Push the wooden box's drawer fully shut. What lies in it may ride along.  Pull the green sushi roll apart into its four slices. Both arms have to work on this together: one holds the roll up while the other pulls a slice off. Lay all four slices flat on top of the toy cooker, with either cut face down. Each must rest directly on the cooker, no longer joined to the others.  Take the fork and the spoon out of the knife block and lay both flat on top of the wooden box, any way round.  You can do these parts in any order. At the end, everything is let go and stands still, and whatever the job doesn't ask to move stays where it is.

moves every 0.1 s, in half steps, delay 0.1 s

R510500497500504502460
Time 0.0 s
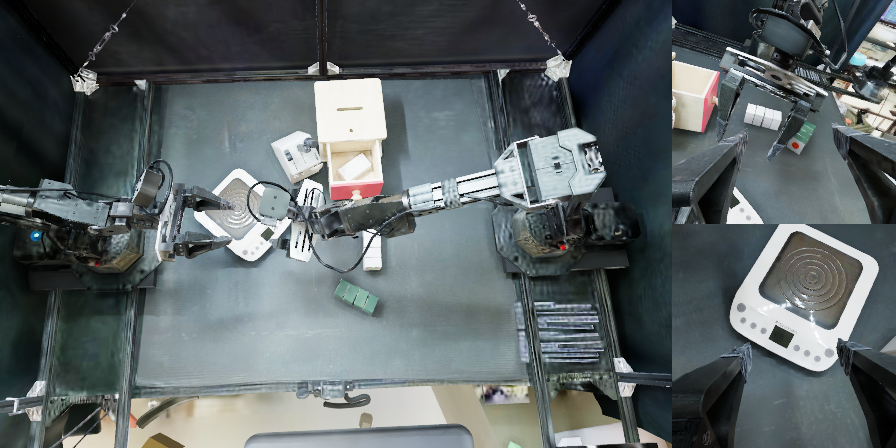C574 R469726315433572516518494598066 L455700306599510500504463407065

R518500495502510502460
R539496484504520506460
R556484471507526510468
R568478462509530513480
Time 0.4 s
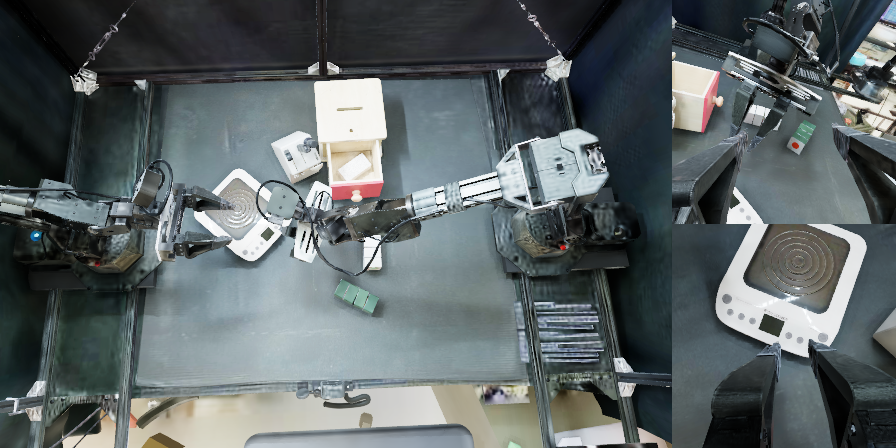C574 R474729316435572524530495595012 L455700306599510500504463407065

R575476461511532513500
R550478475509520511500
R551480479509522511500
R561482482507530510500
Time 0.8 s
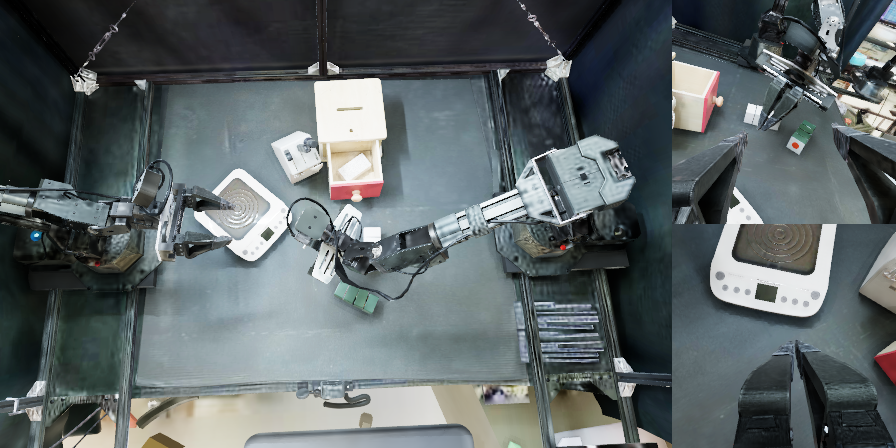C574 R486728311437568538547493588000 L455700306599510500504463407065

R549484483507522508500
R551488481507522508500
R558494496507532510500
R565504514509538513500
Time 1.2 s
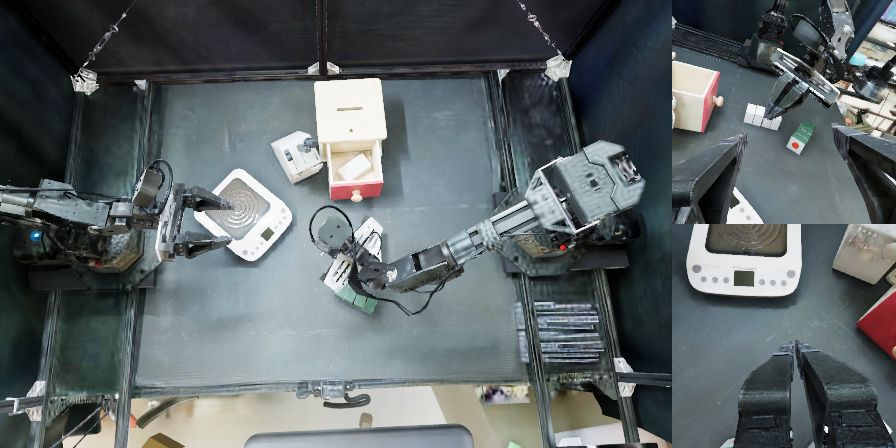C574 R495728309443564551562494578000 L455700306599510500504463407065

R567516526509538513500
R564526542509540511500
R561532548511540509500
R540524531510524505500
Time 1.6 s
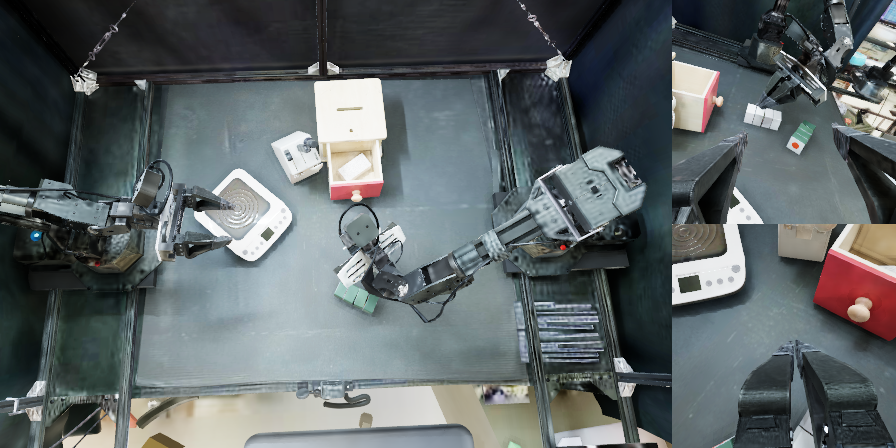C574 R506732314453559566580497559000 L455700306599510500504463407065

R538522528510522505500
R540524529508524504500
R538524528508524504500
R534520526508520504500
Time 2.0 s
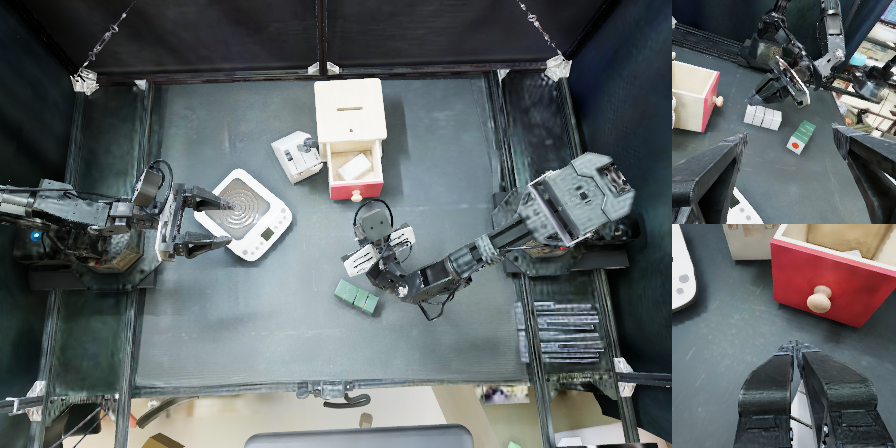C574 R513736320463555574589499545000 L455700306599510500504463407065

R533518524508518502500
R529514522506516502500
R523510519506514502500
R519510517504512500500
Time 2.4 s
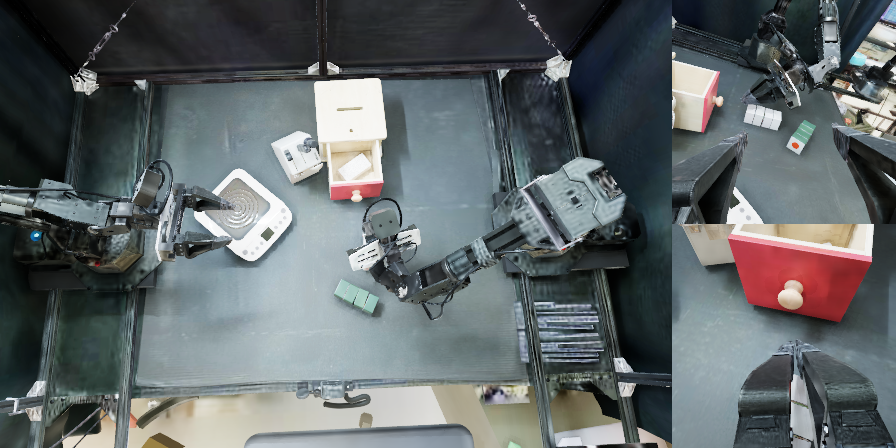C574 R517739323469553579593500536000 L455700306599510500504463407065

R517508517504510500500
R517508517506508500500
R517506517506508500500
R517506517506510500500
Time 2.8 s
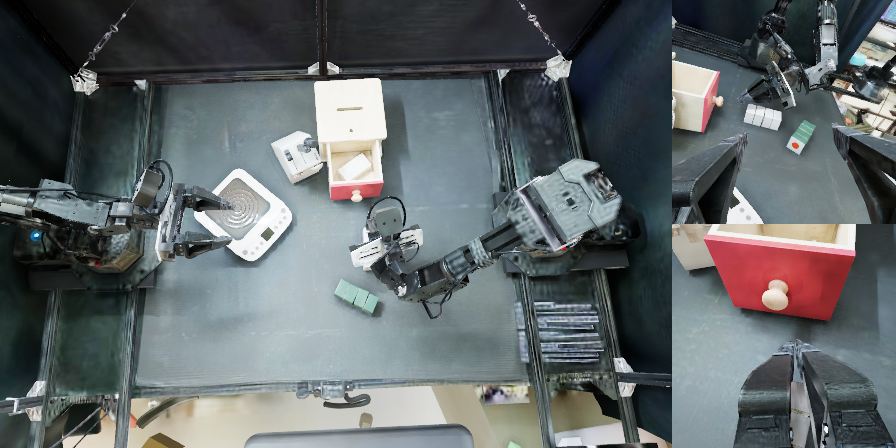C574 R520741325473552581595501531000 L455700306599510500504463407065

R513506515504508500500
R509504511504506500500
R507502508
R506500506
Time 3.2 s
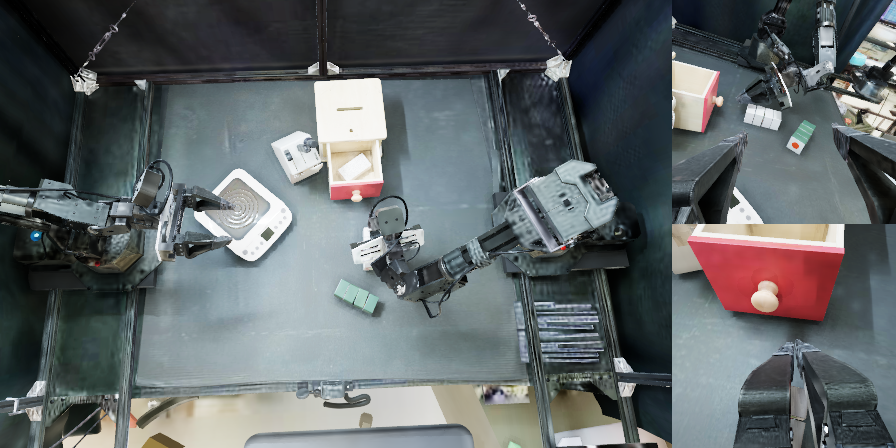C574 R521741326476552582596502528000 L455700306599510500504463407065

R506500506
R506500506
R504500504
R502500504
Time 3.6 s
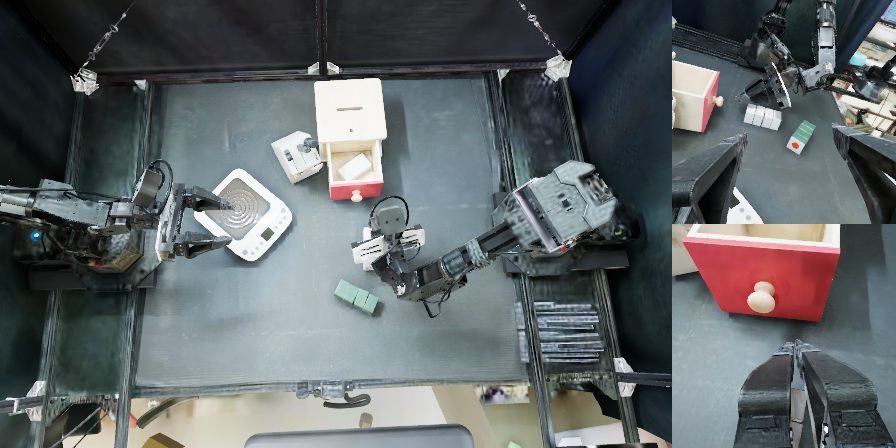C574 R522742326476551583596501527000 L455700306599510500504463407065

hold
hold
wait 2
R500498508
R499496516
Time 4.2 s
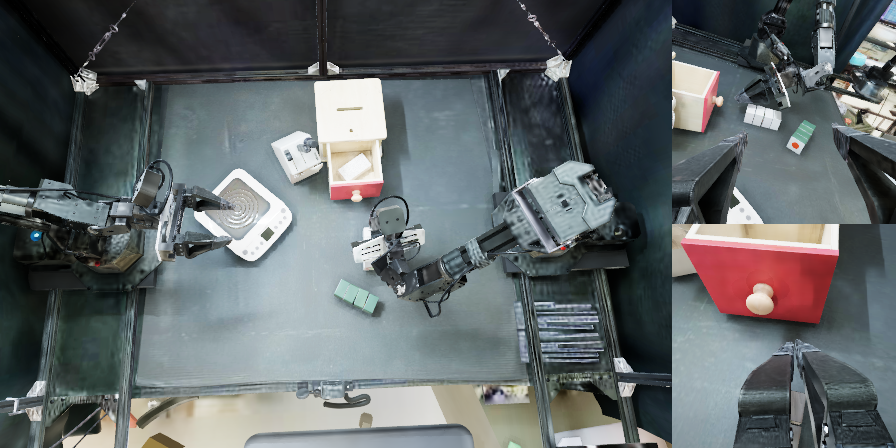C574 R522742327477550583596501527000 L455700306599510500504463407065

R496494534
R493490548
R492490562
R490488566
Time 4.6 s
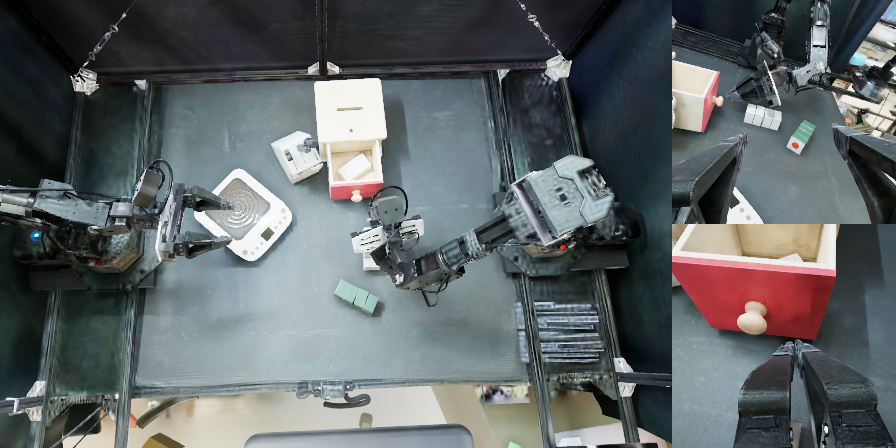C574 R522742333478550584597500526000 L455700306599510500504463407065

R490490568
R490490568
R492492570
R490490569
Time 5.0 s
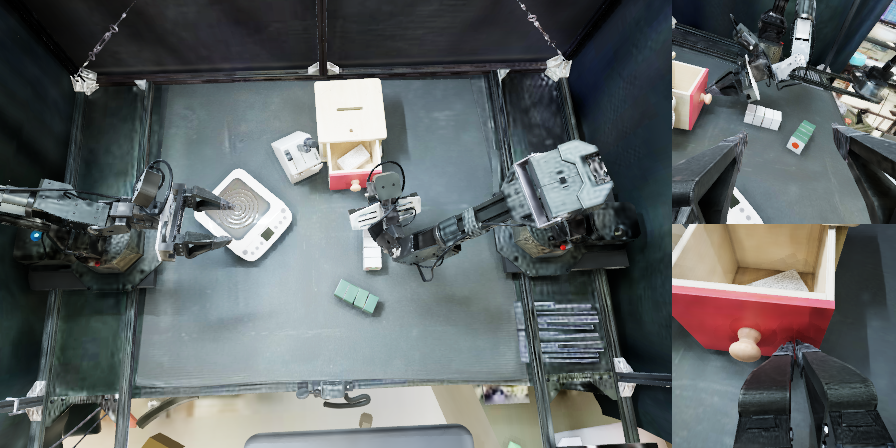C574 R520742346478550583597500526000 L455700306599510500504463407065

R490490566
R490490558
R491490544
R492490534
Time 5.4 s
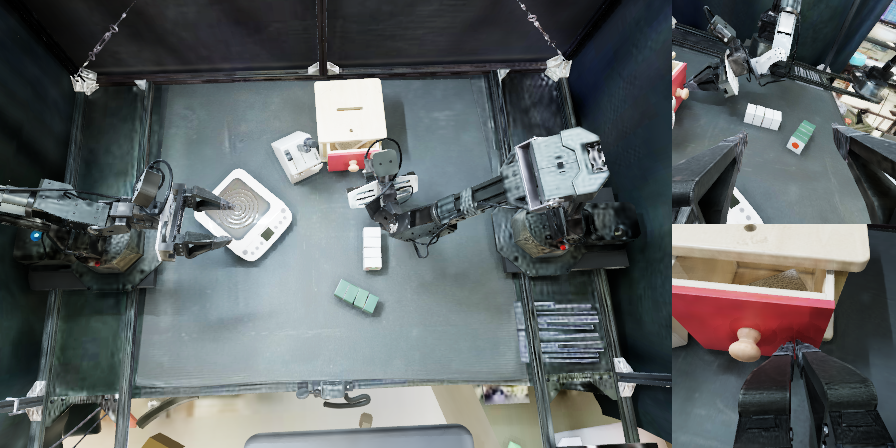C574 R520742357478550583597500526000 L455700306599510500504463407065

R494492528
R494490526
R495490522
R495490518
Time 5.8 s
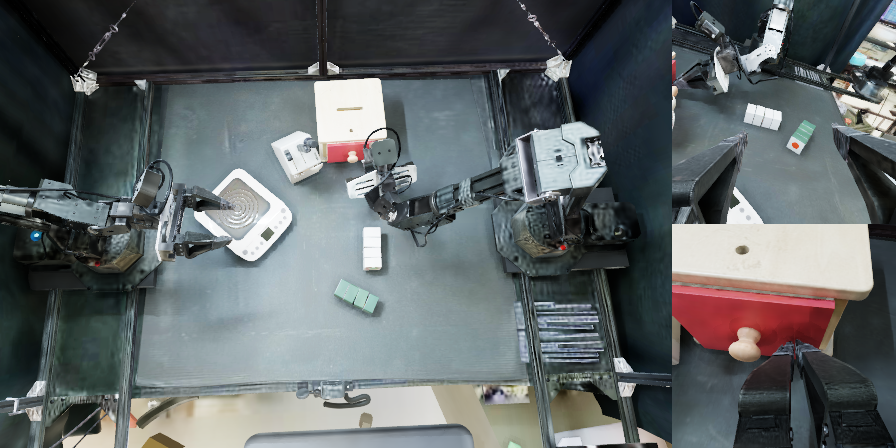C574 R519742362477550583597500526000 L455700306599510500504463407065

R495490516
R495490518
R495490512
R493490510
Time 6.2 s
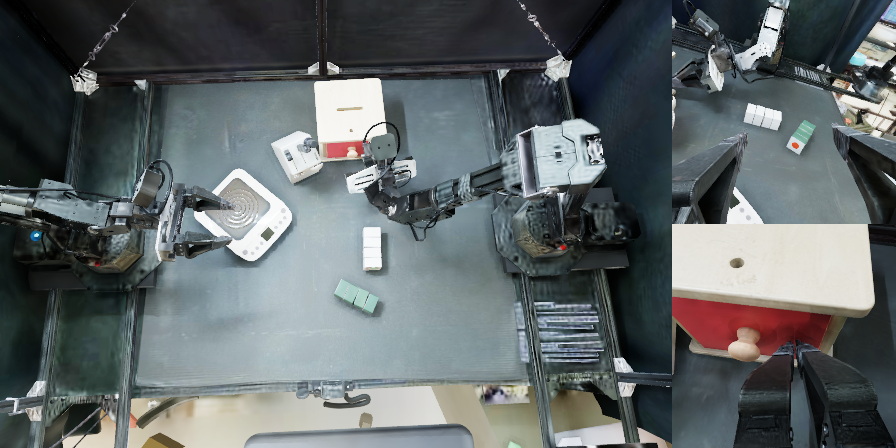C574 R519742365477551583597500526000 L455700306599510500504463407065

R494490508
R494490508
R496488508
R496488508
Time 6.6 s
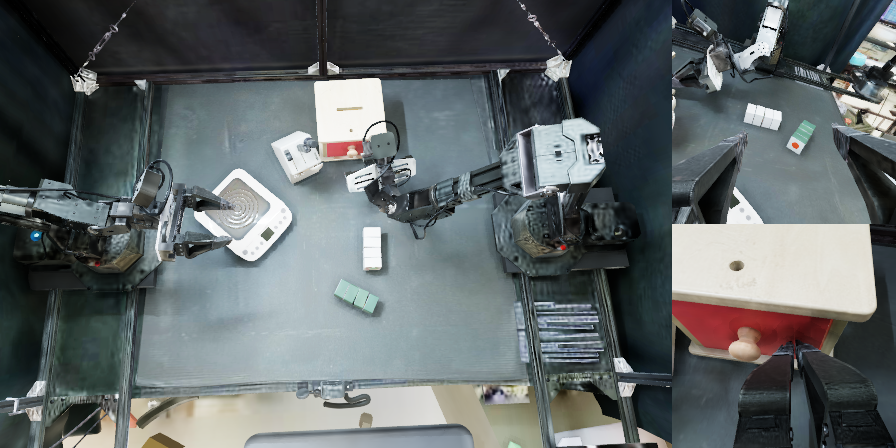C574 R519742365477551583596500527000 L455700306599510500504463407065

R496488508
R496488508
R496488508
R498490506
R498492504
R496494502
R496496500
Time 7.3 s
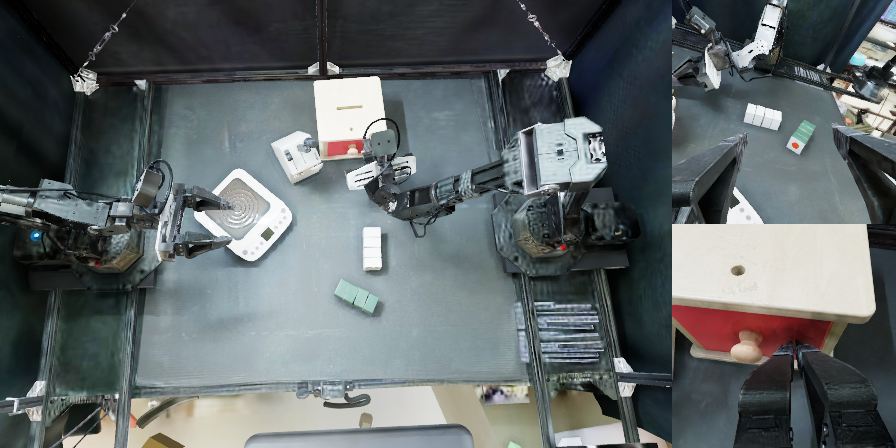C574 R519741366477551583596500527000 L455700306599510500504463407065

R496496500
R496496500
R496496500
hold
hold
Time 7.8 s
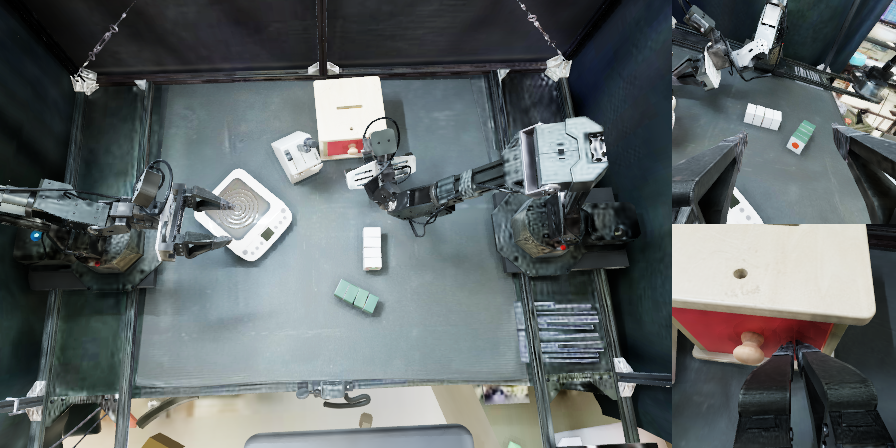C574 R519741366477550583596501527000 L455700306599510500504463407065

hold
R503498486
R506494474
R507486446
R507482420
R505486424498494498500
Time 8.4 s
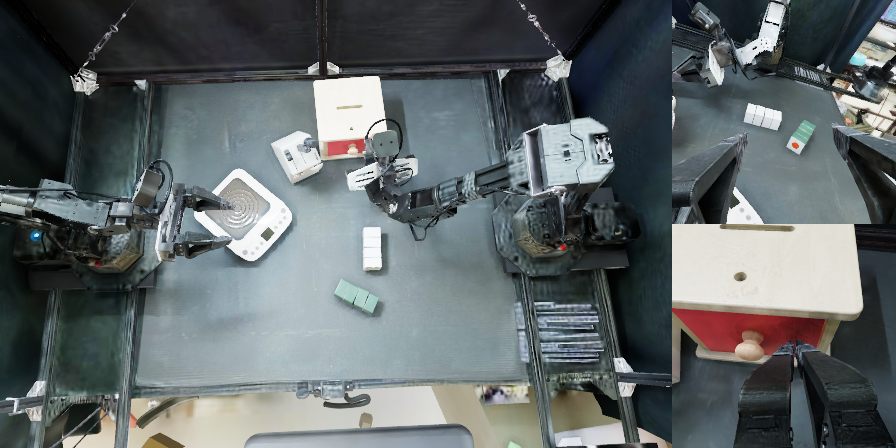C574 R519738363478550584597502524000 L455700306599510500504463407065

R490488427494492496532
R476486428492490494532
R466484428492488496523
R453482425492486498500
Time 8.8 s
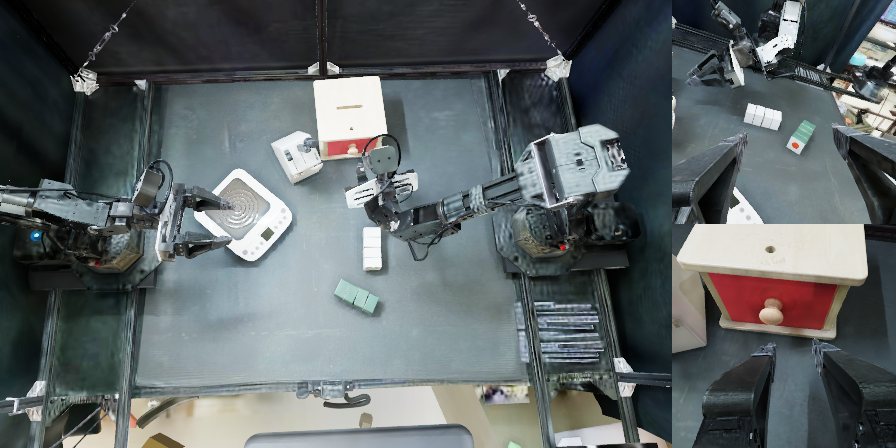C574 R517735352476553582596500528029 L455700306599510500504463407065

R442482430490486497500
R434480434490486497500
R455492451492488498500
R450496459492488496500
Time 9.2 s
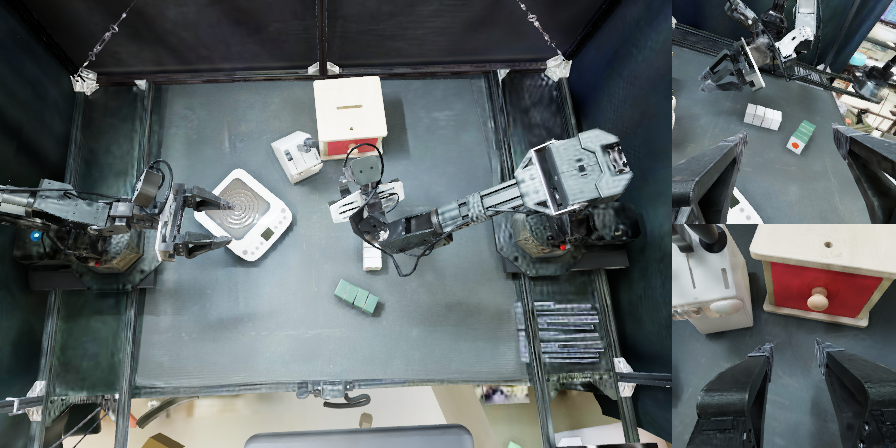C574 R508729343471556577594501535031 L455700306599510500504463407065

R438496462490486495500
R430492462490486495500
R446498469492490496500
R453504477494492498500
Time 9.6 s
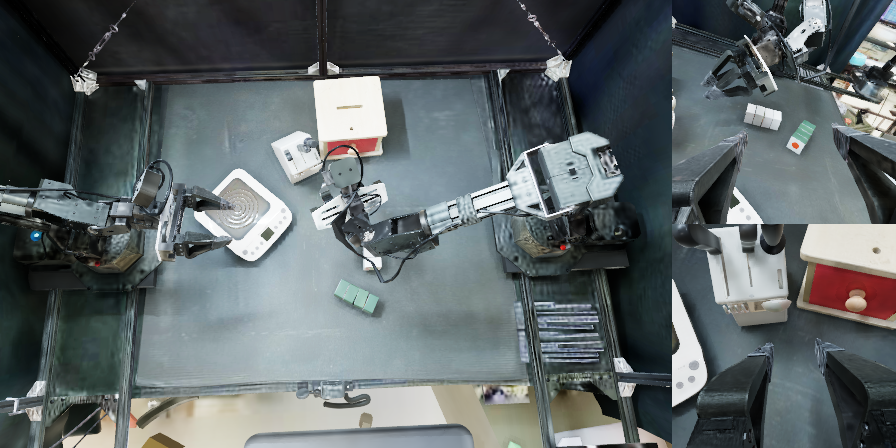C574 R498726338467560573591501541031 L455700306599510500504463407065

R459508483494492498500
R463508488494492496500
R467508490496494498500
R473508490496494498500
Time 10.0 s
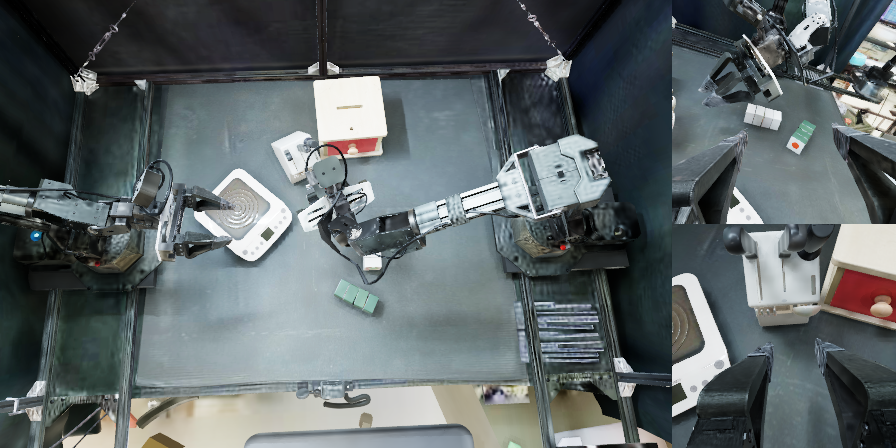C574 R491725337465562570590501544031 L455700306599510500504463407065

R477510489496494498500
R481510491
R482514493
R482516495
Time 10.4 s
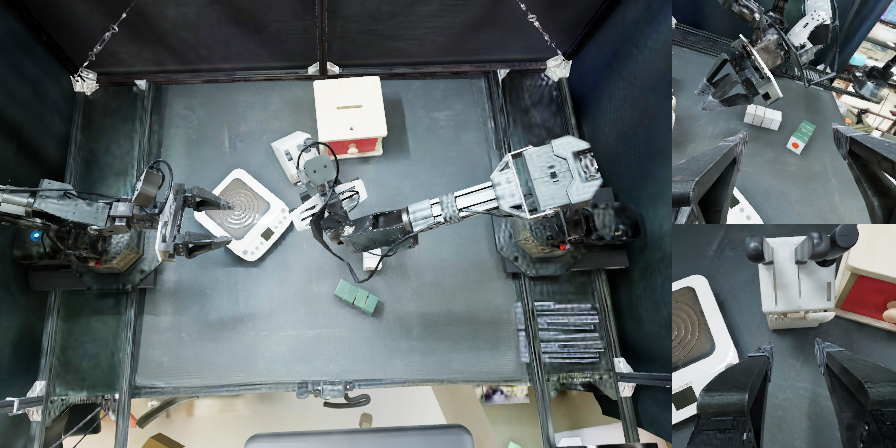C574 R488725337465563569589501545031 L455700306599510500504463407065

R482518497
R488514495
R492512494
R495512490
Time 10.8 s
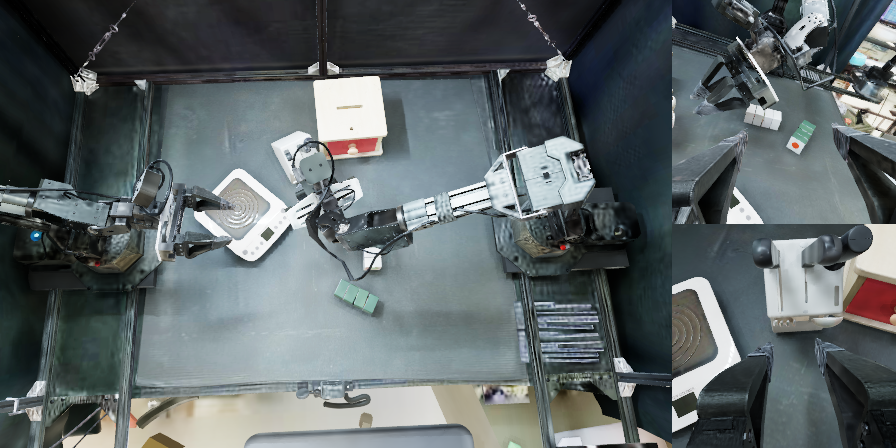C574 R486726338465563569589501545031 L455700306599510500504463407065

R495510488
R495510490
R495510490
R497508490
R498504492
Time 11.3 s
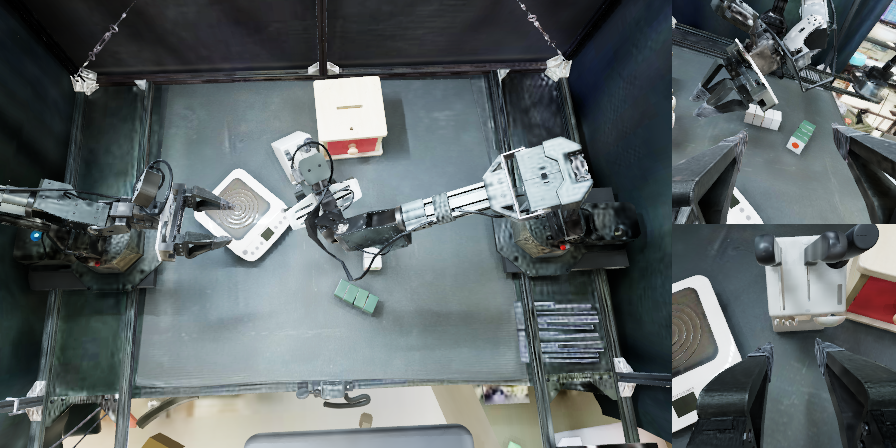C574 R486727338465564568589501545031 L455700306599510500504463407065

R498502494
R498500494
R498500494
R498500494
R500500496
hold
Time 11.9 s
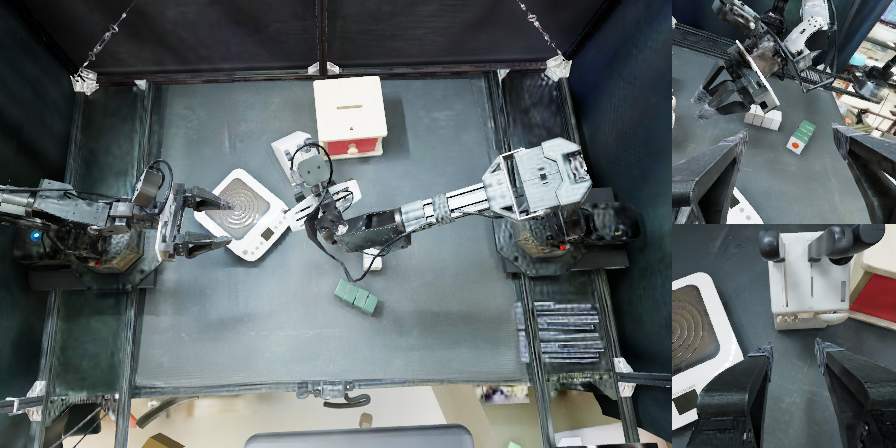C574 R486727337464564568589501546031 L455700306599510500504463407065

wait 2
R500504502500498500500
R498506506
R493510512
R493514520
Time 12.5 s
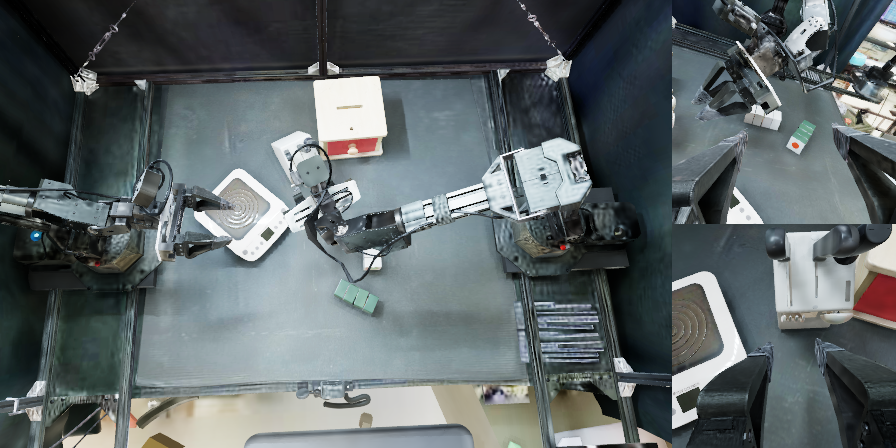C574 R485727337463564567588501547031 L455700306599510500504463407065

R490520525500500498500
R490518533
R488516535
R490516531
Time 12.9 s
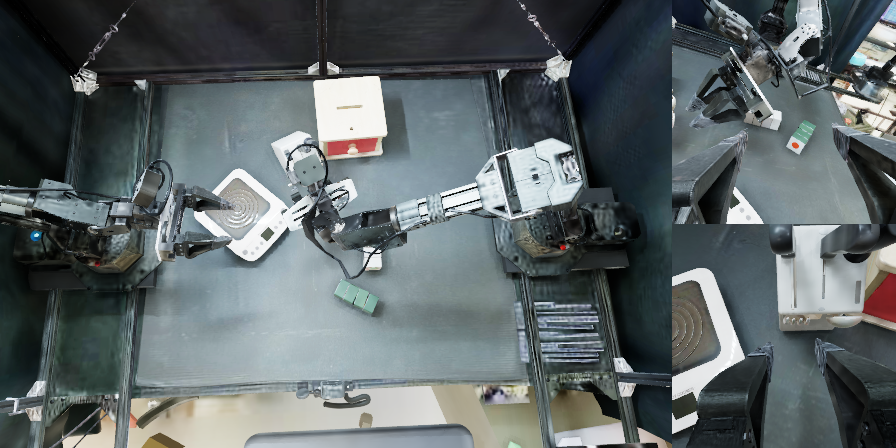C574 R483731339463564567588500548031 L455700306599510500504463407065

R490512525
R493510524
R495508524
R493508524
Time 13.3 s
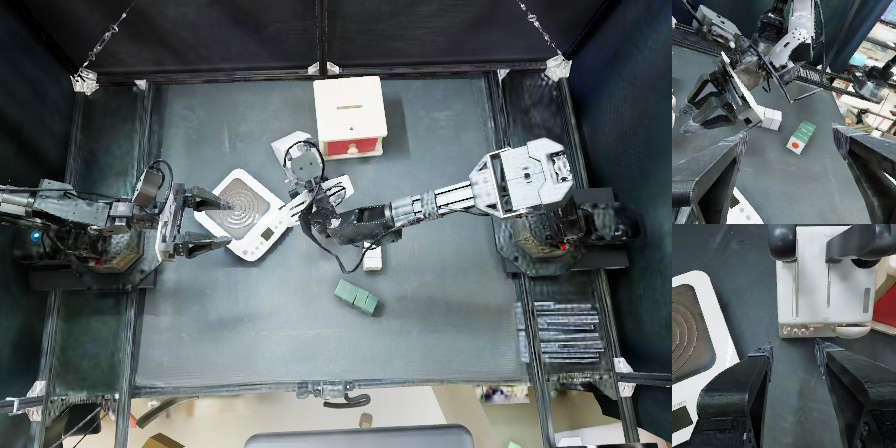C574 R482733341463564567588500548031 L455700306599510500504463407065

R495504520
R497504518
R497502518
R497502516
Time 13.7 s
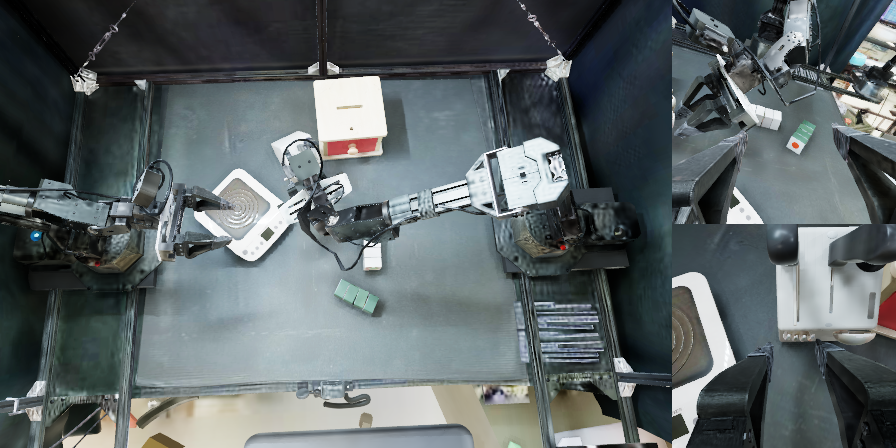C574 R481734343463564567587500549031 L455700306599510500504463407065

R497500516
R499498514
R499498512
R499496512500502502493
R501498512500502502493
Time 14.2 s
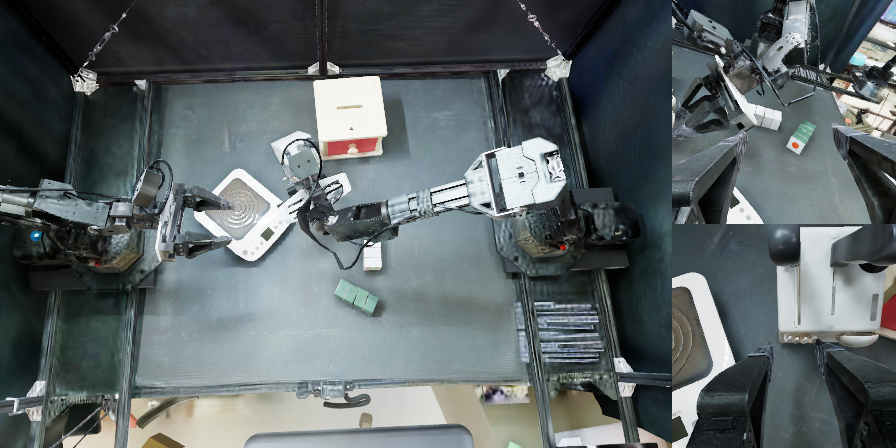C574 R481735343463564567587500549030 L455700306599510500504463407065

R499498510500502502486
R500498506500502502486
R502500502498500500487
R502498504500500500488
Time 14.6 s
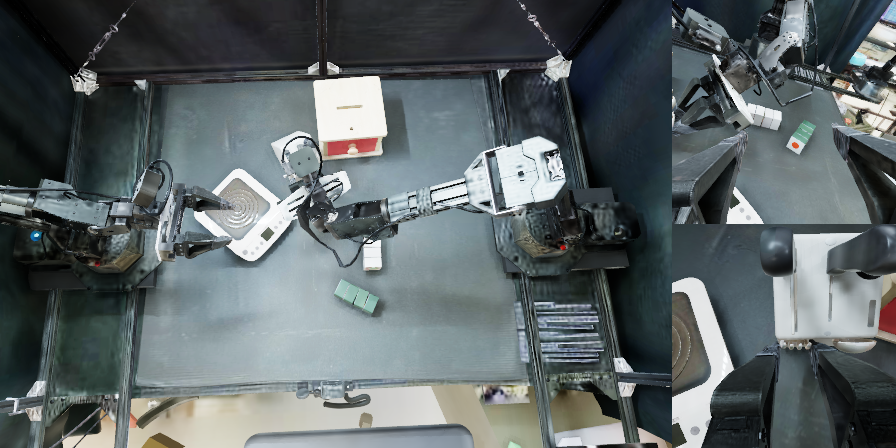C574 R481735345463564567588500548021 L455700306599510500504463407065

R500500502500500500493
R502500502500500500493
R502500502500500500493
hold
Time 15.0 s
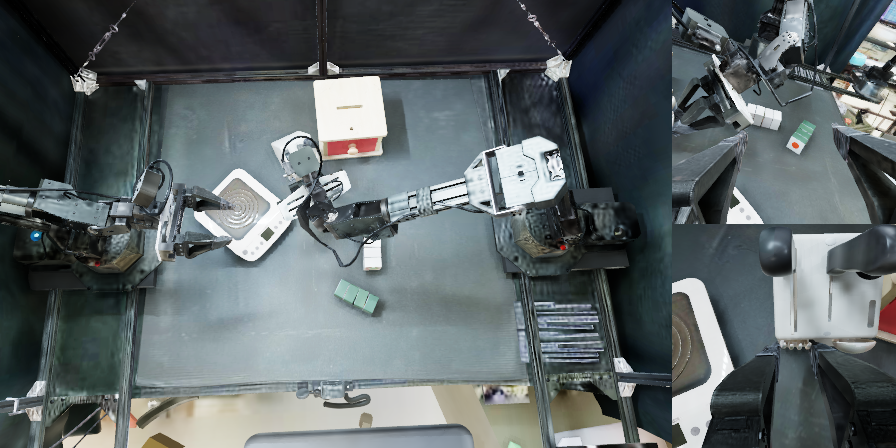C574 R481735345463564567588501548021 L455700306599510500504463407065

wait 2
R502496498
R502490496
R505480490
R505472484
R505462478
R506456474
R506454468
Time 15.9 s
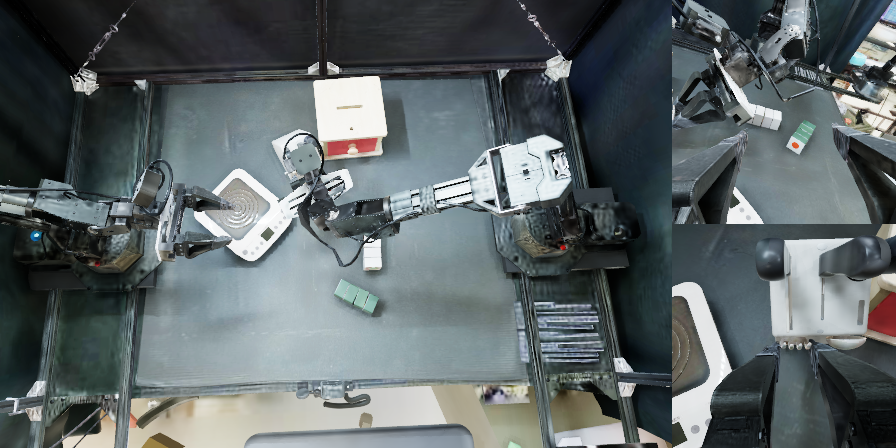C574 R482732345464565568589500547021 L455700306599510500504463407065

R506454466
R508456466
R508456466
R508458464
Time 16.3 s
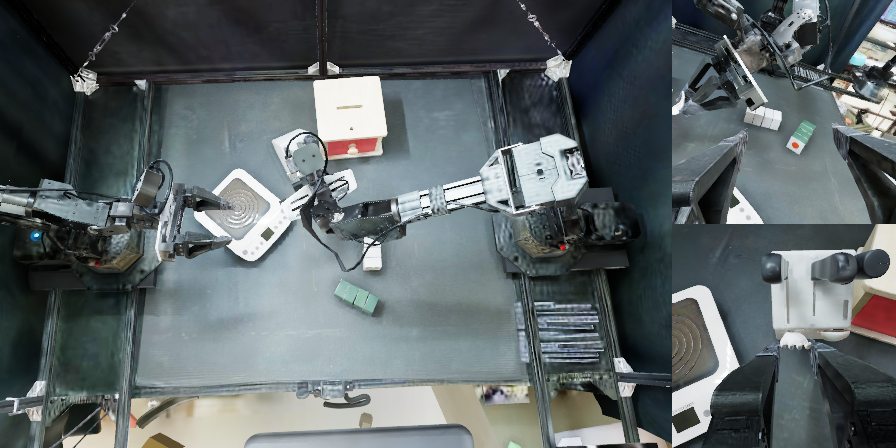C574 R483726342464564568589500546021 L455700306599510500504463407065

R508458464
R508458464
R508458464
R511460459
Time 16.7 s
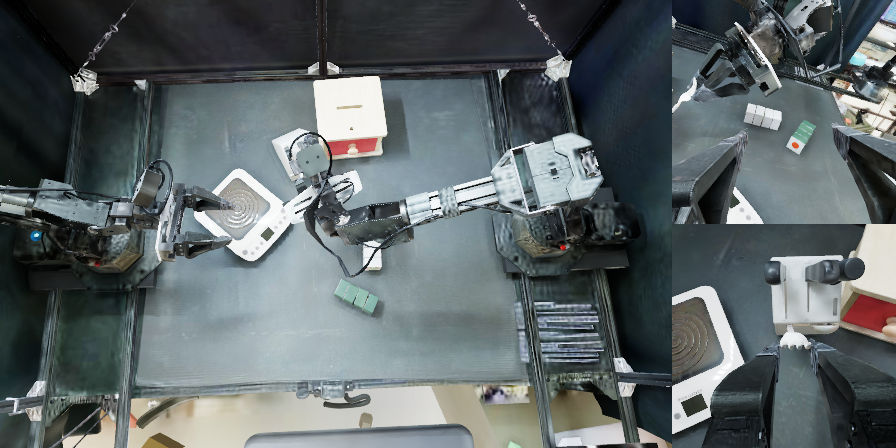C574 R486719339464564568589500546021 L455700306599510500504463407065

R515460451
R524466439
R532470434502498500490
R554482441506492498490
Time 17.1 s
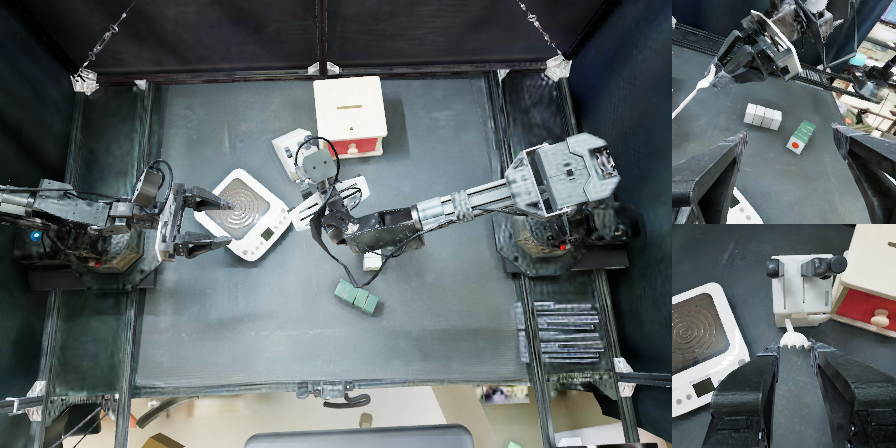C574 R489714333464564568589501546021 L455700306599510500504463407065

R569488448512486497490
R560490462512486497490
R564494468514484497490
R572498472516482499490
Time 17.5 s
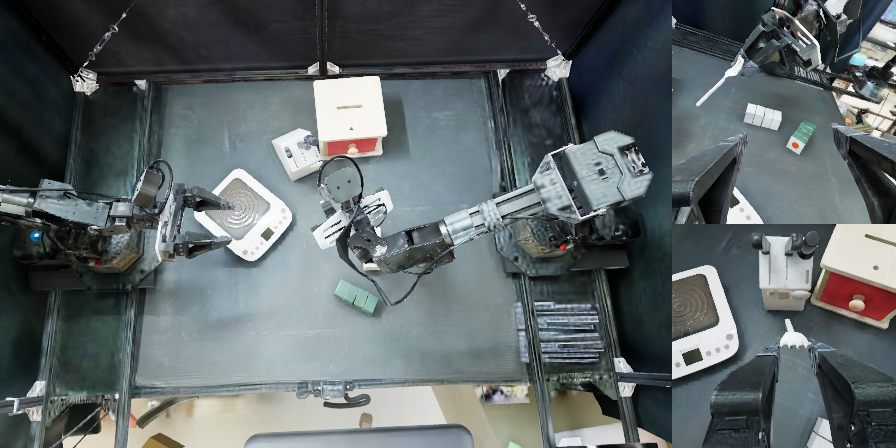C574 R500712326461561570586496551021 L455700306599510500504463407065

R580498471516478499490
R558502475512482499490
R557504491518482501490
R564504506526480506490
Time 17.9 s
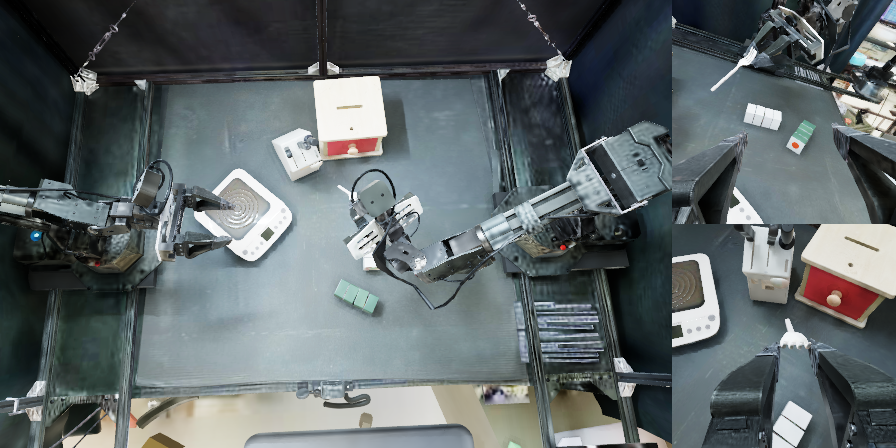C574 R512711324455555571581492558021 L455700306599510500504463407065

R542504533531486512490
R513504553533492516490
R499508556529498514490
R490510566525502512490
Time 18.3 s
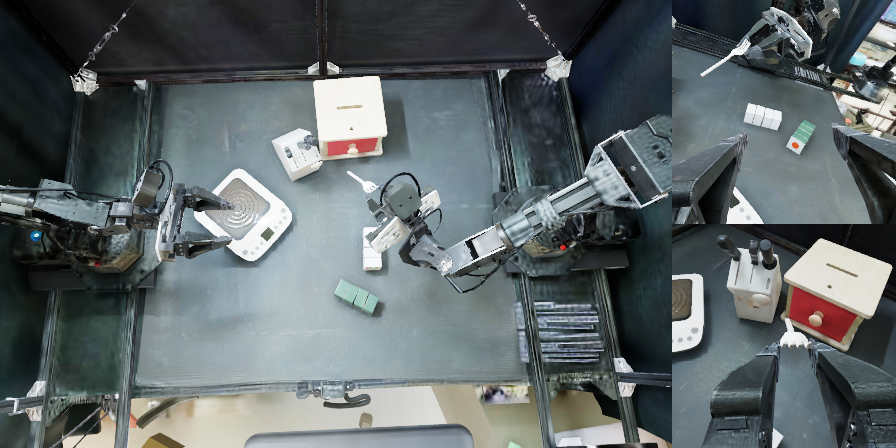C574 R518710329447541574578490562021 L455700306599510500504463407065

R484514571525502512490
R479514579525502514490
R487514555518502507490
R487514553516500507490
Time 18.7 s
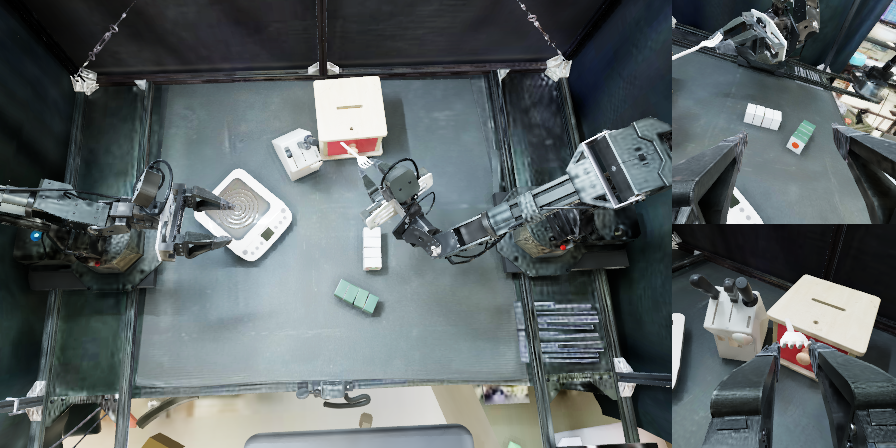C574 R515710343445523580581491558021 L455700306599510500504463407065

R482514559515498511490
R481516575515500511490
R488516557512500507490
R487518553512498507490
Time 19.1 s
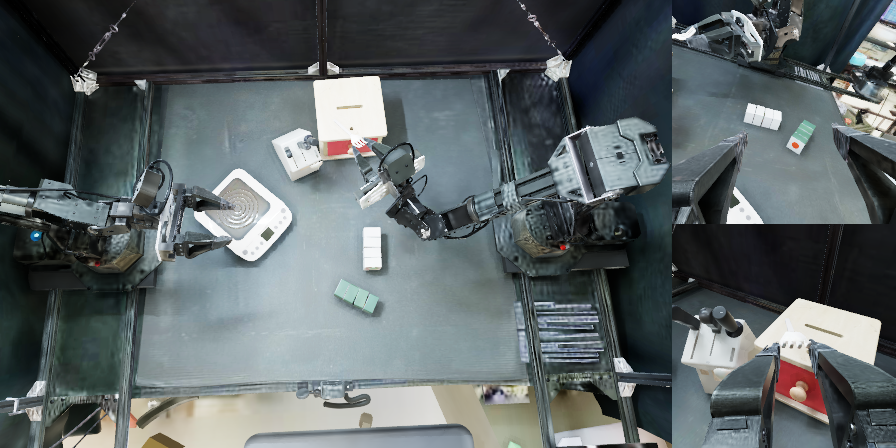C574 R512710355444512582582494557021 L455700306599510500504463407065

R483518555509496509490
R486518565509498511490
R491516550508500506490
R488522535506498504490
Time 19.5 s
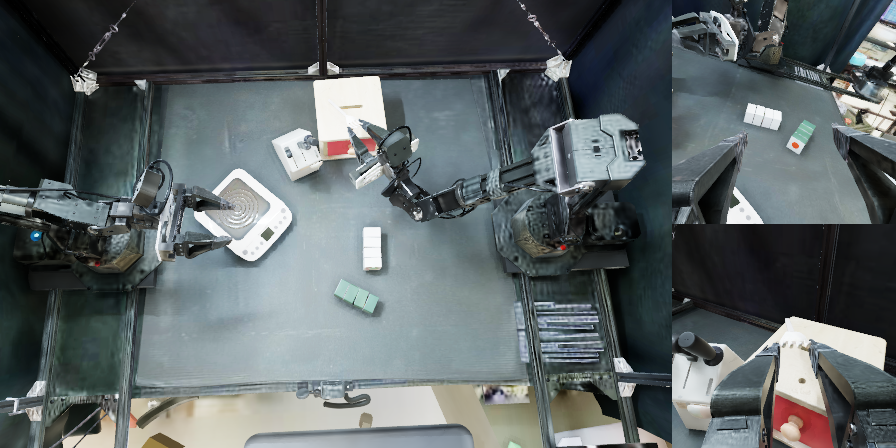C574 R510711366443504582582498557021 L455700306599510500504463407065

R484524525
R487524523502496502490
R491518519
R492522505
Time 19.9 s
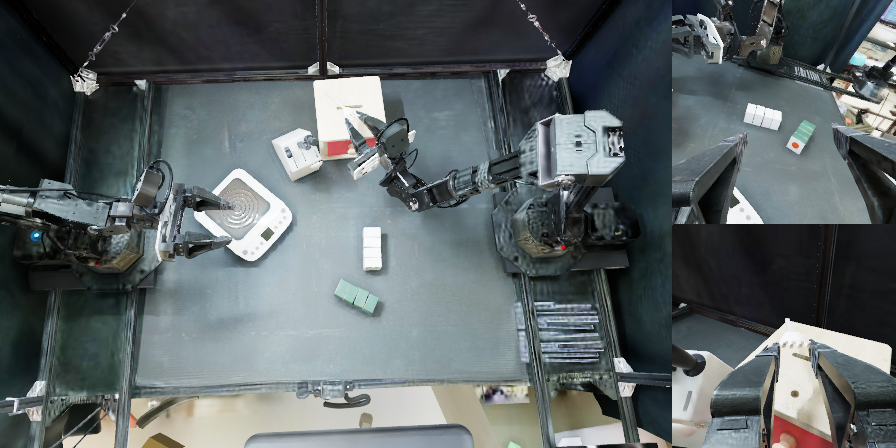C574 R508714371442501581581499558021 L455700306599510500504463407065

R494524498502498502490
R494526496
R496526498502500502490
R498522498
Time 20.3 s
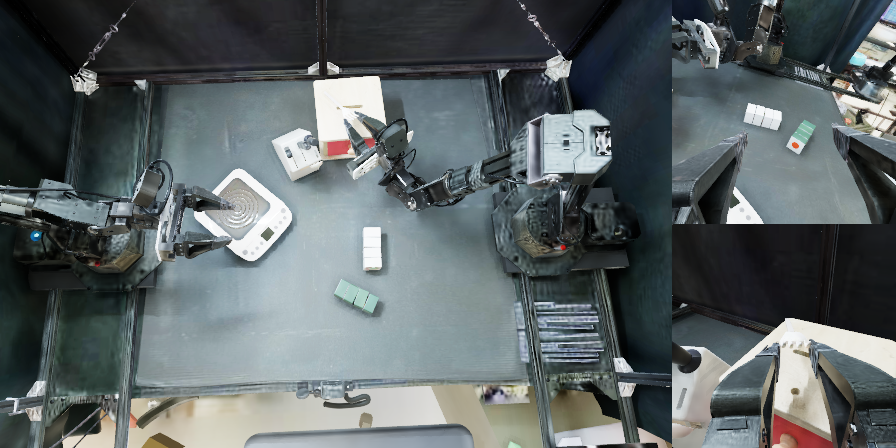C574 R508716372441500581581500559021 L455700306599510500504463407065

R498518498
R496520498
R496518498
R498512498
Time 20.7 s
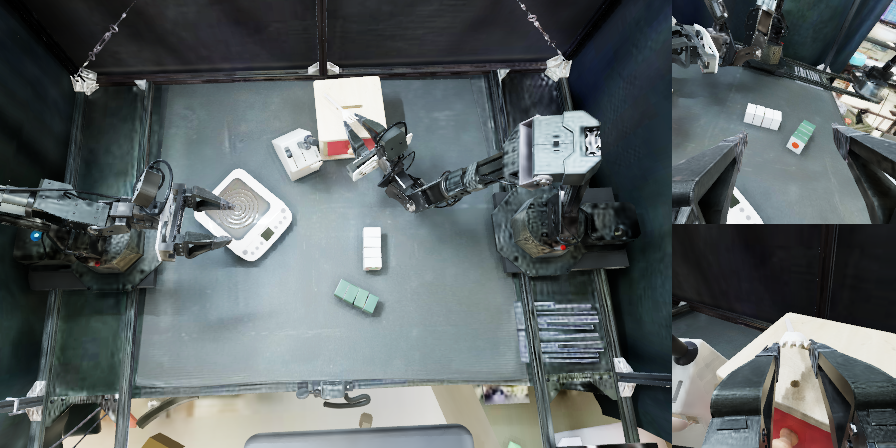C574 R508719372441500581581500559021 L455700306599510500504463407065

R498508498
R498508498
R498508498
R498508498
R498506496
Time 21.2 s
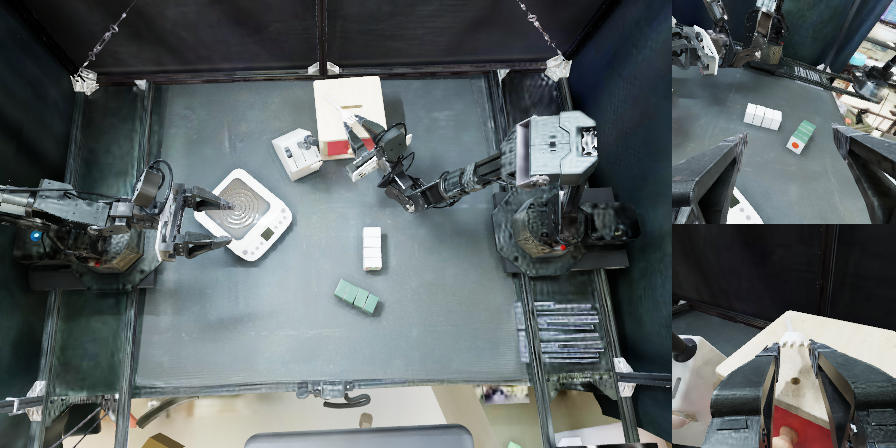C574 R508720372441500581581500559021 L455700306599510500504463407065

R498502496
hold
hold
hold
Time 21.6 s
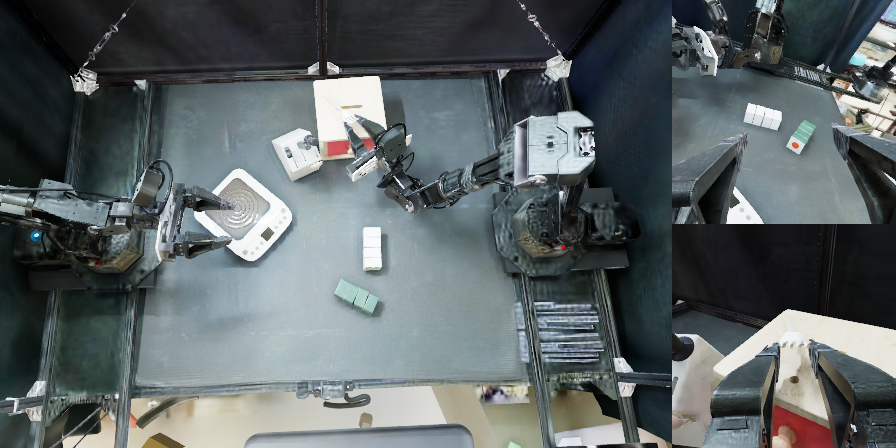C574 R508720372442500581581500558021 L455700306599510500504463407065

hold
hold
R496500496
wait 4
R500502500500500500514
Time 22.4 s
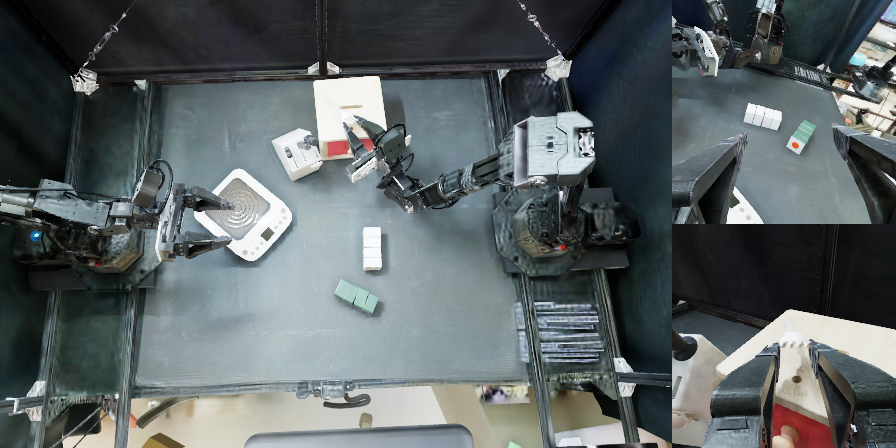C574 R507720372441499581581500559021 L455700306599510500504463407065

R500500500500500500514
R500500500500500500510
hold
hold
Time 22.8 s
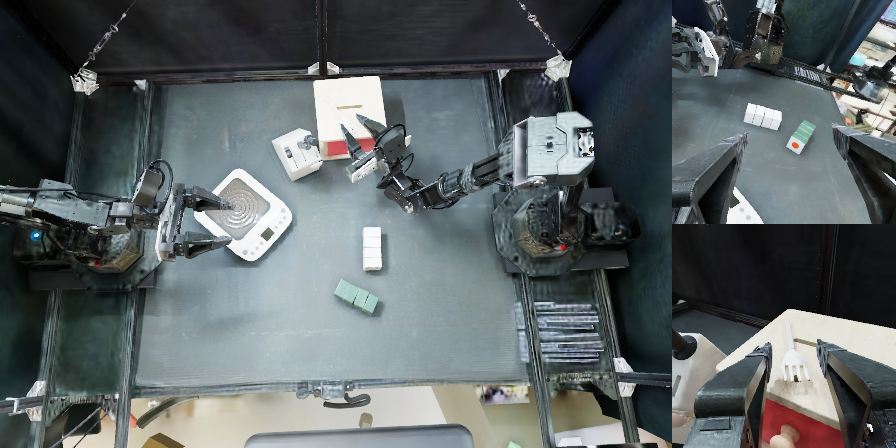C574 R507720372441500581581500559033 L455700306599510500504463407065

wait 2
R500492500
R500484500
R502466496498500500500
R504448494496502500500
R508456474486502495512
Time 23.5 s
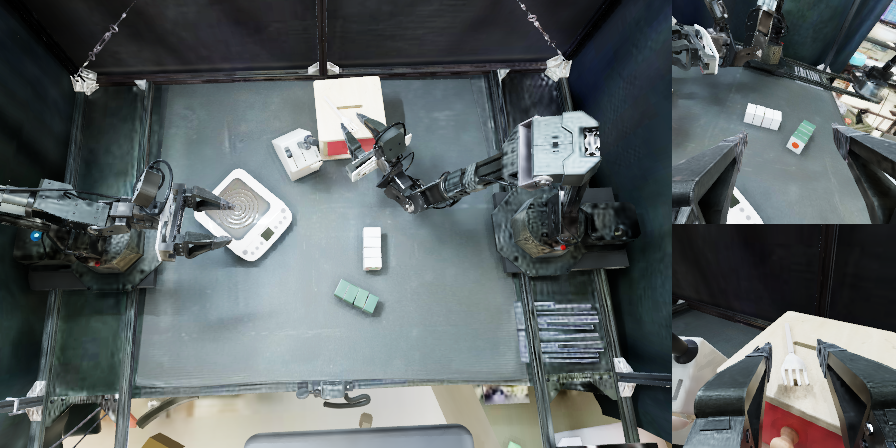C574 R508718371442501581581499558033 L455700306599510500504463407065

R513476459479504489512
R508500442471506484507
R502516434467506482500
R488522431463508482500
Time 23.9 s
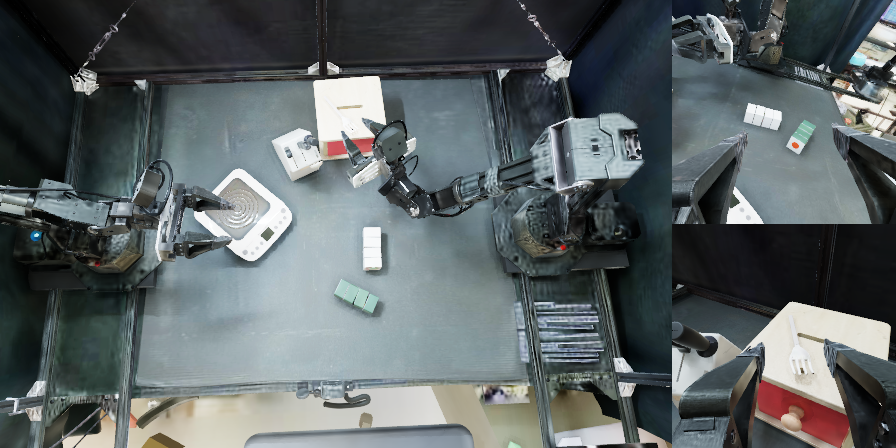C574 R509716364445516582583499556045 L455700306599510500504463407065

R478522431463508484500
R470524432463508484500
R466524434463508484500
R475516456475506488500
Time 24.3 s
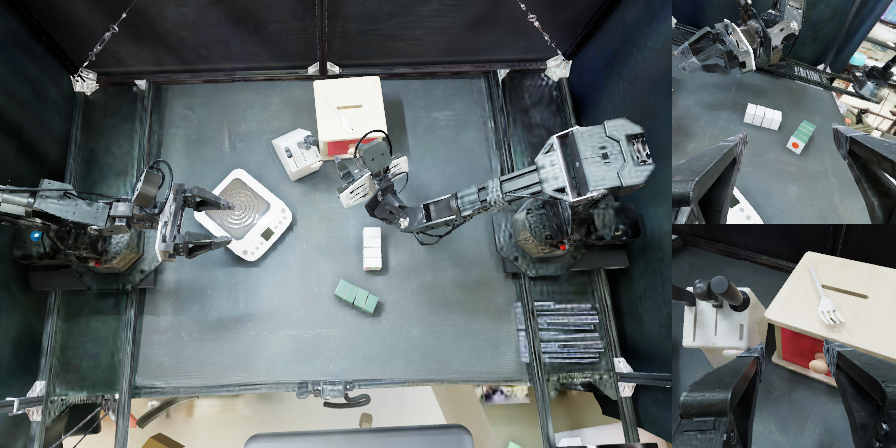C574 R505720352452539579586500552045 L455700306599510500504463407065

R472516466477506489500
R468516472477506489500
R464516474477504489500
R475510482486502495500
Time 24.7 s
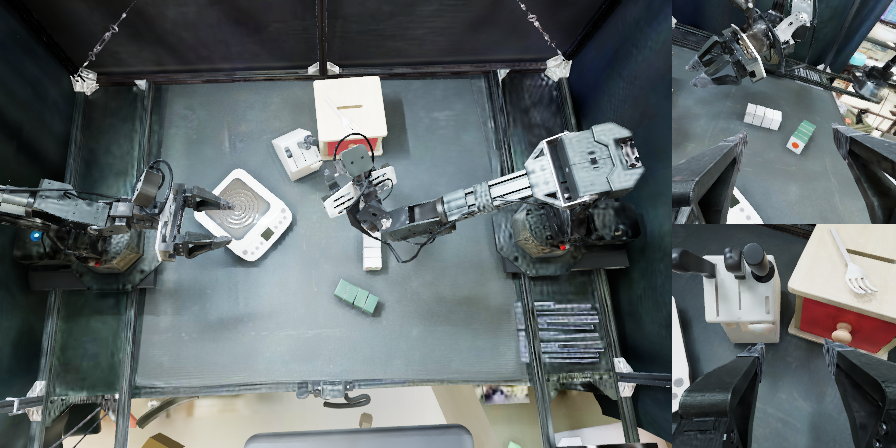C574 R501723345459554574588500548045 L455700306599510500504463407065

R478508493490502497500
R476506499490502497500
R476506503490502495500
R476504505492502498500
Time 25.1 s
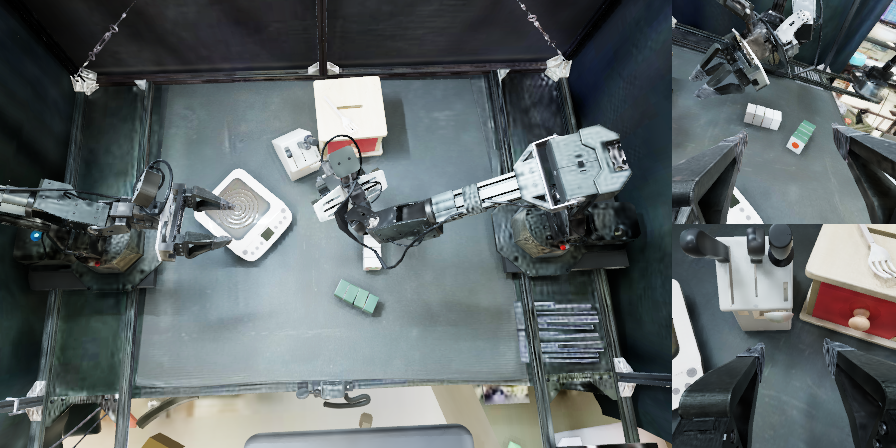C574 R497726343462561570588500547045 L455700306599510500504463407065

R479504509494502498500
R485502509
R487500513
R487502517498502502500
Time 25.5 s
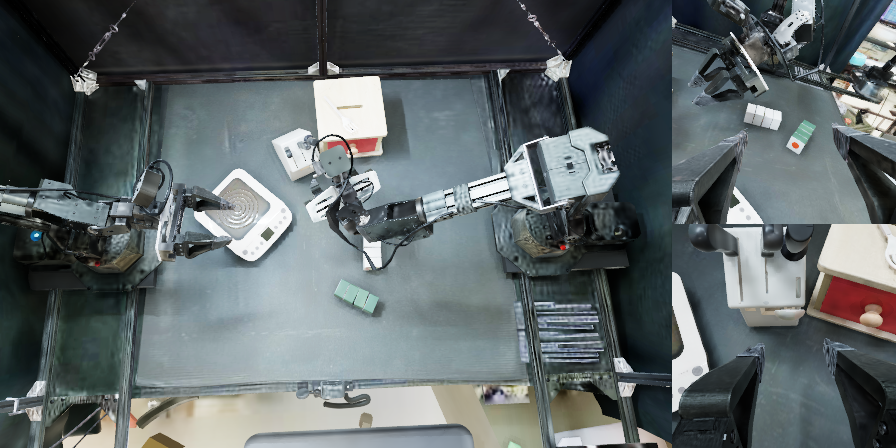C574 R495728342464564568588500547045 L455700306599510500504463407065

R487500517
R491498515
R493494512
R495494510
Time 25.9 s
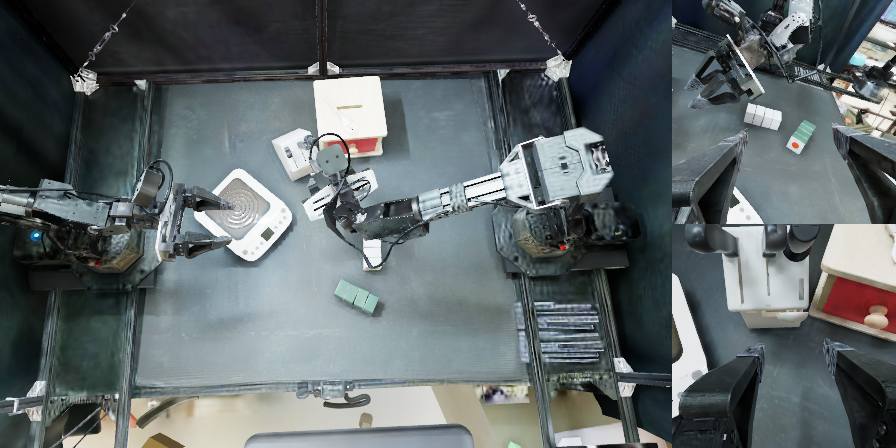C574 R494729343465564568589500546045 L455700306599510500504463407065

R495492510
R495492510
R495492510
R496492506
R498494504
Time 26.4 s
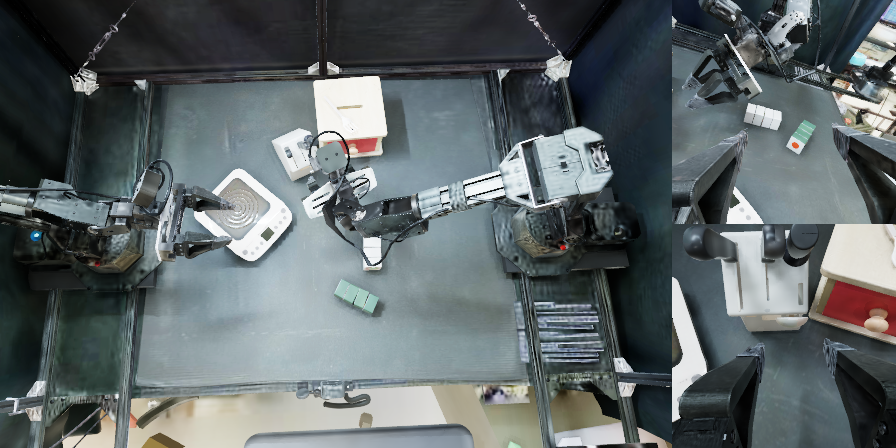C574 R493728344465564568589500546045 L455700306599510500504463407065

R498496500
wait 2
R498500504
R498502506
R495510512498502500500
R493516516
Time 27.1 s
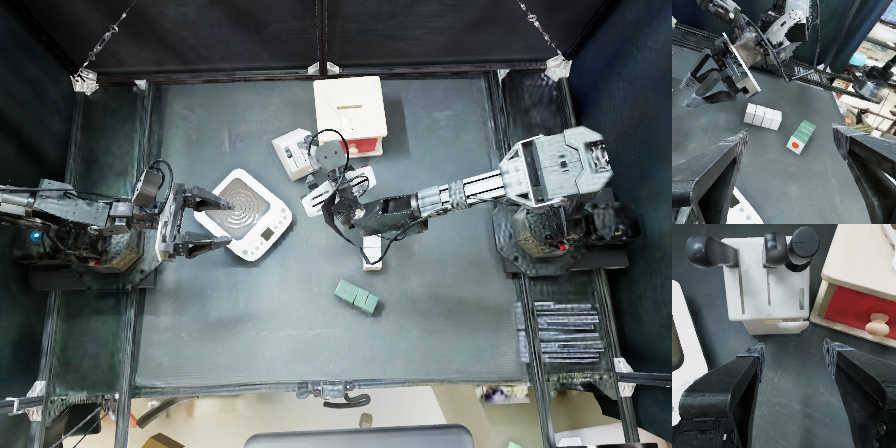C574 R493728345464564568589501546045 L455700306599510500504463407065

R493524520
R493524520
R493520514
R493520512
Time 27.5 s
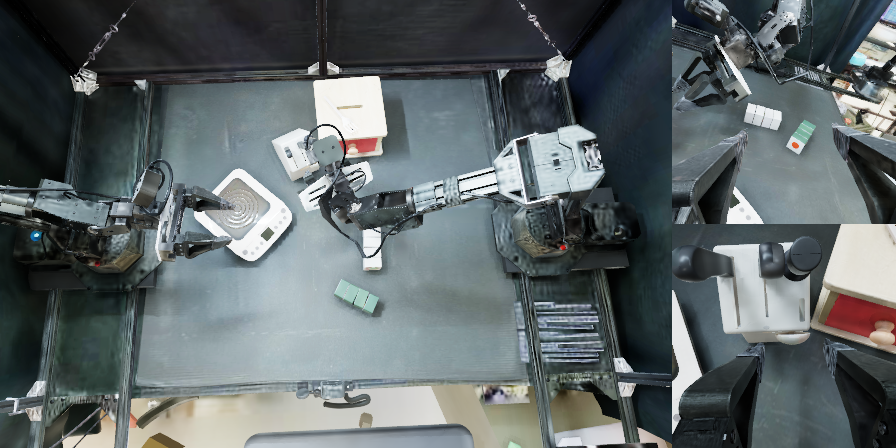C574 R491730348464564568589501545045 L455700306599510500504463407065

R493520510
R495518510
R498516508
R498514508
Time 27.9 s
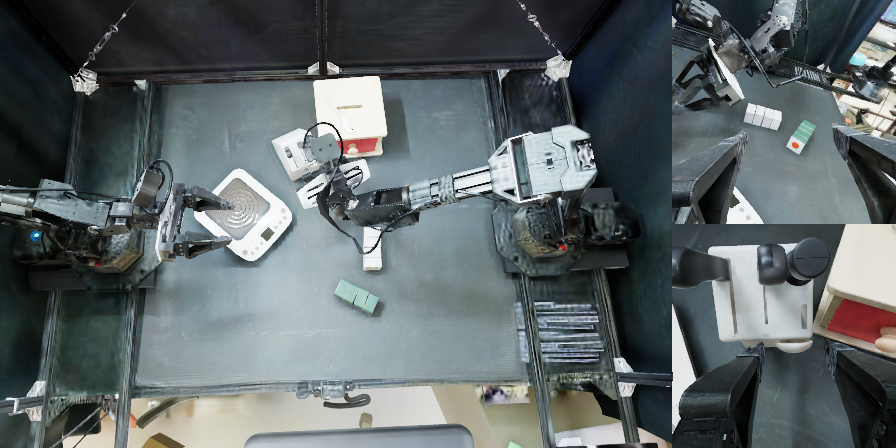C574 R490732350464564568589501546045 L455700306599510500504463407065

R496514508
R498512506
R500510504
R502508504
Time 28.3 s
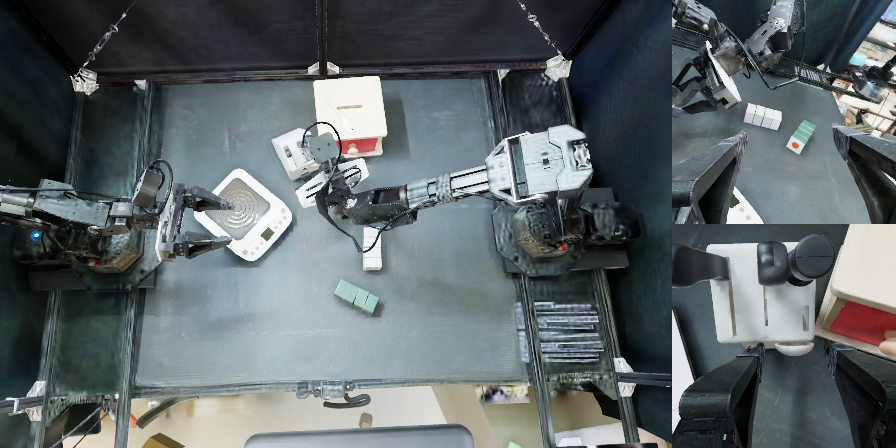C574 R490733351464564568589501546045 L455700306599510500504463407065

R502508504
R502508502500502500493
R502508502500502500493
R502506502500502498486
R502504500500502498486
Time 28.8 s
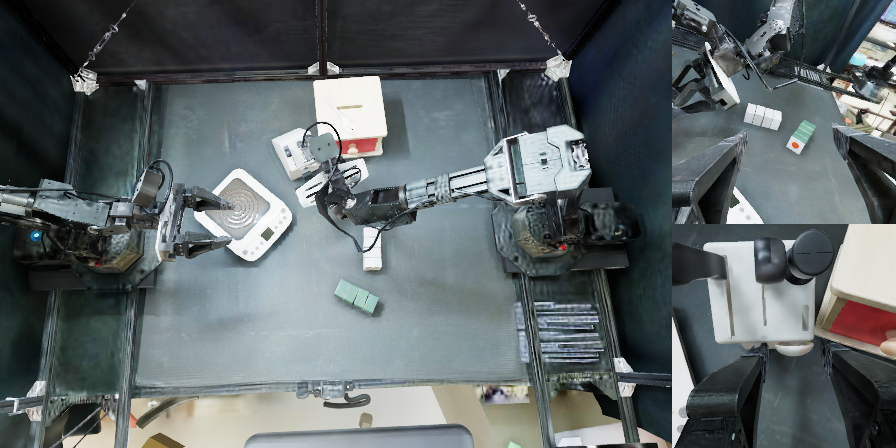C574 R490734351464564568589501545037 L455700306599510500504463407065

R500502498500502500486
R502502498500500500486
R500502498500500500486
R500500498500500500493
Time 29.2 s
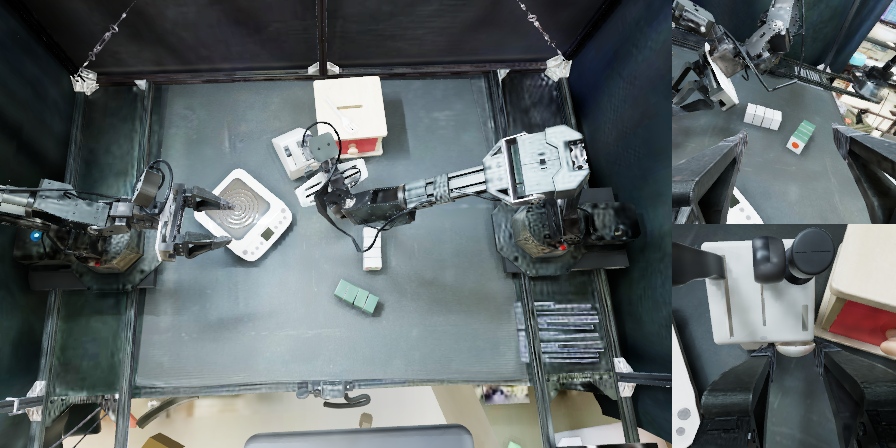C574 R490734352465564568589501545028 L455700306599510500504463407065

R502502498500500500493
R500502498500500500493
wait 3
R500496498
R500492494
R503482488
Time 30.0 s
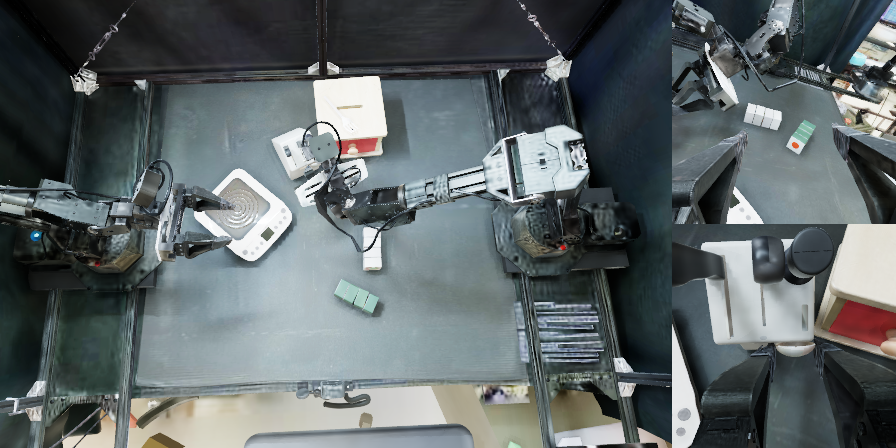C574 R490734352465564568589501545028 L455700306599510500504463407065

R503472484
R501462478
R500452474
R500446472
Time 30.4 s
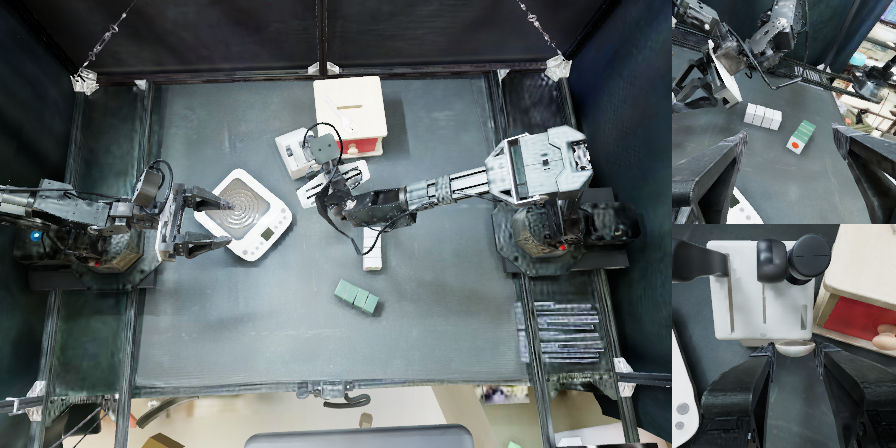C574 R491732350467565569590499544028 L455700306599510500504463407065

R500444472
R502446474
R502448474
R502448474
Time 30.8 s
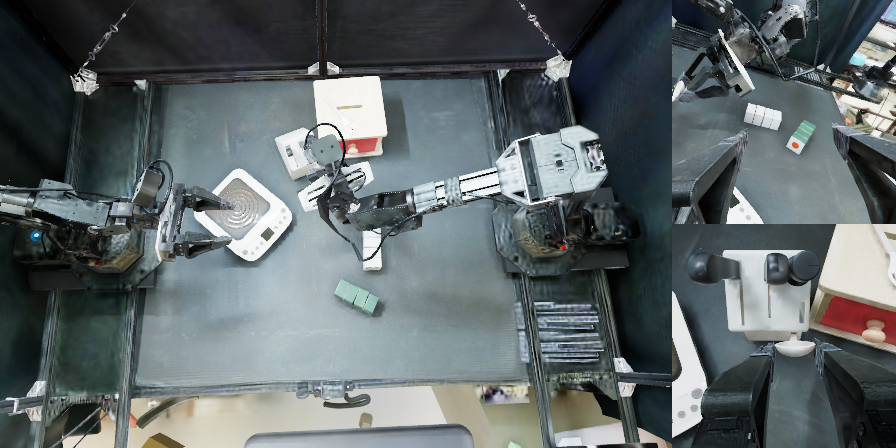C574 R492726347467565569590499544028 L455700306599510500504463407065

R502446474
R502448472
R504446474
R506450466
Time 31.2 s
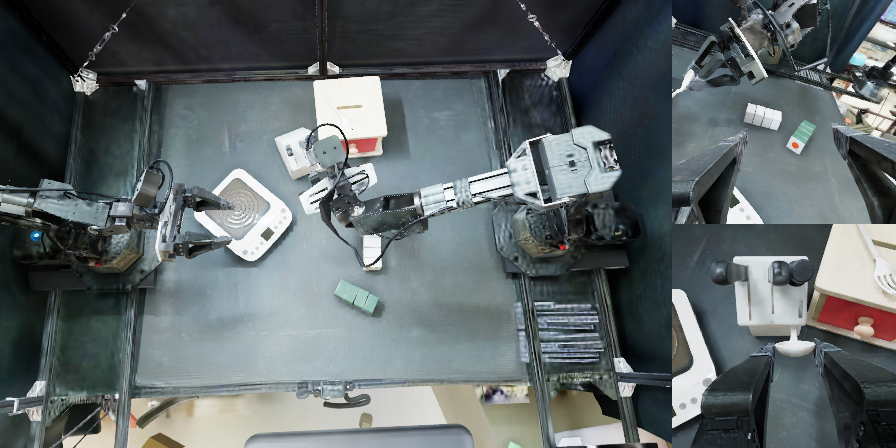C574 R494720343467565569590499544028 L455700306599510500504463407065

R508450460
R517454453
R523456445
R542452463504498504490
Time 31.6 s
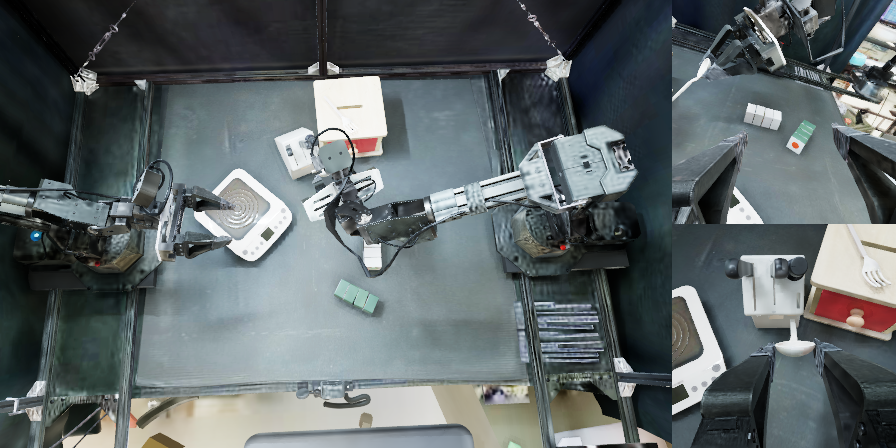C574 R496714338467564569590500544028 L455700306599510500504463407065

R563452480508498504490
R550464495506498504490
R554466507508500504490
R561466516508500502490
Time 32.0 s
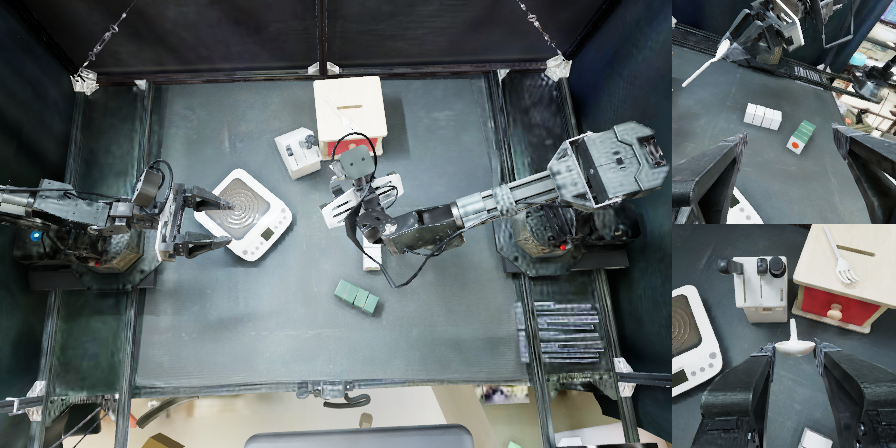C574 R504708335465561571590501544028 L455700306599510500504463407065

R571458518510500505490
R551470513508498502490
R551474513508498502490
R561472516510500503490
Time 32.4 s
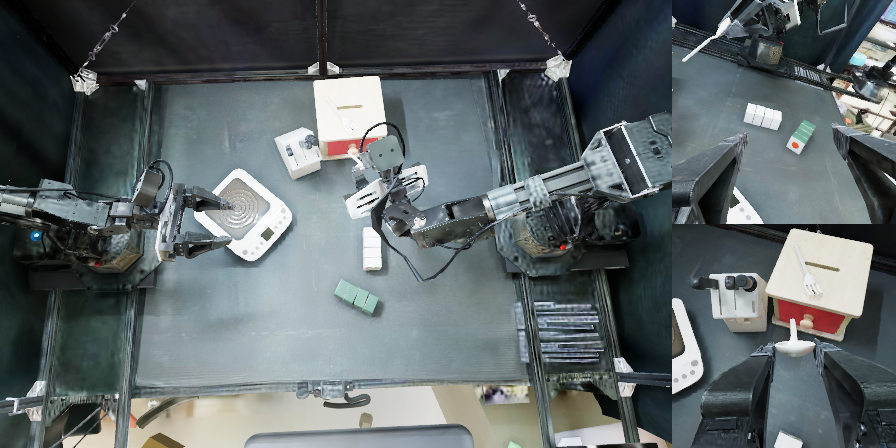C574 R514702338464557574590501543028 L455700306599510500504463407065

R571464520512500505490
R551476513508498502490
R544484527512498503490
R549490543520500505490
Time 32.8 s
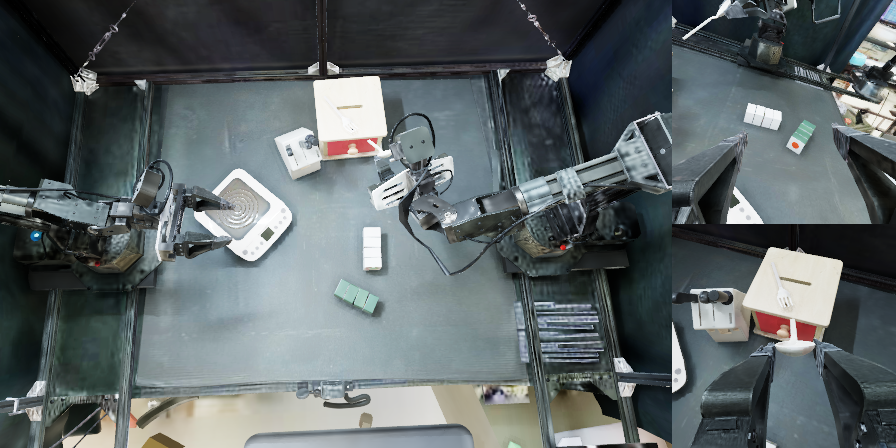C574 R524697342463552577591501542028 L455700306599510500504463407065

R540492537516502505490
R517512547520502505490
R498528564524504507490
R492538570526504506490
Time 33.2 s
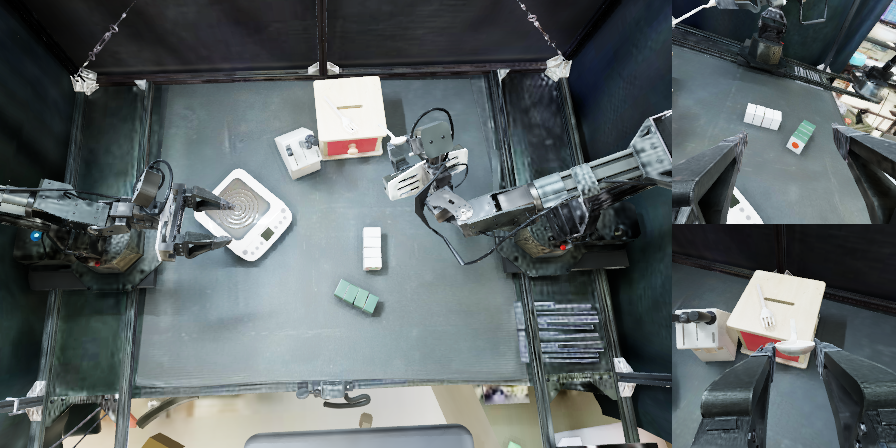C574 R529696348461542582591503541028 L455700306599510500504463407065

R488542571528504504490
R484546569528502504490
R481550573528502504490
R489538551520502501490
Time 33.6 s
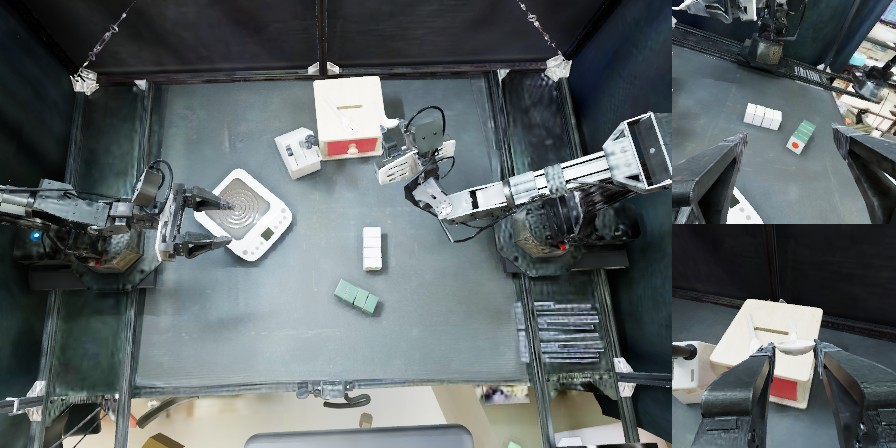C574 R526702361462526589592503539028 L455700306599510500504463407065

R489538549520502501490
R487540553522502503490
R488544563524504503490
R497534550518504499490
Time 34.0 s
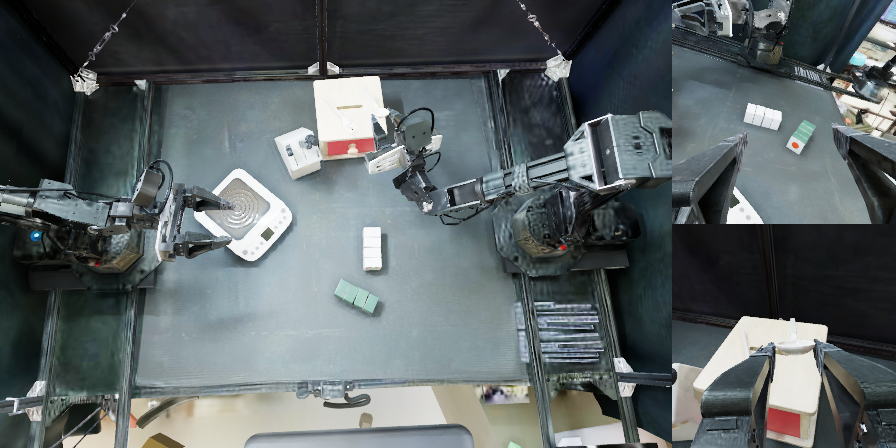C574 R523707370462514592593503538028 L455700306599510500504463407065

R498532534514502499490
R496530526512500501490
R497532524510500501490
R501524522508502498490
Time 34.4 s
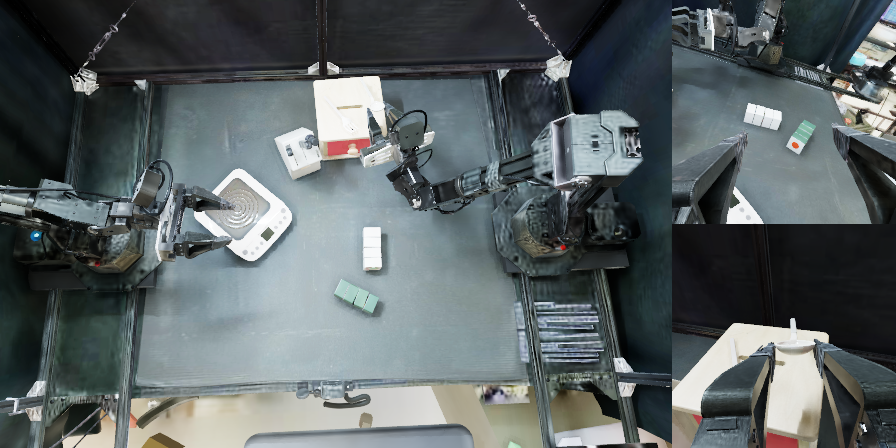C574 R521713376463506593593502537028 L455700306599510500504463407065

R503522514
R502520506
R502518504
R502518504
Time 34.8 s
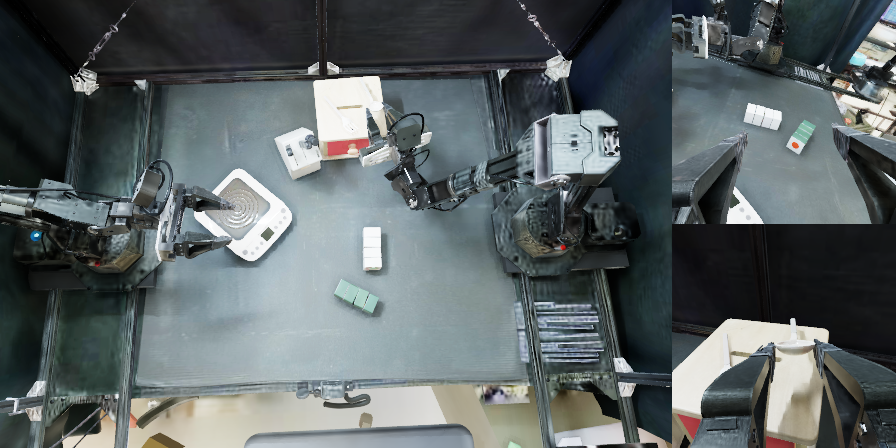C574 R521717378463504593593500537028 L455700306599510500504463407065

R504514504
R504514504
R504514504
R504510504
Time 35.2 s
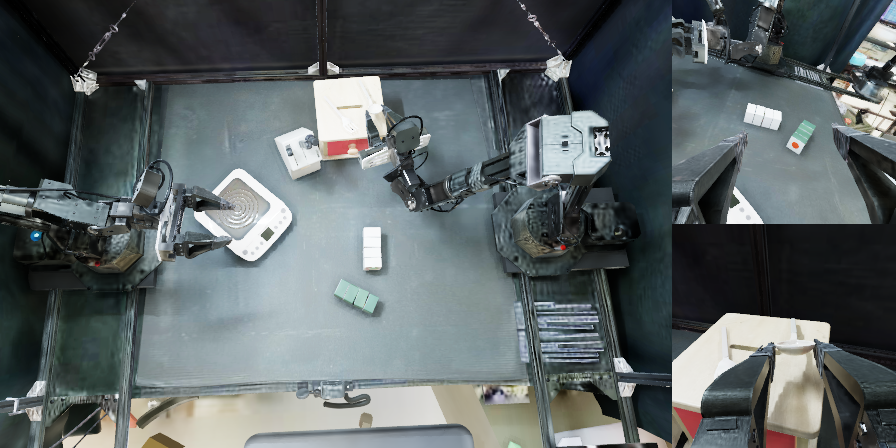C574 R521719378463504593593500537028 L455700306599510500504463407065

R504506504
R504504504
R504502504
R506502504
R506502504
R506502504
R504502502
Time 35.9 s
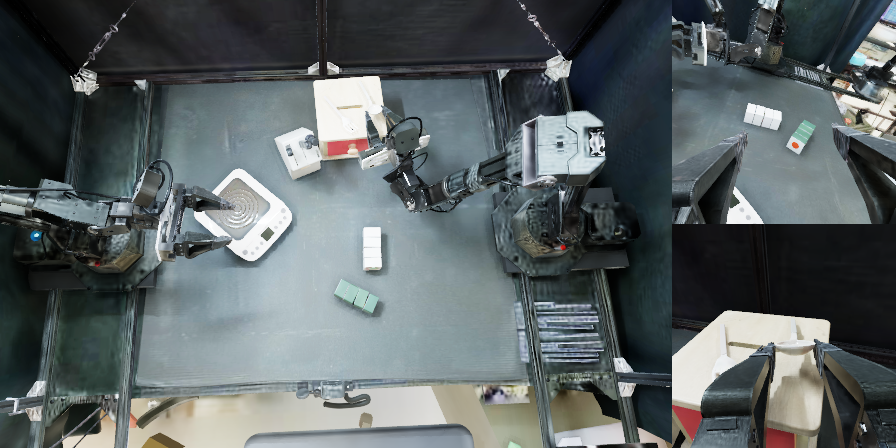C574 R521720378463503593593500537028 L455700306599510500504463407065

hold
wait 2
R500500500500502500514
R500500500500502500513
R498500500500500500510
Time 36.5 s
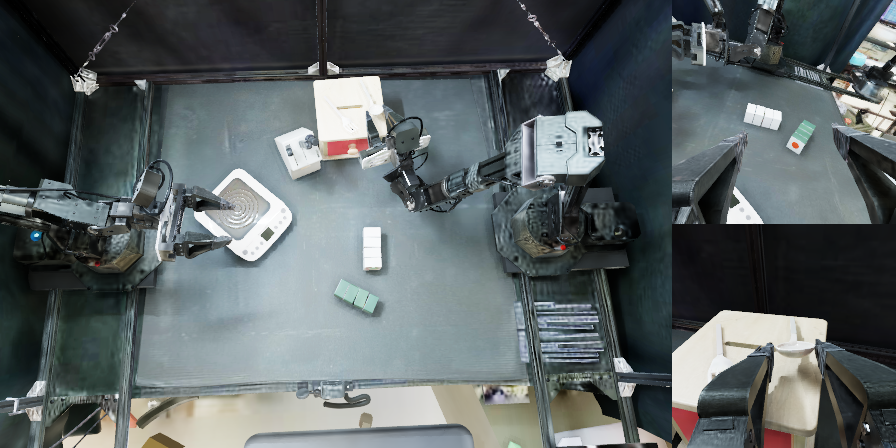C574 R522720378464503593593500536031 L455700306599510500504463407065

R496498498
hold
hold
R498488500
R498480500
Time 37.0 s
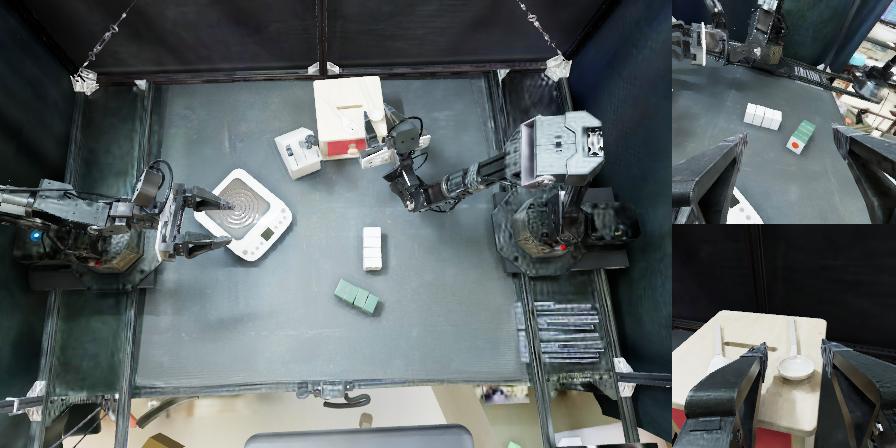C574 R522720378464503593593500536040 L455700306599510500504463407065

R498462492498498500500
R499450484494498500500
R501462458487494491517
R498482430479488485517
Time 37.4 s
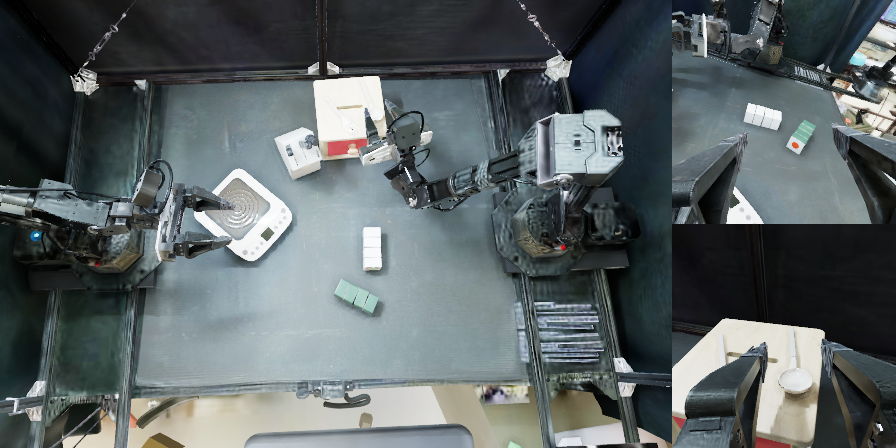C574 R522715377464506593593498536044 L455700306599510500504463407065

R497502412475484480510
R502516410473484478500
R504518428477488483500
R506520428477488483500
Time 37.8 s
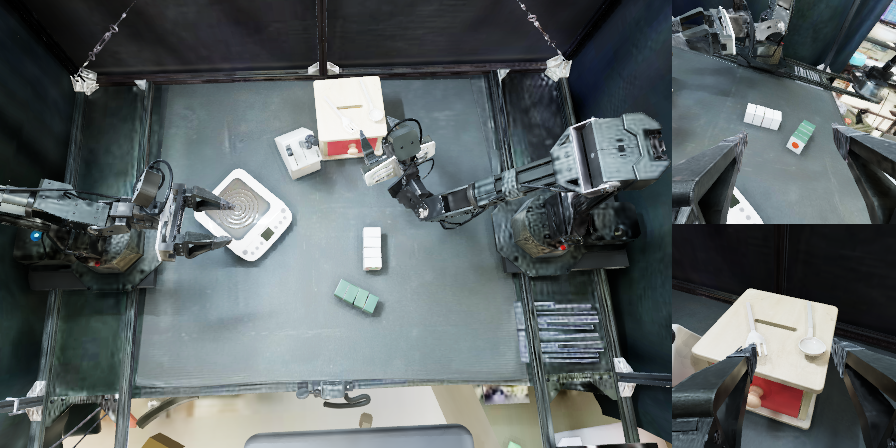C574 R521714364459523588590493544057 L455700306599510500504463407065

R507522422475488480500
R502518428479488483500
R501516426477488485500
R499516422475488482500
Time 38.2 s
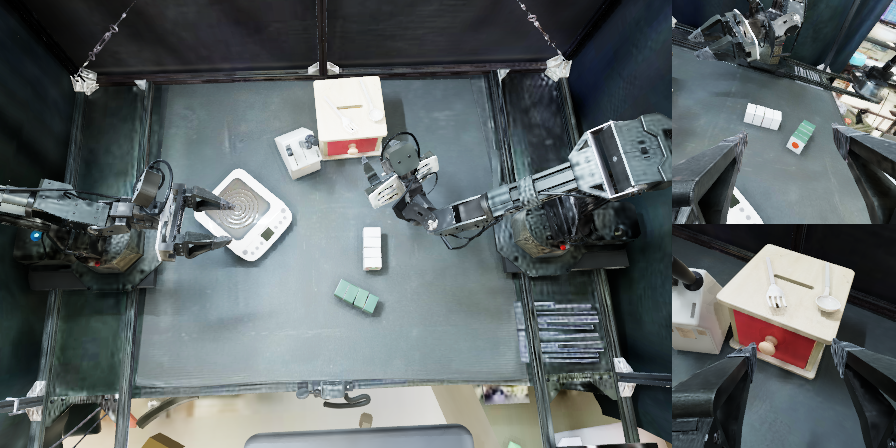C574 R522718352457539581585488551057 L455700306599510500504463407065

R496510428477488487500
R495512424477486487500
R495514420475486482500
R494510428477488487500
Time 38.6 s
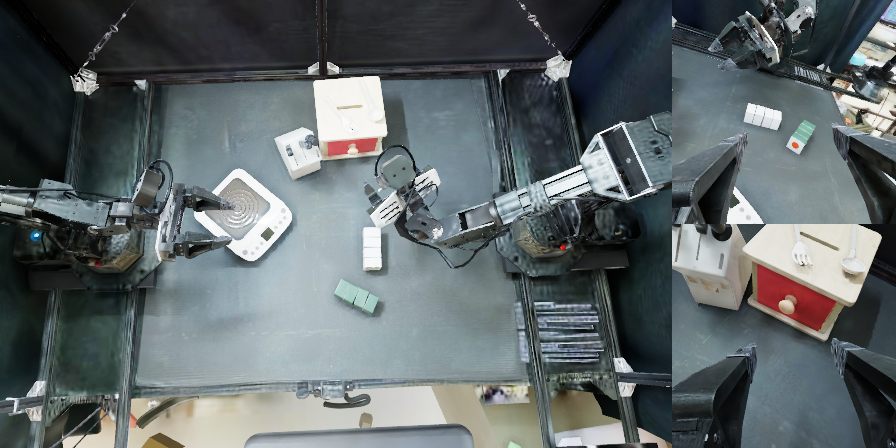C574 R522721340457554572580486558057 L455700306599510500504463407065

R495510424477488487500
R495512418475488484500
R495510424477488485500
R497510422475488484500
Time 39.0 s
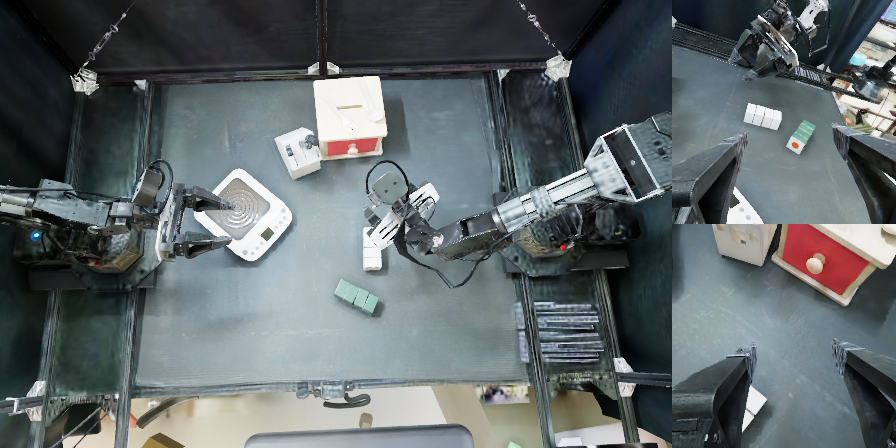C574 R522724328459567562574486565057 L455700306599510500504463407065

R497514418475488482500
R495514426477488485500
R495516422477488485500
R495516416475488482500
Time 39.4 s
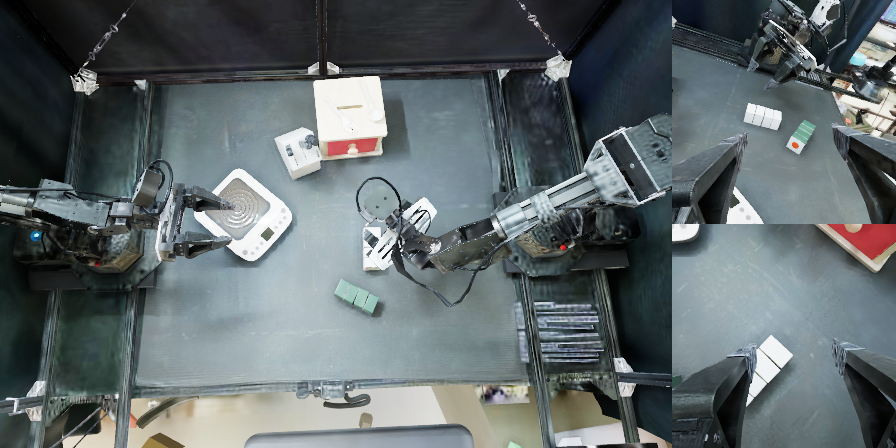C574 R522726316464579549569487572057 L455700306599510500504463407065

R497514424477488485500
R499516420477486483500
R497516416475486482500
R497514424477488485500
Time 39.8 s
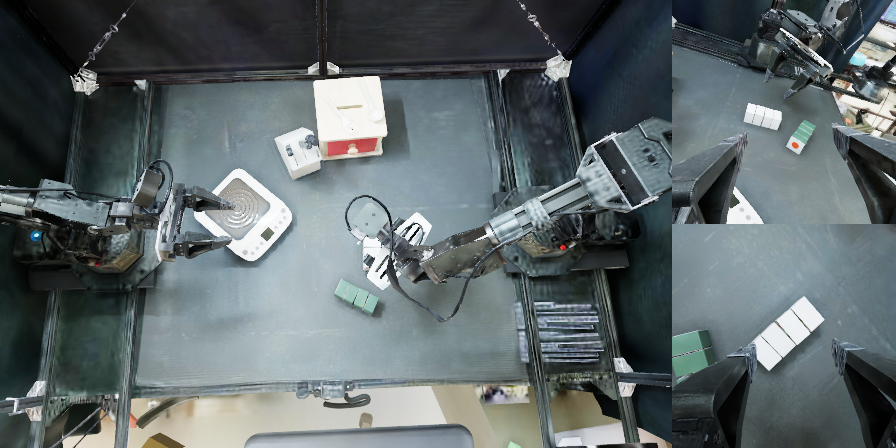C574 R522729304470588536562489578057 L455700306599510500504463407065

R497514420477488485500
R497512418477488483500
R497512422477488485500
R496510432479490487500
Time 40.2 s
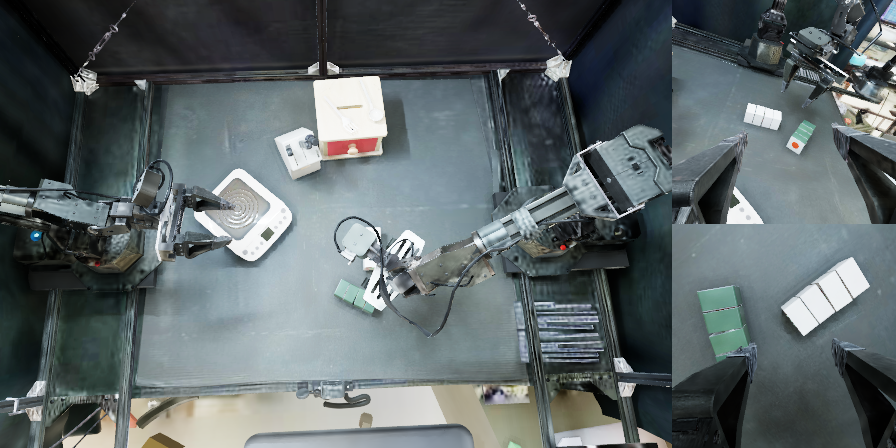C574 R522731293477594524556493582057 L455700306599510500504463407065

R498508442483492489500
R497506448485492491500
R497502454488494493500
R496500460490494495500
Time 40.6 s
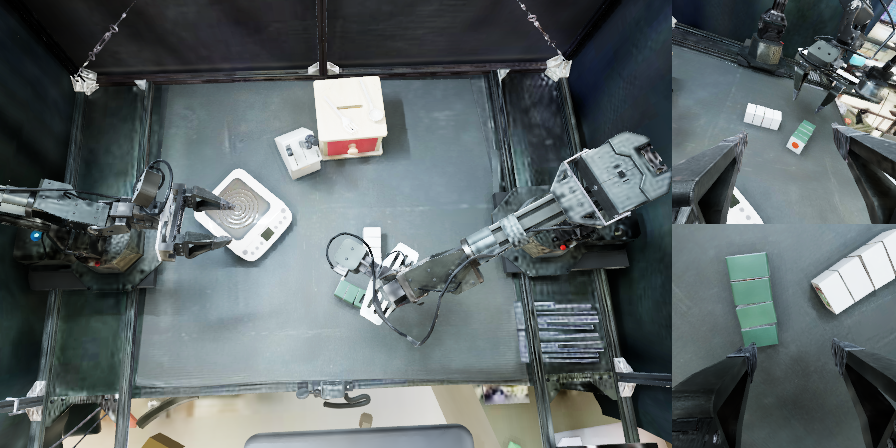C574 R522733284485598513552497586057 L455700306599510500504463407065

R498500468492494498500
R498500470492496498500
R496500472492496498500
R496500472492494498500
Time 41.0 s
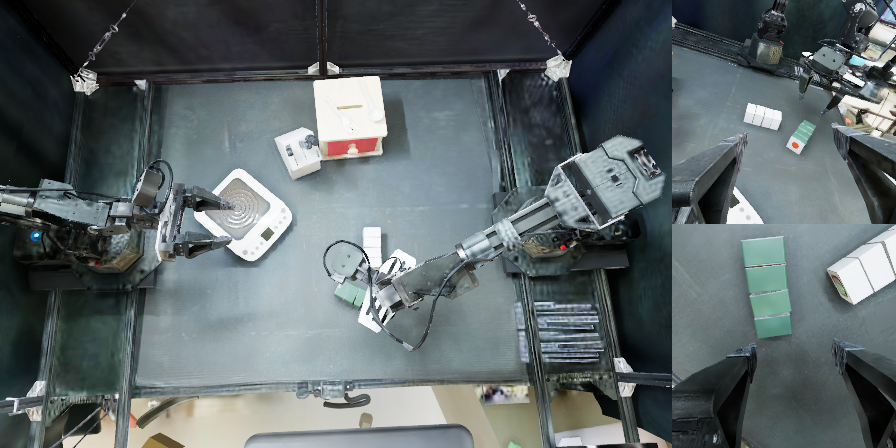C574 R522734280489599509550498586057 L455700306599510500504463407065

R496500472492494498500
R495498476494496500500
R495496482
R497496486
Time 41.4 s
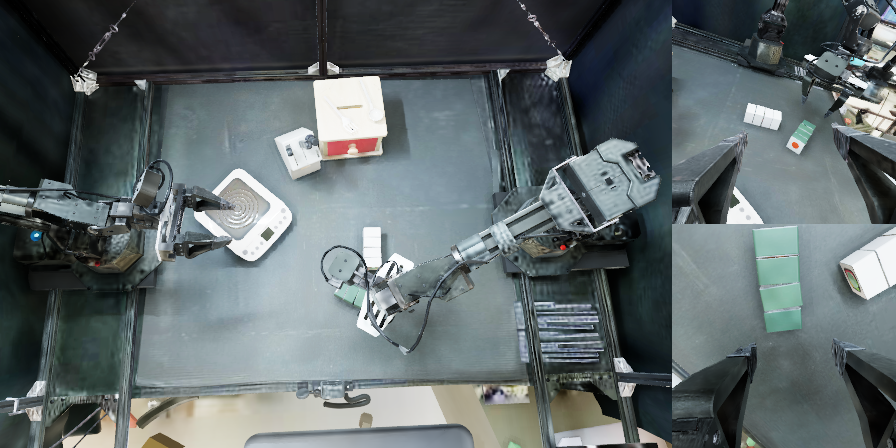C574 R522735278491599506549499587057 L455700306599510500504463407065

R497496488
R497496488
R497496488
R497496490
R498498494
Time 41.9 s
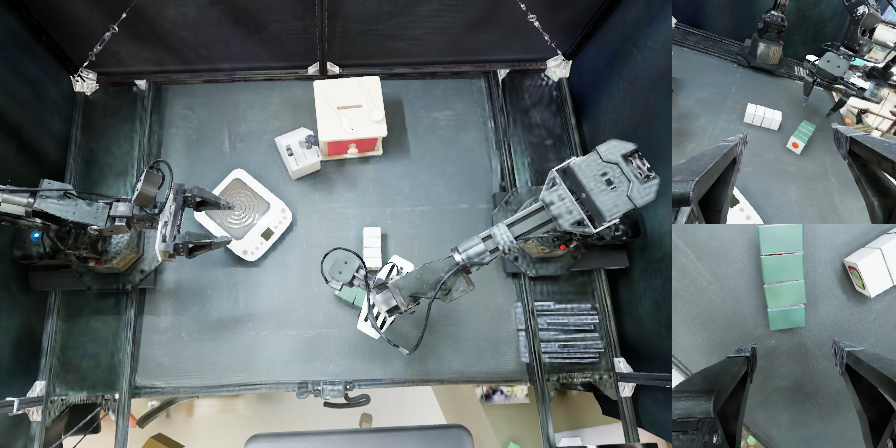C574 R522735277491599505548500588057 L455700306599510500504463407065

hold
hold
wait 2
R498502500498500496500
R498506500496500492500
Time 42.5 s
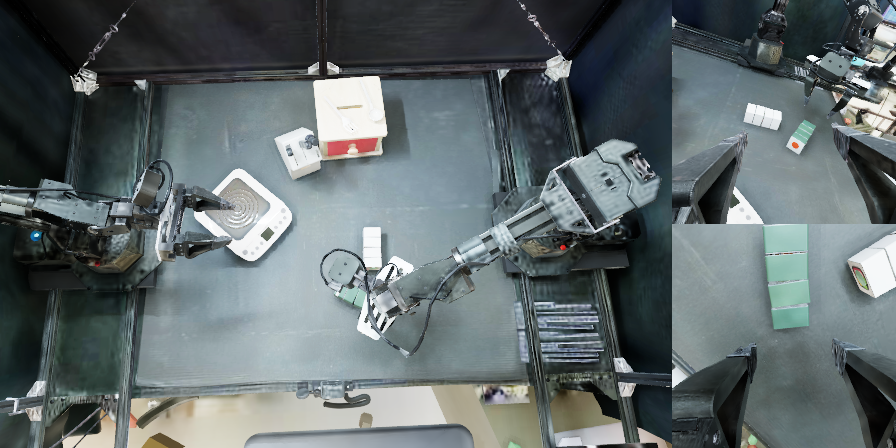C574 R522734276490599504548501588057 L455700306599510500504463407065

R500516502491500481500
R500524506488500475500
R497530512484502469500
R497530510482502465500
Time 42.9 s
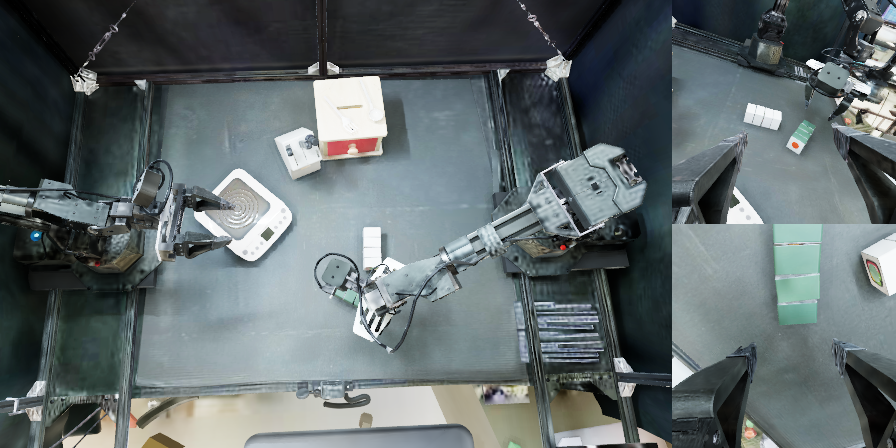C574 R522737274501600499545501589057 L455700306599510500504463407065

R499532510484502467500
R500532508486502471500
R500532506491502481500
R500530506495502488500
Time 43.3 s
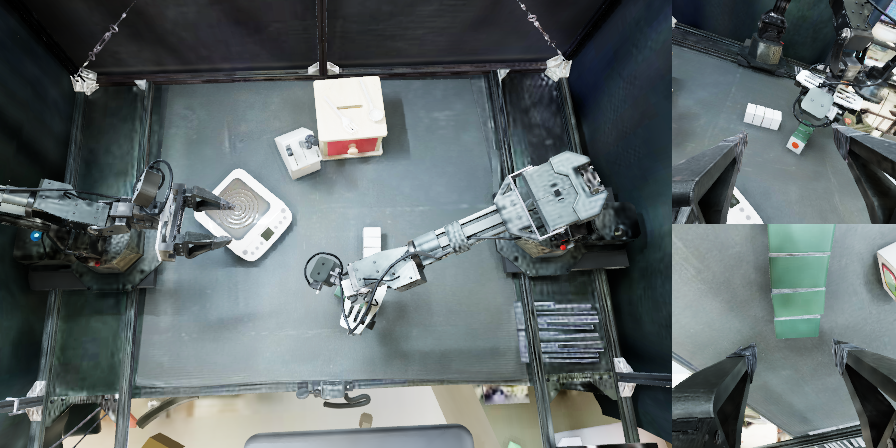C574 R522743275518598490544501590057 L455700306599510500504463407065

R500524504498502494500
R500520506
R498518506
R500518508
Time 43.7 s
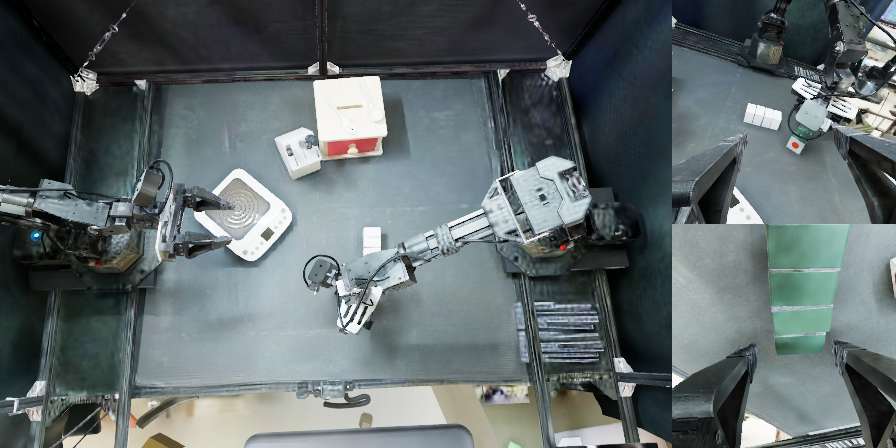C574 R522747275522597489544500590057 L455700306599510500504463407065

R502518508
R504516508
R505516508
R505512508
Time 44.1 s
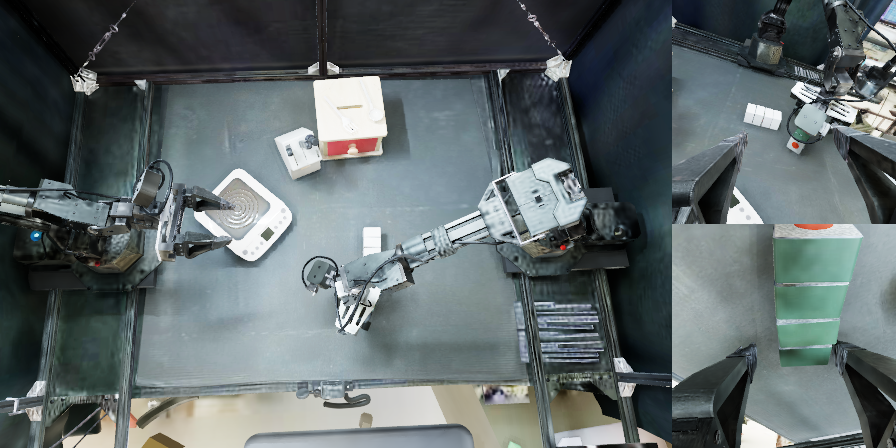C574 R521749275521597489544501590057 L455700306599510500504463407065

R507510510
R507508510
R507506510
R509506511500504496460
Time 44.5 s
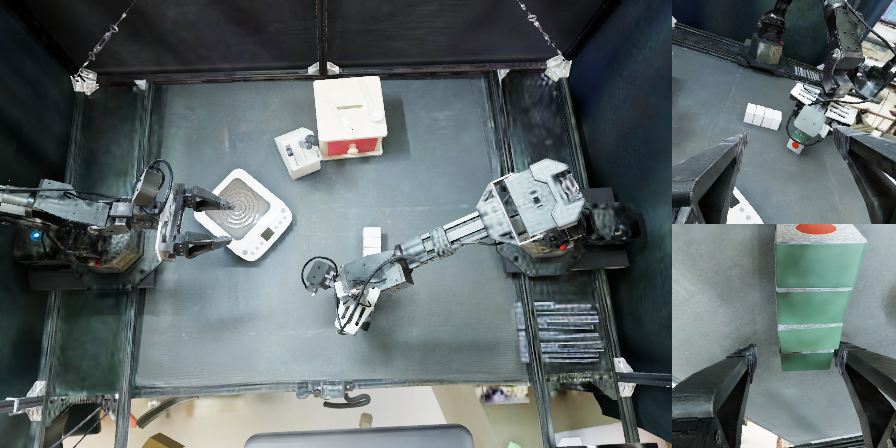C574 R521750275521597489544501590057 L455700306599510500504463407065

R507504510500504496460
R505504508500502498460
R506502506500502498464
R504502506500502498464
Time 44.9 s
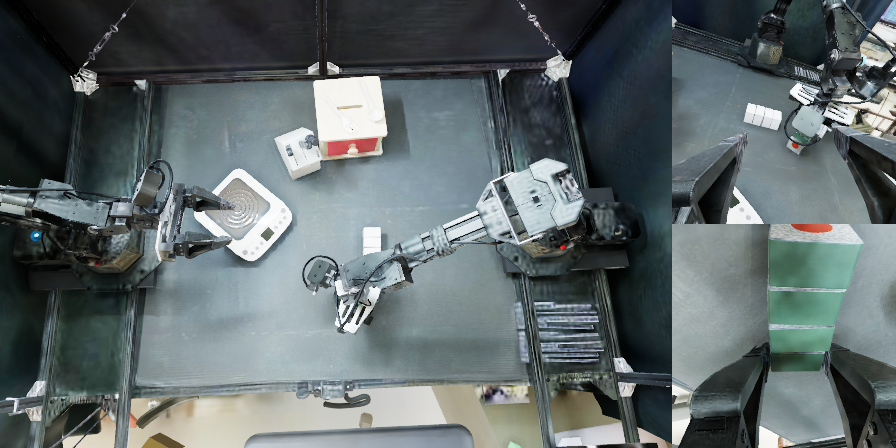C574 R521750275521597488545501589037 L455700306599510500504463407065

R502500504500500500464
R504500504
R502502504
R502502504
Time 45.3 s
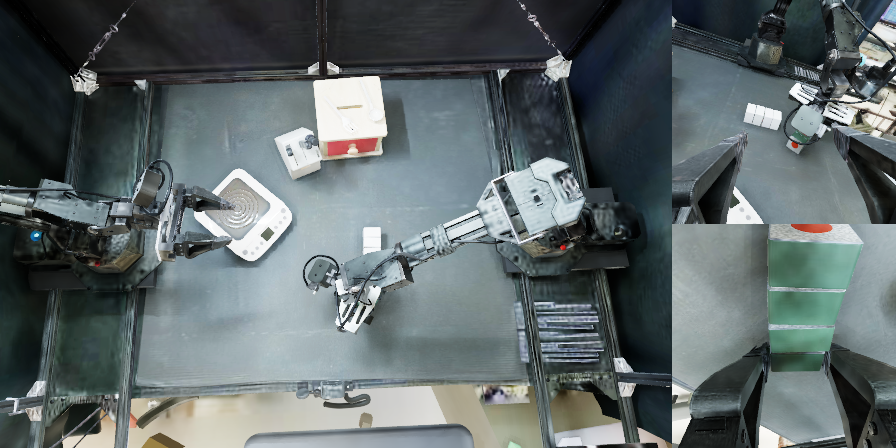C574 R521750275521597488545502589037 L455700306599510500504463407065

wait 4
R500492502 L498504506508500498491
R500482502 L495506510516500495490
R492462505502502502490 L489514521530498494494
R484444505504502508490 L486520529539498492500
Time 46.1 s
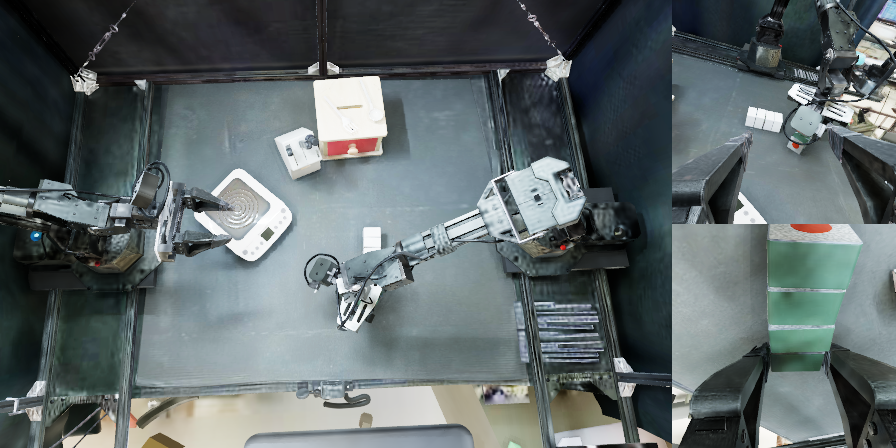C574 R523750276523597489545500589037 L454700307600508500502469405056

R457438511507502520490 L484524533542498495500
R435440518512502533490 L482528535544498497500
R420452529516502539490 L480530535544498499500
R412460535517504543490 L480532535542498501500
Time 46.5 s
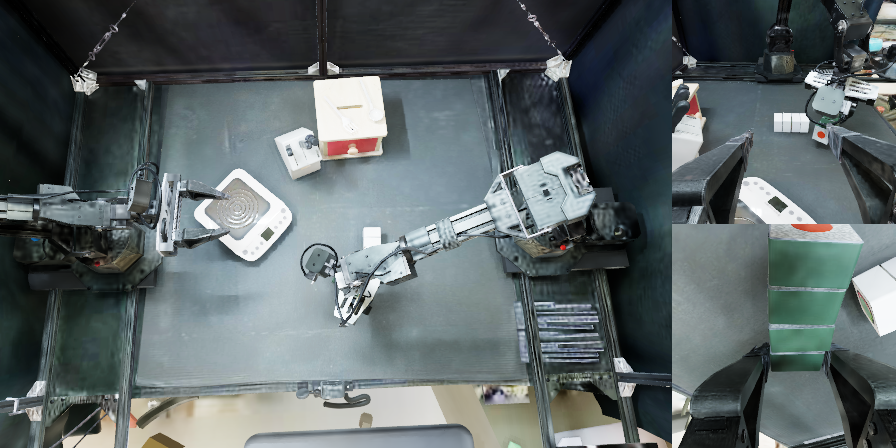C574 R518745282516599496546496589037 L452703312600503502503494400056

R429464522512502535490 L484526525528498502500
R427464522512502537490 L482526527522500503500
R420462525514502539490 L480530527524502507500
R431464518510502535490 L482526533516496507500
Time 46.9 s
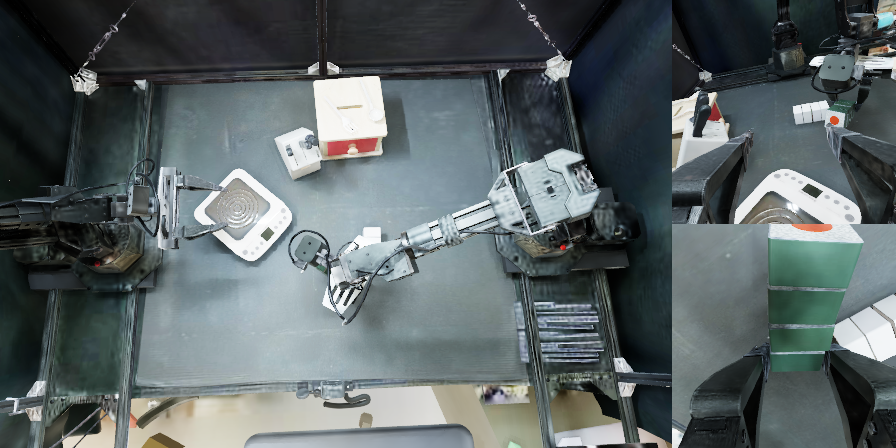C574 R509743289499600507548494588037 L450707317600503503502514401056

R429462522512502535490 L480528527509500509500
R420460527516502539490 L480530525507506510500
R431462518512500535490 L482522531504500508500
R429462522512500535490 L484520531496506508500
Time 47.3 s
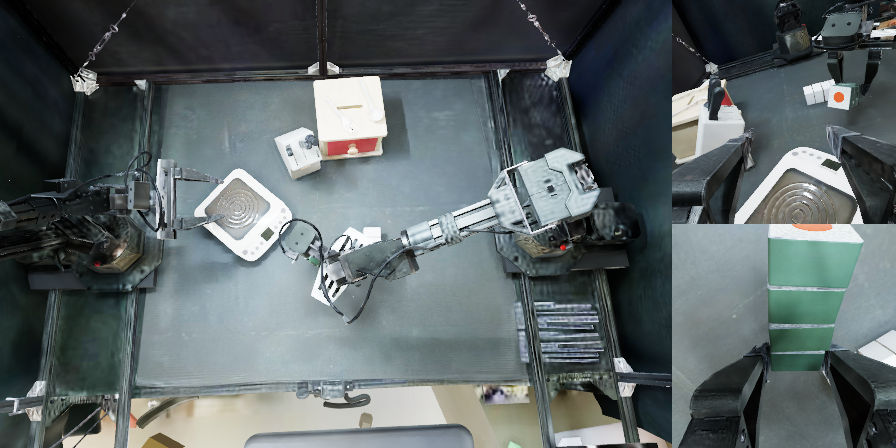C574 R499742295484597517550493586037 L446712323600509504502521402056

R422462527514500539490 L484520527488516507500
R435466520512500533490 L484516531488508505500
R432468524512500533490 L486512527484514503500
R426470528516500537490 L489514519478524503500
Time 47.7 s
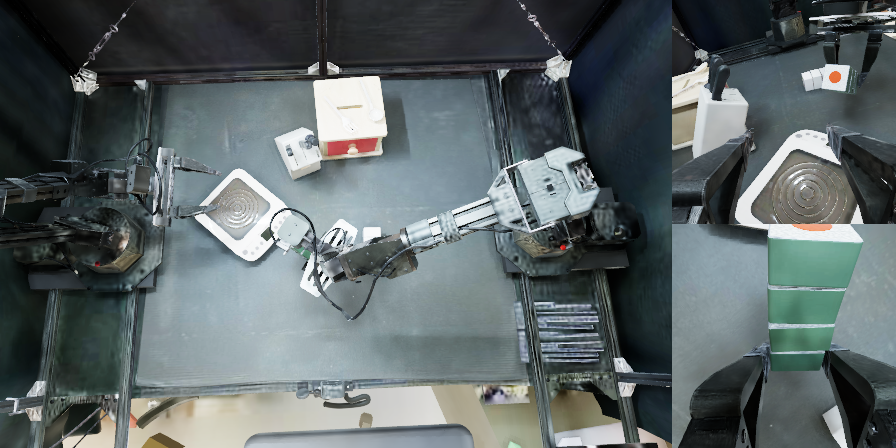C574 R490738302467591526552495585037 L444716327599514496494516401056

R439478522512500529490 L489508521480518501500
R436480524514500529490 L489506519484520499500
R428478528518500533490 L491508515484528497500
R439478520514500529490 L493506514486522497500
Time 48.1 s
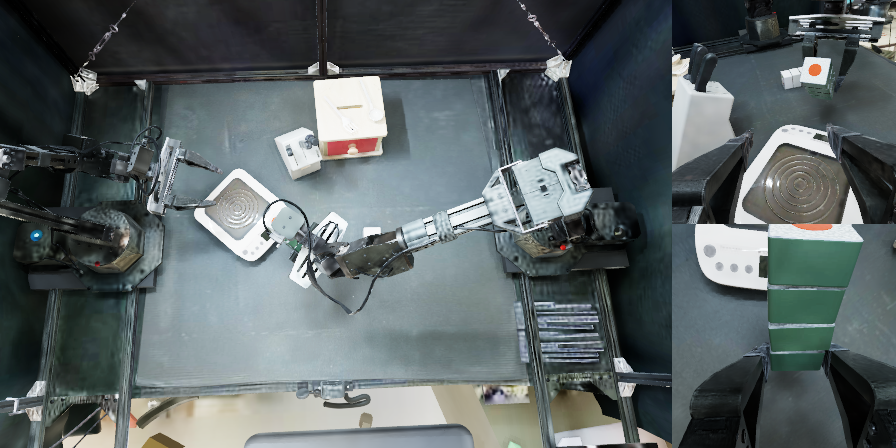C574 R481737308454582535555495584037 L442719330597514480479504402056

R433474522514498531490 L491504515490524497500
R424468527516500537490 L489506515492530496500
R435470520512498531490 L491504513494524496500
R433468522516498531490 L491504511496526496500
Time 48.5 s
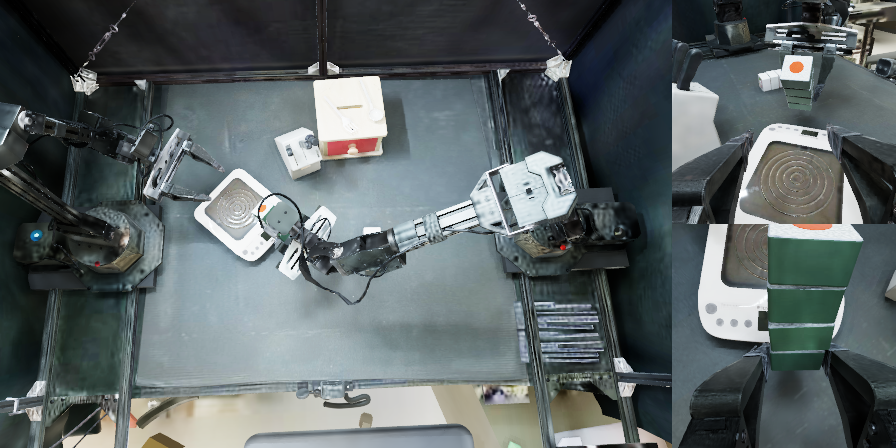C574 R472736315443570543557496582037 L441720332592510462462498407056

R424466525518500535490 L491504511500532496500
R435468518514498531490 L493502510502526498500
R433466522514498531490 L496500506502524498500
R431464522516500533490 L496500504502524498500
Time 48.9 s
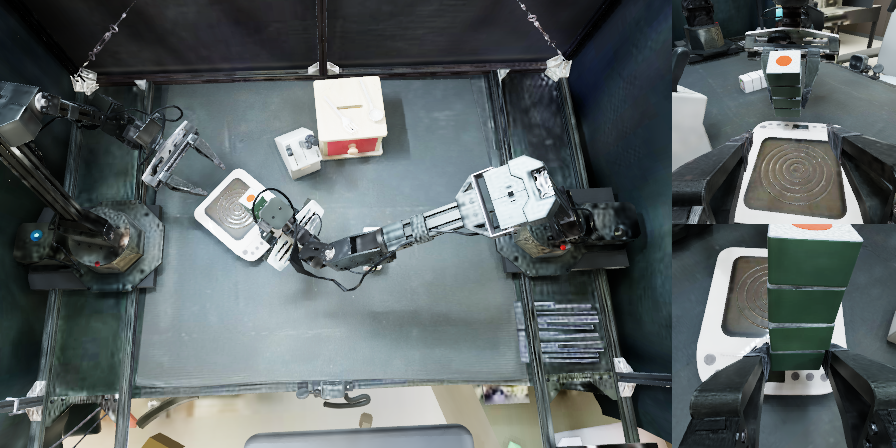C574 R463735321434556550558496581037 L439722334585509448448498414056

R437466520514500531490 L496500502502520498500
R445466517514498527490 L498496502502512498500
R449466511511498525490 L500494500
R455466509509500523490 L502494498
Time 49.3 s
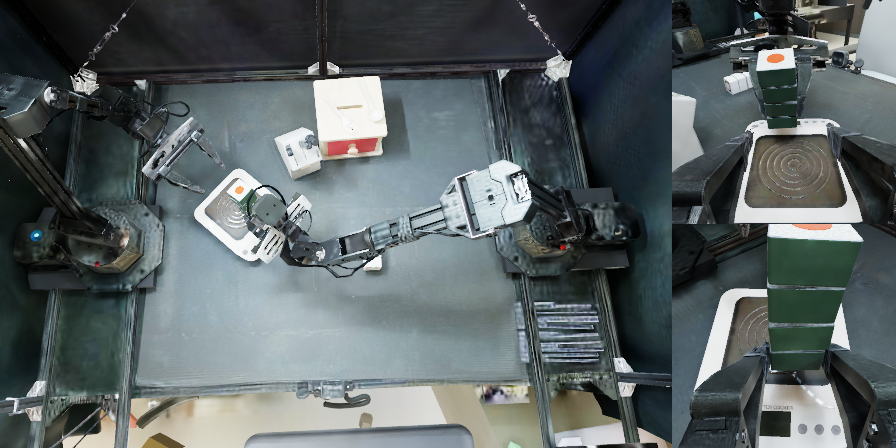C574 R455734326428542554559497581037 L438722335579509440440499420056

R462466506507500520490 L502494498
R466468502507500516490 L502494500
R470470500505500514490 L502496500
R472468498503500514490 L502496500
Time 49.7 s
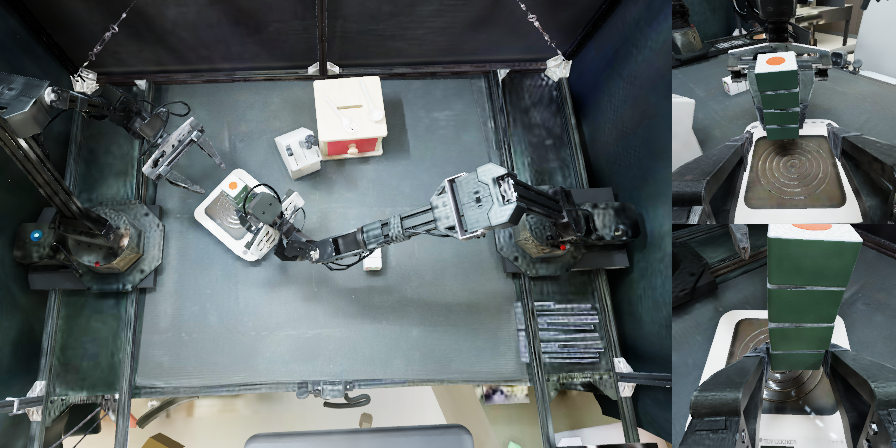C574 R451733329425535557560497580037 L438722335579509439439498421056

R472468498503500516490
R472468498503500516490
R474468498503500514490
R480468495501500512490
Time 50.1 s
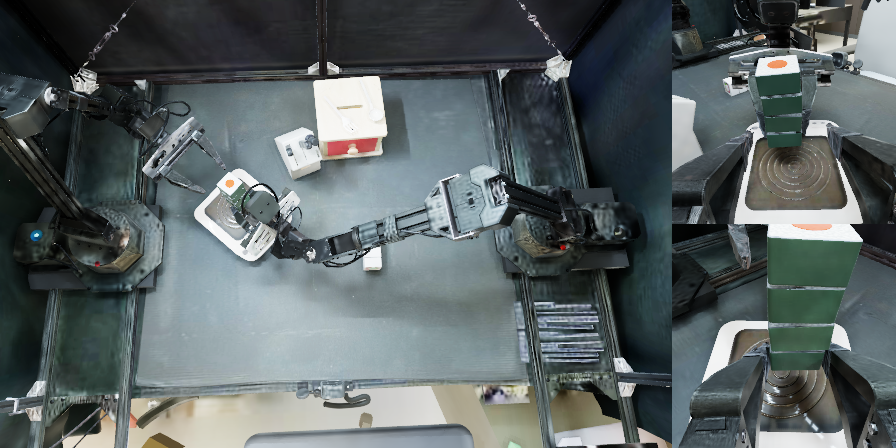C574 R448733331424530558560497580037 L439722335579509439439499421056

R483468491499498510490
R485468491497498510490
R487470489497500510490
R487470487497500510490
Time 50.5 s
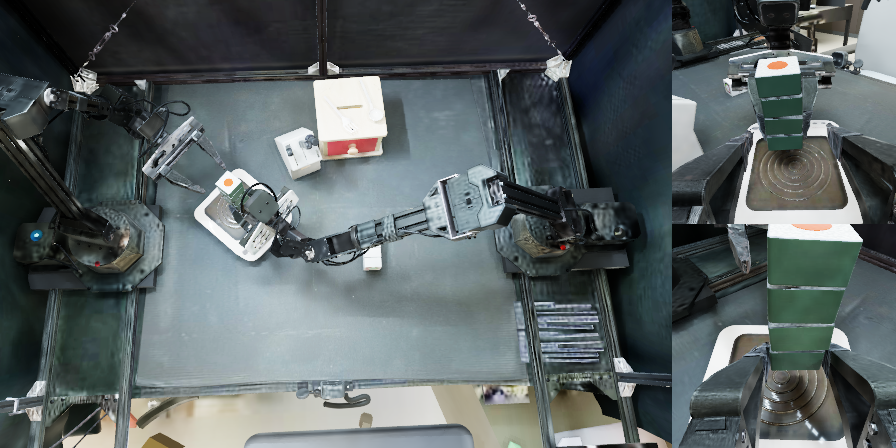C574 R447733331424529558560497580037 L439722335579509439439499421056

R487470489498500508490
R489476487500498506490
R493482490
R497488490
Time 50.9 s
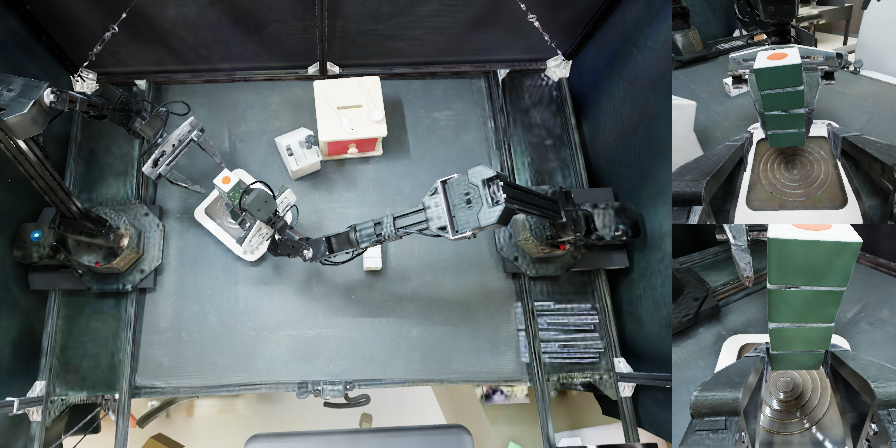C574 R446731331423527558560500580037 L439722335579509439439499421056

R498492494
R498494492
R498494492
R498494494
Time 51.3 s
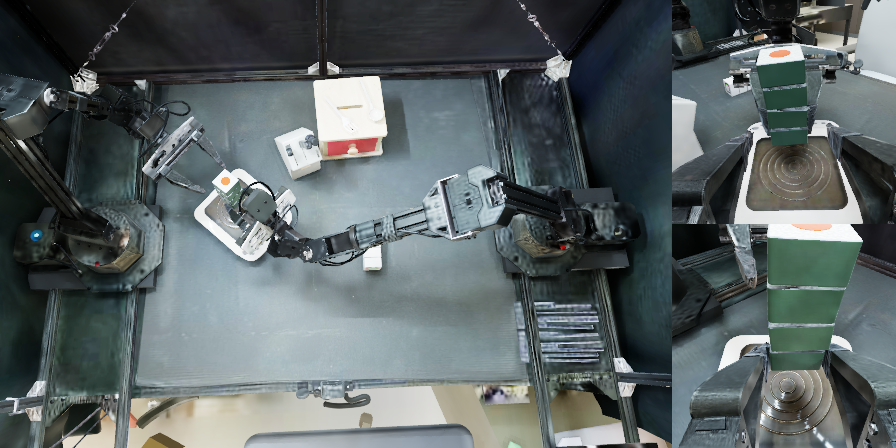C574 R446730331423527558560500580037 L439722335579509439439499421056

R500494500
R500496504
R500496504
R500496504
R500496504
R500496502
R500496502
R500496502
hold
L504502496
L509504491
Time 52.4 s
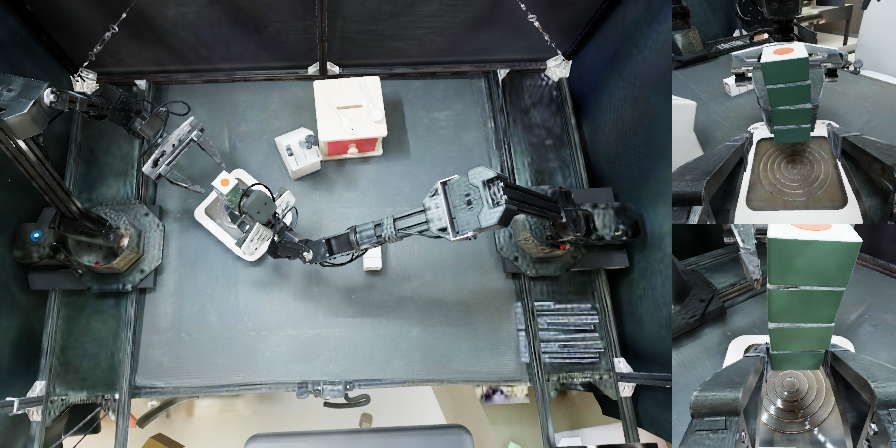C574 R446730330423526558560500580037 L439722335579509439439499421056

L517506481
L524508471500500498500
L528508466
L530506466
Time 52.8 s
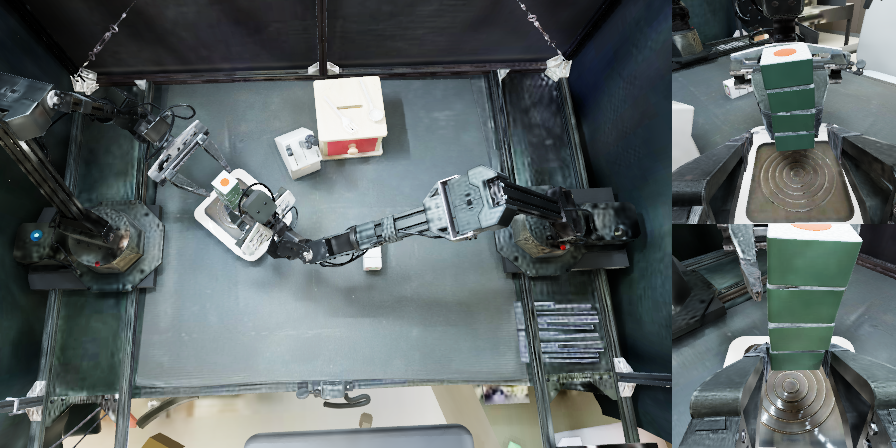C574 R446730330423526558560500580036 L441722333579509440439500420056

L530504470
L528504474
L519502479
L513502485
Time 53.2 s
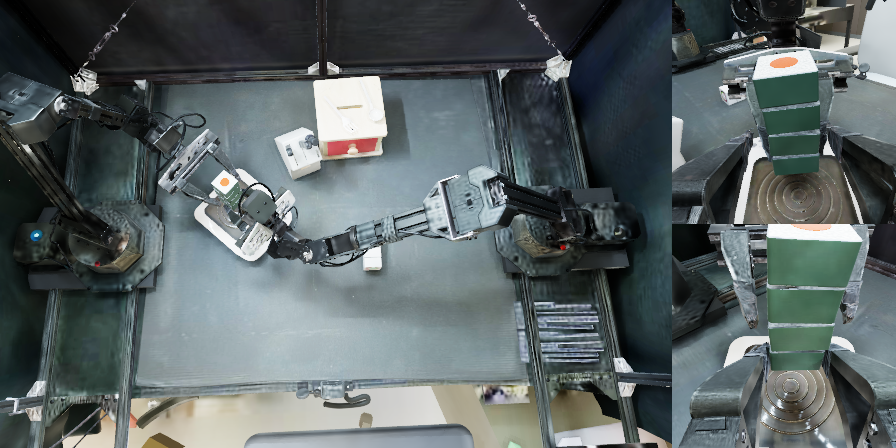C574 R446729330423526558560500580036 L447723328579508439439500421056

L505502490
L500502492
L498502494
L498504494
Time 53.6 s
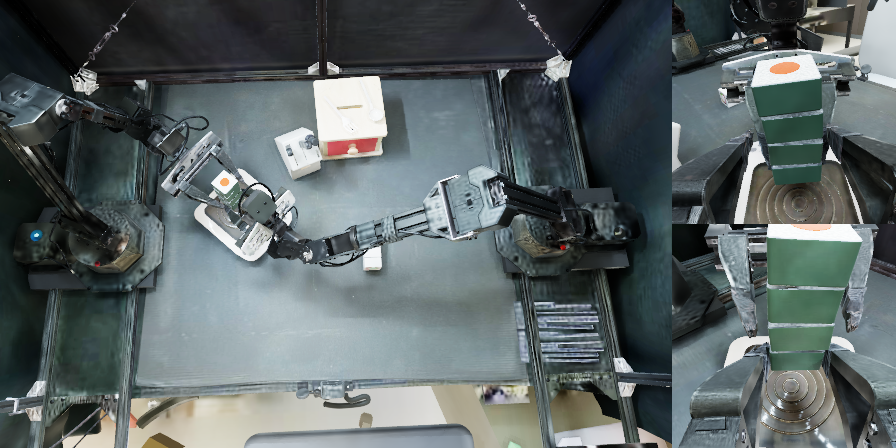C574 R446729330423526558560500580036 L449723327579508440439500420056

L498504494
L498502494
L498502496
hold
L498502498500500500460
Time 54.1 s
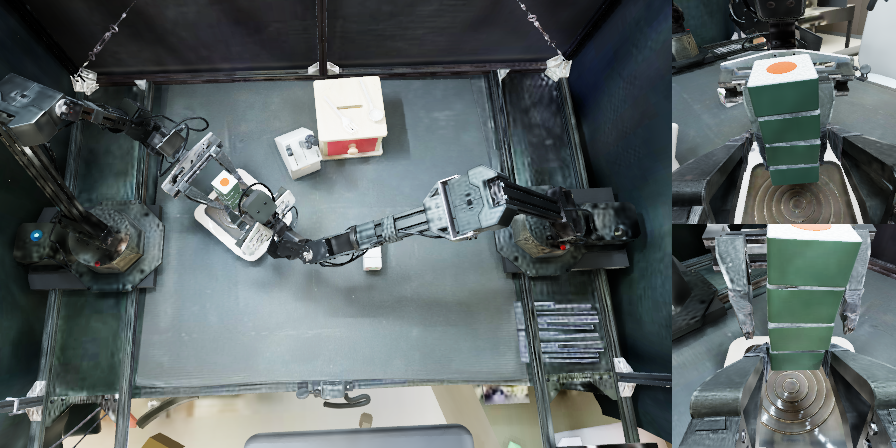C574 R446729330423526558560500580036 L449723327579508440439500420056

L500500500498500500460
L500500500498500500460
L498500500498500502463
L500502500498500502463
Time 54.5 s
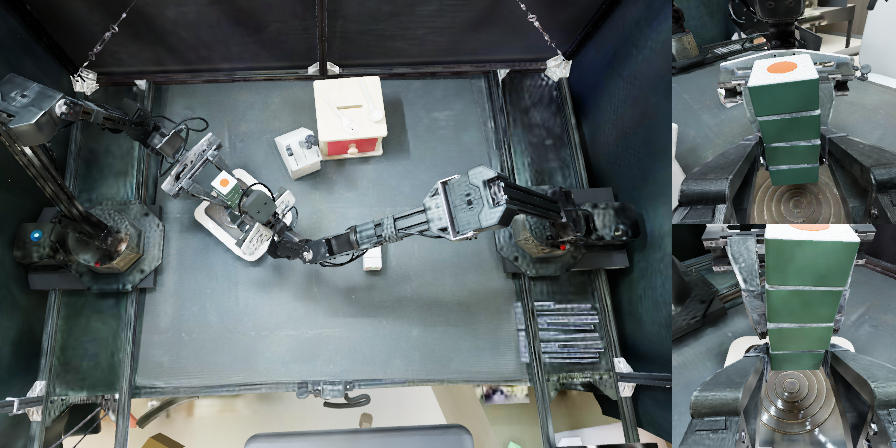C574 R446729330423526558560500580036 L449723327579508440440500420037

L500500500498500500463
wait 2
R500504500
R500506500
R500514500
R502520500
R502522500
R502526502
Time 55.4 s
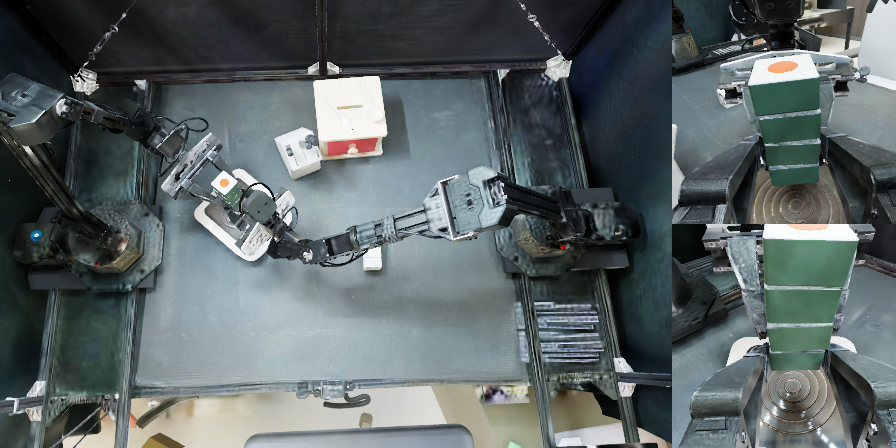C574 R445729330422526557560501580036 L448723326579507440439500420037

R502532502
R502538502
R502538502
R502542500
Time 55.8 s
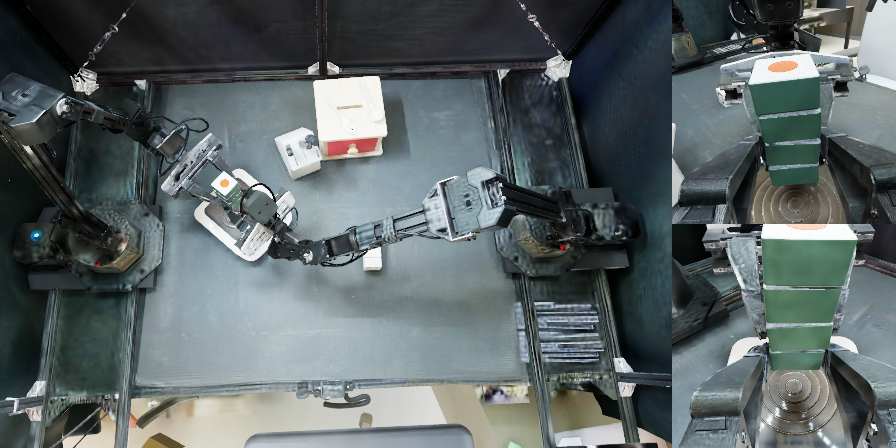C574 R445730330422525558560502580036 L448723326579508439439499421037

R502544500
R504544500
R504542502500500494490
R504542502500500494490
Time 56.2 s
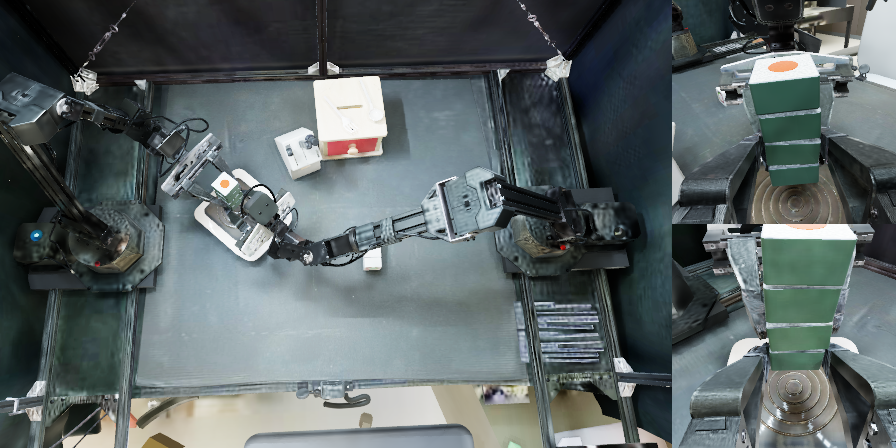C574 R445730330422524558560502580036 L448723326579508439439499421037

R504542502500500494490
R504544502500500492490
R504540502498500492490
R504540502498500492490
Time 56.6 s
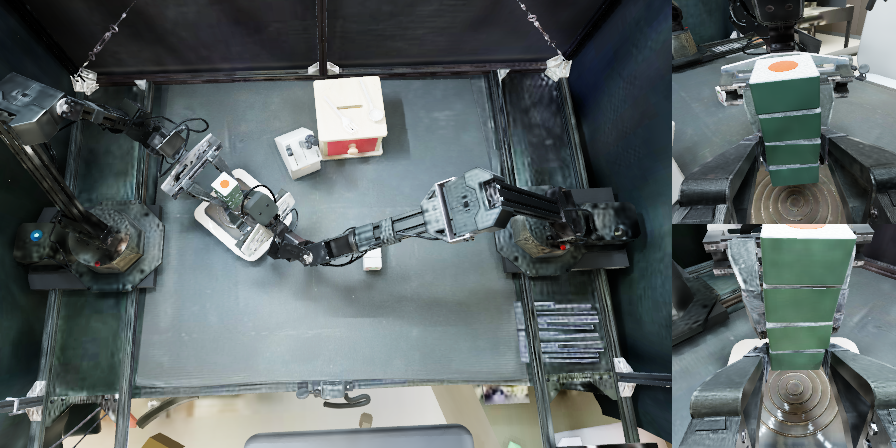C574 R445730330422523558560502580036 L448723326579508439439499421037

R506540502500500492490
R504538502500500492490
R504540500500498492490
R506540502500500492490
R506540500498500492490
R506540504500500492490
R500500500500500500490 L500500500
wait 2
R500506498
R500506498
R500508498500500498490
R500512502502500496490
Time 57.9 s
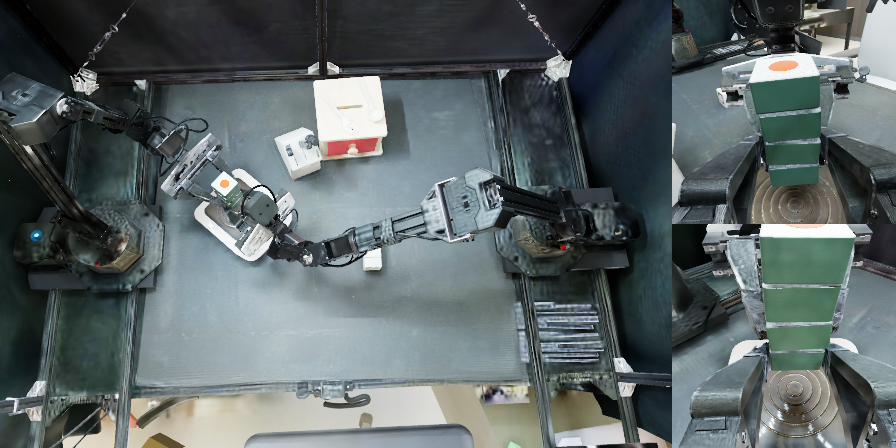C574 R445730330422523559560502580036 L448723326579508440439499420037

R500518502506500492490 L500500500
R502524502511500491490 L500496500
R502532502515500489490 L500490500
R502536502515498487490 L500484500
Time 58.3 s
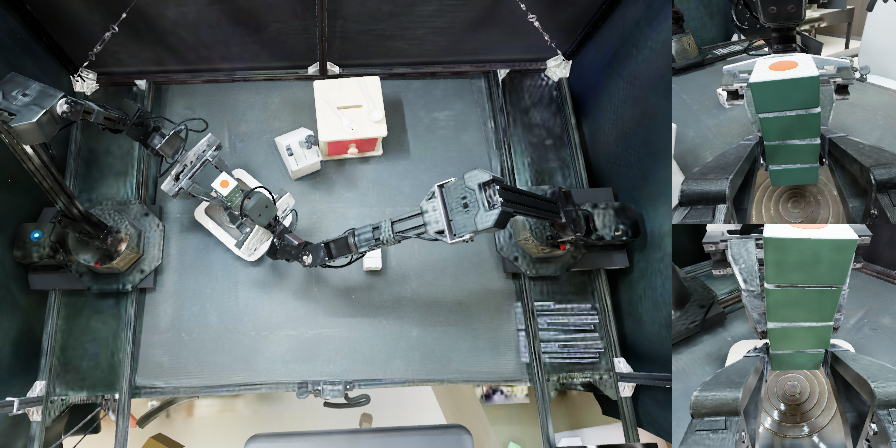C574 R445730330423522560561499579036 L448723326579507440439500420037

R502538502511498487490 L500484500
R502540500507498488490 L500480498
R502524500504500494490 L498484498
R500514500 L496488496
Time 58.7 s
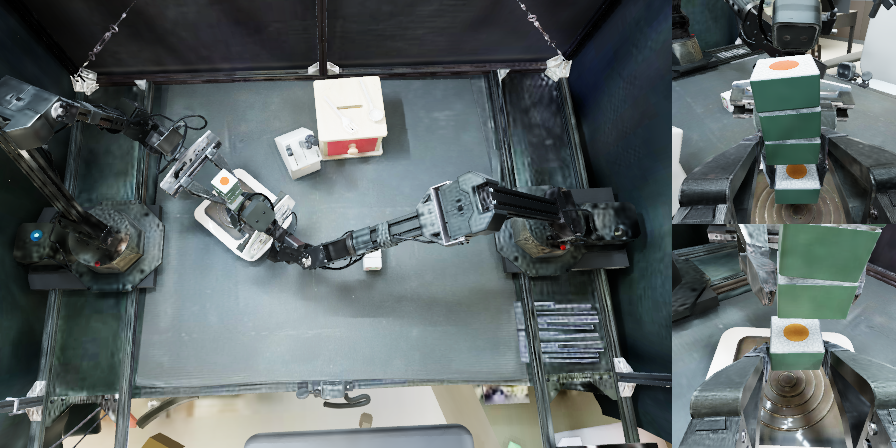C574 R445734330424523560560491580036 L449720327580506441441499420037

R500508500 L496492496
R498506500 L496494496
R498506500 L496496496
R500504500 L496500496
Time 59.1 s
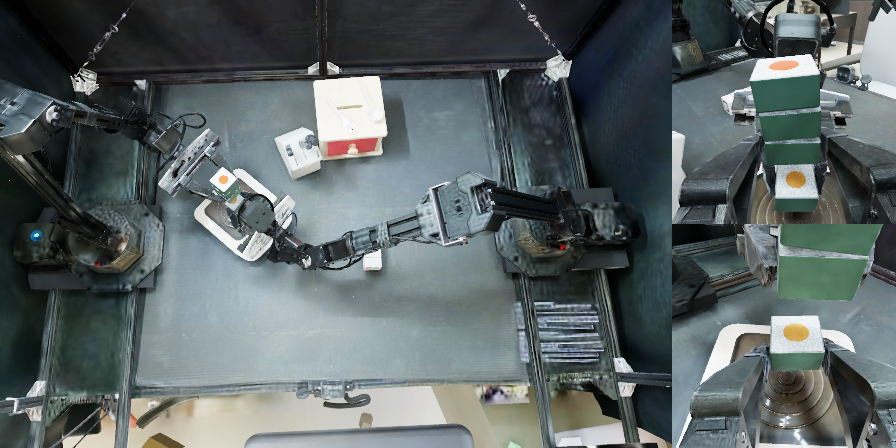C574 R446735330424523560560490579036 L449718327580506441441499420037

L496502496
L496502496
L496502496
L496502498
hold
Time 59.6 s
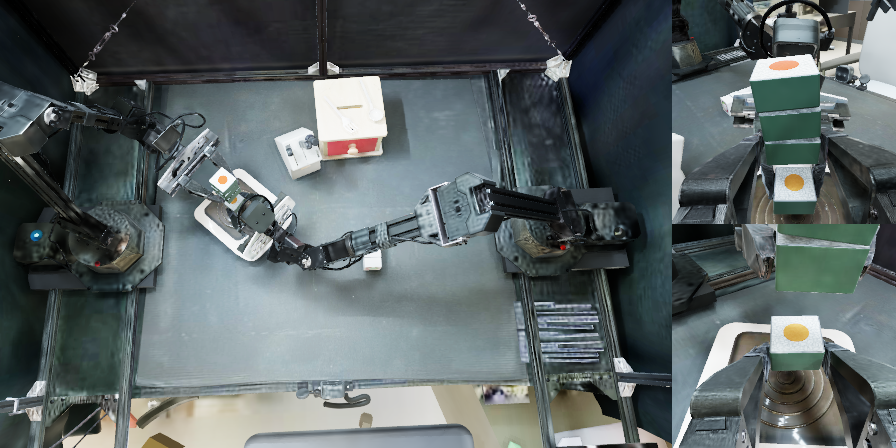C574 R446735330424523561560489579036 L448718327580507440440499420037

hold
hold
hold
R499504490
R499506484496500500490
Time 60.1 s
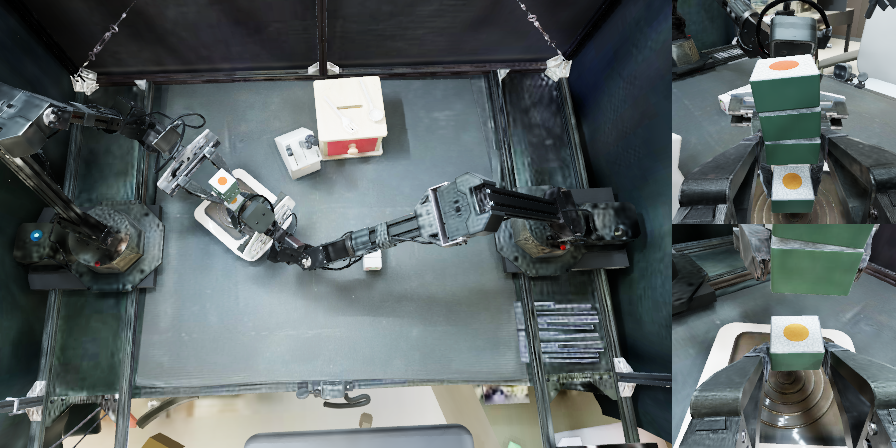C574 R446735330424523561560489579036 L448718326579508440439499420037

R498510462490500503490
R500512442486498505490
R498520436484496507490
R498524438486498505490
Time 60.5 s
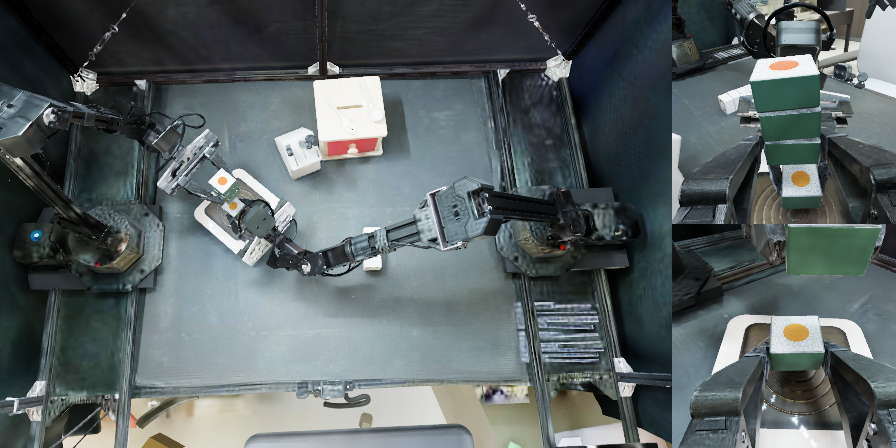C574 R446737326424525560560494579036 L448718326579508440439499420037

R498528462490498503490
R499528480494500504490
R500522492
R498516494
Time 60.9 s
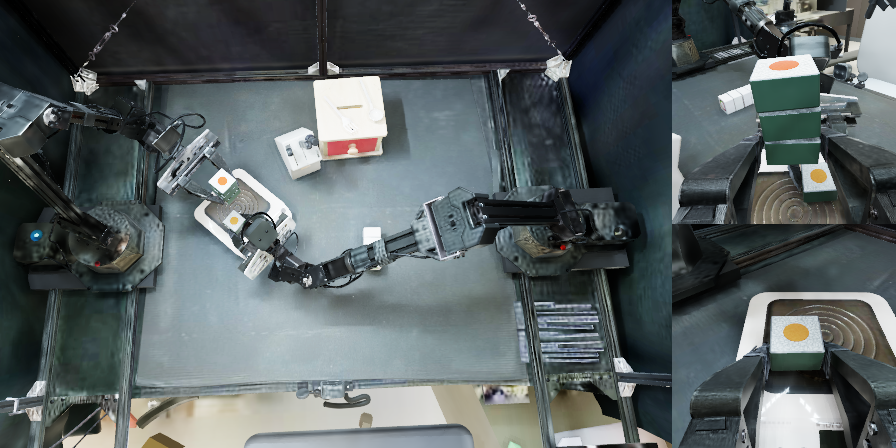C574 R445743320423527558560499580036 L448718326579508440439499420037

R498504492
R500504492
R500504492
R500504492
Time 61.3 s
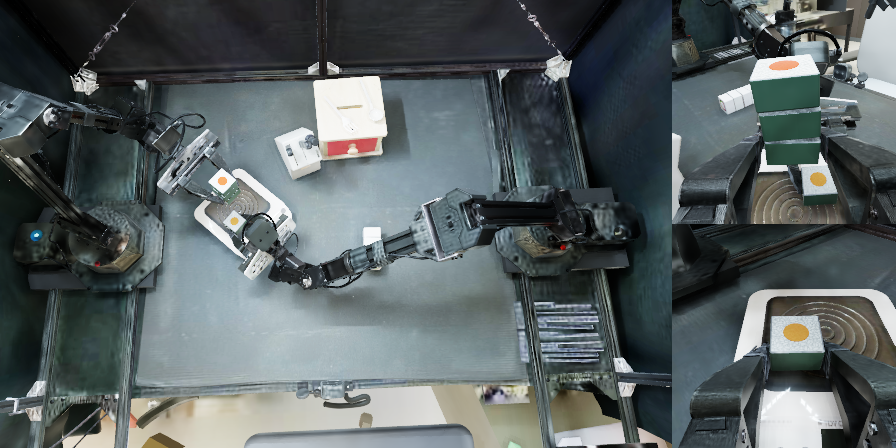C574 R445743320423526558560500580036 L448718326579508440439499420037

R500504492498498500514
R500504492498498500511
R500504492500498498509
R500502494
R502502496
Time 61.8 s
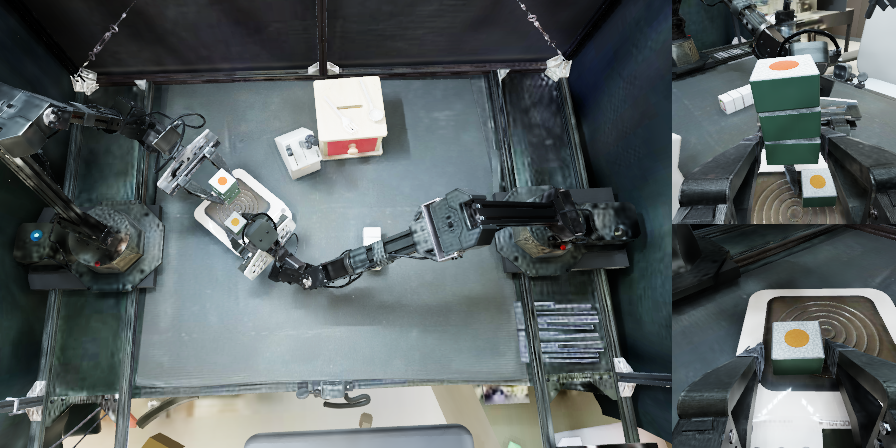C574 R445743320423526558560500580046 L448718326579508440439499420037

R502502496
R504494494
R506486492
R511464489
R519444489
R526414500500500502510
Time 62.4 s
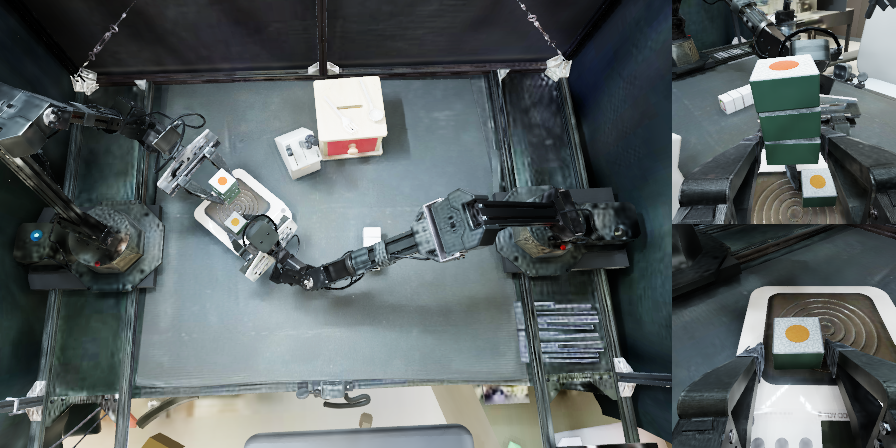C574 R447743319423528558560499580046 L448718326579508440439499420037

R531390518500502504510
R534376536502502508505
R537374542503502512500
R526380540511502519500
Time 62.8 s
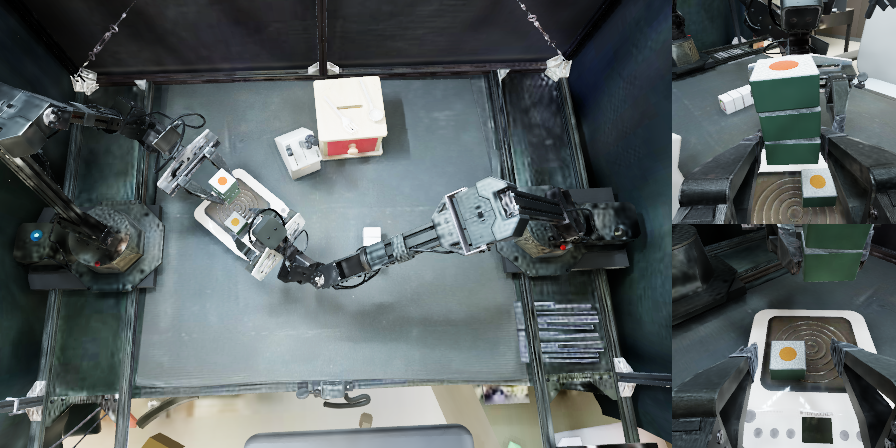C574 R452728318422527556558499581055 L448718326579508440439499420037

R514390539518504525500
R493418544516506525500
R479442547513504519500
R481462543507504512500
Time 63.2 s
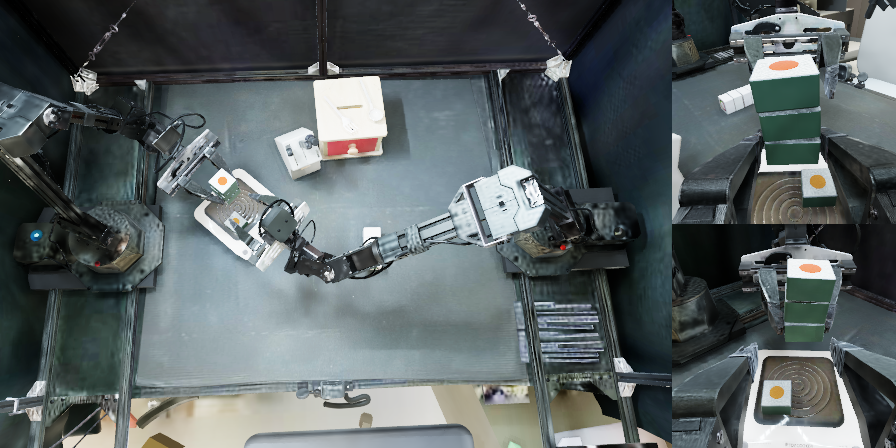C574 R453714321419514557558499582055 L448718326579508440439499420037

R479482545504506508500
R478496539502504504500
R478498537
R482496537
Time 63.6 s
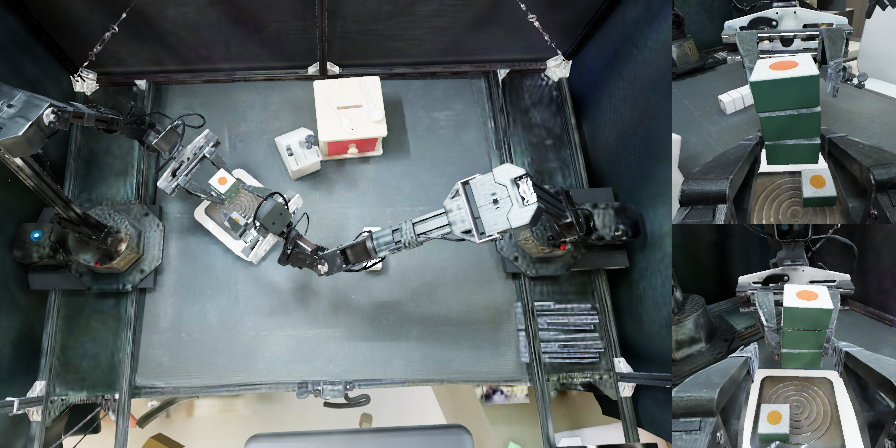C574 R450711324419510558558499581055 L448718326579508440439499420037

R484496533
R486494529
R486494529
R486496531
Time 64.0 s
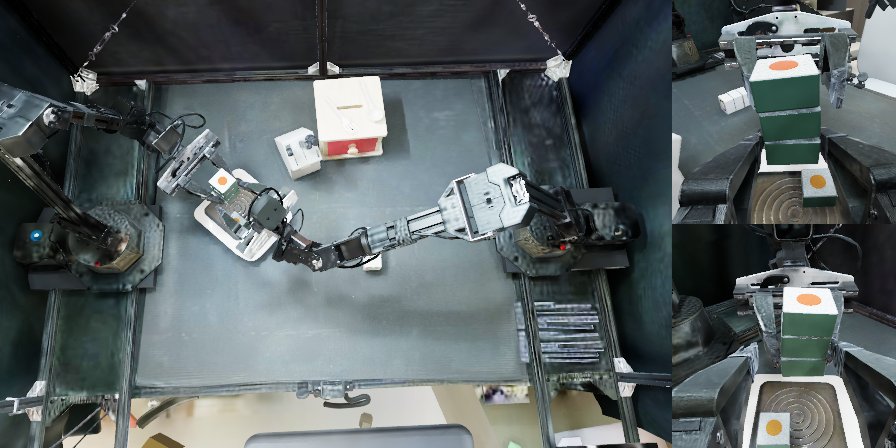C574 R447712326419510558558500581055 L448718326579508440439499420037

R486496533
R490494529
R494490526
R497492524
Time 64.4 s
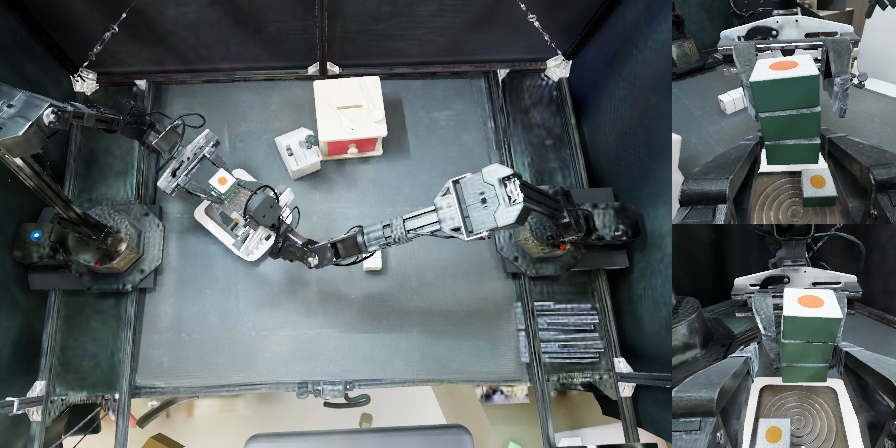C574 R446713327419510558558500581055 L448718326579508440439499420037

R499492522
R499494520
R499494514
R500496506
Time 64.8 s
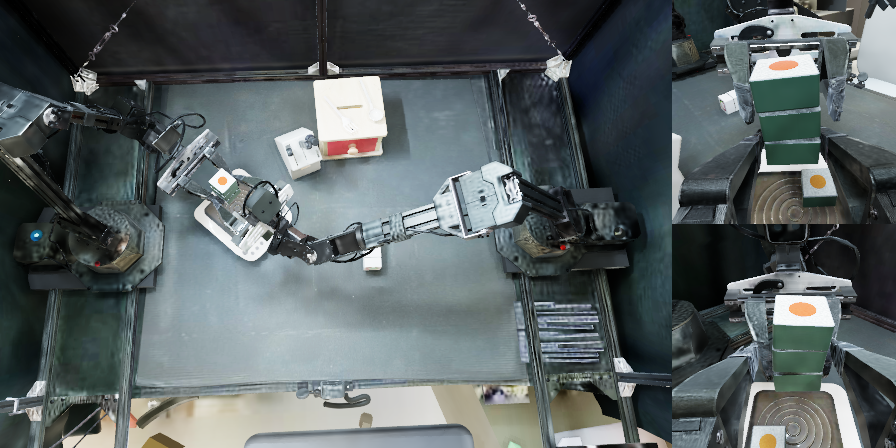C574 R445712329420509559559499581055 L448718326579508440439499420037

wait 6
R502502498498500502500
R502504496
R504508498
R504506498
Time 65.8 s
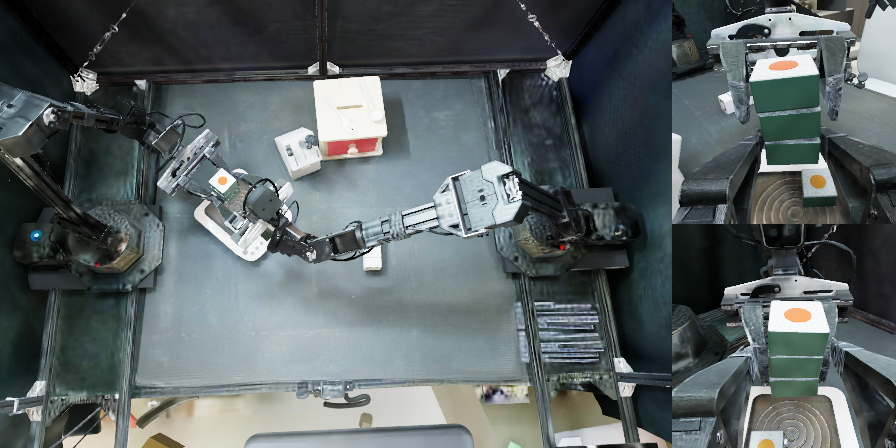C574 R445711330420508559560500580055 L448718326579508440439499420037

R502508498
R502508498500500500460
R504508498500500500460
R502508498500500498460
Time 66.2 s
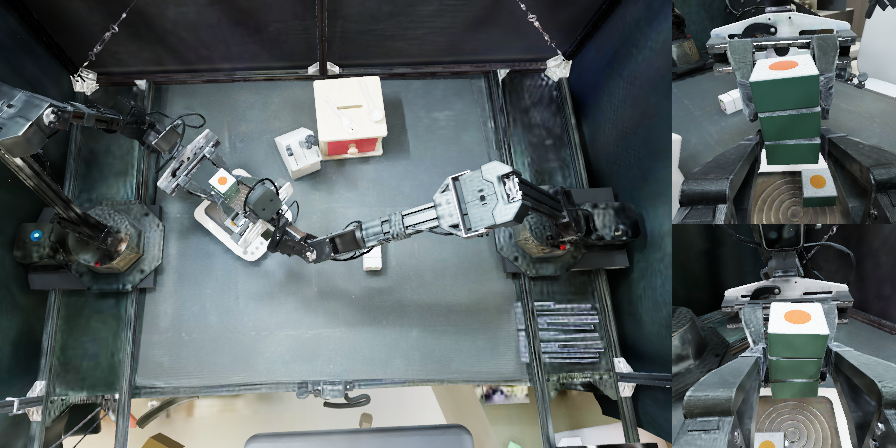C574 R445711330420507559560501580040 L448718326579508440439499420037

R502508500500500498463
R502508500500500498463
R502508500500500498463
R502508500
R502508500
R502506500 L500502498498502502490
R502506500 L500506498496502504490
R502504500 L500514498492500507490
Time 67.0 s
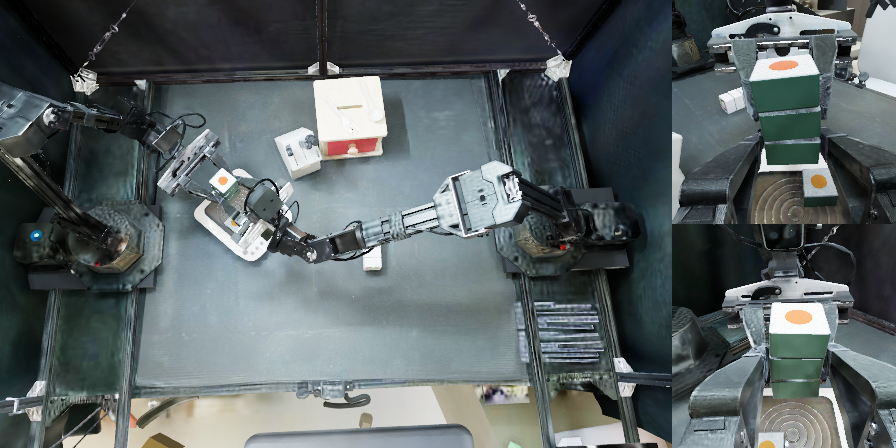C574 R445711330420507559560501580037 L448718326579508440440499420037

R500504500 L498520498485500511490
L498528498483500511490
L496532498485500511490
R500494500 L496526498489500509490
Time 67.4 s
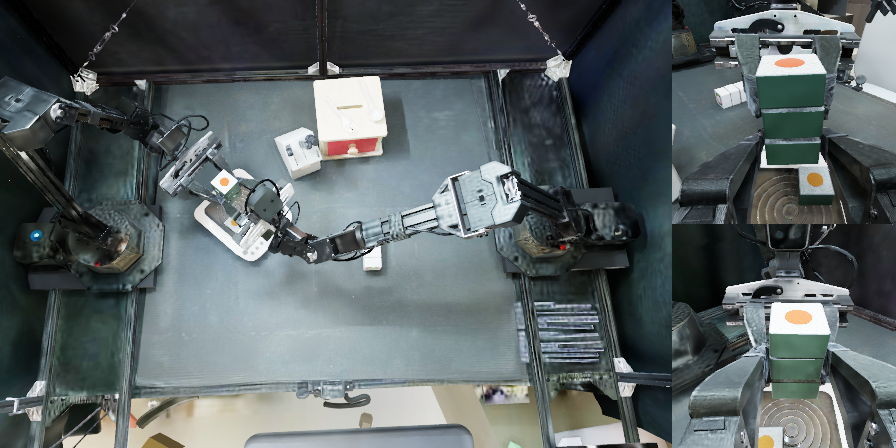C574 R446713330420509559560501580037 L449721326579507439440492420037

R500486500 L496524498494500508490
R498486500 L496524498496502506490
R500486502 L498524500
R498486502 L498524502
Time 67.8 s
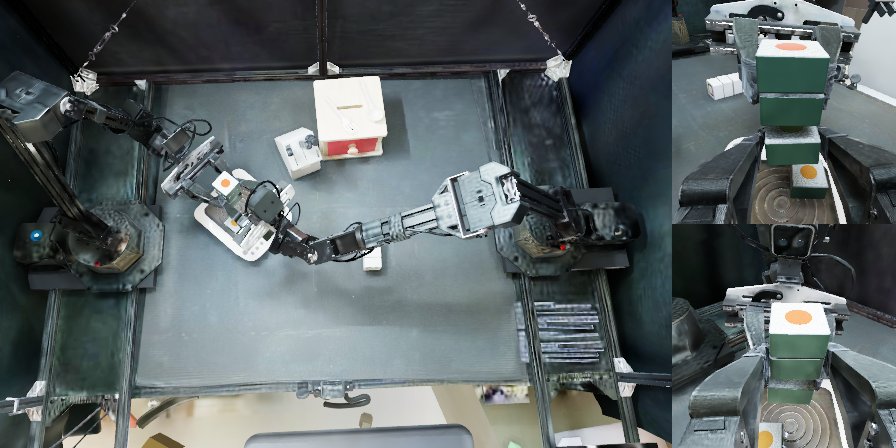C574 R446714330420509559560500580037 L448724325578508438439486422037

R498486498 L500518504
R498486498 L500516504
R498486500 L502516504
R498486500 L502514504
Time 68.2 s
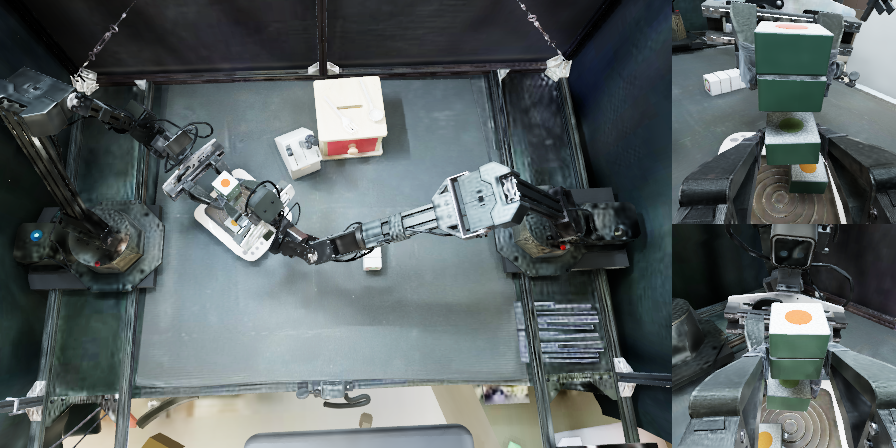C574 R446714330420509559560500580037 L448727325578507437439485422037

R498490500 L502510506
R498490500 L502506506
R498490500 L502506504
R498490500 L502506504
R498490500 L502506504
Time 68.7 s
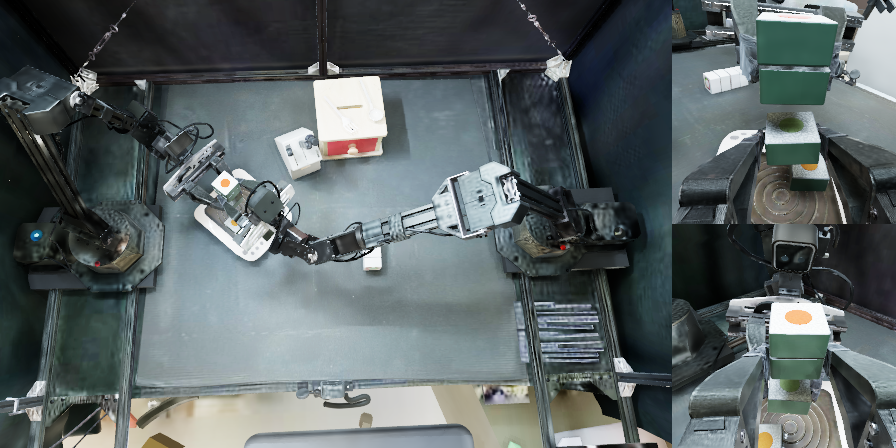C574 R446713330420508559560500580037 L448728325578508438439485422037

R498492500 L500504504
R500494500
hold
hold
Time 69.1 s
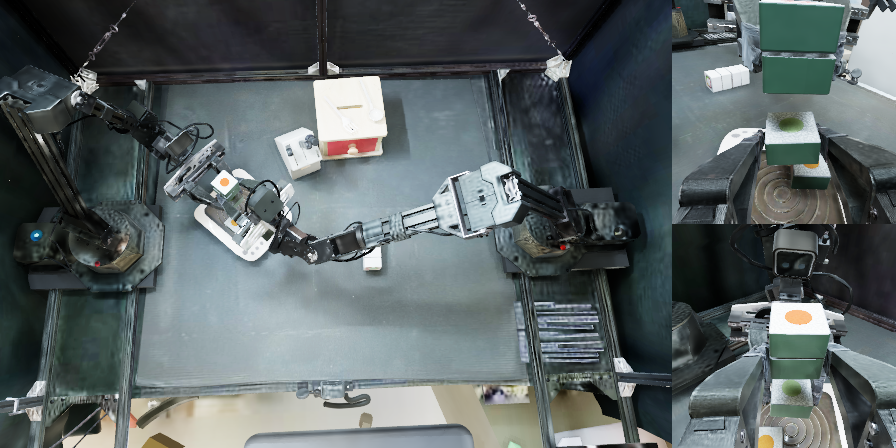C574 R446712330420508559560500580037 L448728326578508438439485422037

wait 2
L502508506504500502490
L501514514510500503490
L504530528522500507490
L503542542531500510490
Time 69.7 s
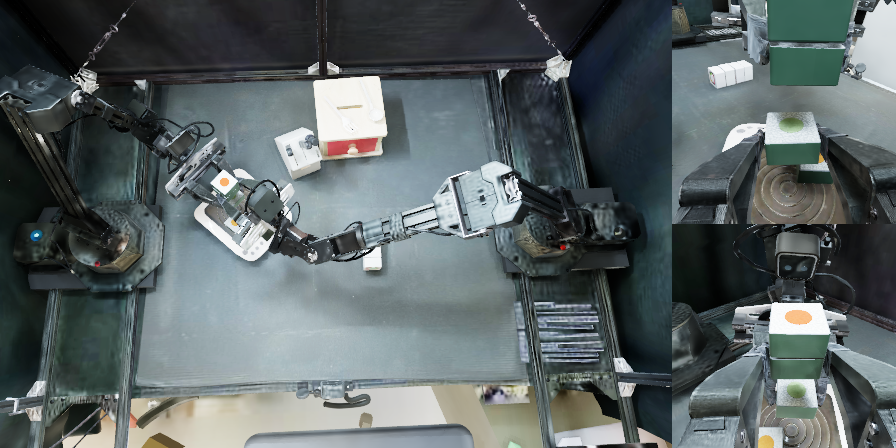C574 R446712330420508559560501580037 L448730328578511439440488421037

L504548538530502508490
L502548532524502507490
L501546516512502505490
L500544506506500502490
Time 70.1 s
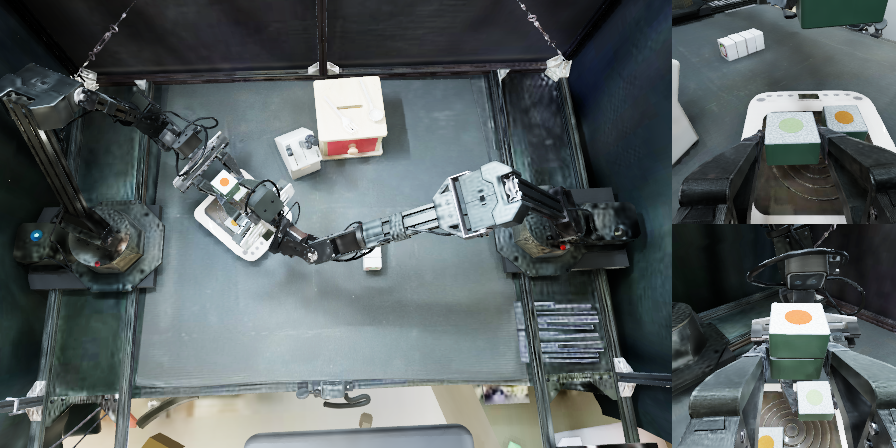C574 R446712330420508559560501580037 L449738334577524441440498420037

L500532500
L500520502
L500510502
L500504500
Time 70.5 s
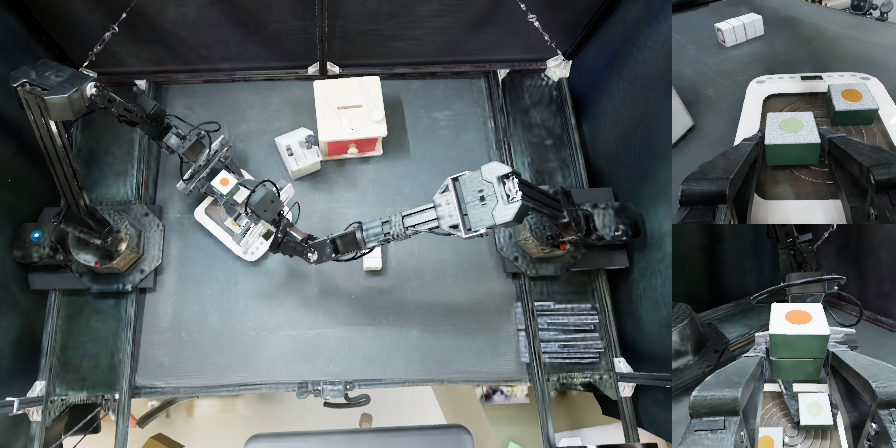C574 R446712330420508559560501580037 L449743334577526442440499420037

hold
hold
L500500500500500500514
L500500500500500500511
L500500500500500500509
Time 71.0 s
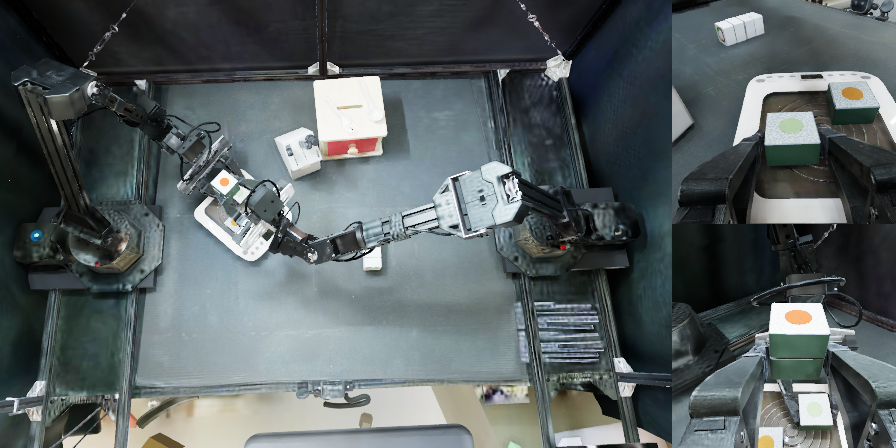C574 R446712330420508559560501580037 L449744334577526442440499420042

hold
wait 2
L498492502
L496486502
L492468505
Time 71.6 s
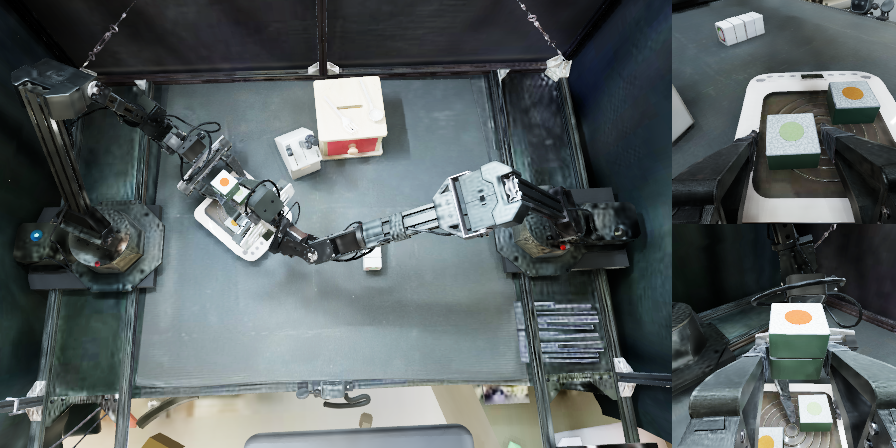C574 R446712330420508559560501580037 L449744334577526442440499420047

L487452509
L482432505
L476420501
L469406490500502500509
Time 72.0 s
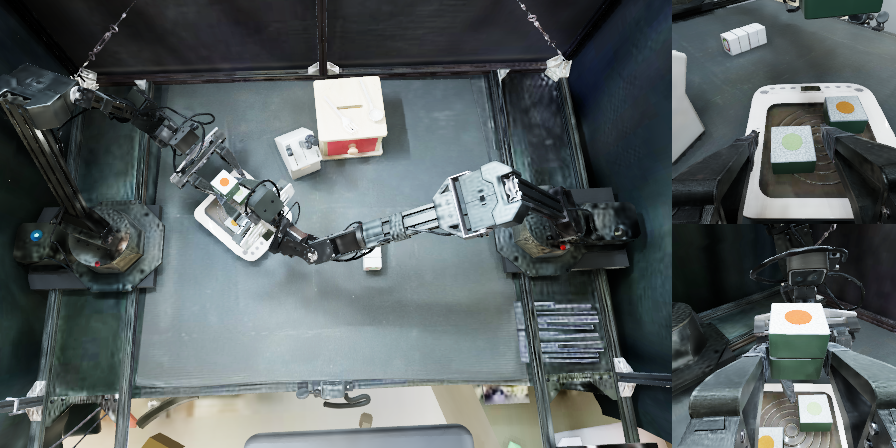C574 R446712330420508559560501580037 L447735336577526442440499420047

L463398484500502500509
L465394482502500502506
L469396482502500504500
L485408481504500506500
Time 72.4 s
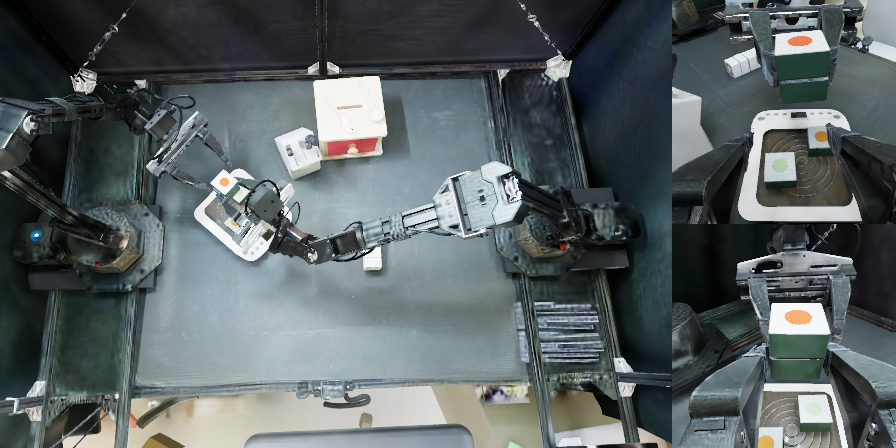C574 R446712330420508559560501580037 L441717335577527442440499420055

L497422484505500508500
L517452481506502506500
L530478476504502502500
L529492480
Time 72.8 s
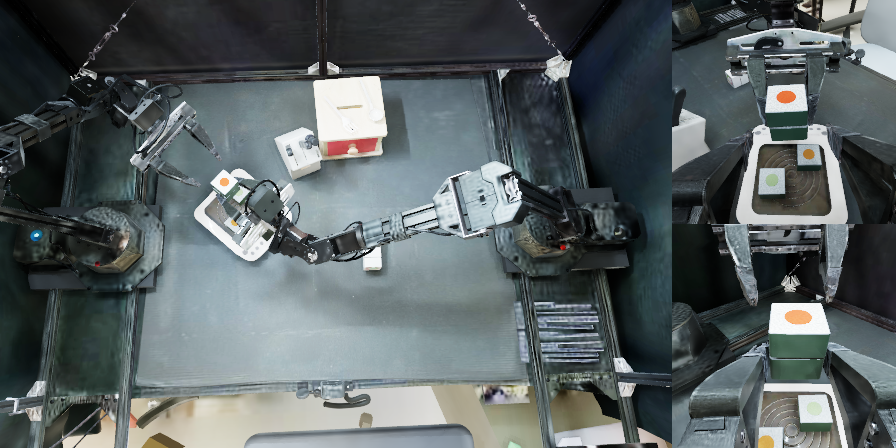C574 R446712330420508559560501580037 L441706332577531444441498419055

L525498482
L521504481
L519506481
L517506481
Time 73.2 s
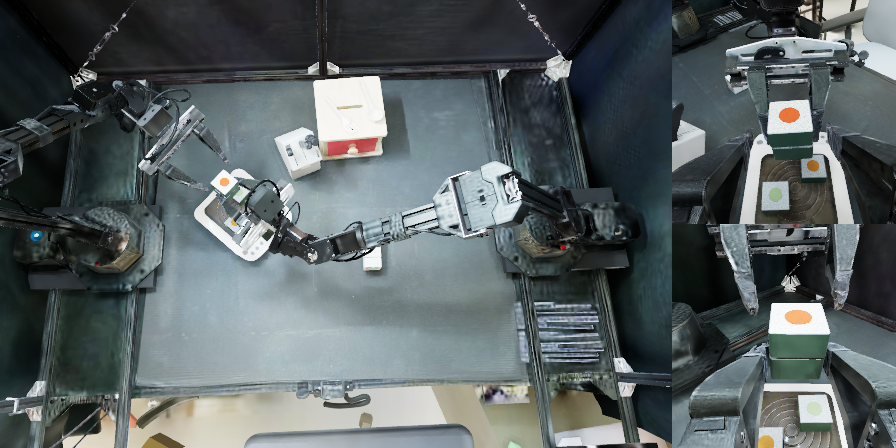C574 R446712330420508559560501580037 L445706330577532444441500419055

L517506483
L513504485
L511504487
L513504487
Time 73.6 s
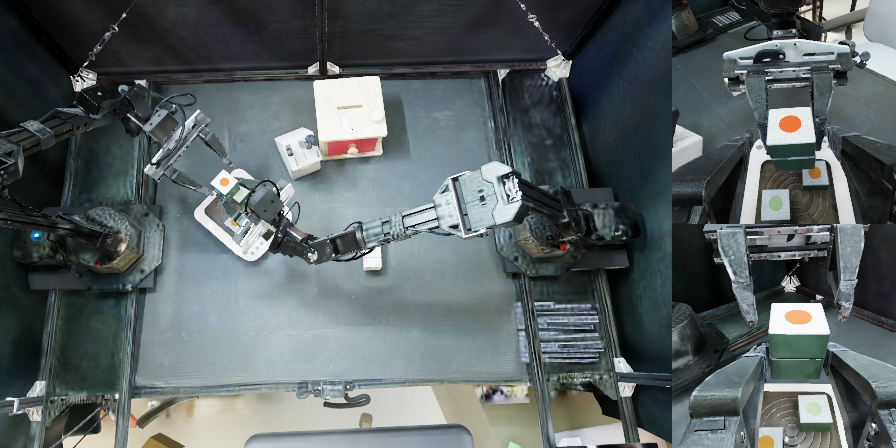C574 R446712330420508559560501580037 L447707328577532444441500419055

L511506485
L509504487
L505502490
L502502494
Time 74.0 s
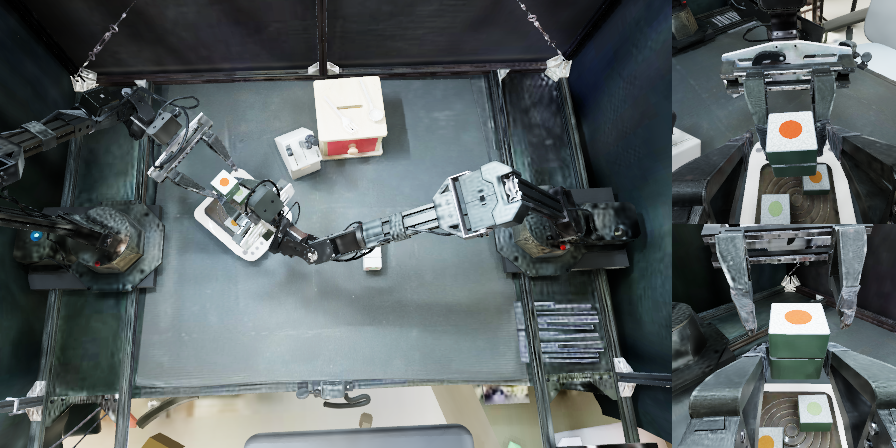C574 R446712330420508559560501580037 L448707327577532444441500419055

L502502492
L502502492
L502502494
hold
hold
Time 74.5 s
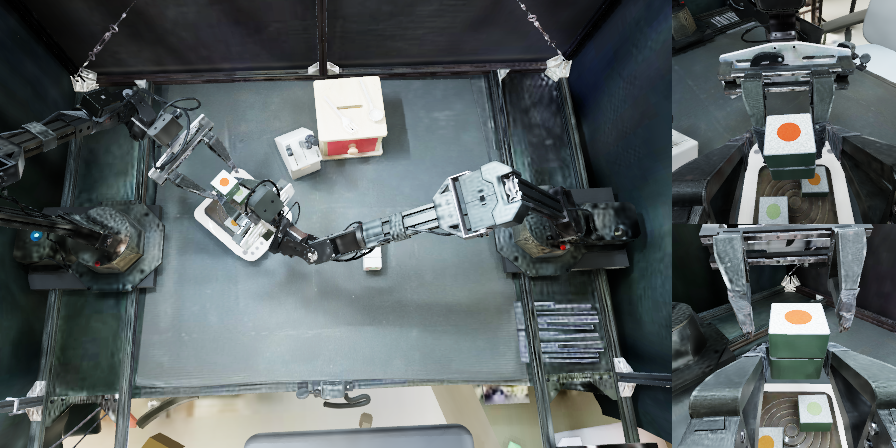C574 R446712330420508559560501580037 L449707327576532444441499419056

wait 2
L500504500498500498500
L500506500
L500506500498502496500
L500504500
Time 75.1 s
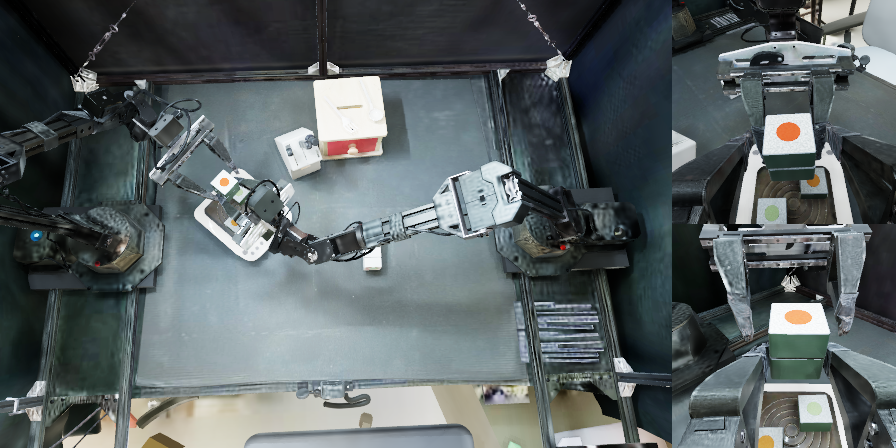C574 R446712330420508559560501580037 L449708326577530443441498419056

hold
hold
hold
L498500502500500498460
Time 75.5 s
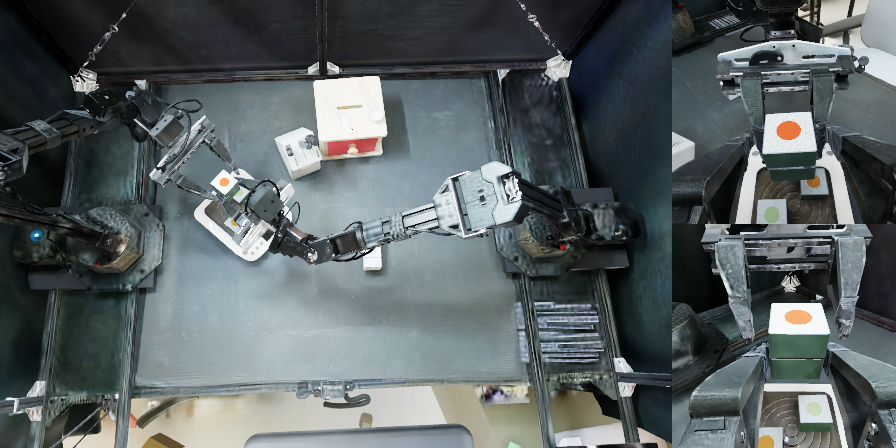C574 R446712330420508559560501580037 L449708326576530443440498420056

L498500502500500498460
L500500502500498500460
L498502500500500500464
L498500500500500500464
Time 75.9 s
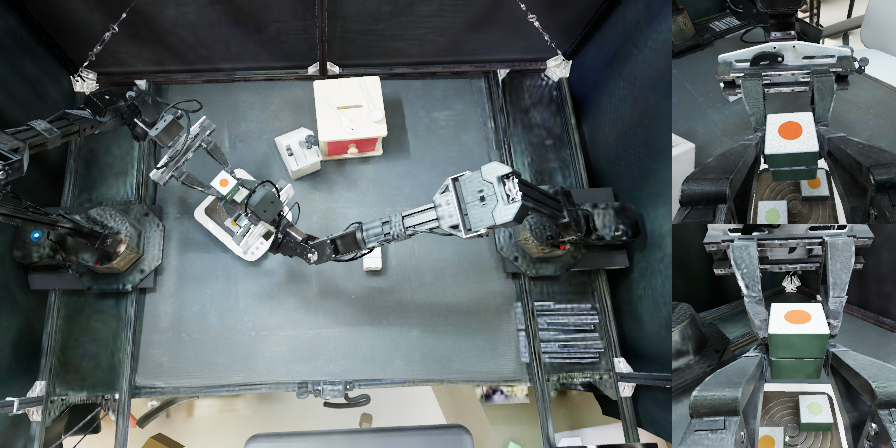C574 R446712330420508559559500581037 L449708326577529442440499420037

L500500502500500500464
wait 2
R500500502500502500514
R500502502500502500513
R500500502500502500512
hold
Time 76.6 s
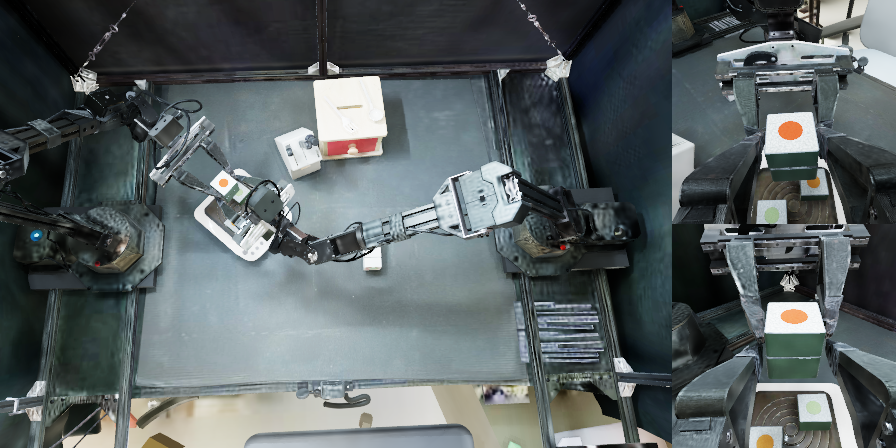C574 R446712330420508560560501580048 L449708326576529442440499420037

hold
hold
hold
hold
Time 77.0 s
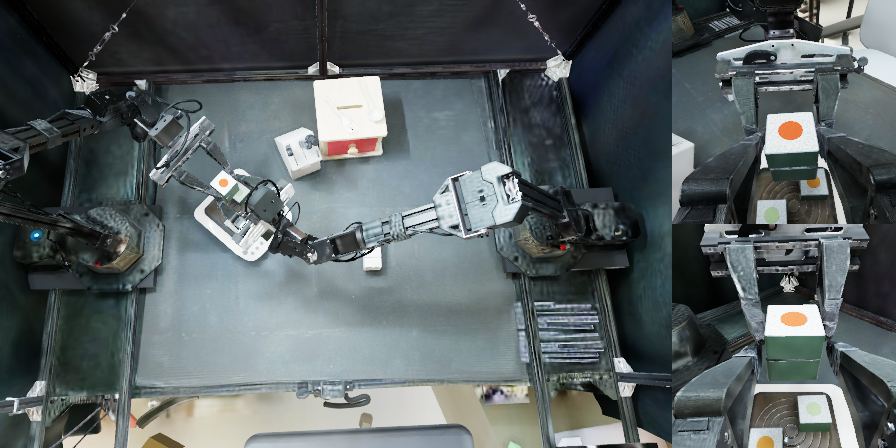C574 R446712330420508560560501580049 L449708326576529442440498420036

R498504498
R500504498
R500506498
R500506498
R500506498
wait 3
R500504500
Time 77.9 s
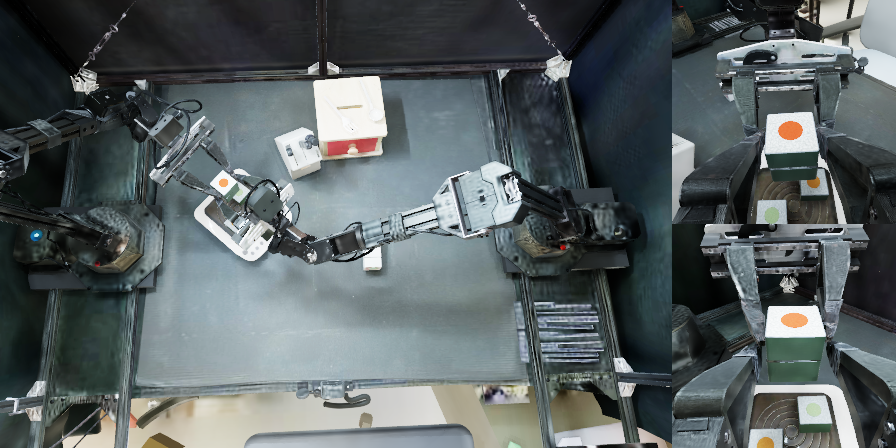C574 R446712330420508560560501580049 L449708326576529442440498420036

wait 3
R502502500498498500500
R504504498496498498500
R506508496
R510506499494500498500
R508502498
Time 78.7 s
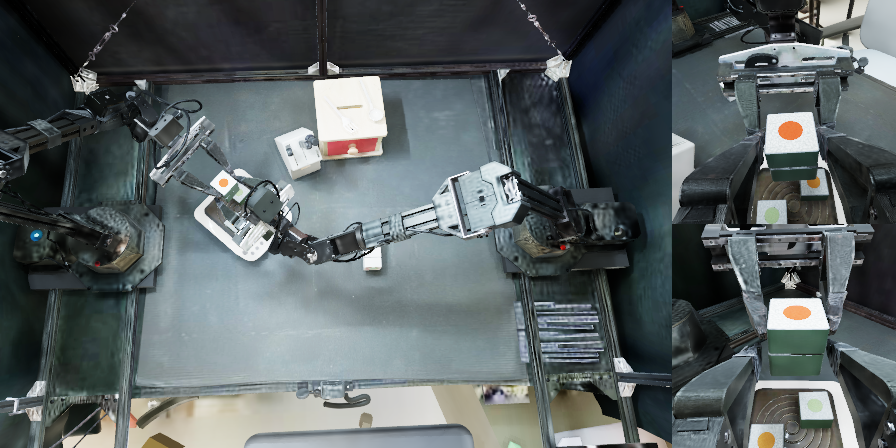C574 R446713330420509559560500580049 L449708326576529442440498420036

R506496500
R506490500
R506490500
R506490500498500502460
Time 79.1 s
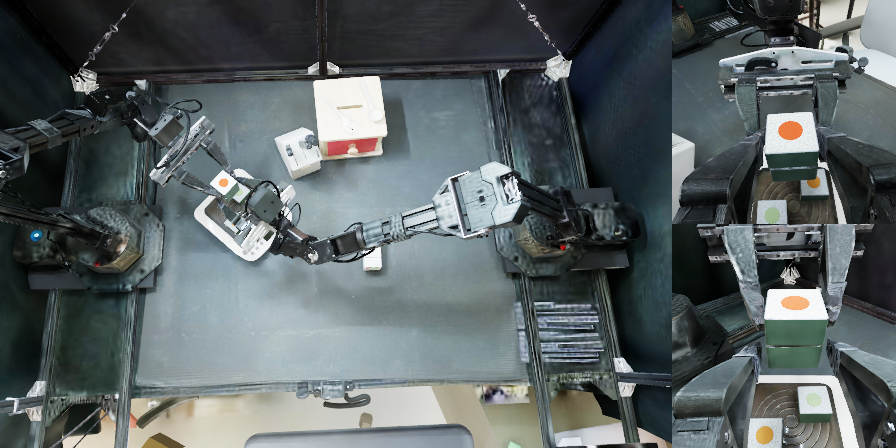C574 R446715330420511559560501580049 L449708326576529442440499420036

R504488500500500502460
R502490502500500502464
R502492500500500502464 L496504498
R500490500500500502464 L496504498
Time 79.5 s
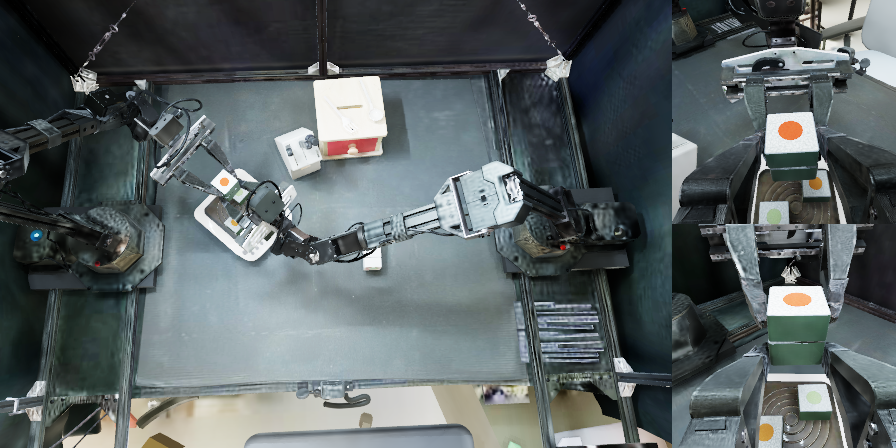C574 R447715330420511559559501581037 L449708327577528443441499420036

R500492500 L496502498
R500492500 L496504498
R500494500502500500490
R500500500504500498490
R502508502510500493490
R502514502515500491490
R502526502517500489490
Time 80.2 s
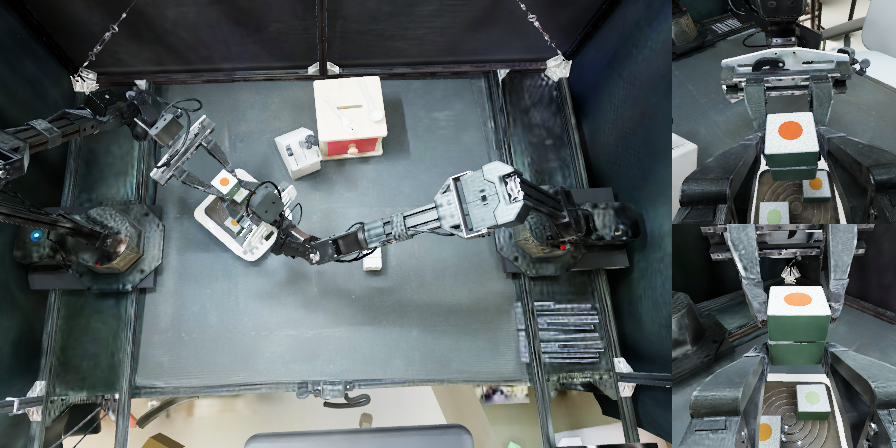C574 R447715330420511559559500581037 L449708327577528443441499420036

R502536502517500489490
R500536502513500491490 L498504498
R500542502509500491490 L498504498
R502548500507500490490
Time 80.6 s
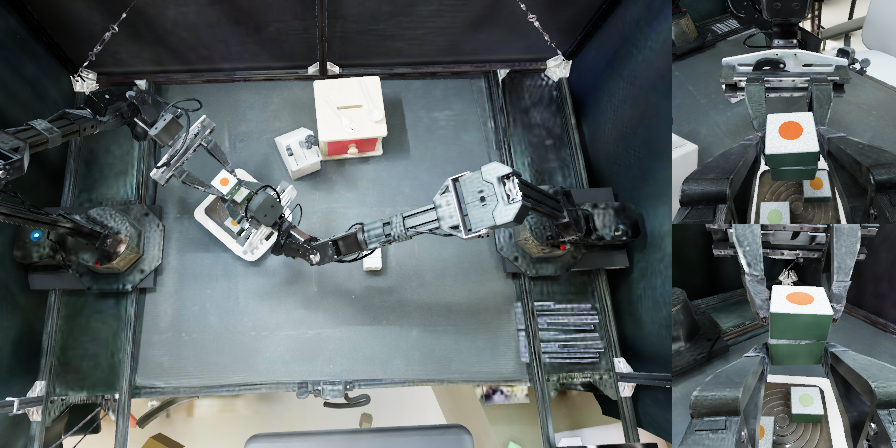C574 R447715330420509559559493581037 L449708327577528443440500420036

R502552500507502490490
R502556500507502490490
R502556502505502490490
R502558500503500490490
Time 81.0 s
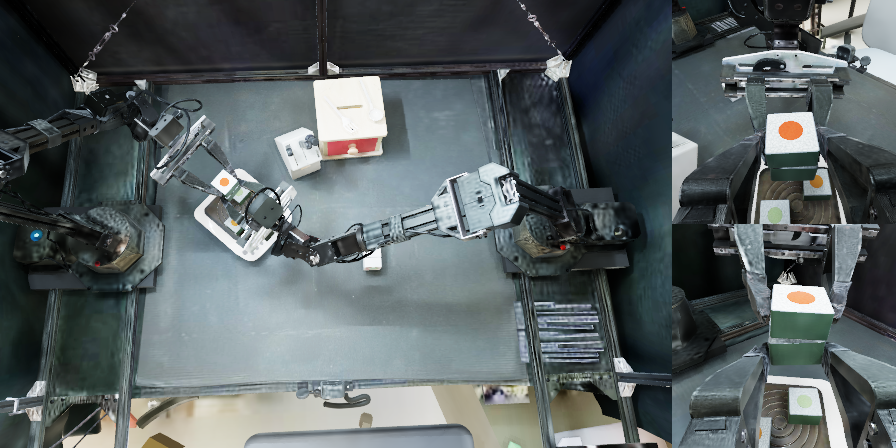C574 R447715330420508560559491580037 L449708327577529443440500420036

R502562500501500490490
R504562500501502490490
R504558500501502490490
R502554500500502492490
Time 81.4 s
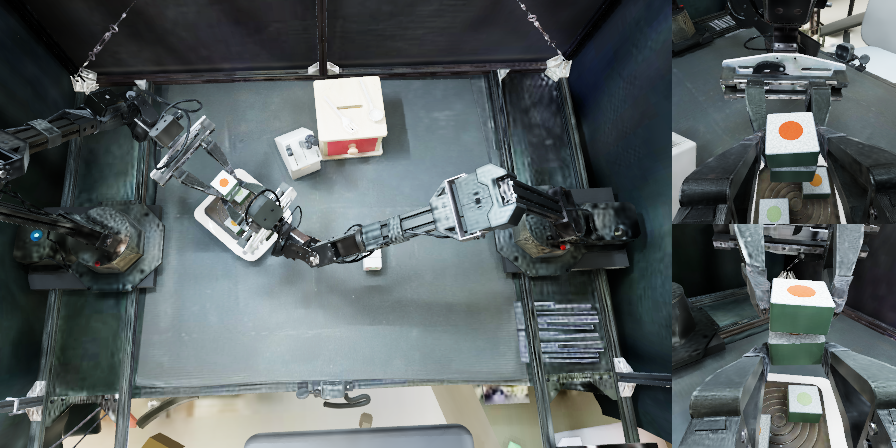C574 R447717330420508560559490580037 L449708327576530443440500420036

R500544500500500492490 L502496502
R500544498500498492490 L502496502
R500542498500498492490
R500532500
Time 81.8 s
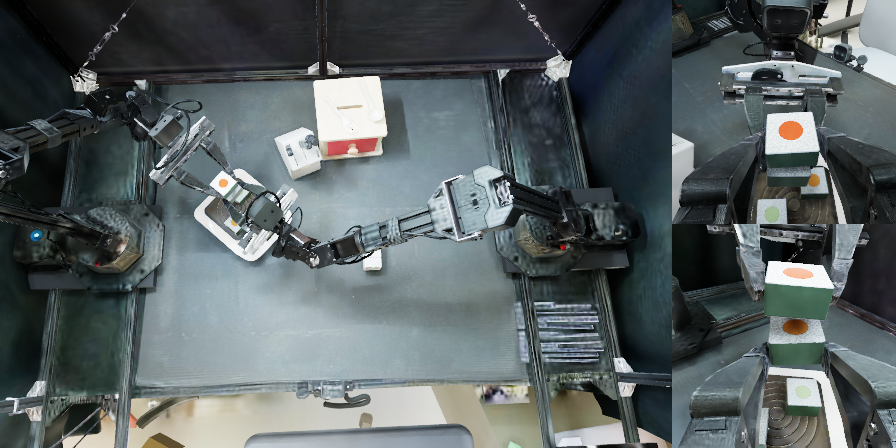C574 R447720330421509560559489580037 L449708326576529442440499420037

R500520498
R500512500
hold
hold
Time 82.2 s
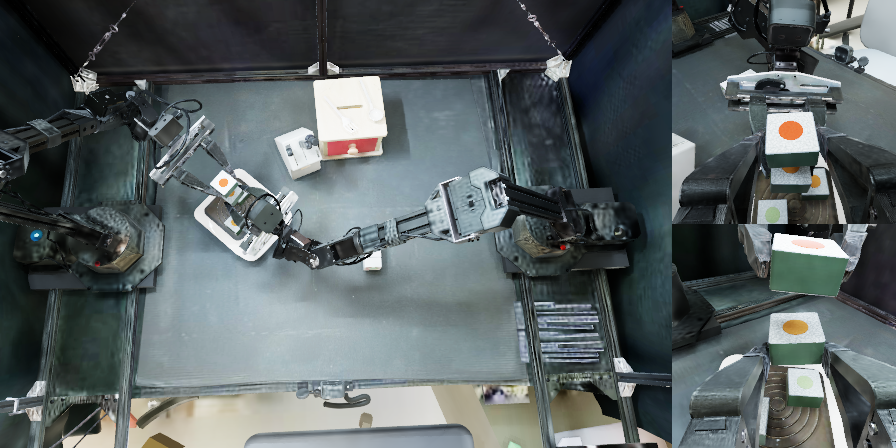C574 R447723330421511560559487580037 L449708326576529442440499420037

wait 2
R504506498496500500490
R510512501492502500490
R524528499484502497490 L496508500
R534538498478504495490 L494516500
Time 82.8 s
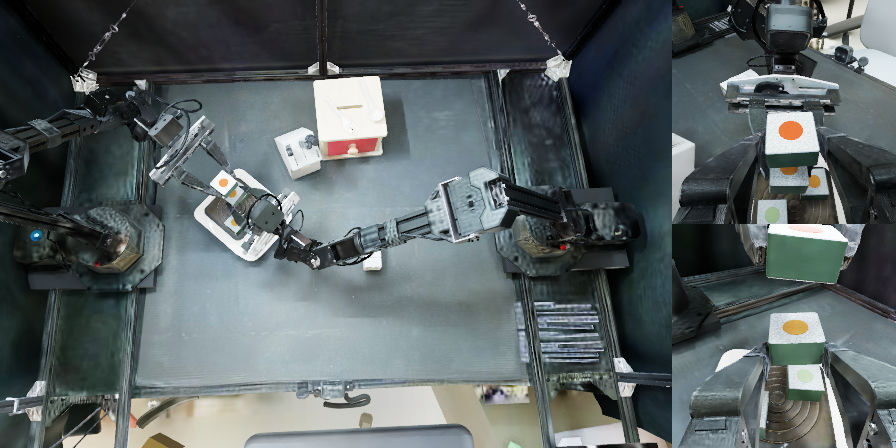C574 R448726330421513560559489580037 L449708326576529442440499420037

R538538496476504497490 L484536497
R535528492476502499490 L478554497
R525526491482502499490 L470566496500500498490
R517522491488500499490 L468572494
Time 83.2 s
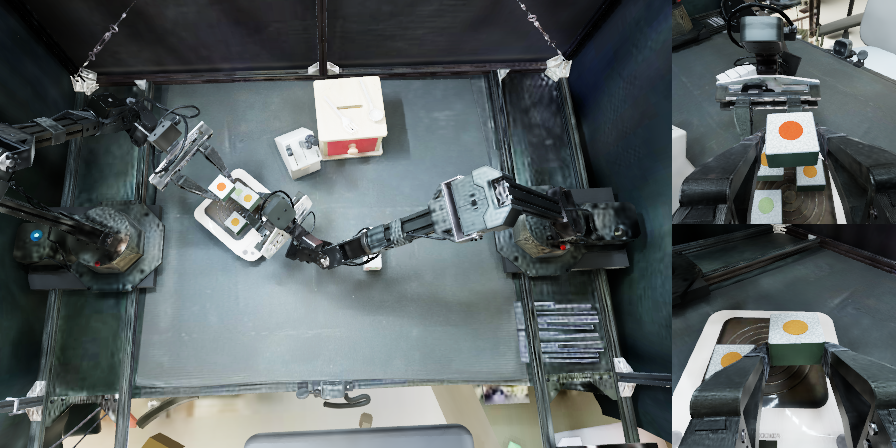C574 R455737331423525559560497580037 L446714326577528442440499420037

R508518493494500502490 L464576494
R502522492 L466576494498502500490
R500520492 L466574492
R500518492 L469572490
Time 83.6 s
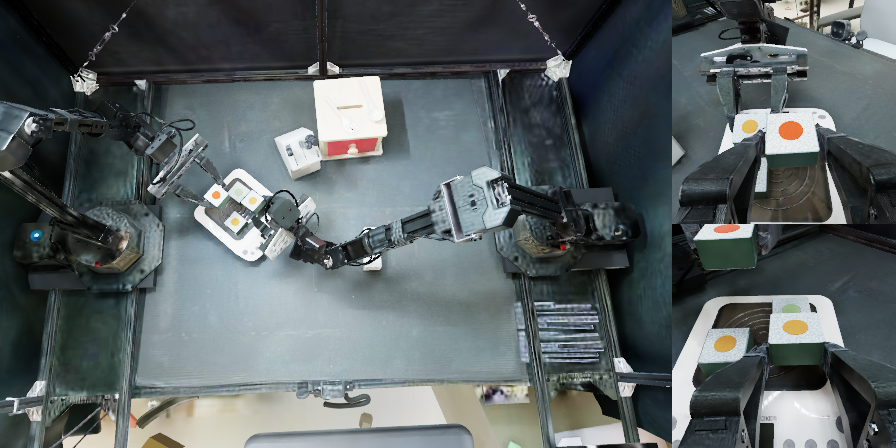C574 R456741330423527558561501579037 L441727326577527443441500420037

R500506492 L477564491
R498500492 L483556491498502500490
R498500492 L491546489
R498498492 L493540492
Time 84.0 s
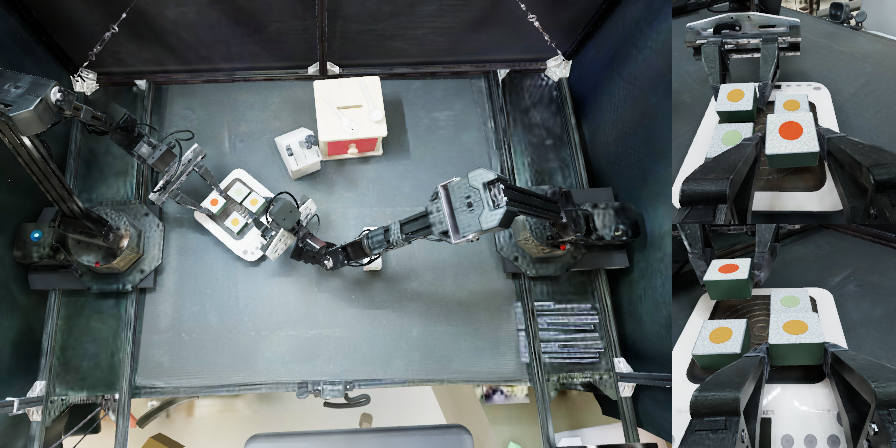C574 R456742330424527558561501579037 L437738326578526443441499419037

R498498492500498502514 L496528492
R498496494500498502511 L496520494
R502492496500500500509 L498510496
R504488496 L498504496
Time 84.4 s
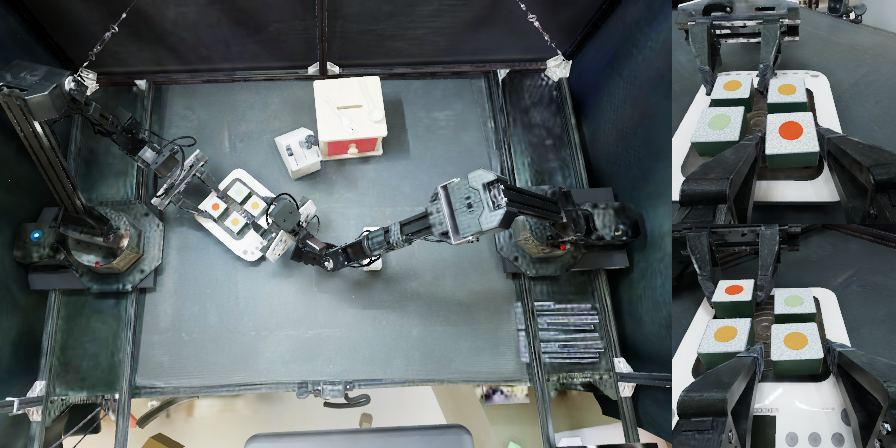C574 R456742329423527558560501580046 L437743325578525442441498420037

R508468495
R513450489
R523430481 L498502498504504498514
R530420474 L498502498504504498511
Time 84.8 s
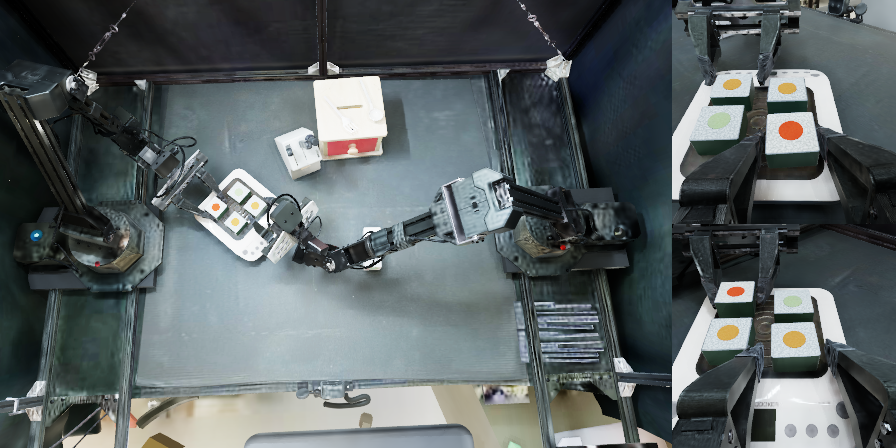C574 R458740328424528558561500579047 L437743325578525442441498419037

R540420468 L496496498502502500509
R546422465 L496488502
R538438472 L490470505
R527452482 L487456511
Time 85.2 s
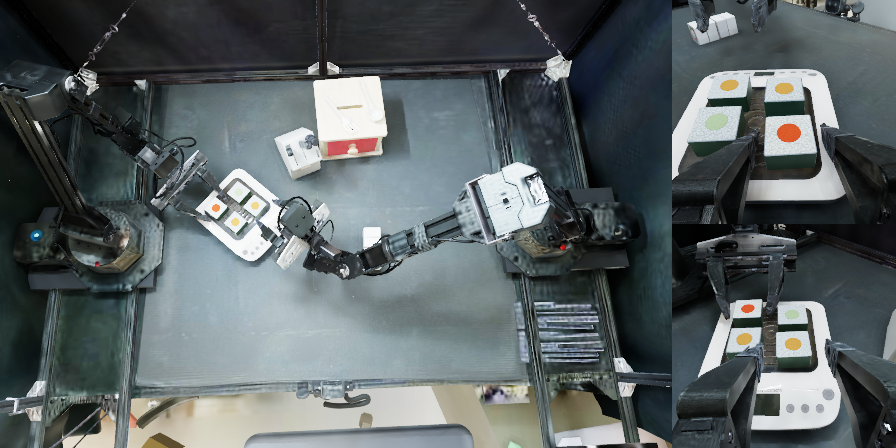C574 R464728323423527558560501580047 L436742325577526441440498420047

R516474493 L477444519
R508482502 L471442522
R504486502 L477456521
R504486502 L479464519
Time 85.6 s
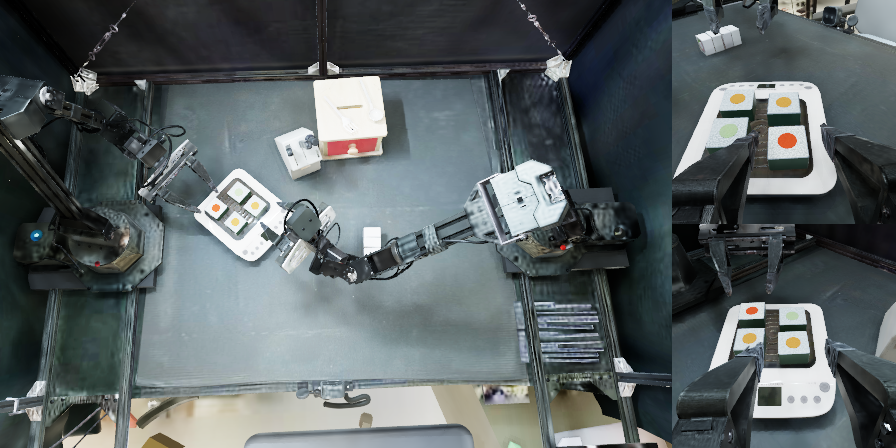C574 R467725321423527558561501580047 L432734328577525442440498420047

R502486502 L479468519
R502486502 L479470521
R502492502 L483476517
R502496502 L487480515
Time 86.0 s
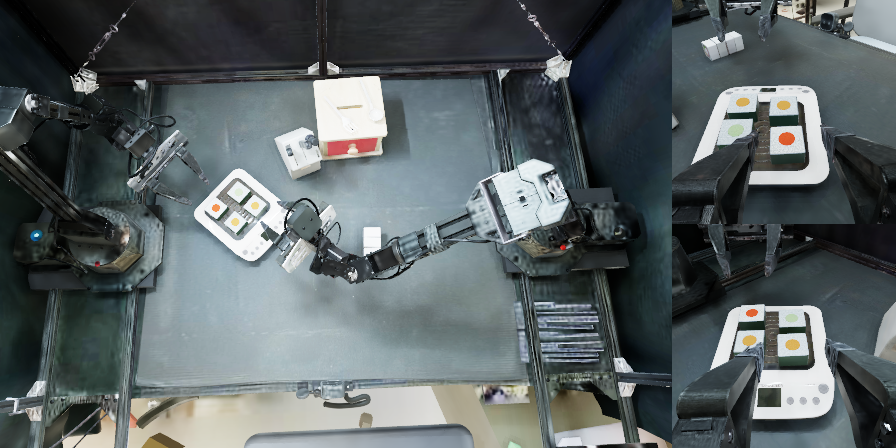C574 R467724321423527558561501580047 L429729330577525442440498420047

L489484513
L489484511
L489486511
L489484513
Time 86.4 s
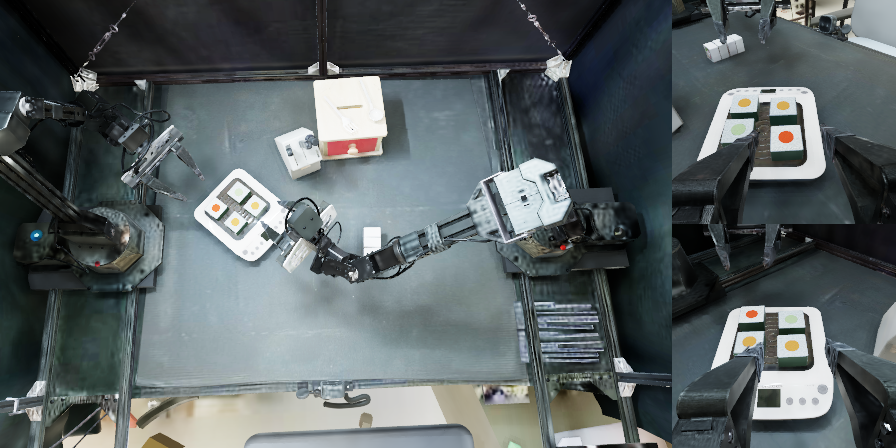C574 R467724321423527558561501580047 L427726331577525441440498420047

L491486513
L495490510
L498494508
L500494506
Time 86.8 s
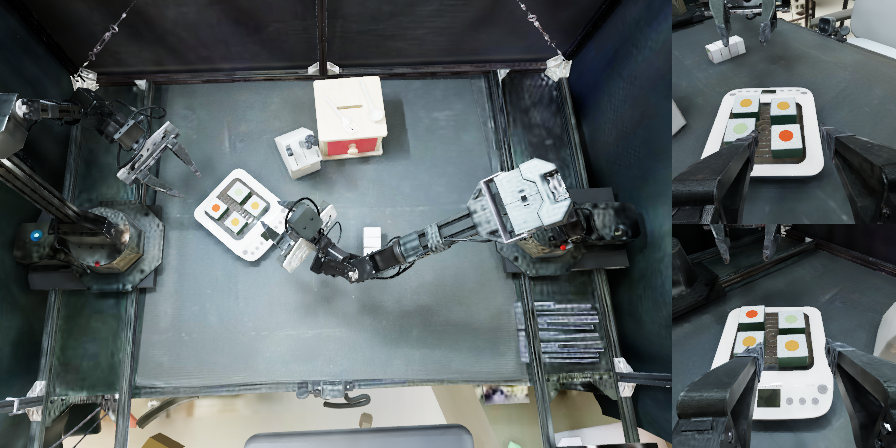C574 R467724321423527558561501580047 L426725333577525441440498420047

L500496506
L500496506
L500496506
L500496506
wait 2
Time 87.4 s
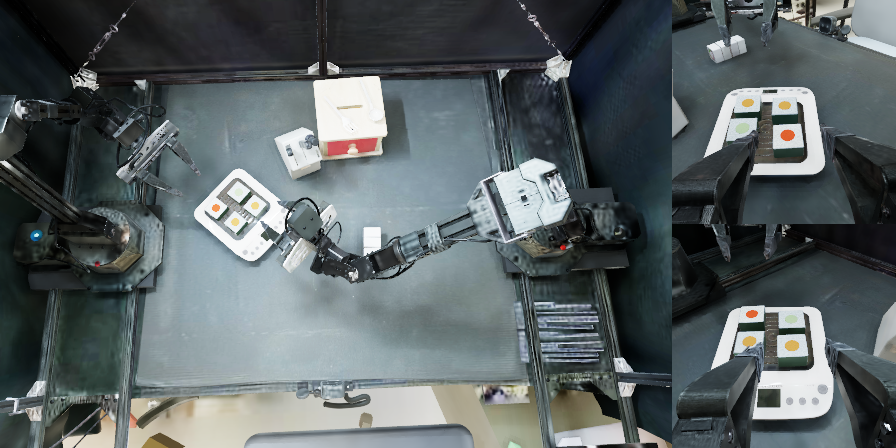C574 R467724321423527558560501580047 L426724333577526442440499420047

hold
hold
hold
hold
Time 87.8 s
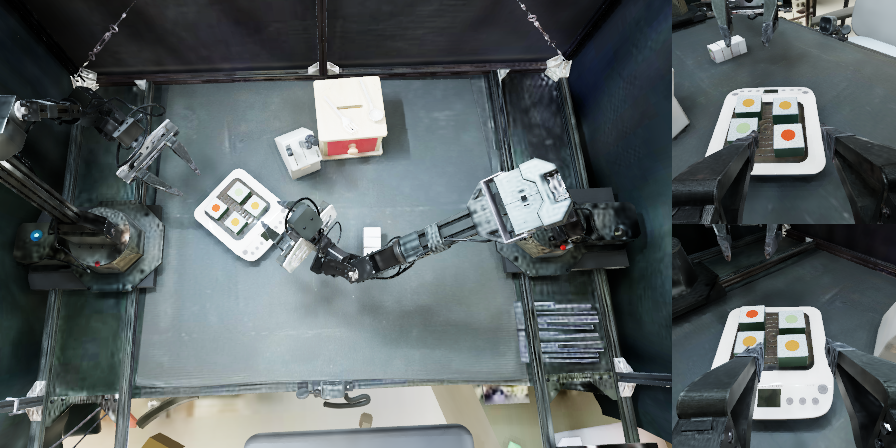C574 R467724321423527558560501580047 L426724333577526442440499420047

hold
hold
hold
hold
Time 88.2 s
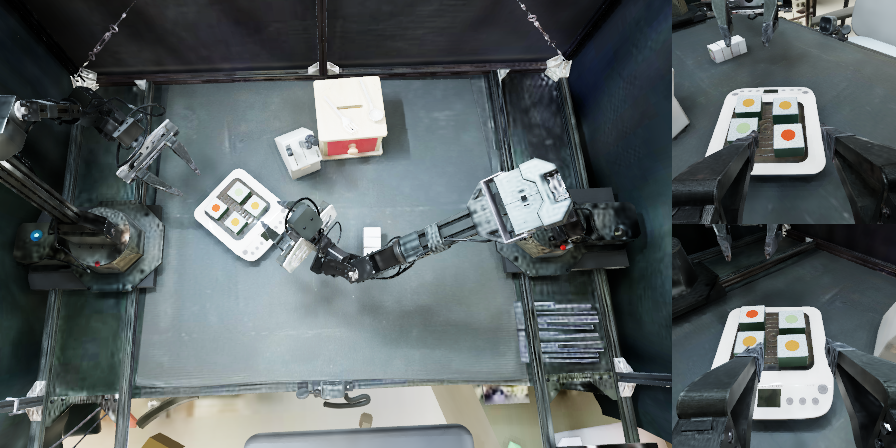C574 R467724321423527558560501580047 L426724333577526442440499420047

hold
hold
hold
hold
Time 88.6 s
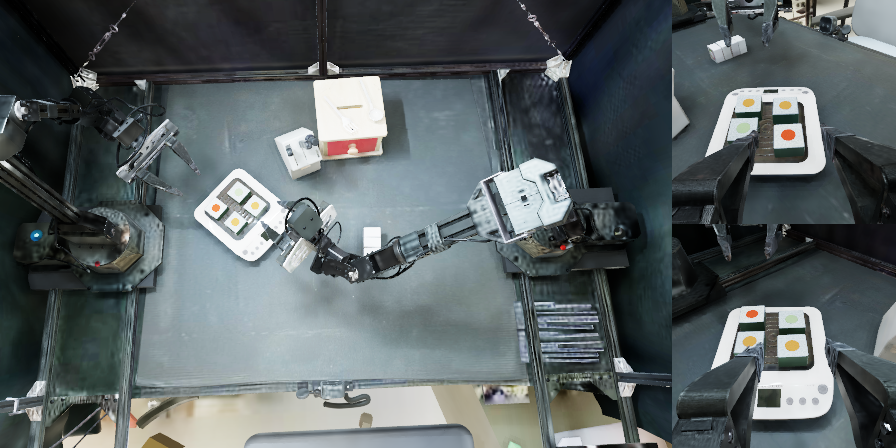C574 R467724321423527558560501580047 L426724333577526442440499420047

done
